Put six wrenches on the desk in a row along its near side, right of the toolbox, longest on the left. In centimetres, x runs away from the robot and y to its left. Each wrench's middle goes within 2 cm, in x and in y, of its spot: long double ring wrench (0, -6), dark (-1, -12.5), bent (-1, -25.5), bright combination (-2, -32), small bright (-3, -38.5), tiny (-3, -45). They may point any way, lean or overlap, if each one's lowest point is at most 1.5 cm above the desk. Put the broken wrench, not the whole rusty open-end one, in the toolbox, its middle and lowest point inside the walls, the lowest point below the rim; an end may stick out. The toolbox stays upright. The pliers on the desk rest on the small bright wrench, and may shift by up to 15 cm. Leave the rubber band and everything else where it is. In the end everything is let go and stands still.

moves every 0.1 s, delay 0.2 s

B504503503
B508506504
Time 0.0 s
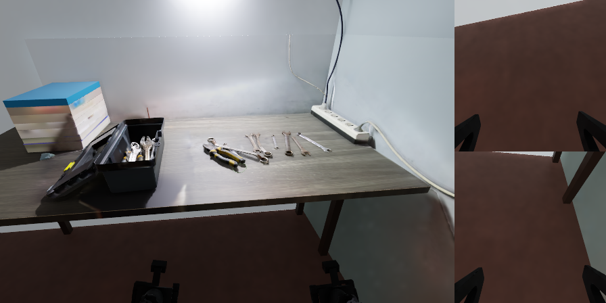C529 R581690363504563578599488505089e577655212 L442688363490561578599516500089e451655212 E500529

R499502500 B512508504
B515510504
B516511504
B516511504
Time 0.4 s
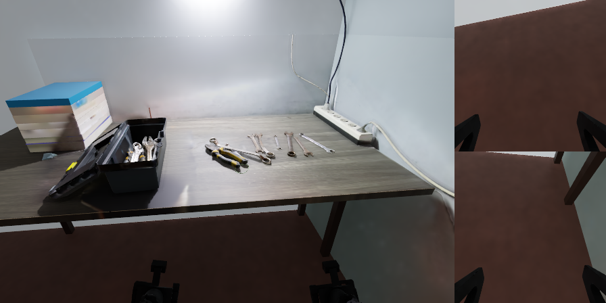C529 R579691364504563578599488505089e575656213 L440689364490561578599516500089e449656213 E500529

B516512504
B516512504
B516512504
B517512504
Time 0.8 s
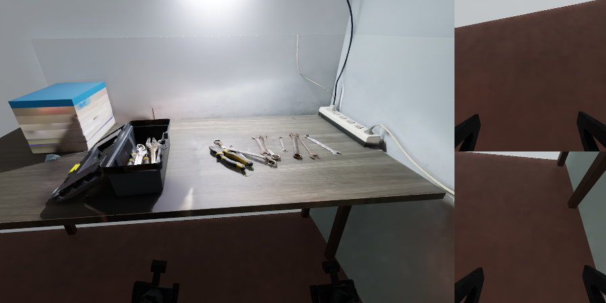C528 R579691365503563578599488506089e578656214 L441689364489561578599516501089e452656213 E500529

B517511505
B517511505
B516511504
B516511504
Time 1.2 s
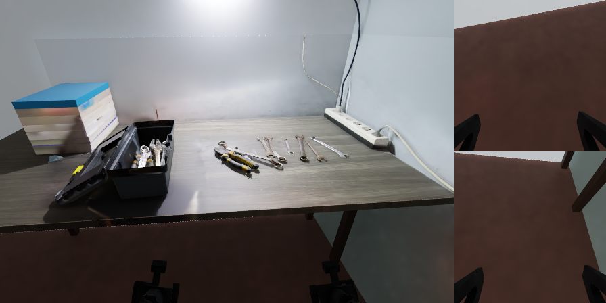C528 R580692366503563578599488506089e578657215 L441690364489561578599516501089e452657213 E500529

B516512504
B516512504
B516512504
B516512504
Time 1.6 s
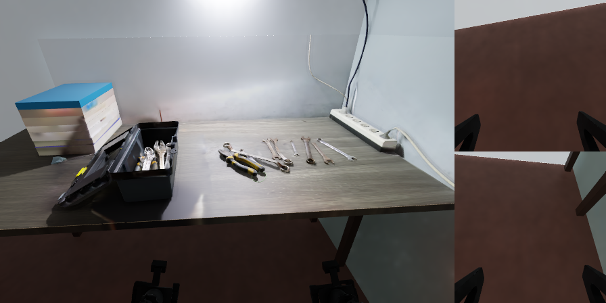C529 R581692362504563578599488505089e578657211 L442690362490561578599516500089e452657211 E500529

B516511504
B516511504
B516511505
B516511505
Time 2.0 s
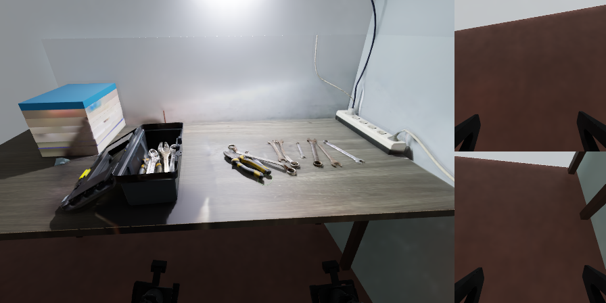C529 R580692360504563578599488505089e577657209 L441690360490561578599516500089e451657209 E500529

B516512504
B516512504
B517512504
B517511504
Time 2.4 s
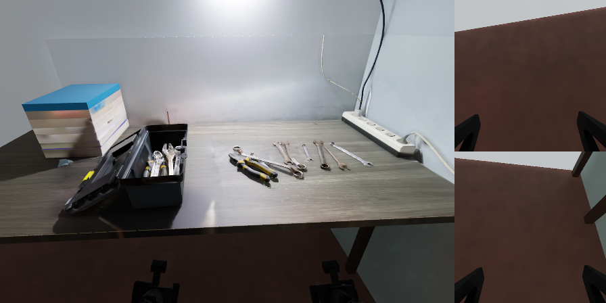C528 R580692364504563578599488505089e577657213 L442690364490561578599516500089e451657213 E500529

B517511504
B516511504
B516511504
B516512504
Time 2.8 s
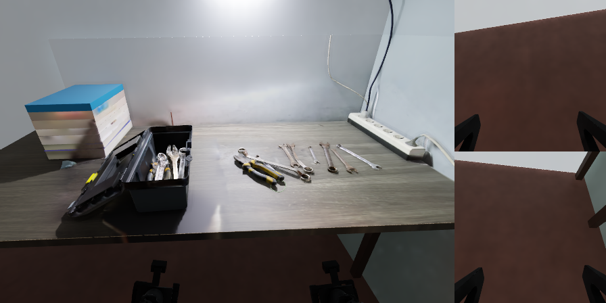C529 R578691363503563578599488506089e576656212 L439689361489561578599516501089e450656210 E500529

B516512504
B516512504
B516512505
B516511505
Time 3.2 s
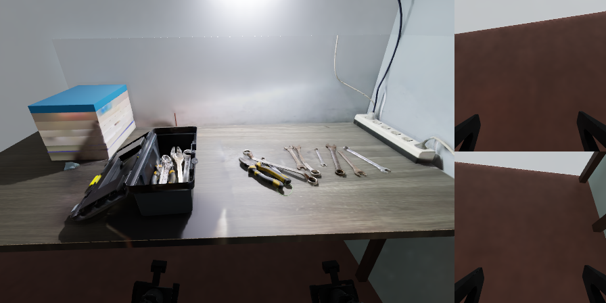C529 R578695361504563578599488505089e574660210 L439693362490561578599516500089e448660210 E500529

B516511504
B516511504
B516511504
B517511504
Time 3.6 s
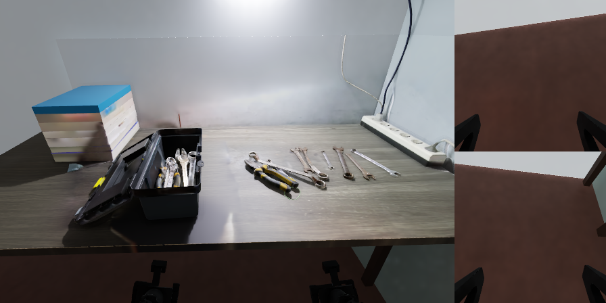C529 R581695366504563578599488505089e577660215 L442692366490561578599516500089e451660215 E500529

B517511504
B517512504
B516512504
B516512504
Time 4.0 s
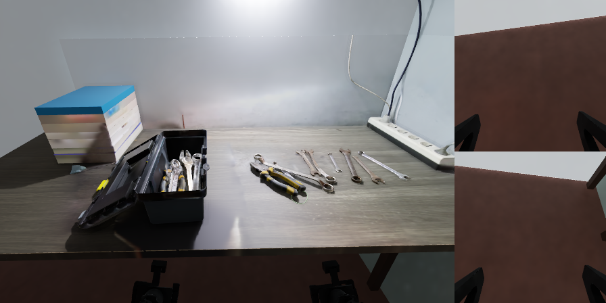C529 R583688366504563578599488504089e579654214 L445686366490561578599516500089e453653215 E500529

B516512504
B516511504
B516511505
B516511505
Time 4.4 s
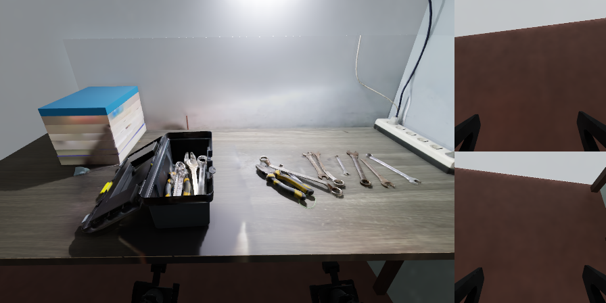C529 R574690360504563578599488504089e570656209 L435688360490561578599516500089e444656209 E500529

B516511504
B516511504
B517512504
B517512504
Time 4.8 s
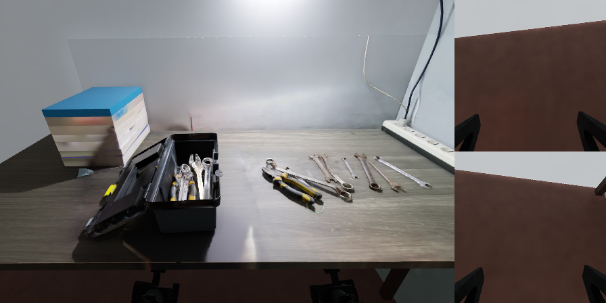C530 R575694364503563578599488506089e574659213 L436692362489561578599516501089e448659211 E500529

B517512504
B516511504
B516511504
B516511504
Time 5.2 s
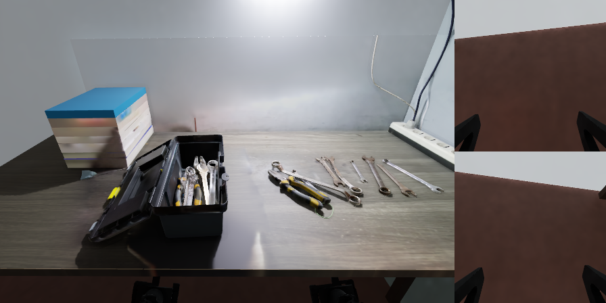C529 R578692364504563578599488504089e574657213 L440690364491561578599516499089e448657213 E500529

B516511505
B516512505
B516512504
B516512504
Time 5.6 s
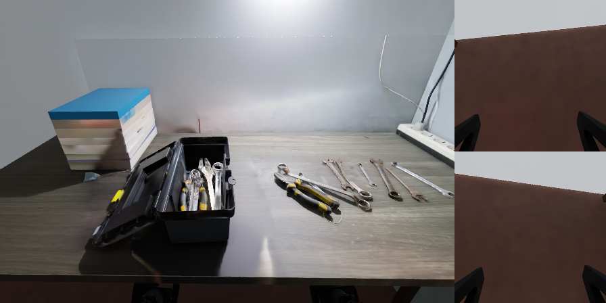C528 R582692362504563578599488505089e579658211 L443690361490561578599516500089e453658210 E500529

B512509503
B508505502
B505503501
hold
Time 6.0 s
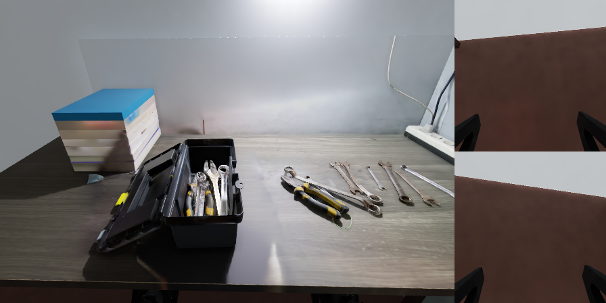C529 R579691363504563578599488505089e575656212 L440689363490561578599516500089e449656212 E500529

hold
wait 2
R507487484504493498500
R513473467507485495500
R522469454508482492500
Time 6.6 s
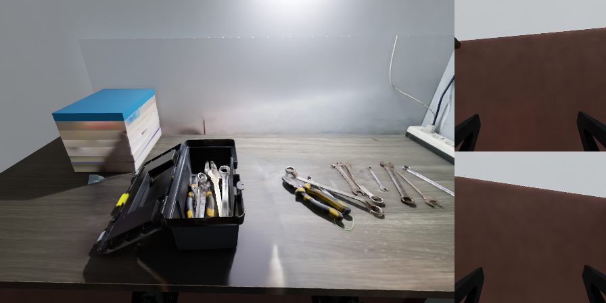C529 R577689362501561579599489508089e580655208 L440689362490561578599516500089e449656211 E500529

R528470451508483492500
R523469452509482493500e561472447
R519467452509481493500e558468450
R518469454508481493500e553465454
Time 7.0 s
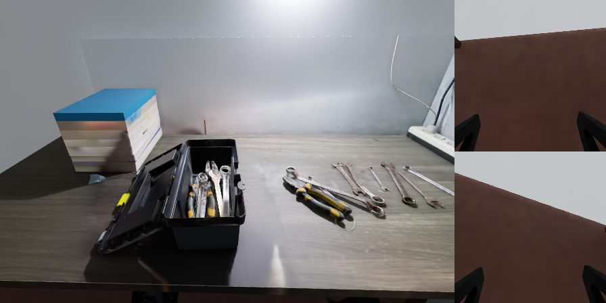C529 R585676346486551585593478528089e598649192 L440689362490561578599516500089e449656211 E500529

R512481468504488495500e535475470
R510482469504488495500
R504487479504491497500
R508482474505490497500
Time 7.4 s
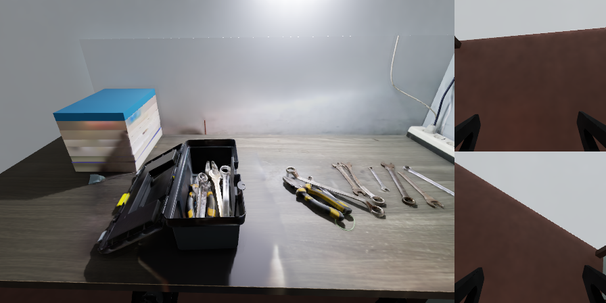C529 R591666333473545585584469544089e615638178 L440689363490561578599516500089e449656211 E500529

R508489480503492497500
R509482472505489496500
R511476463506485495500
R516468456508482494500
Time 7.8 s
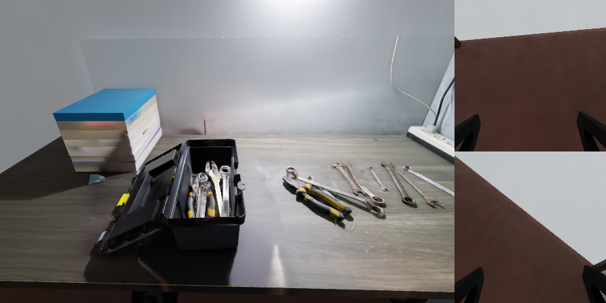C529 R595659324464540584577462552089e622629169 L440689362490561578599516500089e449656211 E500529

R517469451508481493500
R515469449508479493500e502471464
R513471454508478493500e492484471
R513477466509483495500
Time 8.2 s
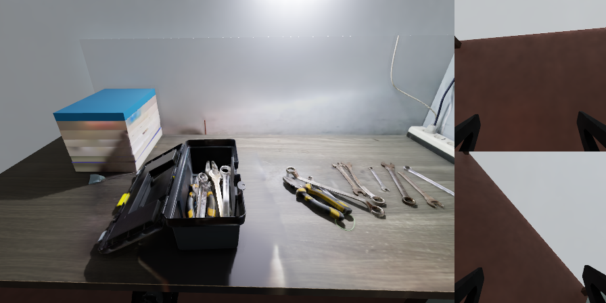C529 R601646308445535576557449565089e629618160 L440689362490561578599516500089e449656211 E500529

R504483474507483496500
R508479478508484495500e496502498
R511472481507484492500e495506502
R509464485508486493500
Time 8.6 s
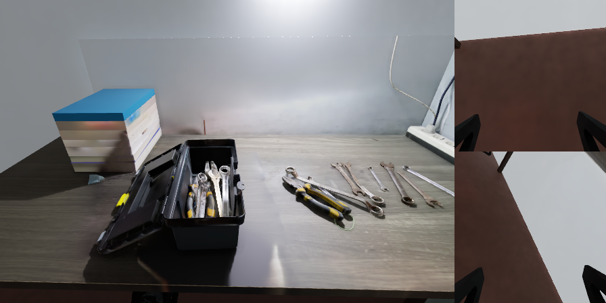C529 R605636295430533563534437570089e629613154 L440689362490561578599516500089e449656211 E500529

R506456491506487490500
R506448496505487487500e518497516
R500448505504486488500e519507530
R498445518506489490500
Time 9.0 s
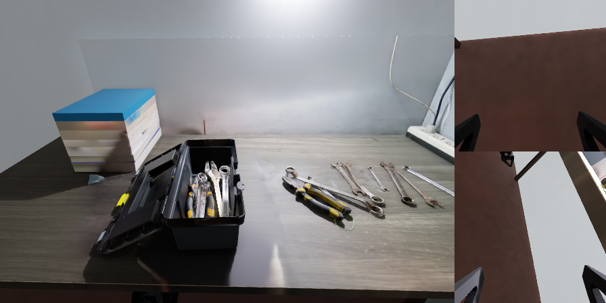C529 R610620290424539551510429570089e633612157 L440689362490561578599516500089e449656211 E500529

R495449525506487488500
R493449528506485485500e542490559
R490456530505484484500e541487565
R488453536507484484500e545475569
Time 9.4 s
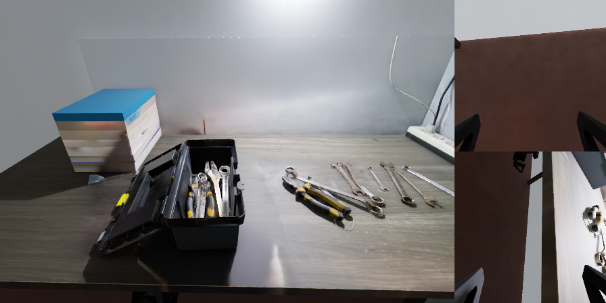C529 R608602297422547541489425565089e644609171 L440689362490561578599516500089e449656211 E500529

R487457540508486483460e545464566
R488467532507490485460e535467551
R486471533507491485460e532464549
R489478526506494489478e522471536
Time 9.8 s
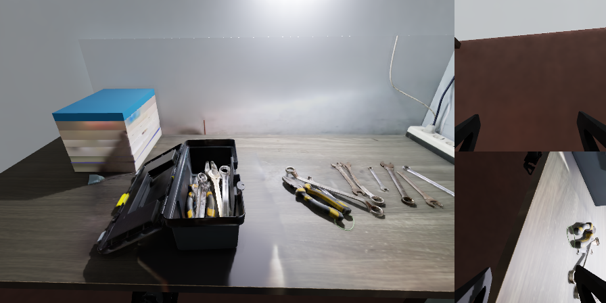C529 R605591307425557534469424557054e656602189 L440689362490561578599516500089e449656211 E500529

R487484527506495489494e520470534
R485487530507495488500
R484489530507495488500
R485488529508495487500
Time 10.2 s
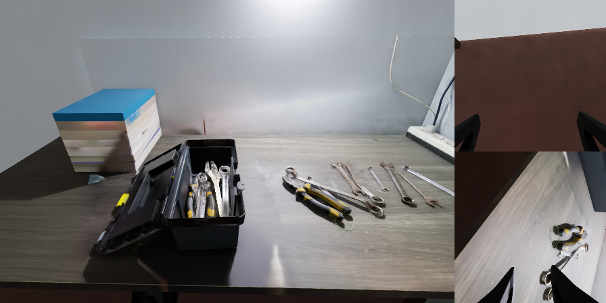C529 R599585319432565534454426548032e665590204 L440689362490561578599516500089e449656211 E500529

R491492519505496490500
R491495518504496491500
R493498515504497493500
R495499511503498494500
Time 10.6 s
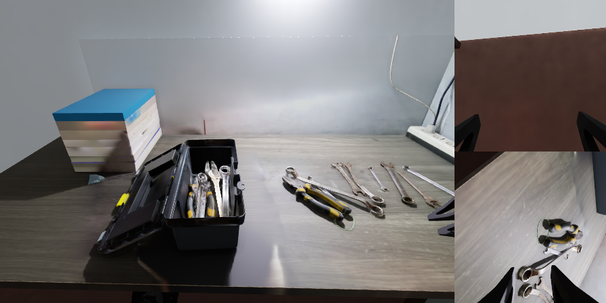C529 R594582328439570536442429539032e670577214 L440689362490561578599516500089e449656211 E500529

R492496519505495491500
R489499530507492486500
R492501523505493488500e505446526
R492498521506488487500e502443527
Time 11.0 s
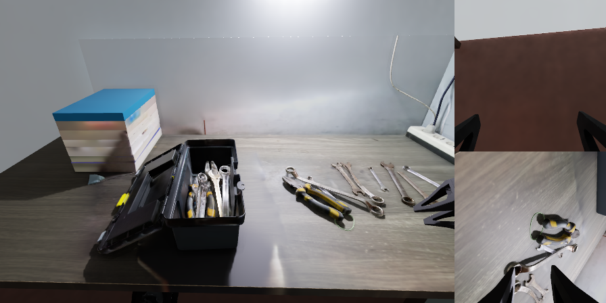C529 R592583334444574537434433533032e672566220 L440689363490561578599516500089e449656211 E500529

R492502519504484487500e498441529
R493511517502481486500e495440531
R495504519504480486500e491441532
R495496523506480486500e488443534
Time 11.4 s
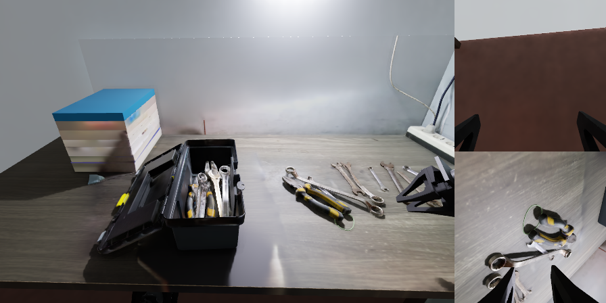C529 R589585340448579532421442517032e672547230 L440689362490561578599516500089e449656211 E500529

R494500522504479486500e485448536
R495506520503479486500e483456536
R496511519502480486500e483465535
R496510519502482487500
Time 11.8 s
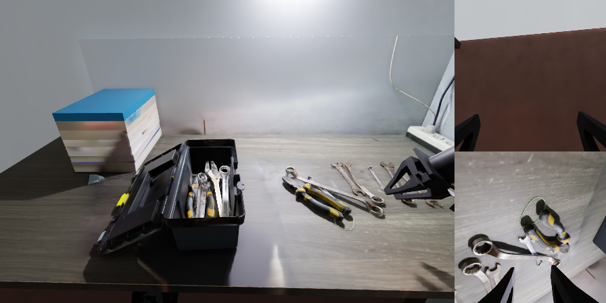C529 R587581349453584528412454490032e668530240 L440689362490561578599516500089e449656211 E500529

R495508518502483488500
R498507519503482487500e469446530
R496501523505480486500e468454531
R496501525506479485500e468463533
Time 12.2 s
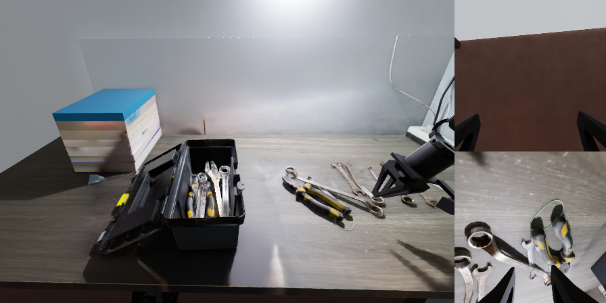C529 R586587355460589520411467469032e660516252 L440689363490561578599516500089e449656211 E500529

R496505524505480486500e469470532
R497507514502489492500
R499508510501492494500
R501506510501491494500e477478514
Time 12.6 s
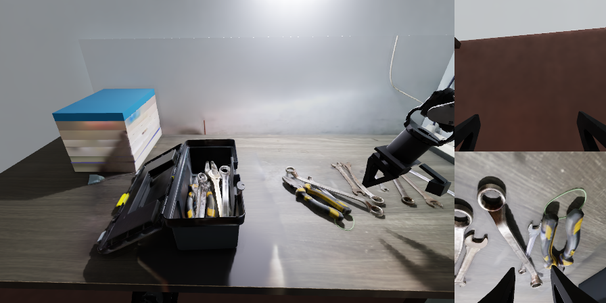C529 R584586364471594519417485446032e650504261 L440689362490561578599516500089e449656211 E500529

R501506512502491493500e470470516
R497502509502492494500e470469513
R494495509503493495500
R496495509502493495500
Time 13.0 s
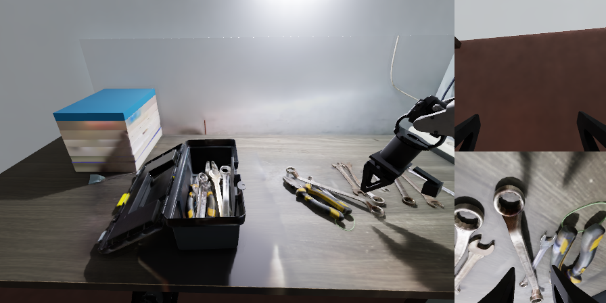C529 R586591366475596516423490437032e642497266 L440689363490561578599516500089e449656211 E500529

R500501508502493495500e475480510
R501503508502493495500e471477511
R499501507502493494500
R494497505501495497500
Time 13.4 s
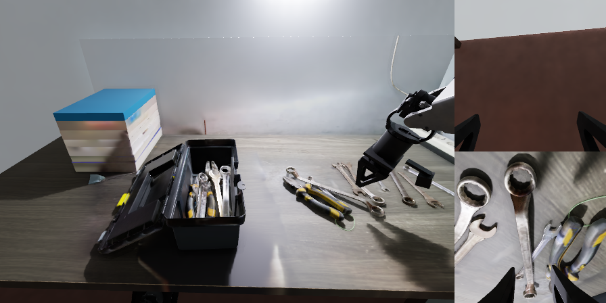C529 R586592369479596516428496431032e635491270 L440689363490561578599516500089e449656211 E500529

R497497503
hold
R502501500
hold
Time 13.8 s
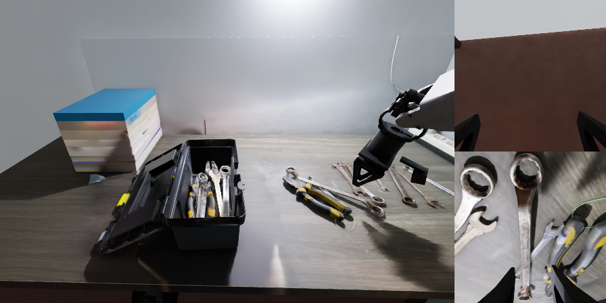C529 R583590370481597517432499427032e630488272 L440689363490561578599516500089e449656211 E500529

hold
R495511507
R490521515
R490529516500501501500
R489531511e480506523
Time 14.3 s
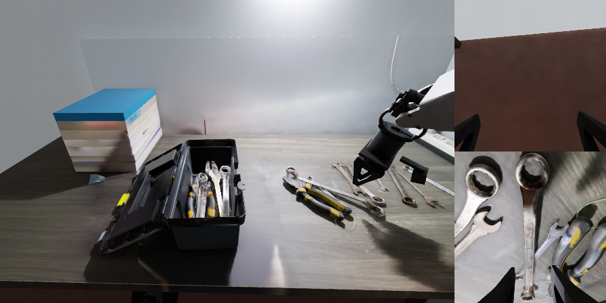C529 R584591374481596518431500428032e629489274 L440689363490561578599516500089e449656211 E500529

R492525507e480501518
R494518506
R493511505
R497511502
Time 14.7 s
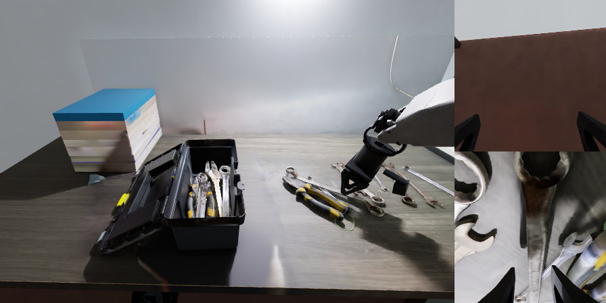C529 R580603377481597517431499428032e624491281 L440689363490561578599516500089e449656211 E500529

R499508502
R499509500e491498505
R499505501500500500467e491497504
R499501501500499499467
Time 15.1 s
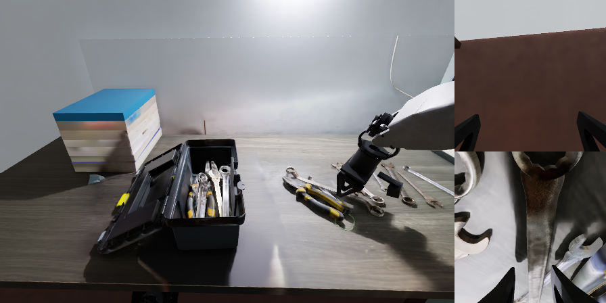C529 R579605378479596518431498428032e622492283 L440689363490561578599516500089e449656211 E500529

R497499501500499500482
R499499501501500500485
R499498502501500500485
R499499501500500500485
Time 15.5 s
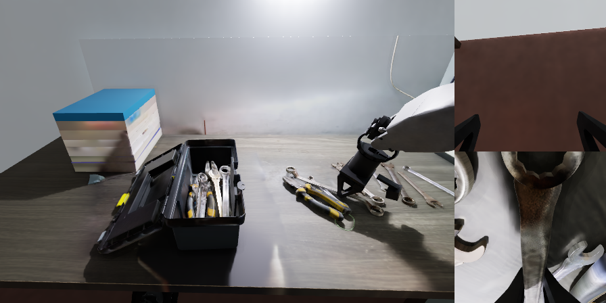C529 R579606377481597517431499428015e621492284 L440689363490561578599516500089e449656211 E500529

R499487499
R501473499
R503464499
R503459502
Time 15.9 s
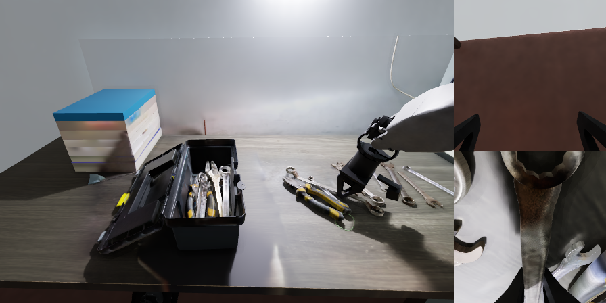C529 R579605376480597515431497428015e621491283 L440689363490561578599516500089e449656211 E500529

R502473501
R502489501e495491495
Re495495499
hold
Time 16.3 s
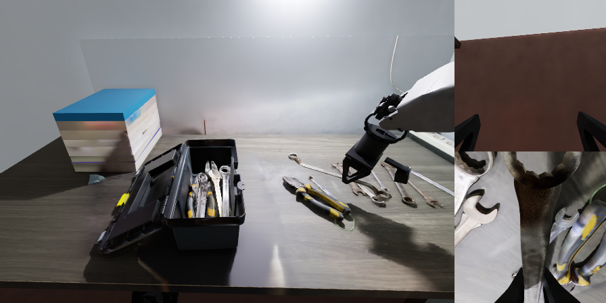C529 R580593377480596517431499428015e620486279 L440689363490561578599516500089e449656211 E500529

hold
R498498501
hold
hold
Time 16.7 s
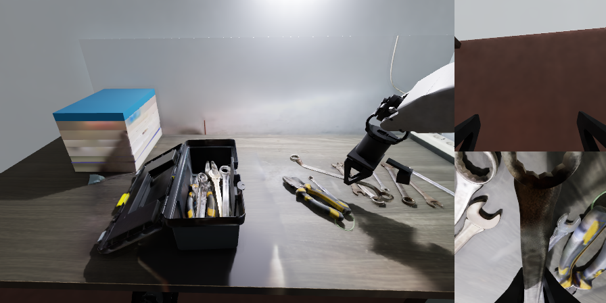C529 R580594376481597516431499428015e620485279 L440689363490561578599516500089e449656211 E500529

hold
R490500491501503500490
R480500482501505500490
R472499475499506501490
R473499476499506500490e487484492
R477501477499506499490e483482493
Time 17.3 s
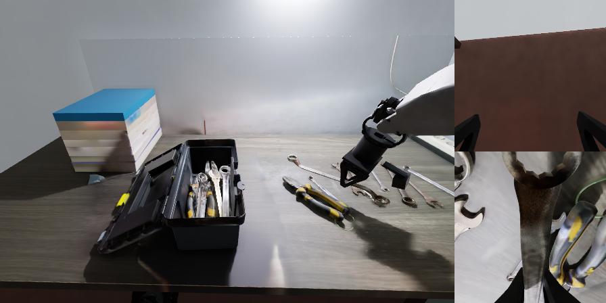C529 R573594371481596518426498432015e618482277 L440689363490561578599516500089e449656211 E500529

R475500477500505499490
R474499477500506500490
R474500477500506500490
R476500477500506499490e480484494
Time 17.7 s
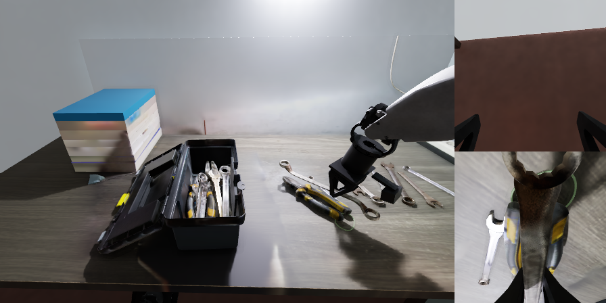C529 R563594362483597519420498440015e613477274 L440689363490561578599516500089e449656211 E500529

R474500477500505499490e477483495
R474500477500505499490
R475500478500506500490
R479503480500507500490
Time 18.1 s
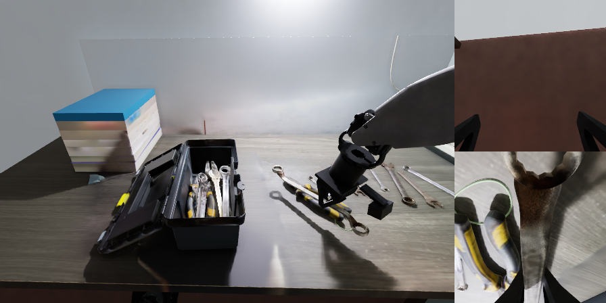C529 R555594354485597521415498447015e608472272 L440689363490561578599516500089e449656211 E500529

R483504483500508499490
R485510486500504499490
R487514488
R492515491
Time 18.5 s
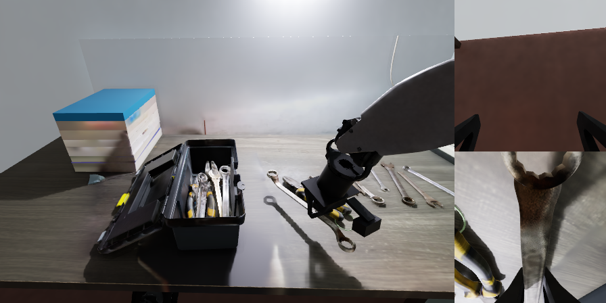C529 R545596346487597522410498457015e601468272 L440689363490561578599516500089e449656211 E500529

R497515495
R499515497
R500513498
R500509498
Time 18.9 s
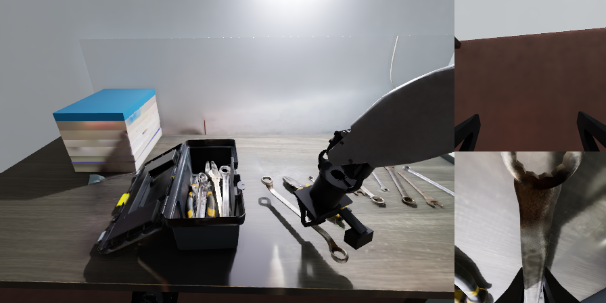C529 R543600344487596523410499456015e598468273 L440689363490561578599516500089e449656211 E500529

R500508499
R501508500
R501509500
R501508500
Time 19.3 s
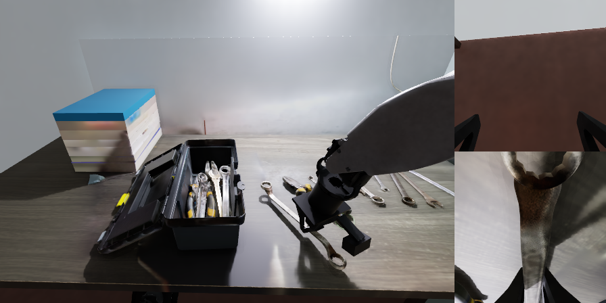C529 R543602343487597523410498456015e598470276 L440689363490561578599516500089e449656211 E500529

R501508499
R501507500500500499514
R502506500500500499513
R502504499500500500512e504504503
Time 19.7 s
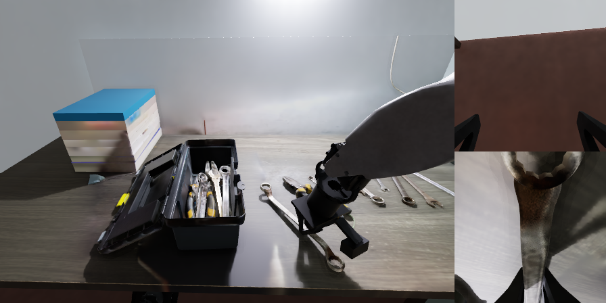C529 R542605343487597523410498456016e598471277 L440689363490561578599516500089e449656211 E500529

R502503499e505504502
R501503499
R502503498
R502503498
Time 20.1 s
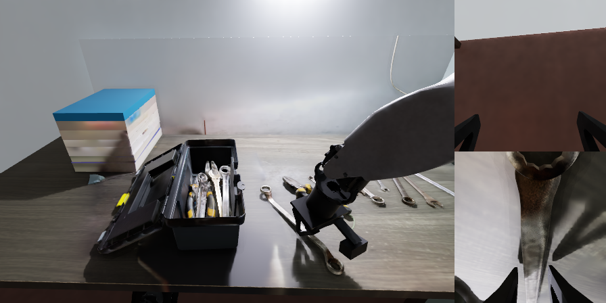C529 R542605344487596523410499456027e598471277 L440689363490561578599516500089e449656211 E500529

R502502499
hold
R502487501
R503473503
R512472513500501500505
R519475524501502500505
R525486527501503500500
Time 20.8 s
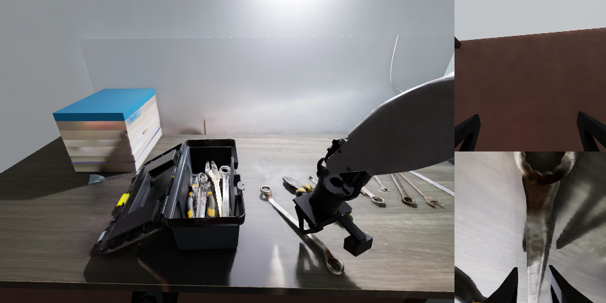C529 R544600344488597522410499456028e599470275 L440689363490561578599516500089e449656211 E500529

R527494525500503500500
R525496524499503500500
R525496525499503500500
R526496526499503500500
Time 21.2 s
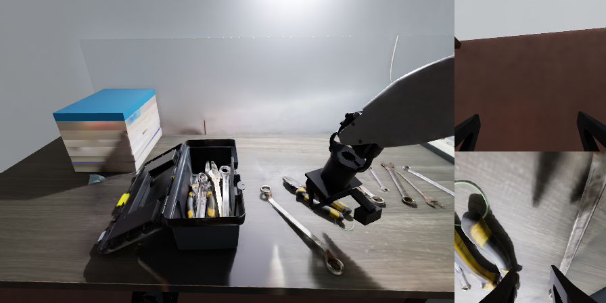C529 R554594356489597524409499459031e604470273 L440689363490561578599516500089e449656211 E500529

R526496525
R524497523499503500500
R520497520
R515498515
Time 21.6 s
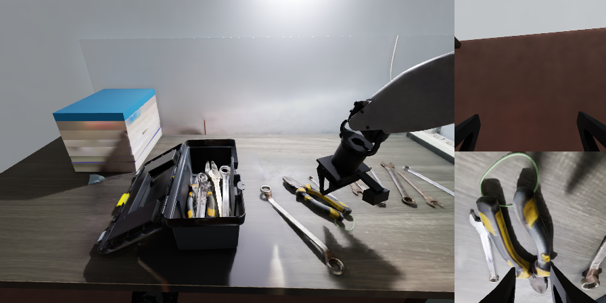C529 R564591366490597524407500462031e607473275 L440689363490561578599516500089e449656211 E500529

R509500508
R508500506500501500500e492498503
R508500507e489496503
R509498509500501499500
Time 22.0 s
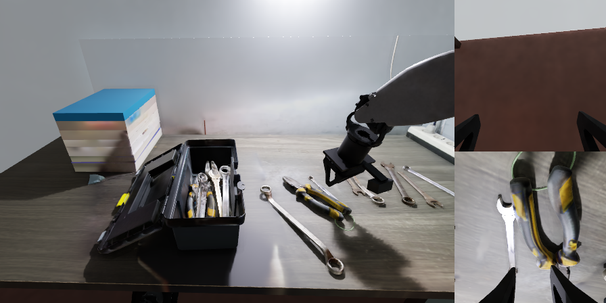C529 R568591370489597523407498463031e608475276 L440689363490561578599516500089e449656211 E500529

R503497508
R504499506
R505501504499501499500e490498503
R505500505e487496503
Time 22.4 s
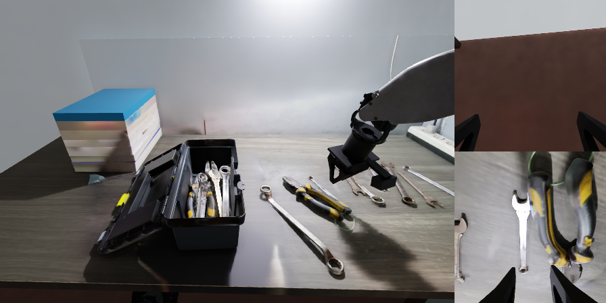C529 R571590374490597524407499464031e606474277 L440689363490561578599516500089e449656211 E500529

R505499506
R501499504
hold
Re494498500
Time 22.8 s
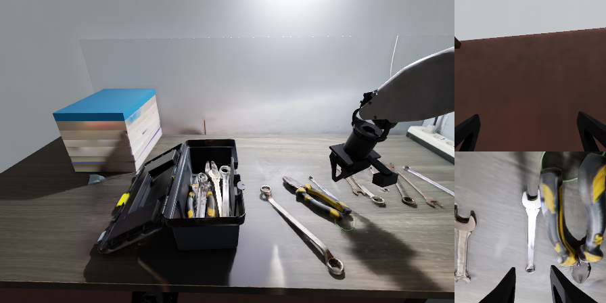C529 R573590375491597523406500465031e603474278 L440689363490561578599516500089e449656211 E500529

Re494497500
hold
hold
hold
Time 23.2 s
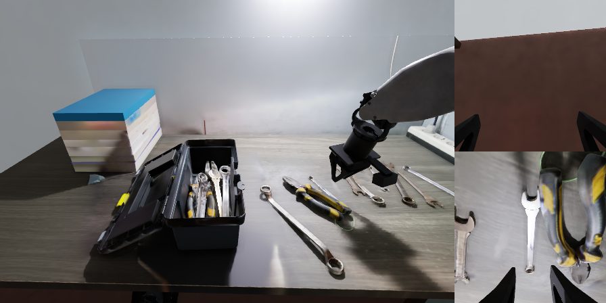C529 R573590375491597523406499465031e602474279 L440689363490561578599516500089e449656211 E500529

hold
R497511508501501501500
R494522517
R494532517
R493535513499501501500
R495528509
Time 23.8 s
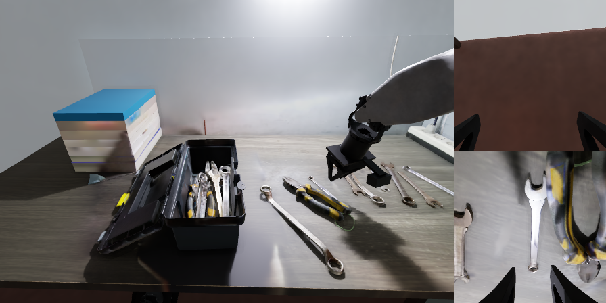C529 R572596381491596525406500466031e601477283 L440689363490561578599516500089e449656211 E500529

R497522506e490511515
R499516505e490507510
R497512503
R498509502
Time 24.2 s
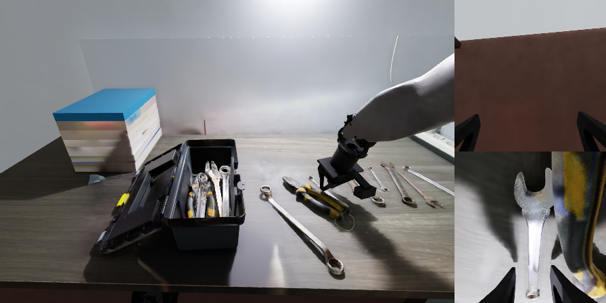C529 R571606383490597524406499467031e599483289 L440689363490561578599516500089e449656211 E500529

R499507501
R500506500500500500468
R500505499499500500469
R499504498499500500483
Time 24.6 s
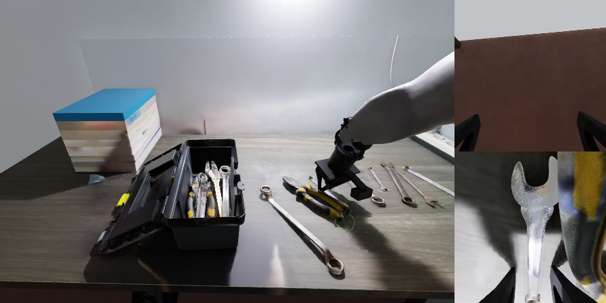C529 R570606385490596525406499467024e597484291 L440689363490561578599516500089e449656211 E500529

R499504497499500500486
R499504497499500500486
R500504497499500500486
R501502497499497500490
R502499498499494500490
R504497499499493500490
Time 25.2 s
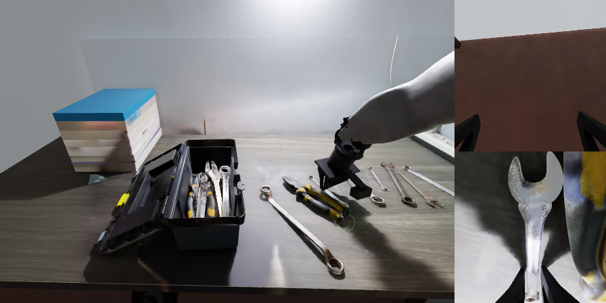C529 R570606386490596525406499466014e597484291 L440689363490561578599516500089e449656211 E500529

R506495501500493500490
R511485504500494500490
R515476506500496500490e502491491
R515469508e499487488
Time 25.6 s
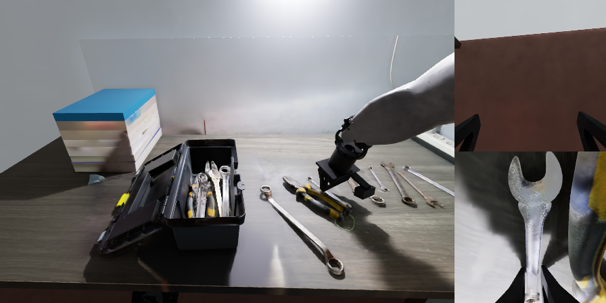C529 R571606384487597521411498455014e598484290 L440689363490561578599516500089e449656211 E500529

R511463508
R504473507
R499485505
R500494503
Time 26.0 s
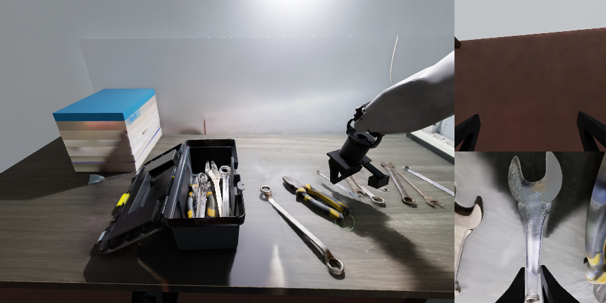C529 R576598385487597521411498455014e599482288 L440689363490561578599516500089e449656211 E500529

R501496501
R501497501
R501497501
R500497501
R500498501
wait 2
R510500490500503500490
R520500480500507500490
R524498475501508501490
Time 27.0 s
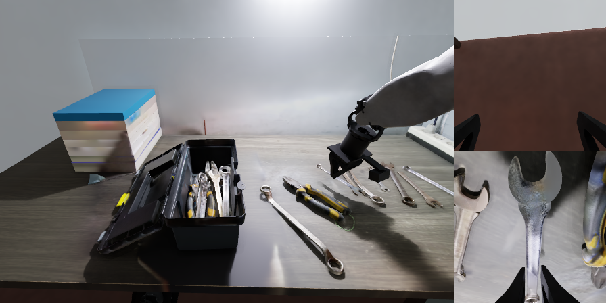C529 R576596386488597522411499455014e600480286 L440689363490561578599516500089e449656211 E500529

R527496477501509501490
R525496477501509501490
R523497477501508500490
R522498476501508500490
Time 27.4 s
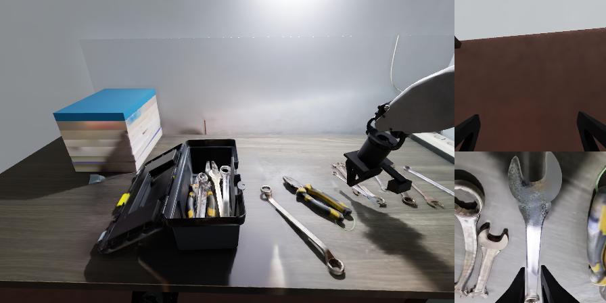C529 R587596375491597523406499467014e604475279 L440689363490561578599516500089e449656211 E500529

R523497477501508501490
R524497477501508501490
R524497478501509501490
R523498477501509500490
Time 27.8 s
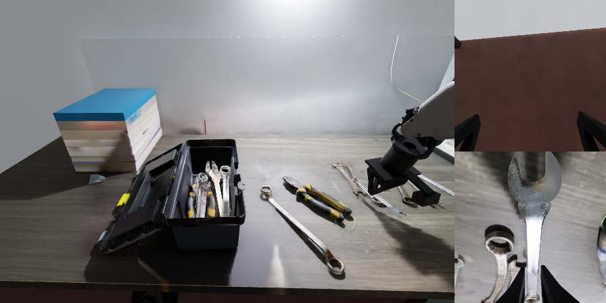C529 R597596365494597524403499477014e609471271 L440689363490561578599516500089e449656211 E500529

R523498477501508500490
R523498477501508501490
R524497478501509501490
R523497478501509500490
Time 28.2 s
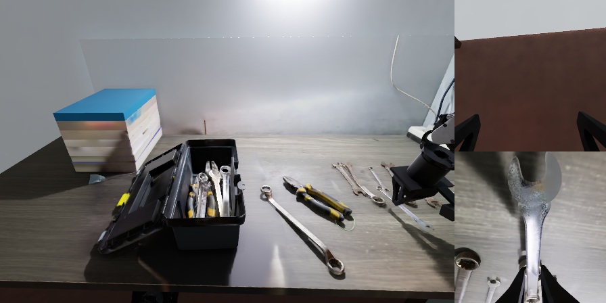C529 R606596355497597524401500489014e612468264 L440689363490561578599516500089e449656211 E500529

R522498478501508500490
R517499482501509501490e511497482
R514501486501510501490e509499487
R512508488501506501490
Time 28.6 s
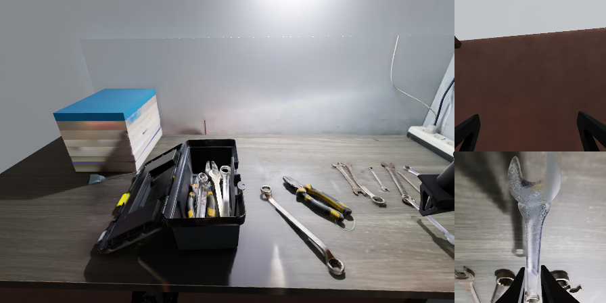C529 R616596346501597524400500502014e615466257 L440689363490561578599516500089e449656211 E500529

R511512489
R509512492
R505512495
R503512498
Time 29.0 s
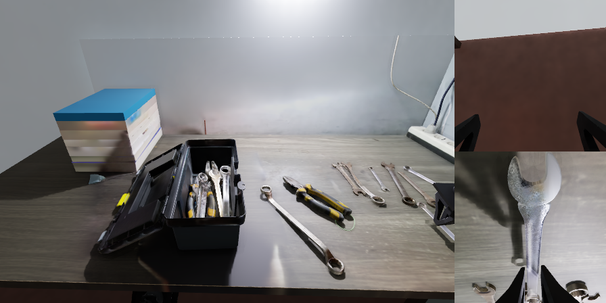C529 R620599342501597525400499507014e619467255 L440689363490561578599516500089e449656211 E500529

R502512498
R501509498
R501507499
R501507501
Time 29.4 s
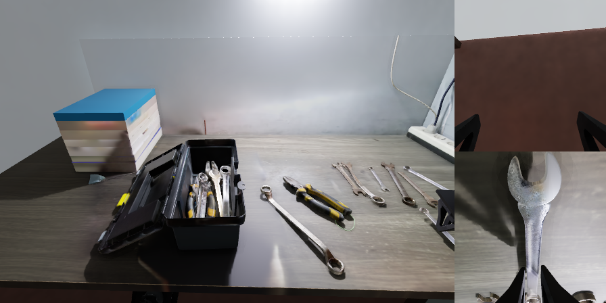C529 R621603341501597525400499508014e620468256 L440689363490561578599516500089e449656211 E500529

R501508501
R501508500
R501507500
R500505501501500500514e506505500
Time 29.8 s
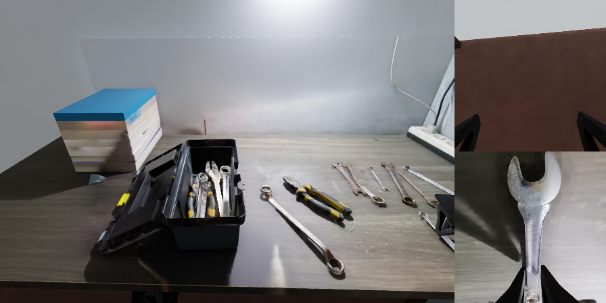C529 R621605341501597525400499508014e621469257 L440689363490561578599516500089e449656211 E500529

R500504501501500500514e506504500
R500503501501500500512
hold
hold
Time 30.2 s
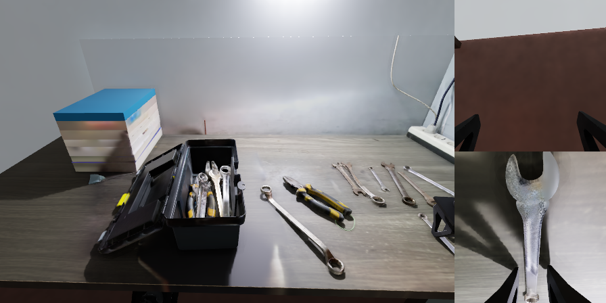C529 R621606342501597526400499508027e622471257 L440689363490561578599516500089e449656211 E500529

hold
R500487501
R500472501
R502468512500502500516
R504469525501504500516
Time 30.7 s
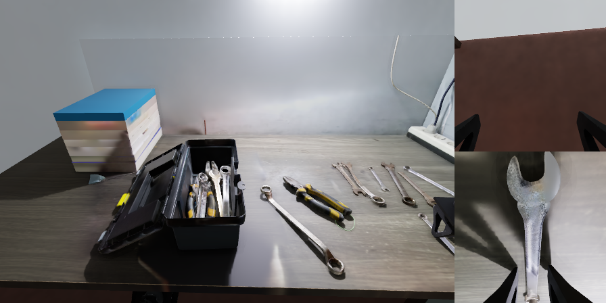C529 R621605341501597525400499507027e622470257 L440689363490561578599516500089e449656211 E500529

R506481534501505499509
R506493533500506499500e497509520
R506498534499507500500e498512523
R506497535499506501500
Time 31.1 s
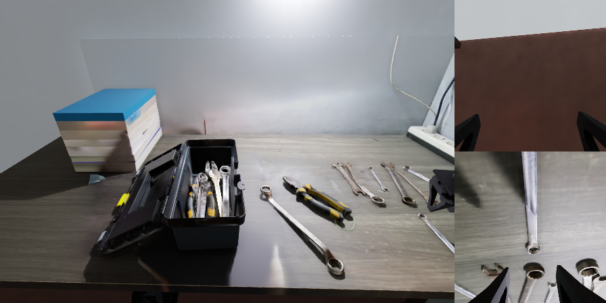C529 R623594353504596526401500514042e619469258 L440689363490561578599516500089e449656211 E500529

R509496536500506500500
R508496535500507499500
R505496533499506499500
R503497529499504499500
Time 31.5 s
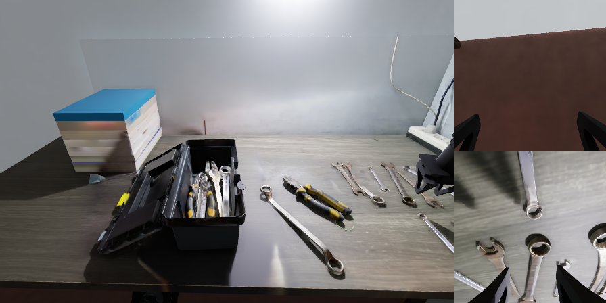C529 R625593366505597525403498524042e617473267 L440689363490561578599516500089e449656211 E500529

R504498523500503500500
R503500512
R502499509500502500500
R502498511499503500500
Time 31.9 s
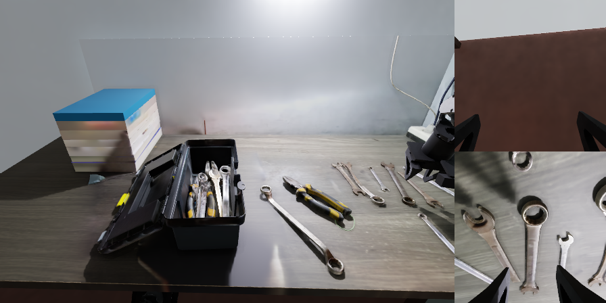C529 R626591376506597525404499528042e613476274 L440689363490561578599516500089e449656211 E500529

R502498512
R501499510
R500499508500501500500
R501499507
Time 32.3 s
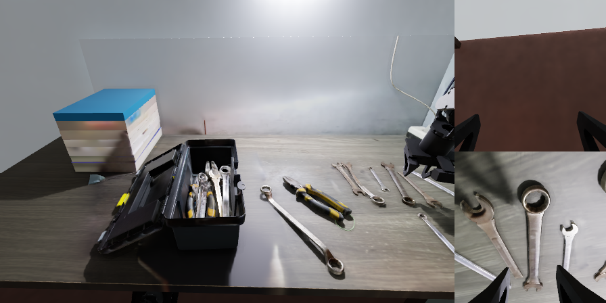C529 R627591379507597524405499530042e612478276 L440689363490561578599516500089e449656211 E500529

R501498508500502499500
R500499508
R499499505
hold
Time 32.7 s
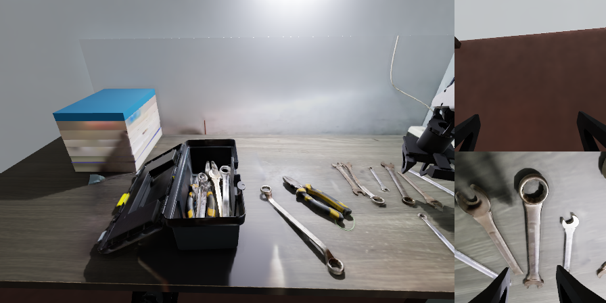C529 R627590382508597524406499533042e612479278 L440689363490561578599516500089e449656211 E500529

hold
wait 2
R503511508
R506522516500499501500
R507532517
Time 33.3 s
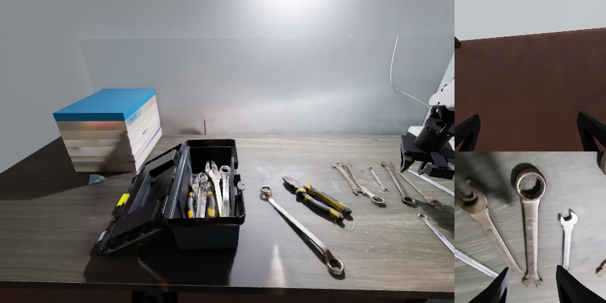C529 R628590384508597524406500533042e611481281 L440689363490561578599516500089e449656211 E500529

R507535513499499500500
R506529508
R504522506
R502515505
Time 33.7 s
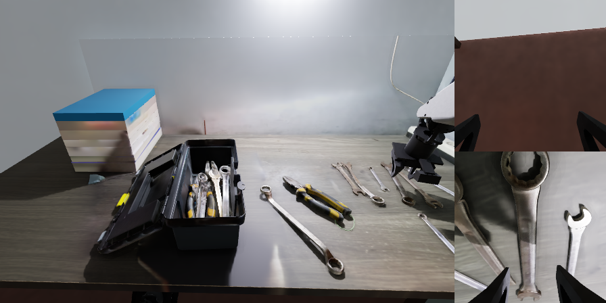C529 R629602389507597523405500531042e612488287 L440689363490561578599516500089e449656211 E500529

R501511505e507509503
R501508504e507507501
R502507502
R503505500501500500460
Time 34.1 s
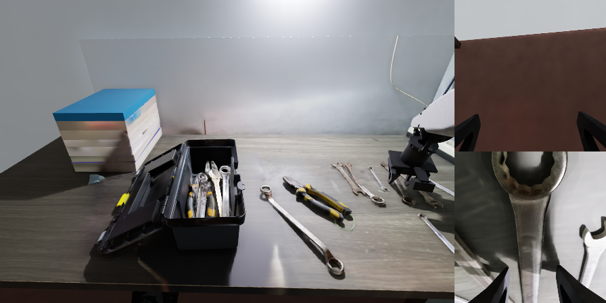C529 R628606392506597524405499531042e613492289 L440689363490561578599516500089e449656211 E500529

R502504499500500500460
R500503499500500501473
R501503499500500500476
R501503499500500500476
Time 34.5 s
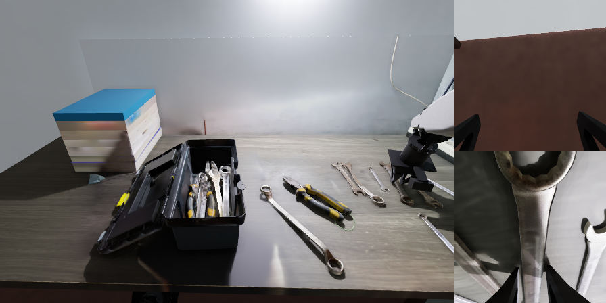C529 R629606392507597525405499531025e614492289 L440689363490561578599516500089e449656211 E500529

R500503499500500500476
R500490498
R500477496
R499466495
R499458498
R500468504
R499484504
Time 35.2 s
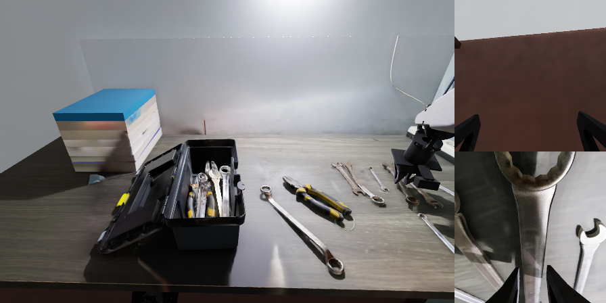C529 R629600389506597523405499531025e614489287 L440689363490561578599516500089e449656211 E500529

R500494502
R500498500
R500497501
R500497501
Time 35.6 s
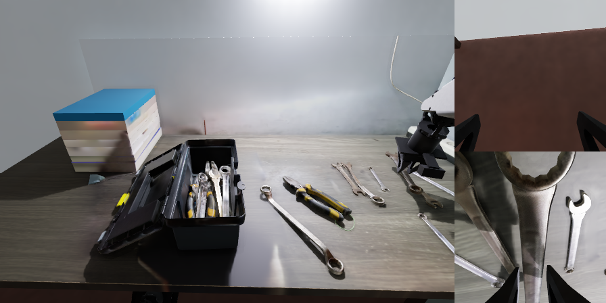C529 R629596390506597524405499531025e614486284 L440689363490561578599516500089e449656211 E500529

R500497501
R500498501
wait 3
R488499493500496500490
R476499485500491500490
R468499481500489501490
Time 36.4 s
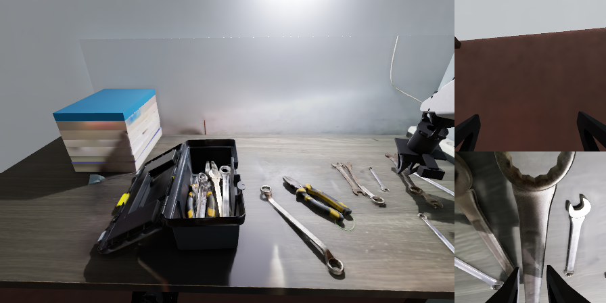C529 R629596389507597524404500529025e614485283 L440689363490561578599516500089e449656211 E500529

R467496483501489501490
R469495484501489501490
R469496482501489500490
R468497482501489500490
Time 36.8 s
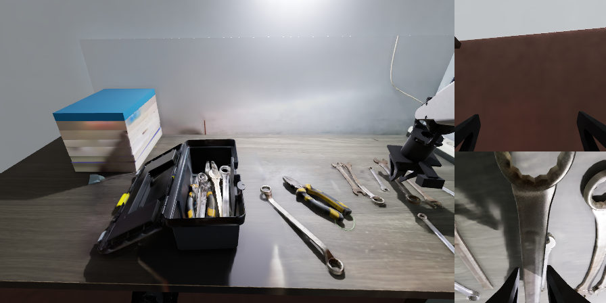C529 R617597381503597524401499514025e613481279 L440689363490561578599516500089e449656211 E500529

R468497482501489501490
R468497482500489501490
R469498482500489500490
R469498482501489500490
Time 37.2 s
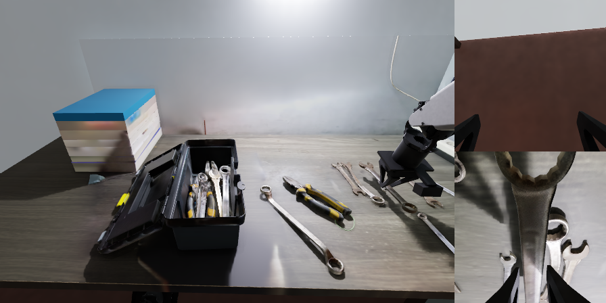C529 R605597373498597524400499499025e613476275 L440689363490561578599516500089e449656211 E500529

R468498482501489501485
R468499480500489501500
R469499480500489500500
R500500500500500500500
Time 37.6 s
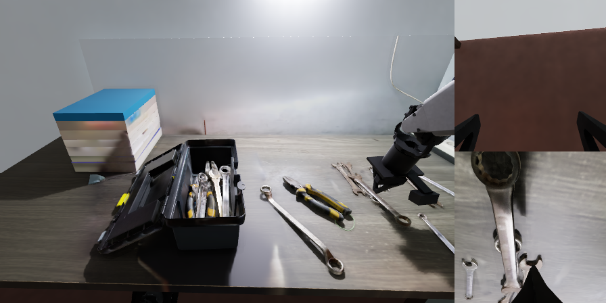C529 R593596366495597524401499483000e612473272 L440689363490561578599516500089e449656211 E500529

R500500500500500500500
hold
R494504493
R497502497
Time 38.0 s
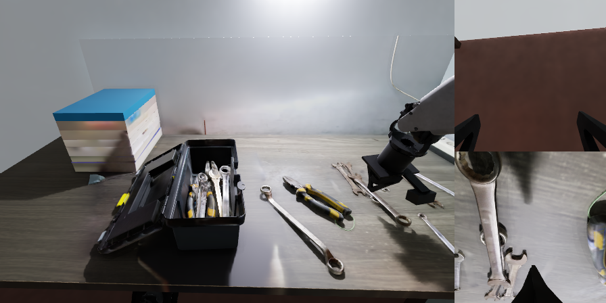C529 R591595365495597525402501479000e611472270 L440689363490561578599516500089e449656211 E500529

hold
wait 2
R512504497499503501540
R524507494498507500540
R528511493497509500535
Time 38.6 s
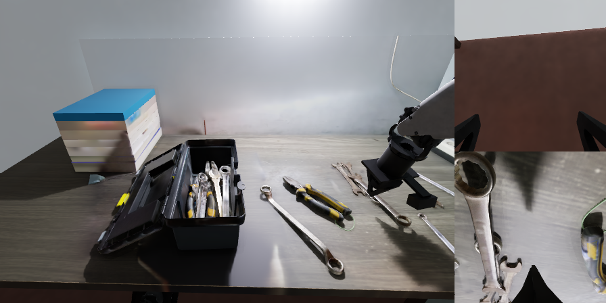C529 R590595365494597525402499479009e612472270 L440689363490561578599516500089e449656211 E500529

R527513495497509500514
R516514499499505501500
R509516499
R505515500
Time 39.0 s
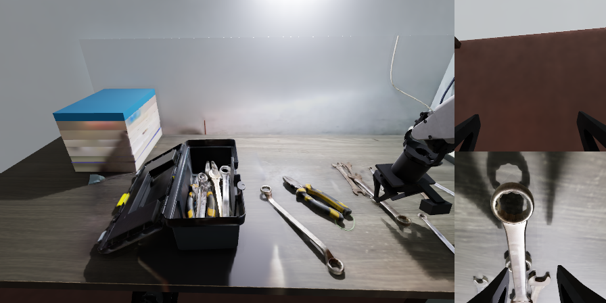C529 R600599363496597522400498491043e614474270 L440689363490561578599516500089e449656211 E500529

R503512501
R502509502
R502508502
R502505501500500499460
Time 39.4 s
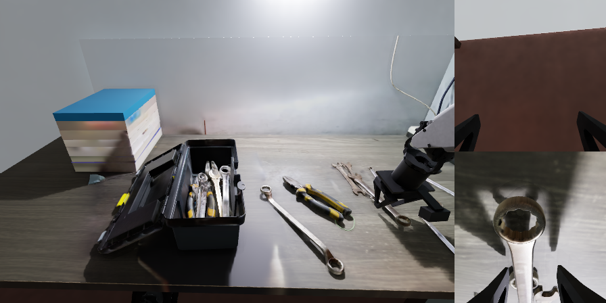C529 R601604363496597522400498491043e615476272 L440689363490561578599516500089e449656211 E500529

R501503500500500499460
R501501500500500500472
R501501500500500500477
R501501500500500500477
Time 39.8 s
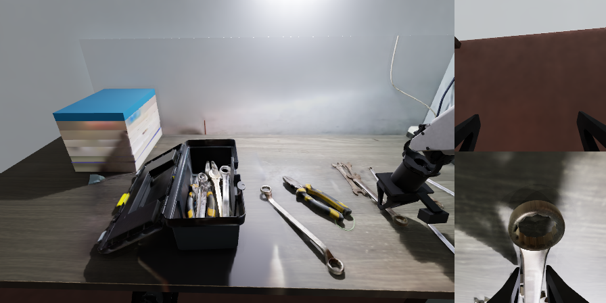C529 R601605363496598522400498491023e615477273 L440689363490561578599516500089e449656211 E500529

R501501500500500500477
R501489499
R500477497
R500470496
R501464499
R500477501
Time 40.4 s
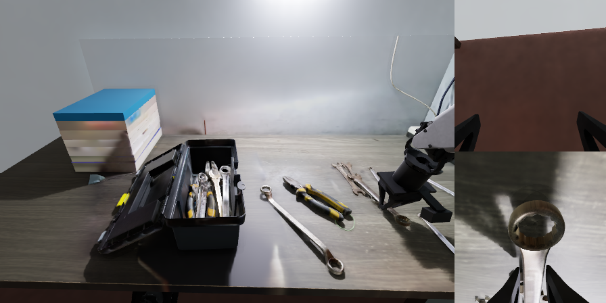C529 R601600361496598520400497491023e615475271 L440689363490561578599516500089e449656211 E500529

R500490500
R500498500
hold
hold
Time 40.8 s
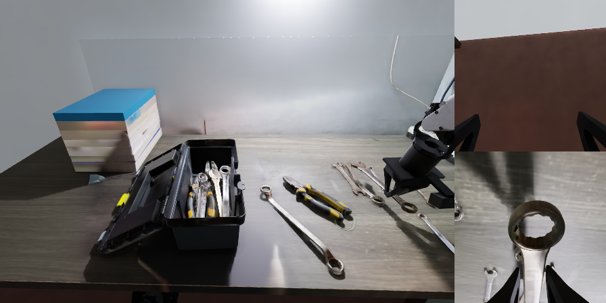C529 R601594362496597522400498491023e615472266 L440689363490561578599516500089e449656211 E500529

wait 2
R488500493500495500490
R476501486500491500490
R470501481501489500490
R468497484502489500490
R470496485502489500490
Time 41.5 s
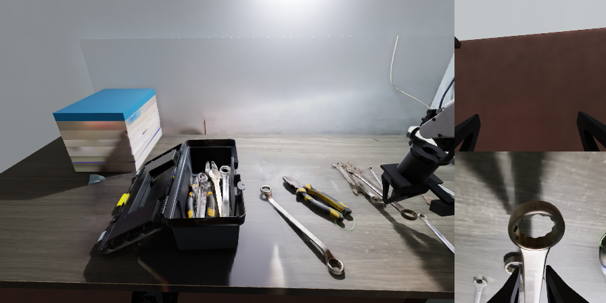C529 R595596356494598520402497481023e615471265 L440689363490561578599516500089e449656211 E500529

R471498485502489500490
R470499484501489500490
R470499483501489500490
R470499484502489500490
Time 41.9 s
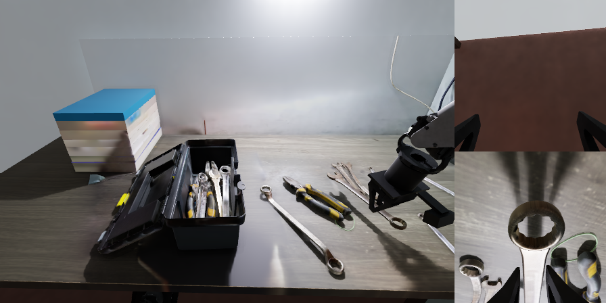C529 R584596350491597520406498467023e614469263 L440689363490561578599516500089e449656211 E500529

R471498484502489500490
R473499485501489501490
R475499487501488501490
R481500490502489500490
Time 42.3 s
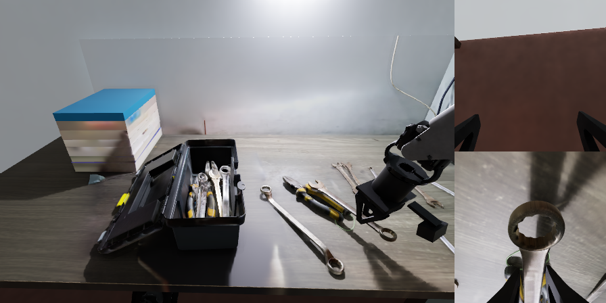C529 R572596342487597519412498452023e612467262 L440689363490561578599516500089e449656211 E500529

R483502491502490500490
R484508492501495500490
R486512493e501506509
R489512495e502506509
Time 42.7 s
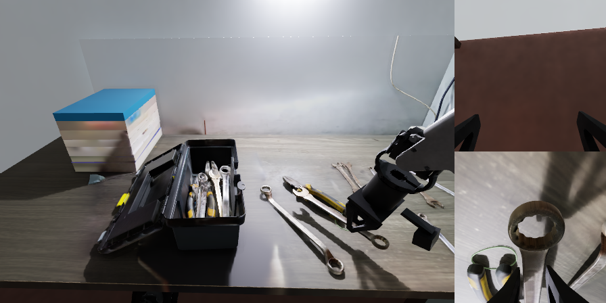C529 R565597338485597520419500441023e612467262 L440689363490561578599516500089e449656211 E500529

R493514496
R497513498
R497511499
R498506500
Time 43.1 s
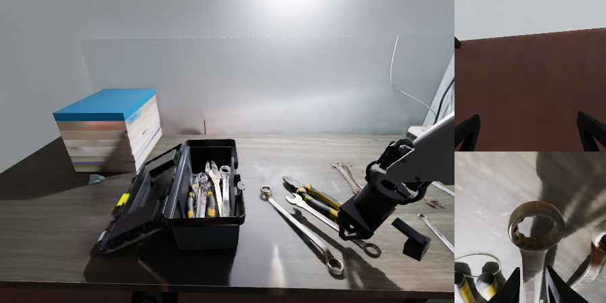C529 R562602337486597520419500441023e611469265 L440689363490561578599516500089e449656211 E500529

R498504500
R498505501
R498506501
R498506501
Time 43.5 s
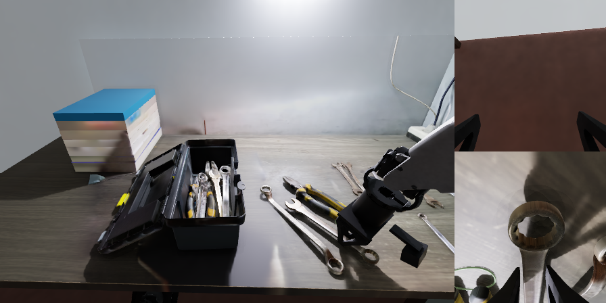C529 R562604336486597519419500441023e611470267 L440689363490561578599516500089e449656211 E500529

R499506500
R499504501501500501515
R499502501501500501515
R499501501500500500514
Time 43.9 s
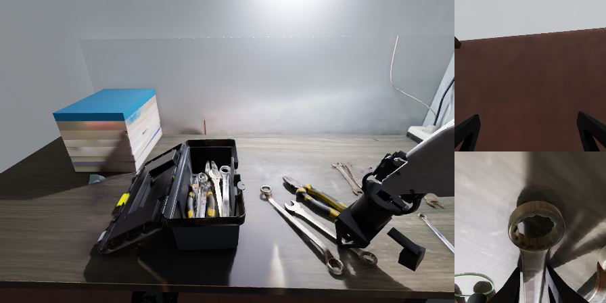C529 R562606337485597520419500441023e611471268 L440689363490561578599516500089e449656211 E500529

hold
hold
hold
R500486501
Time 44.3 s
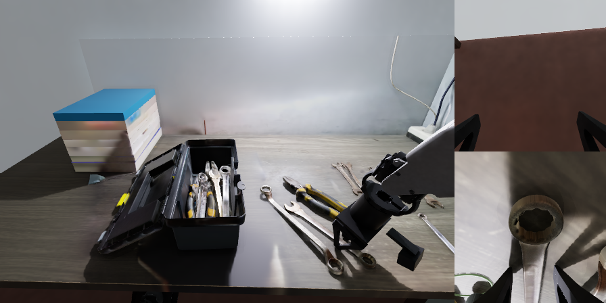C529 R562606337485597520419500441037e612470268 L440689363490561578599516500089e449656211 E500529

R501472501
R506469510501501500490
R510471521502502500490
R512484523501507500494
R513494520500511500500
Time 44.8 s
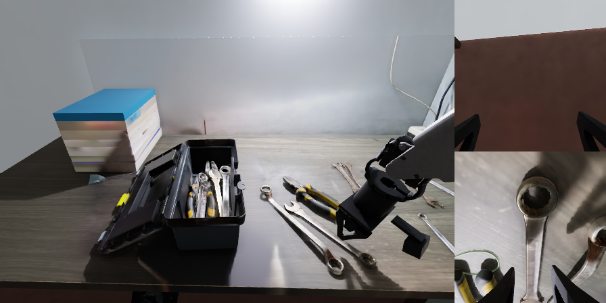C529 R563596340485597520419500441027e612468264 L440689363490561578599516500089e449656211 E500529

R517498523500511500500e502506507
R519499528500511500500e502508510
R520498532500511500500
R520498531500511500500
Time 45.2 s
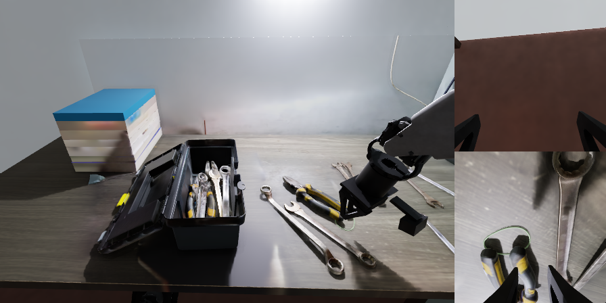C529 R568594350488597523411499454027e612469265 L440689363490561578599516500089e449656211 E500529

R520498531500511500500
R519498531500511499500
R519498531500511499500
R519498530500511500500
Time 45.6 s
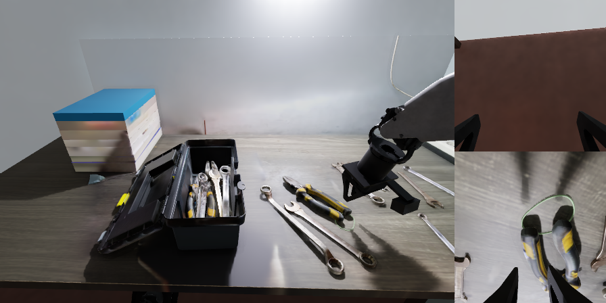C529 R576593363491597524405499469027e611472270 L440689363490561578599516500089e449656211 E500529

R520498531500511500500
R521498531499511499500
R520498531499511499500
R518499531500510499500
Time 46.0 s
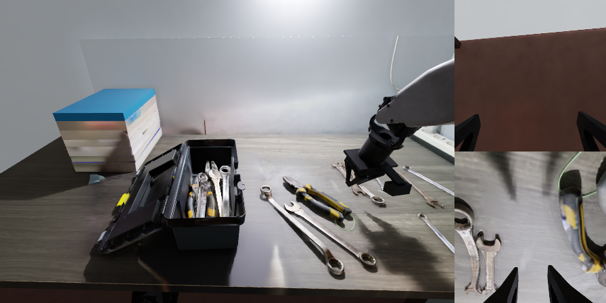C529 R584592375494597525401498485027e608475276 L440689363490561578599516500089e449656211 E500529

R519499531500510499500
R520499530500511500500
R512500518500507500500e488505512
R510500515500505499500e487505511
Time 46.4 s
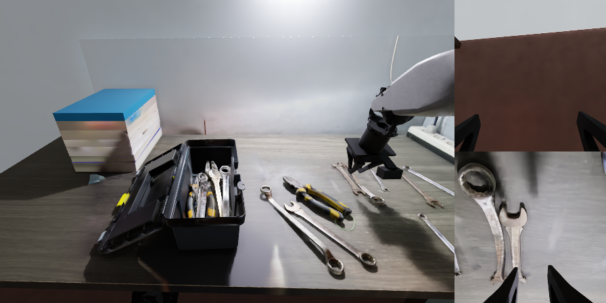C529 R591591388498597526400498500027e605479283 L440689363490561578599516500089e449656211 E500529

R509499517499506499500
R509497521500506500500
R506500512500503500500
R506500508500503500500
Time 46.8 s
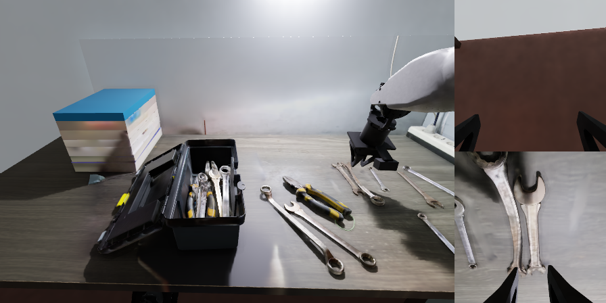C529 R595590395501597526400498509027e601482287 L440689363490561578599516500089e449656211 E500529

R506500508499504500500
R507499510500504499500
R505500508
R503499506500502500500
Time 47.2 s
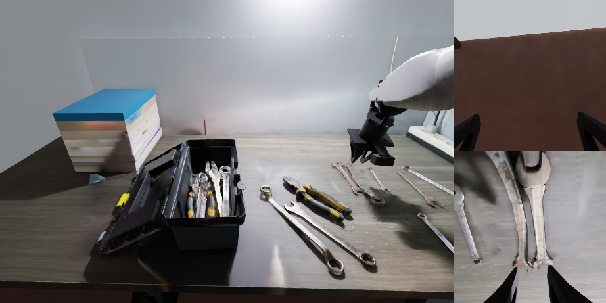C529 R598590398502597526401498514027e600484289 L440689363490561578599516500089e449656211 E500529

R504499506e492502505
R505499507500503500500e492503505
R503500507
R500500504
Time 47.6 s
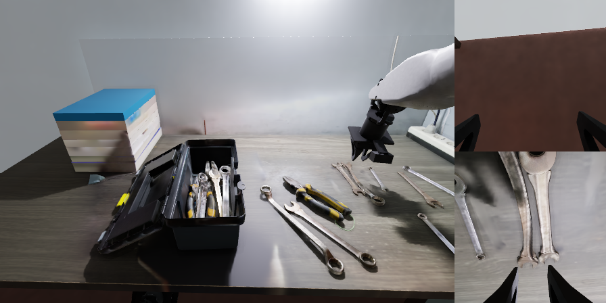C529 R600590401503597525401499517027e599485291 L440689363490561578599516500089e449656211 E500529

hold
hold
hold
hold
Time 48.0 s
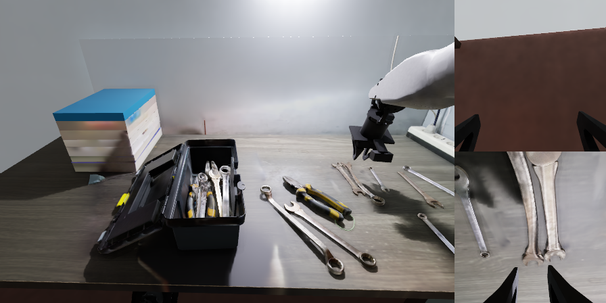C529 R601590402503597525402499518027e598487293 L440689363490561578599516500089e449656211 E500529

R500510504500499500500
R502518508500498500500
R503523508499498499500
R503522506499498499500
R502516506
R502511506
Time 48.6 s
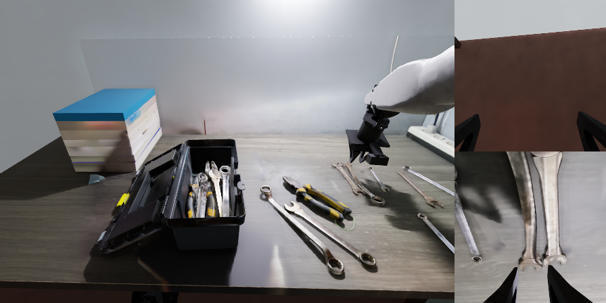C529 R601597404503597524401500515027e598491296 L440689363490561578599516500089e449656211 E500529

R502507504
R502506503500499500500
R502506504
R503508503
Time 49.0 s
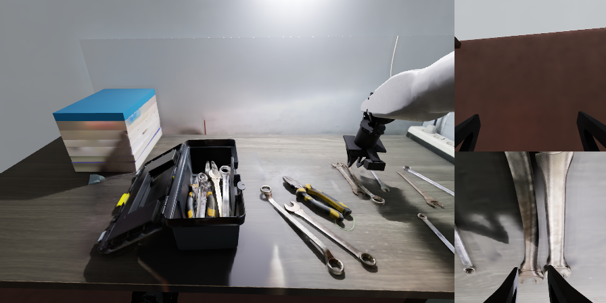C529 R601600406503597525401500513027e598494298 L440689363490561578599516500089e449656211 E500529

R503509502500499500500
R502508502
R502505502e495502503
R501502501e494500502
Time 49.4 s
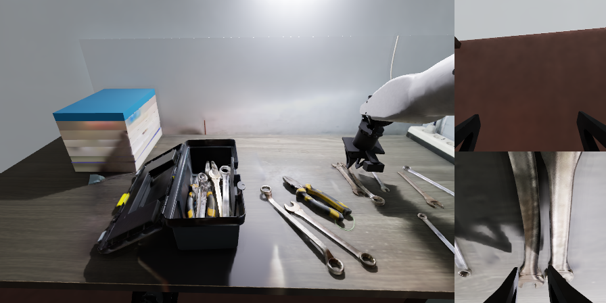C529 R601603407503597524401500512027e598496299 L440689363490561578599516500089e449656211 E500529

R502500501
hold
hold
hold
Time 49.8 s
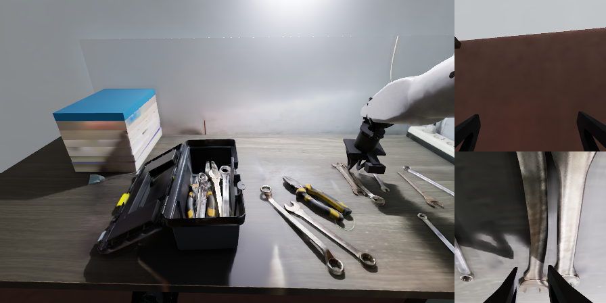C529 R602603407503597524401500512027e598496300 L440689363490561578599516500089e449656211 E500529

hold
R500504501
R500508501
R500510500
R500511499500500500500
R500509500
R501507500
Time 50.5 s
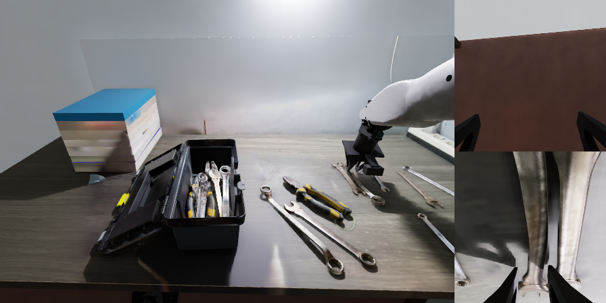C529 R602606408503597525401500512027e597497300 L440689363490561578599516500089e449656211 E500529

R501505499500500501473
R500504499500500501473
R500503499500500500483
R500502499500499500483
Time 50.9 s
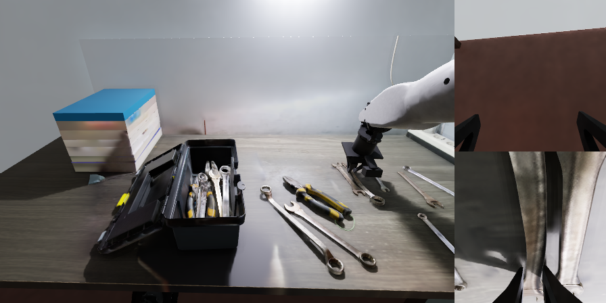C529 R602606408503597526401500512017e597498301 L440689363490561578599516500089e449656211 E500529

R500503499500500500483
R500490497
R501476495
R502466494
R503458497
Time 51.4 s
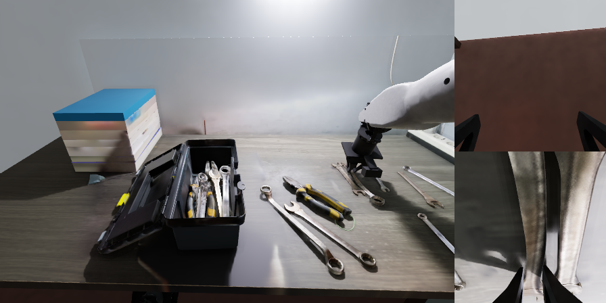C529 R601606407502597525401499512017e597496300 L440689363490561578599516500089e449656211 E500529

R503469501
R503486500
R502496500
R502502498
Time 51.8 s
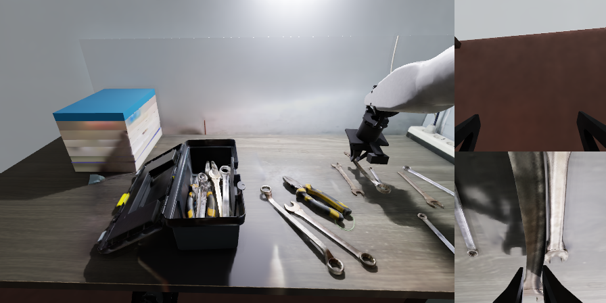C529 R601593407502596527401499512017e598491296 L440689363490561578599516500089e449656211 E500529

R502500499
R502499499
R502499499
hold
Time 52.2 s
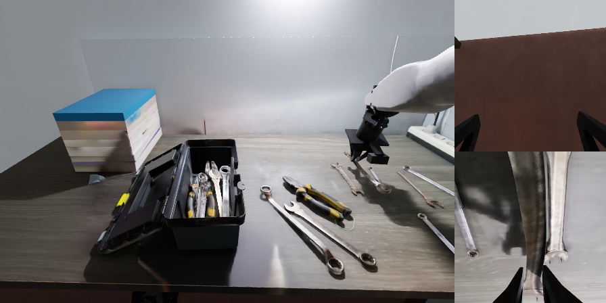C529 R601595406502597526401499512017e598490296 L440689363490561578599516500089e449656211 E500529

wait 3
R496500487
R492501474
R489498467
R489494470
R490492471
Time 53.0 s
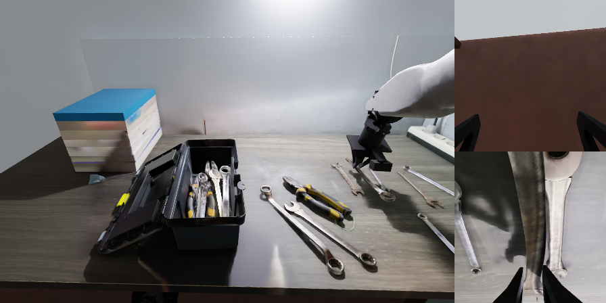C529 R599597397502597524401499512017e598486292 L440689363490561578599516500089e449656211 E500529

R490495470
R489496469
R488496469
R489496469
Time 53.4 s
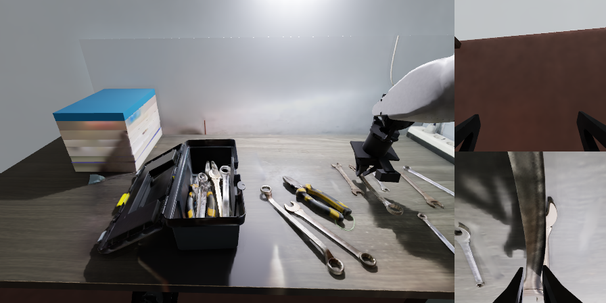C529 R595596385502597525401499512017e598478285 L440689363490561578599516500089e449656211 E500529

R489496469
R490496469
R489496469e505486479
R489498470e507488480
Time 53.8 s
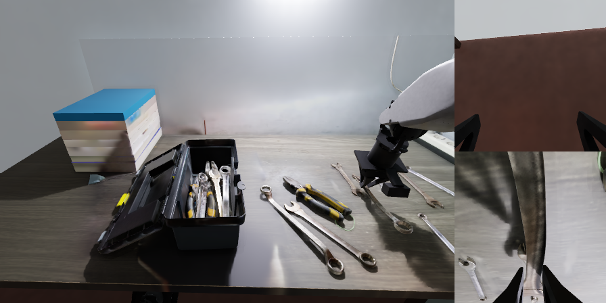C529 R592596373502597525401499512017e598472278 L440689363490561578599516500089e449656211 E500529

R489499471
R493499482
R495505488
R496510491
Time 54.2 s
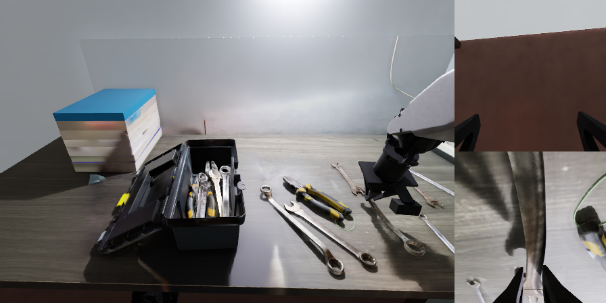C529 R588597359502597524401500512017e599467272 L440689363490561578599516500089e449656211 E500529

R496511490
R497512493
R498511498
R499510500
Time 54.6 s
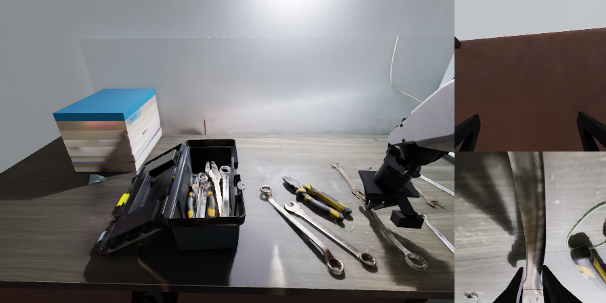C529 R587600356502597525401499512017e599467271 L440689363490561578599516500089e449656211 E500529

R500508499
R500506500
R499506500
R499506501
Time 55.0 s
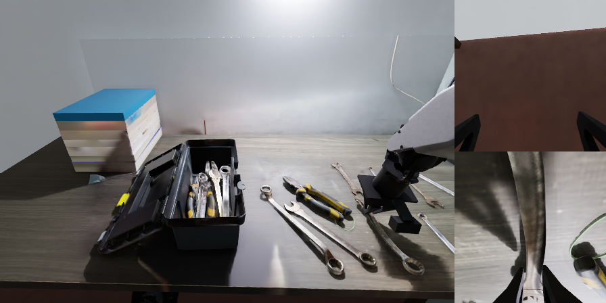C529 R587603357503597526401499512017e599468273 L440689363490561578599516500089e449656211 E500529

R499507500e506505504
R499506501e506505504
R499505501500500501514
R500503501500500500514
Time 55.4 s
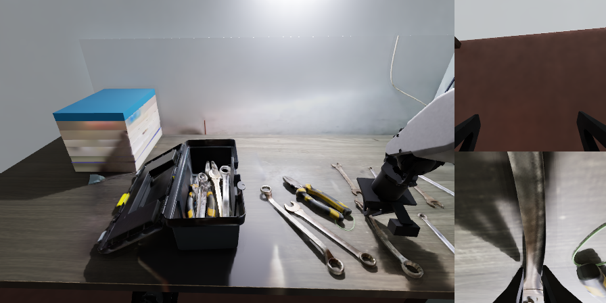C529 R587605356503597526401499512017e600469274 L440689363490561578599516500089e449656211 E500529

R499501501500500500512
hold
hold
hold
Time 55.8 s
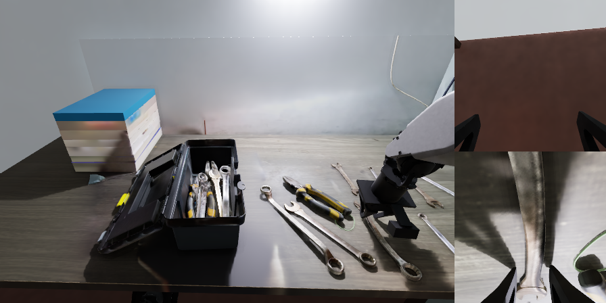C529 R587606356502597525401499513029e601470274 L440689363490561578599516500089e449656211 E500529

R500488501
R500475501
R506470508
R512469517
R518480523501501500500
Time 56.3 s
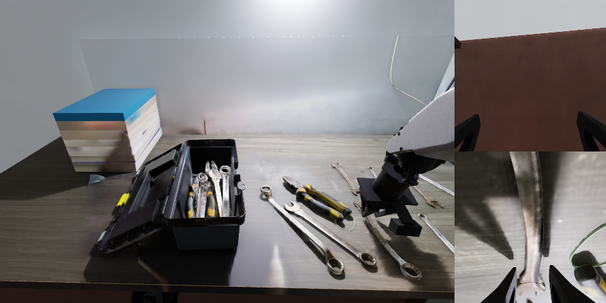C529 R587600356502597524401499512029e601469272 L440689363490561578599516500089e449656211 E500529

R522490523500502500500
R524497523e515513508
R523499523500502500500e516514509
R523498523
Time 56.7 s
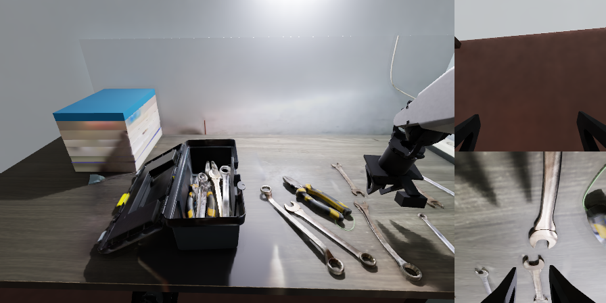C529 R595593366503597525401500513029e603469271 L440689363490561578599516500089e449656211 E500529

R522497523
R522496524500502501500
R522496524
R521497521
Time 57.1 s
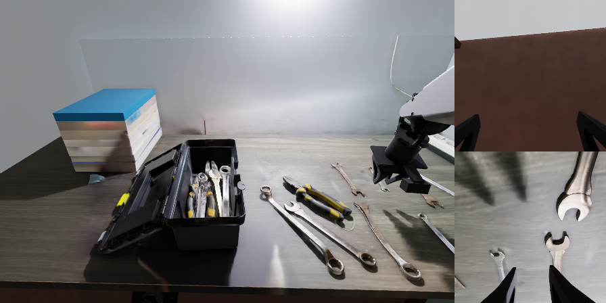C529 R603591376503597526401499515029e608474275 L440689363490561578599516500089e449656211 E500529

R519499517499501500500
R515500514
R508500508
R507500506500501500500
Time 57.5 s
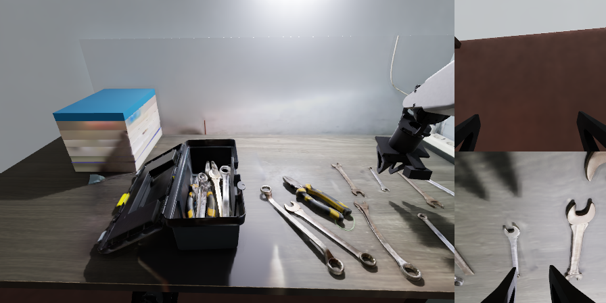C529 R610590384503597525401499517029e609478279 L440689363490561578599516500089e449656211 E500529

R507499507
R507499507
R506500506
R506500505e495502505
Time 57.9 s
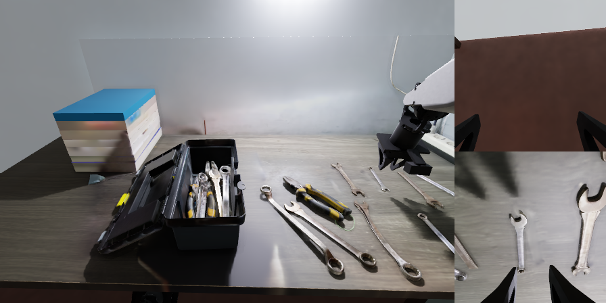C529 R612589387504597525402499517029e609479280 L440689363490561578599516500089e449656211 E500529

R506500505e494501505
R507500504
R503499504
R500500503
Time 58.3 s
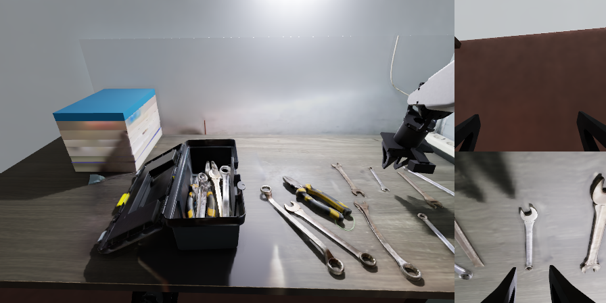C529 R616590388504597525402499518029e609480282 L440689363490561578599516500089e449656211 E500529

hold
hold
hold
hold
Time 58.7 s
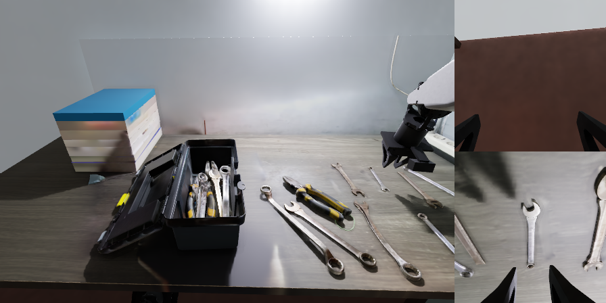C529 R617590389504597525402499518029e609482283 L440689363490561578599516500089e449656211 E500529

hold
R501511507
R503523515
R504532516499501500500
R505535512
R504528508
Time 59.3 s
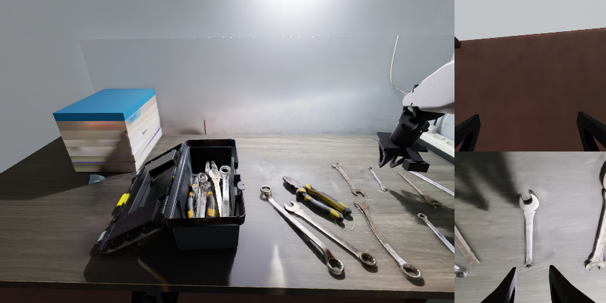C529 R617595394504597525402499518029e609486287 L440689363490561578599516500089e449656211 E500529

R502521507
R501515505
R501510505
R501508503
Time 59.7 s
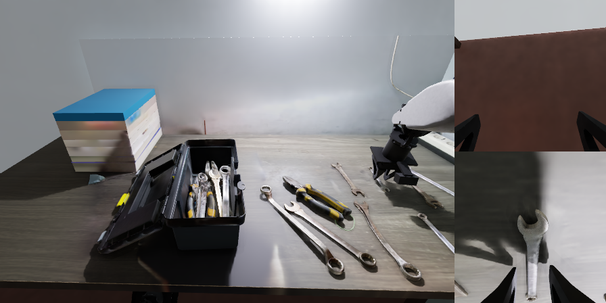C529 R618606396504597523402500518029e609493292 L440689363490561578599516500089e449656211 E500529

R501506502
R501505501501500500471
R501503500501500500471
R500502500500500500485
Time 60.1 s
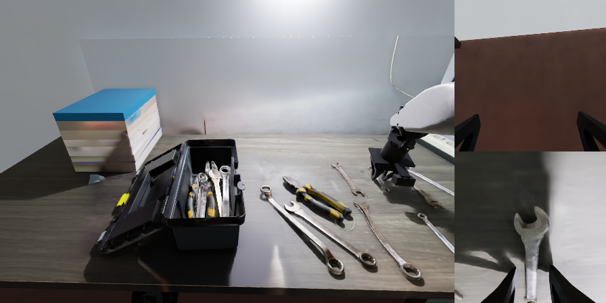C529 R618606397504597524402500518022e609494293 L440689363490561578599516500089e449656211 E500529

R500502500500501500488
R500502500500501500488
R501502499500500501488
R500489498
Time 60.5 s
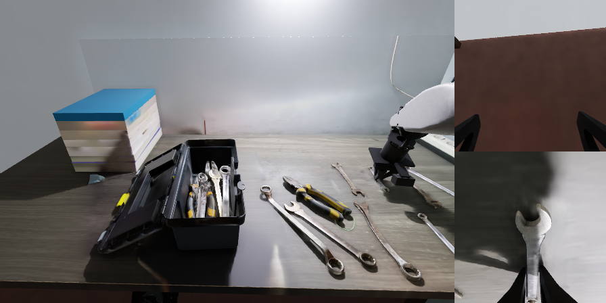C529 R618606398504597525402500519012e609494293 L440689363490561578599516500089e449656211 E500529

R499475497
R499467495
R500459499
R502471501
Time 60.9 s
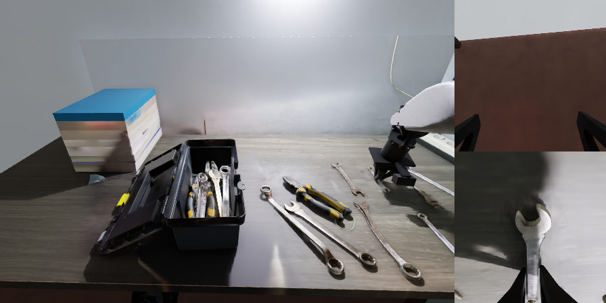C529 R616603395503597523402498518012e609492292 L440689363490561578599516500089e449656211 E500529

R501487500e495493496
R501496500e495497500
hold
hold
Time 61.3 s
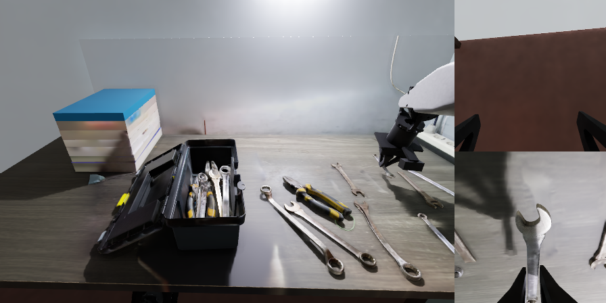C529 R618594396503597526402498518012e608487288 L440689363490561578599516500089e449656211 E500529

hold
hold
R504499486
R508499472500498499490
R511498465
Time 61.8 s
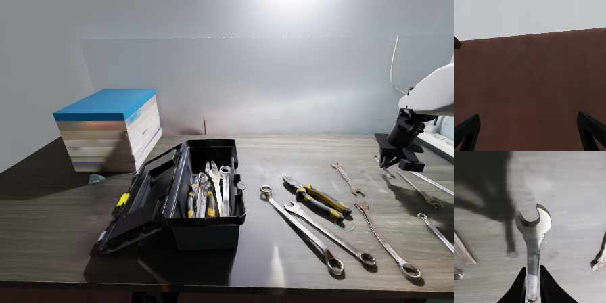C529 R617595395503597524402499518012e609486287 L440689363490561578599516500089e449656211 E500529

R513494467502498500490
R512495468
R510497466501498501490
R510498466
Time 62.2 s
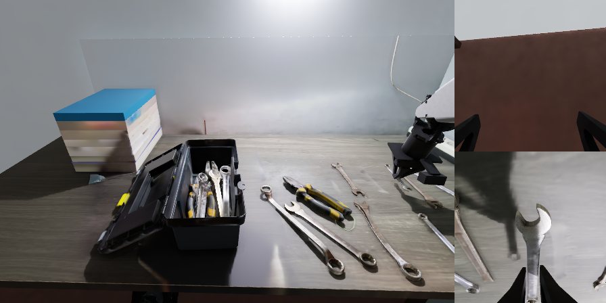C529 R622595380504597525401500515012e613480279 L440689363490561578599516500089e449656211 E500529

R510497467501498501490
R510496467501498501490
R510497468501498501490
R510497467501498500490
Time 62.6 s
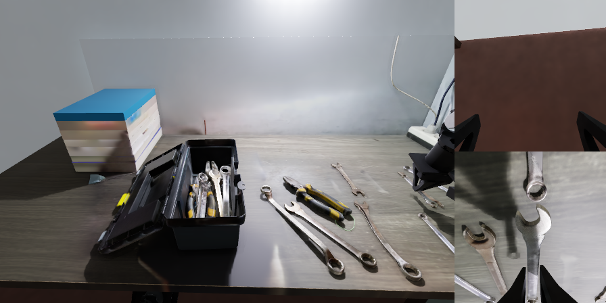C529 R626596366503597524401500512012e618475268 L440689363490561578599516500089e449656211 E500529

R509497467501498500490
R508497467501497501490
R508497468501497501490
R510498468501497500490
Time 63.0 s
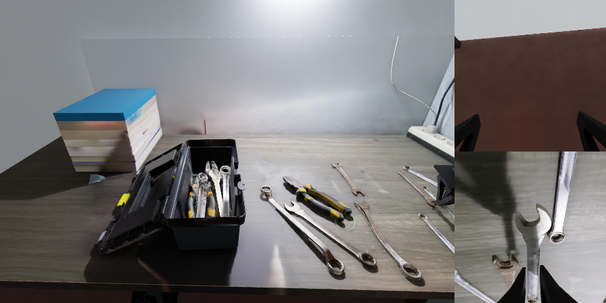C529 R630595353502597524400500508012e622471258 L440689363490561578599516500089e449656211 E500529

R509499468501497500490
R504498482
R503504487
R503509488
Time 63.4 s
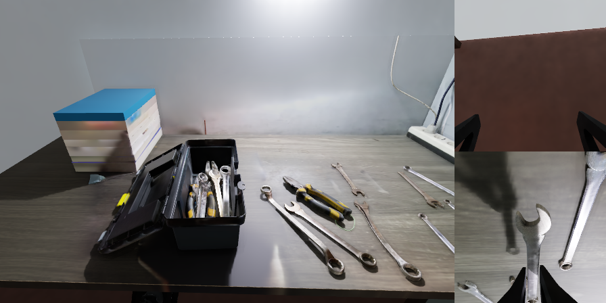C529 R634596340502597524400500505012e626469249 L440689363490561578599516500089e449656211 E500529

R503511486
R503514489
R501511497
R500510499e509507500
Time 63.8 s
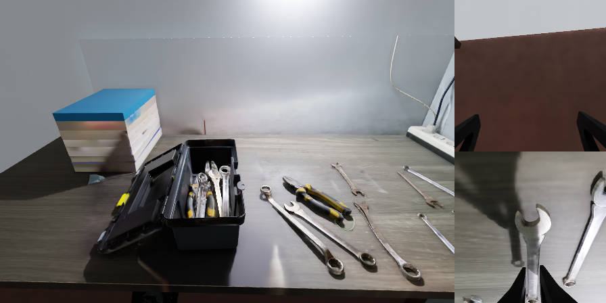C529 R636600335501597524400500505012e628470246 L440689363490561578599516500089e449656211 E500529

R500507499e508506499
R500507500
R500507500
R500508501
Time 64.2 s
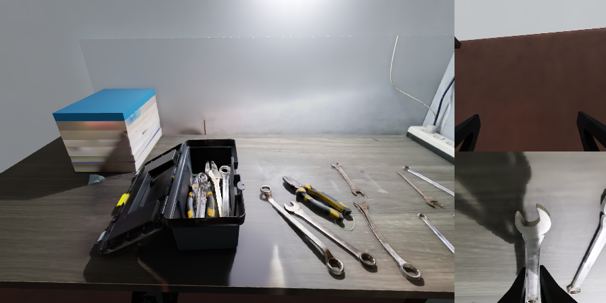C529 R636602335501597525400500505012e631471246 L440689363490561578599516500089e449656211 E500529

R500508501
R500508500
R500506500501499500514
R500503501501499500514
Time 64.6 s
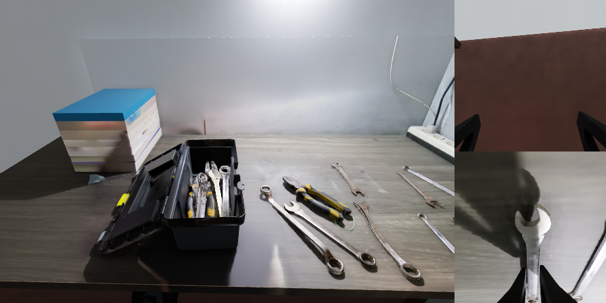C529 R636605335501597525400500505012e631472247 L440689363490561578599516500089e449656211 E500529

R500502501500500501512
hold
hold
hold
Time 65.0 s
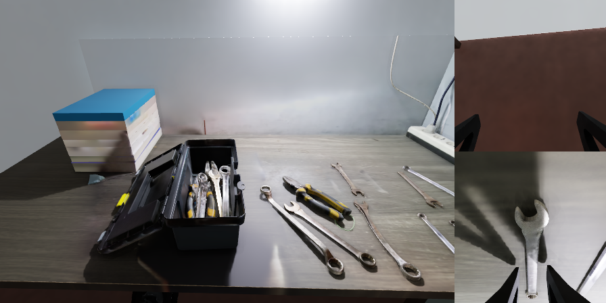C529 R636605335501597525400500504025e632473247 L440689363490561578599516500089e449656211 E500529

hold
R500487501
R500473501
R505470511501499499511
R510470521502498498511
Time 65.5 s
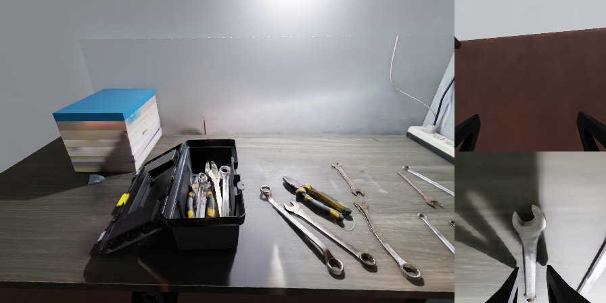C529 R635604334499597523400498504025e632473247 L440689363490561578599516500089e449656211 E500529

R513482527501495499507
R515493526500493500500
R517498528500494500500
R517500528500495500500
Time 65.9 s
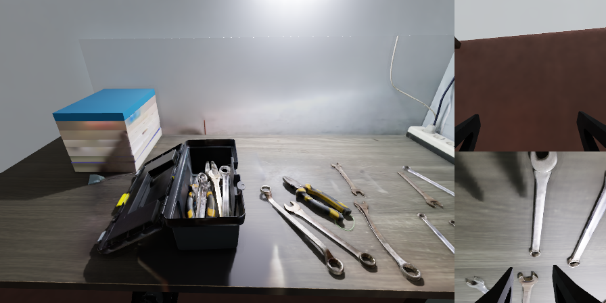C529 R639593345499597526400500497035e631472247 L440689363490561578599516500089e449656211 E500529

R518499529500495499500
R516498530500494500500
R517498530500494500500
R518499529500495499500e496512526
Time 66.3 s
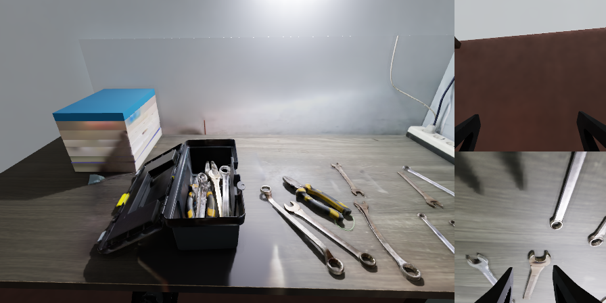C529 R645592357496596526401499488036e633477254 L440689363490561578599516500089e449656211 E500529

R517499529499495499500e492511528
R517499530499494499500
R510499519500497499500
R510500516500497499500
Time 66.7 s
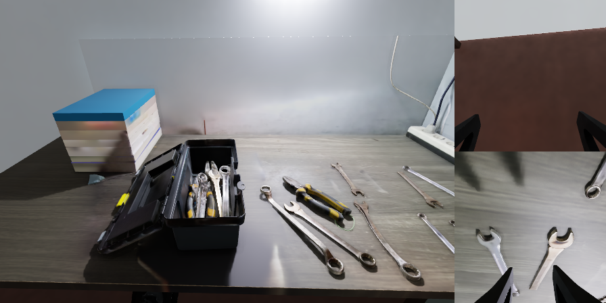C529 R651591368493597525402498480036e632483263 L440689363490561578599516500089e449656211 E500529

R508500516500496500500e493507518
R513497520501497498500e492508519
R505499512
R505500509500498499500
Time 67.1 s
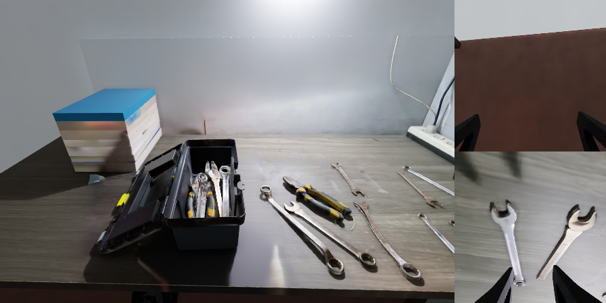C529 R655590375493596525403499477036e631486269 L440689363490561578599516500089e449656211 E500529

R505499510500497500500
R506499511
R504500508
R503500507500498500500
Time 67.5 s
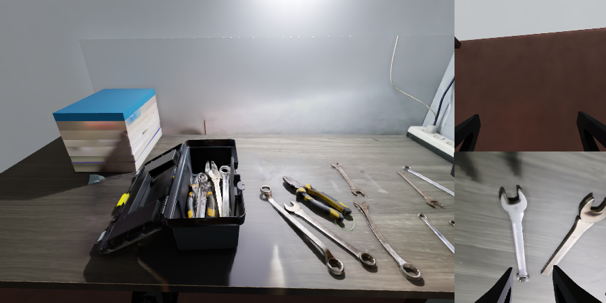C529 R657589379492597525403499474036e630488273 L440689363490561578599516500089e449656211 E500529

R503499508
R504499508
R503500506500498499500
R502500503
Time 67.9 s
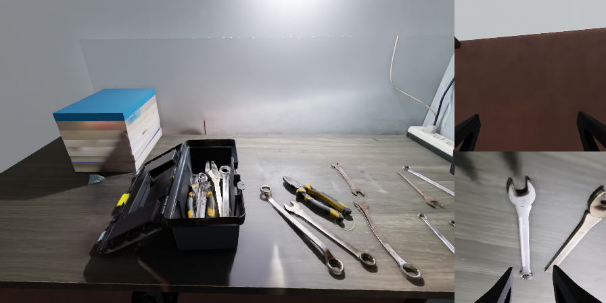C529 R658589381492597525404498473036e630490275 L440689363490561578599516500089e449656211 E500529

R500500502
hold
hold
hold
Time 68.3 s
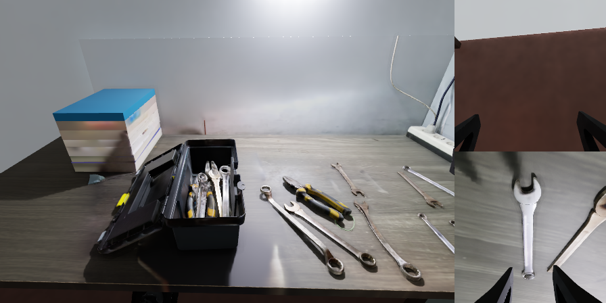C529 R658589382492597524404499471036e630493277 L440689363490561578599516500089e449656211 E500529

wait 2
R499511509
R498523517
R498533517
R499536512
R500529508e507522510
R501522506e509518505
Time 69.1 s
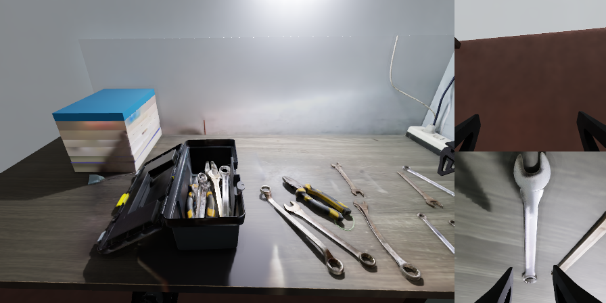C529 R657599388492597524404499471036e629498282 L440689363490561578599516500089e449656211 E500529

R501517502
R506513499
R503510500
R502509499
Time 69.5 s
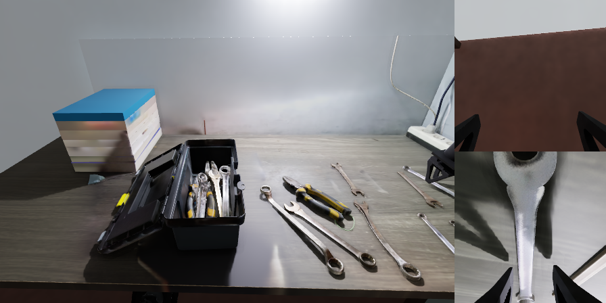C529 R656605391492597525405500470036e630504285 L440689363490561578599516500089e449656211 E500529

R502505499500501501464
R501502500501501501464
R501502499500501501479
R501501499500500500482
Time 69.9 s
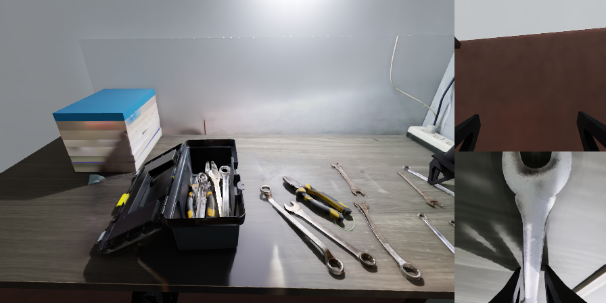C529 R657606391492597525404500471019e631505286 L440689363490561578599516500089e449656211 E500529

R500501499500500500482
R500502499500500500482
R501488498
R502475496
R500466496
R502459499
R501472501e502489490
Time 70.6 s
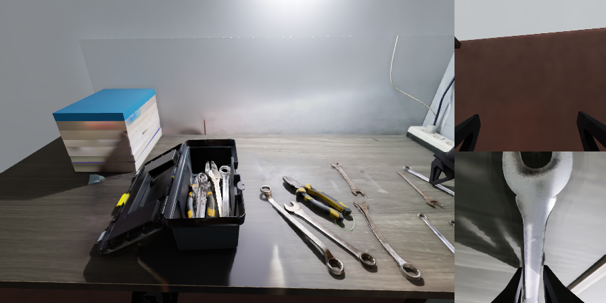C529 R657602389491597524404498471019e631503284 L440689363490561578599516500089e449656211 E500529

R499487501e502496495
R499496500
R501501498
R502501498
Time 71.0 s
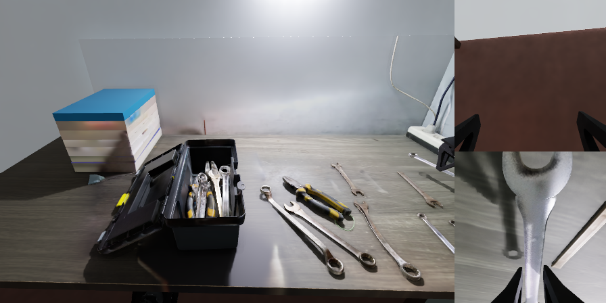C529 R656593391492596526405500470019e631499281 L440689363490561578599516500089e449656211 E500529

hold
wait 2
R489500490500502500490
R478500480500504500490
R469497474499505502490
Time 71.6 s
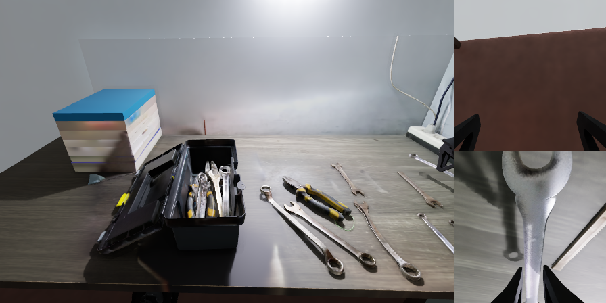C529 R657595389494597525404501472019e631497279 L440689363490561578599516500089e449656211 E500529

R471491478501505501490
R471492478501504501490
R470495477501504501490e487473485
R472497475500504501490e482472488
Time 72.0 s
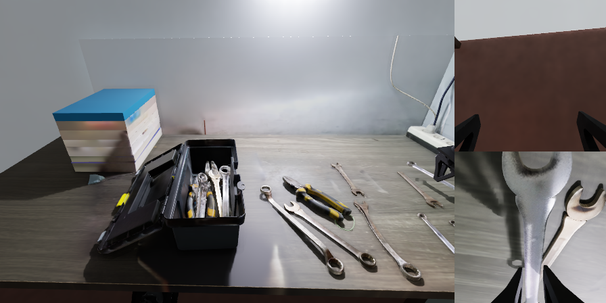C529 R647595380495597525402500478019e631490273 L440689363490561578599516500089e449656211 E500529

R472496477500503499490
R465493481501503500490
R468493480501504500490
R471495478501504500490
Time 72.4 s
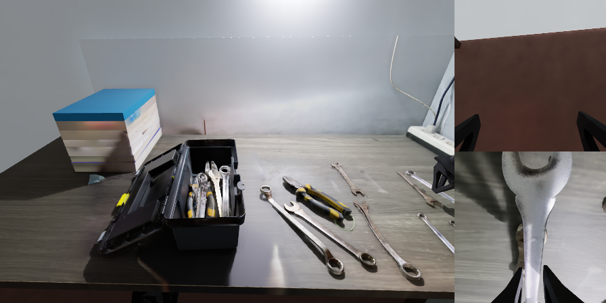C529 R635596368496597524401499487019e627481267 L440689363490561578599516500089e449656211 E500529

R471496477501503500490
R472496477501504500490e483480488
R472496477501504500490e482481488
R471496478500504499490
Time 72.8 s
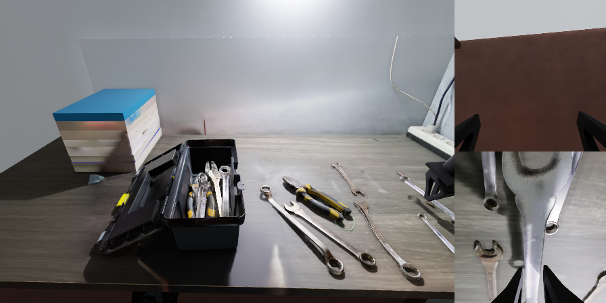C529 R624596358497597525400498493019e623474262 L440689363490561578599516500089e449656211 E500529

R471496477500504500490
R473497479501505500490
R474497480501507500490
R477503483501504500490
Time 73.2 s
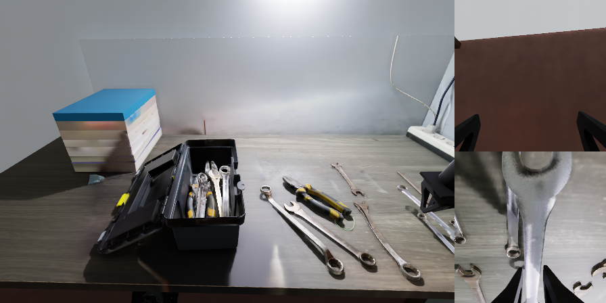C529 R614596348499597524400499501019e617467258 L440689363490561578599516500089e449656211 E500529

R481508487
R487510490
R492511494e505504503
R495512497e506506505
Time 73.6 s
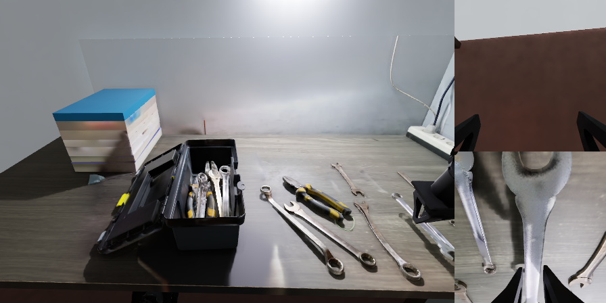C529 R607598343500597525400499504019e613465256 L440689363490561578599516500089e449656211 E500529

R496512499
R498509499
R498507500
R498506501
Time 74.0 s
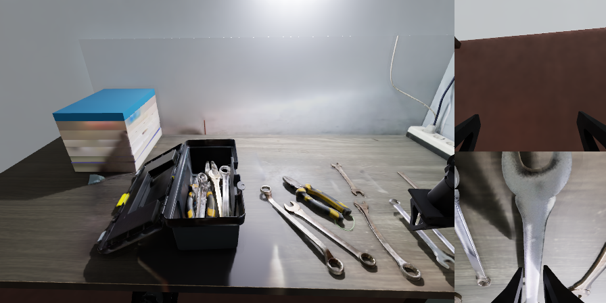C529 R605601341500597525400499505019e615466257 L440689363490561578599516500089e449656211 E500529

R499507501
R499508501
R499507501
R499505501500500500514
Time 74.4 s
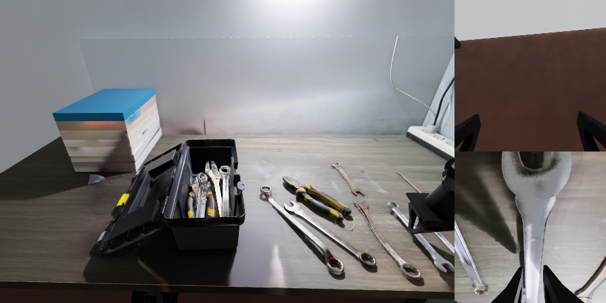C529 R605604341500597525400499505019e615467259 L440689363490561578599516500089e449656211 E500529

R499503501500500500513
R499502501500500500512
R499501501
hold
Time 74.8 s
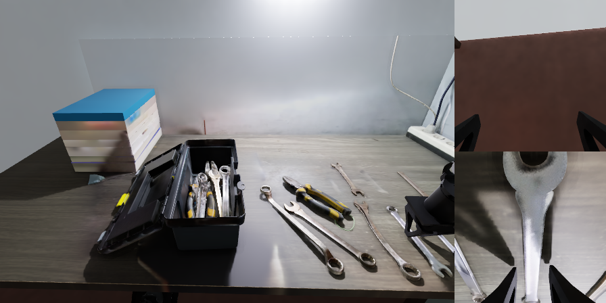C529 R605605341500597525400499505030e615468260 L440689363490561578599516500089e449656211 E500529

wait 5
R500486501
R501471502
R509468510501500500509
R517470520502500500509
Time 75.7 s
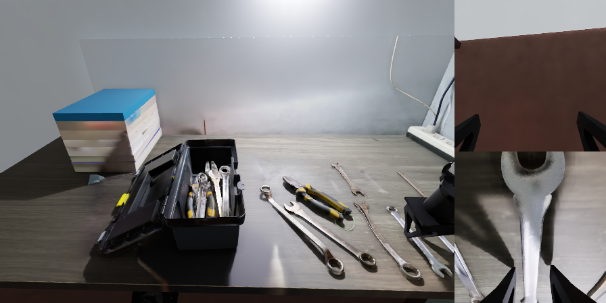C529 R605603340500597523400499505030e615467259 L440689363490561578599516500089e449656211 E500529

R524483524501501499505
R527493522
R526497522e516514508
R527498523e517515508
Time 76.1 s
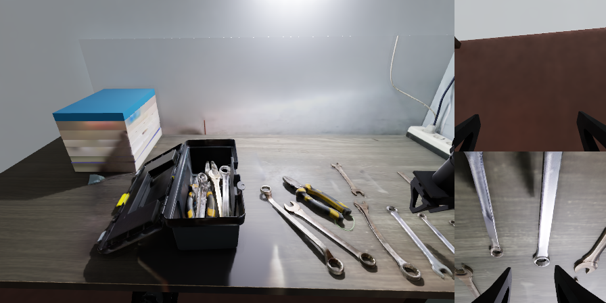C529 R612593350501597526400500504039e616466257 L440689363490561578599516500089e449656211 E500529

R527497524
R526497524
R526497523500501500500
R526497524
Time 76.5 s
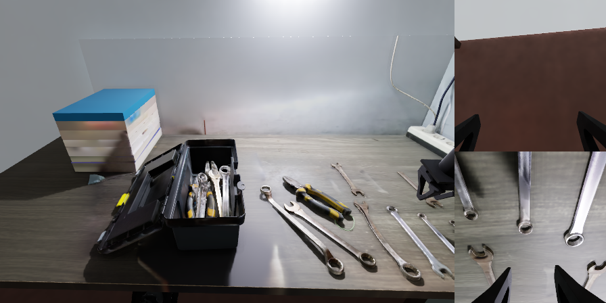C529 R623592360501597525400500505039e621471260 L440689363490561578599516500089e449656211 E500529

R524498521
R521499518
R516499514e494505513
R509499508e490500510
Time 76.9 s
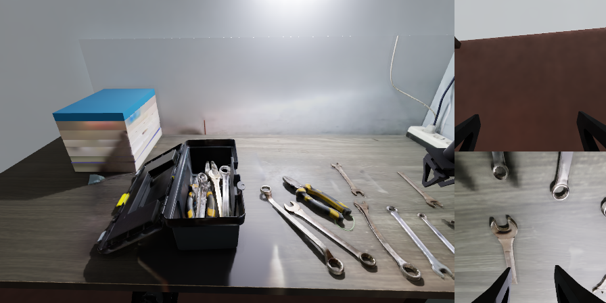C529 R631590368501597526400500506039e622475264 L440689363490561578599516500089e449656211 E500529

R509499506
R508498508500501500500
R508498508
R507499505e491500508
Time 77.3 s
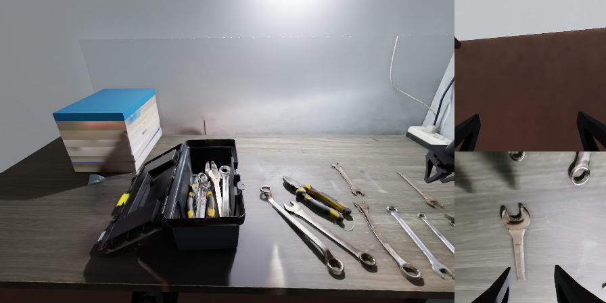C529 R636589372501596526400499506039e621477268 L440689363490561578599516500089e449656211 E500529

R505500504e488498509
R507499504
R505498506
R505498506
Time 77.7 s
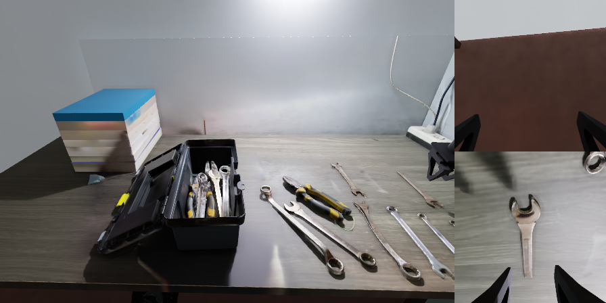C529 R638590374501597526400499507039e619477271 L440689363490561578599516500089e449656211 E500529

R503500503e493500505
Re492498504
hold
hold
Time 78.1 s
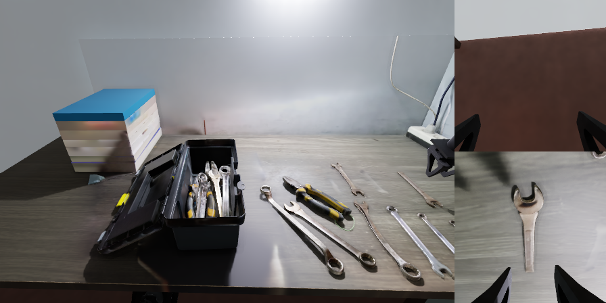C529 R639589376500596526400499507039e618478272 L440689363490561578599516500089e449656211 E500529

hold
hold
R501511508
R502523515
R502532516
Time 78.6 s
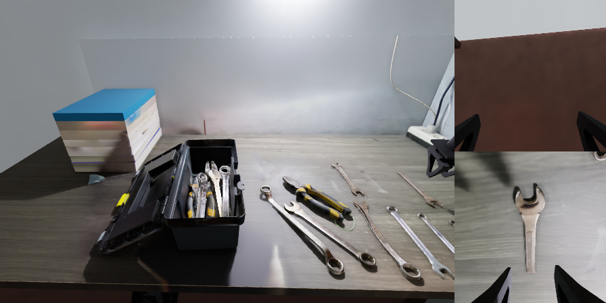C529 R640589376501597526400499507039e617479275 L440689363490561578599516500089e449656211 E500529

R502534513
R503528509
R503523506e498514515
R502516504e497509511
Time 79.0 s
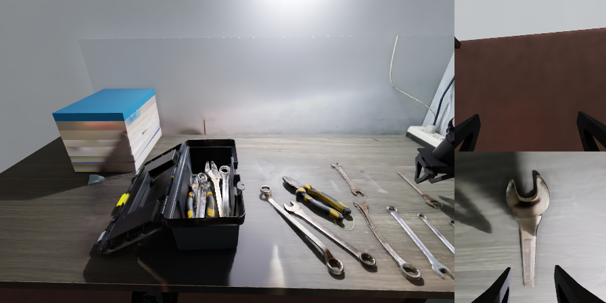C529 R640601382501597526400499507039e617486281 L440689363490561578599516500089e449656211 E500529

R500512503
R501507503
R501506502
R501504501500499499461
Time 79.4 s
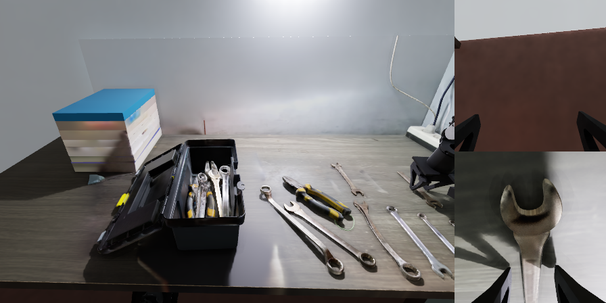C529 R640606384501597526400499507039e617489285 L440689363490561578599516500089e449656211 E500529

R500502500500500500461
R499502499500500500476
R500501499499500500479
R500501499499500500479
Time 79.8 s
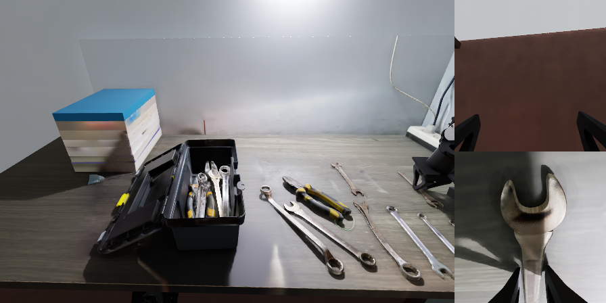C529 R641606384501596526400500507022e617489285 L440689363490561578599516500089e449656211 E500529

R500501499500500500479
R499489498
R500475496
R498466495
R500459499
R500470503
R500487502
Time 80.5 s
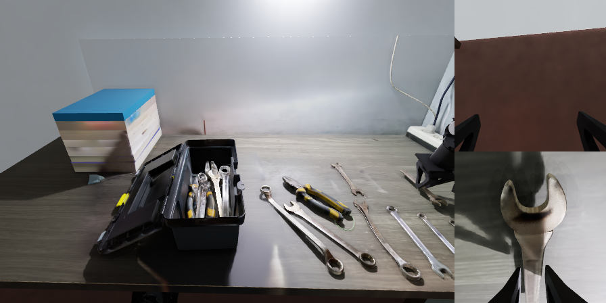C529 R640600382500597524400499507022e616486283 L440689363490561578599516500089e449656211 E500529

R501496500
hold
hold
hold
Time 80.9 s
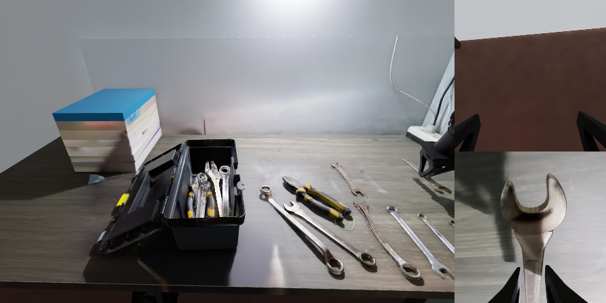C529 R639594383501596527400499507022e615483280 L440689363490561578599516500089e449656211 E500529

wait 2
R486496499503501500490
R471494497506503500490
R461491495508503501490
R459485499510503501490
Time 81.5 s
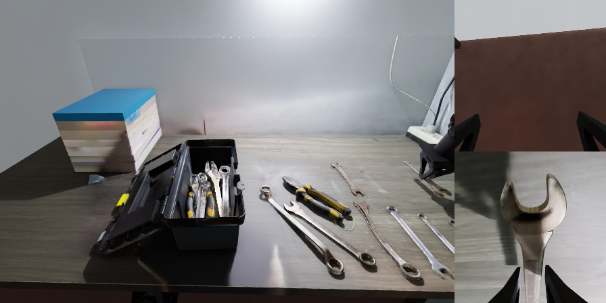C529 R637596380503596528401500510022e614481279 L440689363490561578599516500089e449656211 E500529

R462484500510503500490
R464487497509503500490
R463489496508503500490
R462489496508504500490
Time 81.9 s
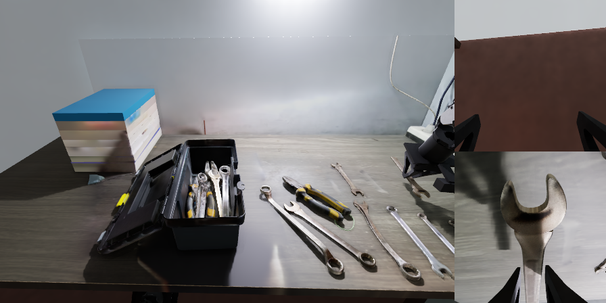C529 R622591380503592540401497515022e609474274 L440689363490561578599516500089e449656211 E500529

R463488497509504500490e493488487
R463488497509503500490e495489487
R463488497509503501490
R466490495509504500490
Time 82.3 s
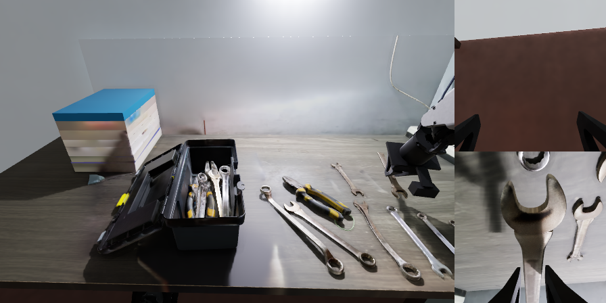C529 R608588378506587549402496519022e604469271 L440689363490561578599516500089e449656211 E500529

R466490495509504500490
R462489496509503500490
R462489497509503500490
R465489496509504500490e493495496
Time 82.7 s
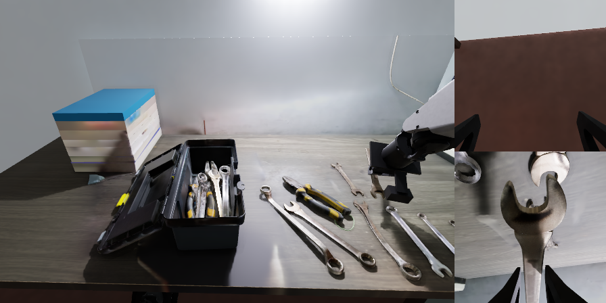C529 R592585376508580559403491524022e600465268 L440689363490561578599516500089e449656211 E500529

R465490496509505500490e494497497
R465490496510505501490
R467491495510505500490
R466491495511505500490
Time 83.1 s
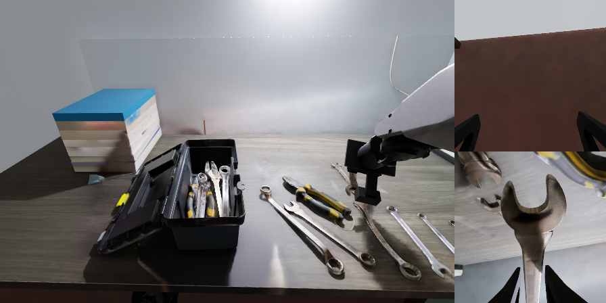C529 R578581375512571569405487530022e596463267 L440689363490561578599516500089e449656211 E500529

R463490496511504500490
R464491495511505500490
R466493495504503499490
R465494495497500499490e488498501
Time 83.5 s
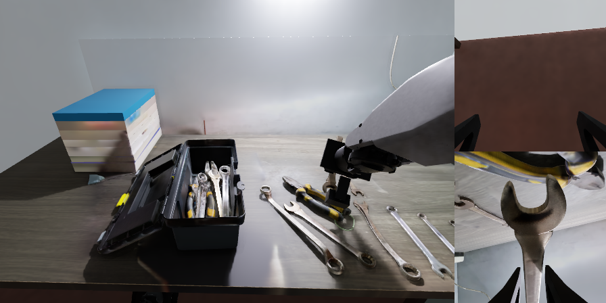C529 R564576373517560578408481535022e589462268 L440689363490561578599516500089e449656211 E500529

R465494496492499499490e491498500
R465491498492499500490
R466490498491499500490
R465490497490498499490
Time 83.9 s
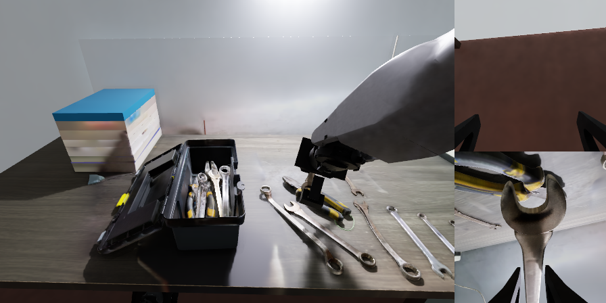C529 R551575370518566573407485535022e584461269 L440689363490561578599516500089e449656211 E500529

R464489498489498499490
R467489499489498499490
R468491500489498500490e493504508
R468494499488498500490e494506511
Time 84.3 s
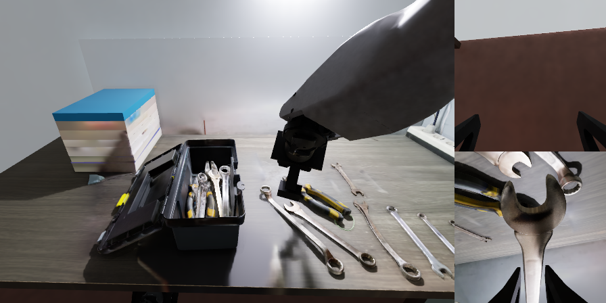C529 R536572368517578560406493535022e579461270 L440689363490561578599516500089e449656211 E500529

R467497499488498500490
R468499499488499500490
R465499499490499501490
R461499499492498503490
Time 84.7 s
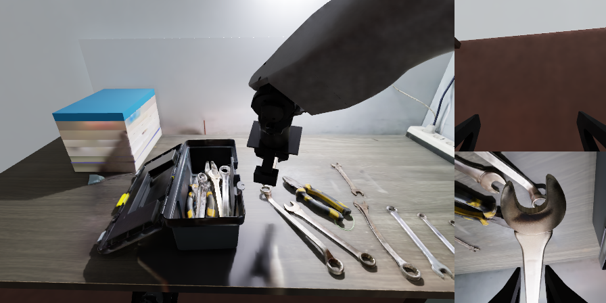C529 R525570367516586548406499533022e575462272 L440689363490561578599516500089e449656211 E500529

R462501498493498503490e493513518
R464503498493499502490e494516521
R463505498492500503490
R464505499492500503490
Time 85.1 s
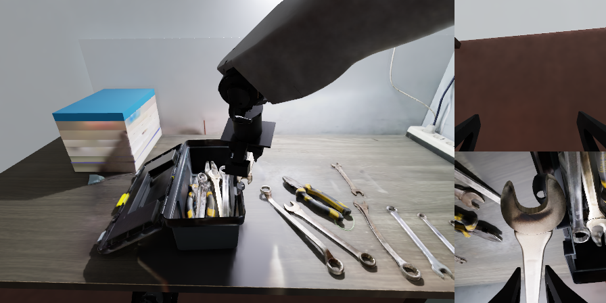C529 R508569365512592537405500530022e570466279 L440689363490561578599516500089e449656211 E500529

R464507499492499503490
R461510497491498504490e490522524
R472521497494499502490e493523524
R482532499
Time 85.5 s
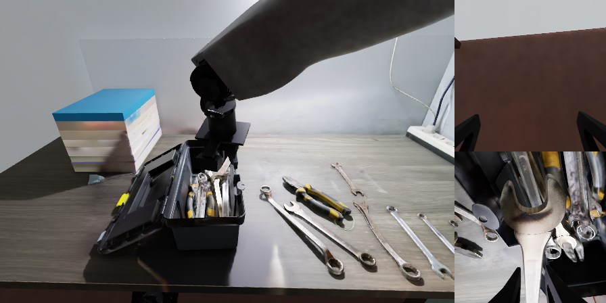C529 R494570364508596526405500530022e565473286 L440689363490561578599516500089e449656211 E500529

R496535500
R499531500
R499523499
R499518499
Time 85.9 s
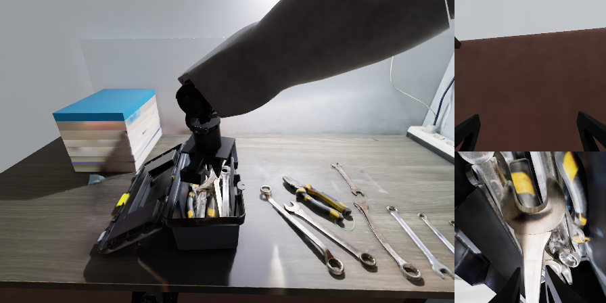C529 R490581364506597523405499530022e563479292 L440689363490561578599516500089e449656211 E500529

R499514499
R500512500
R500508500e502506505
R499506500
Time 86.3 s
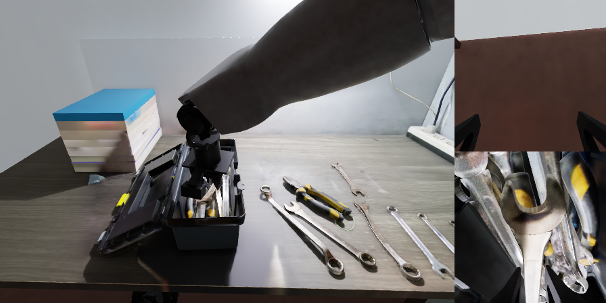C529 R489588364506597523405499530022e561482294 L440689363490561578599516500089e449656211 E500529

R500509500
R499508500
R500507500
R500507500
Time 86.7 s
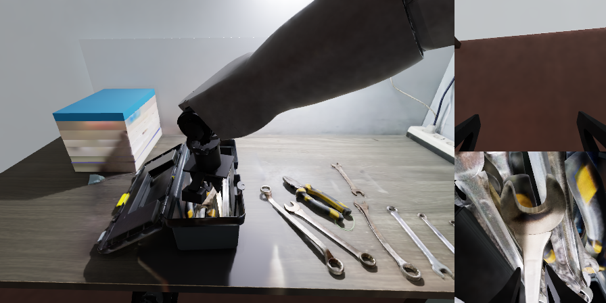C529 R489591364507597523405500530022e561483296 L440689363490561578599516500089e449656211 E500529

R500505500500500500514
R499503500500500500513
R500501500501500500512
hold
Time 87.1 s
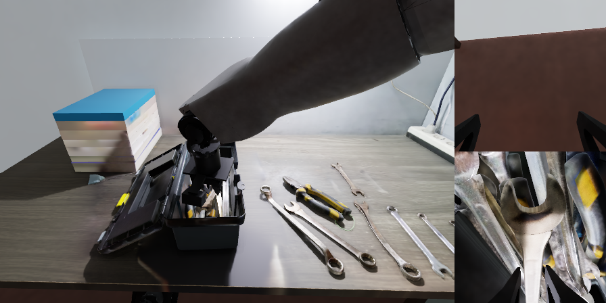C529 R489592364506597523404499530032e561484296 L440689363490561578599516500089e449656211 E500529

hold
hold
hold
R500486500
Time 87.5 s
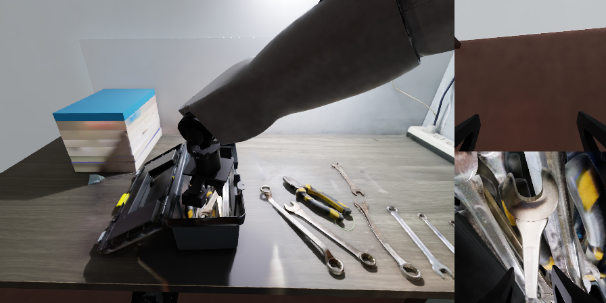C529 R489592364506597524404499529034e561483296 L440689363490561578599516500089e449656211 E500529

R500473500
R500464501
R498459502
R499460501501500501526
R499463498501500500526
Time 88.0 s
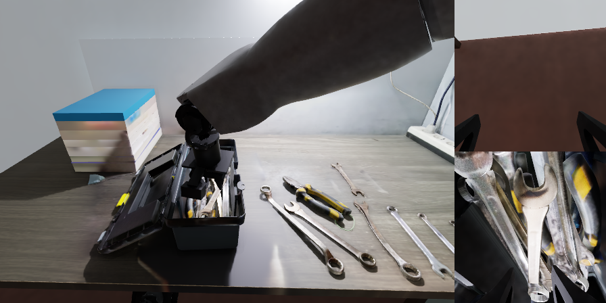C529 R489583363508597524404500529034e562480293 L440689363490561578599516500089e449656211 E500529

R494466491505500499515
R490469485509500498500e501483482
R488471478511499497500e500482480
R488476475510499497500
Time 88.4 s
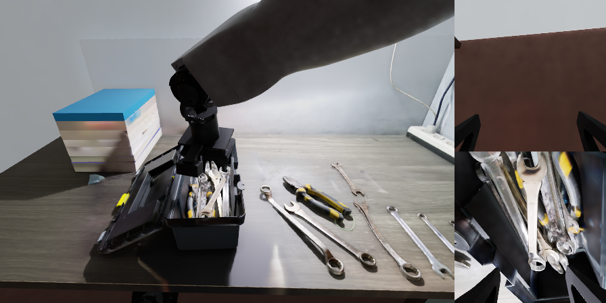C529 R489571362509596528405500530059e564475288 L440689363490561578599516500089e449656211 E500529

R495486485506500497500
R499493496
hold
R500503500
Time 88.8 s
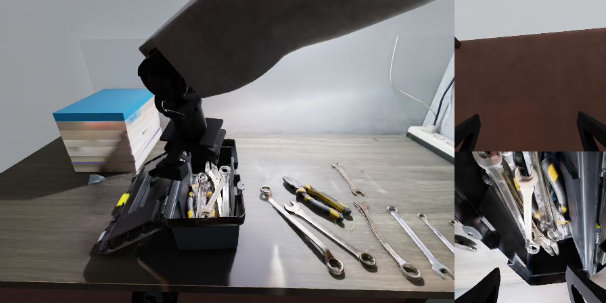C529 R484562354511592538404499529059e563468281 L440689363490561578599516500089e449656211 E500529

R500502500
hold
hold
hold
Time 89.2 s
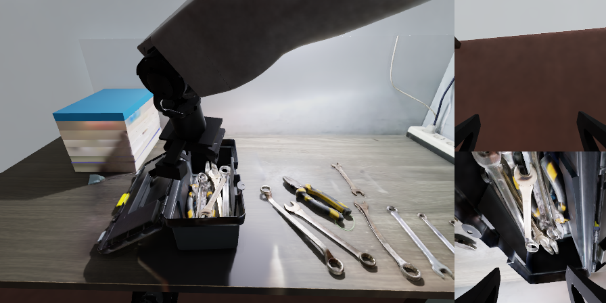C529 R485562354511592538404499530059e563468281 L440689363490561578599516500089e449656211 E500529

hold
hold
hold
hold
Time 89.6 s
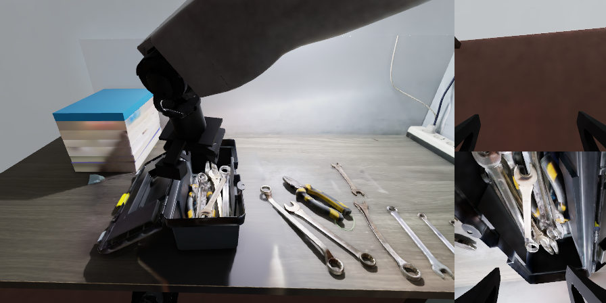C529 R485562354511592538404500530059e563468281 L440689363490561578599516500089e449656211 E500529

hold
hold
hold
hold
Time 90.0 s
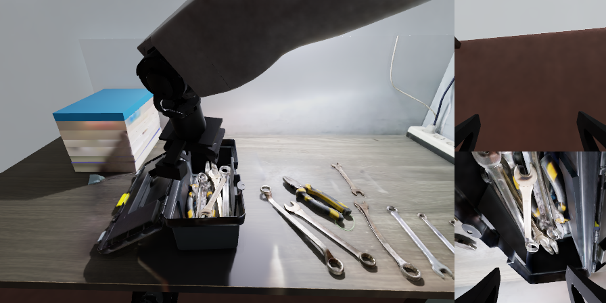C529 R485562354511592538404500530059e563468281 L440689363490561578599516500089e449656211 E500529

hold
hold
hold
hold
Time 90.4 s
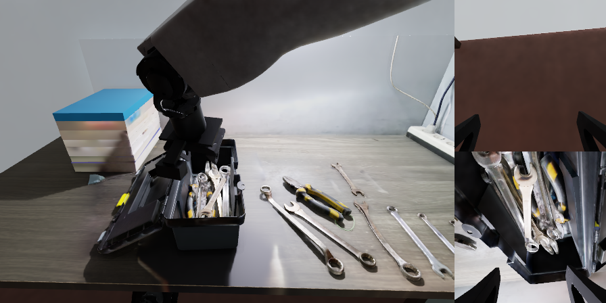C529 R485562354511592538404500530059e563468281 L440689363490561578599516500089e449656211 E500529

done
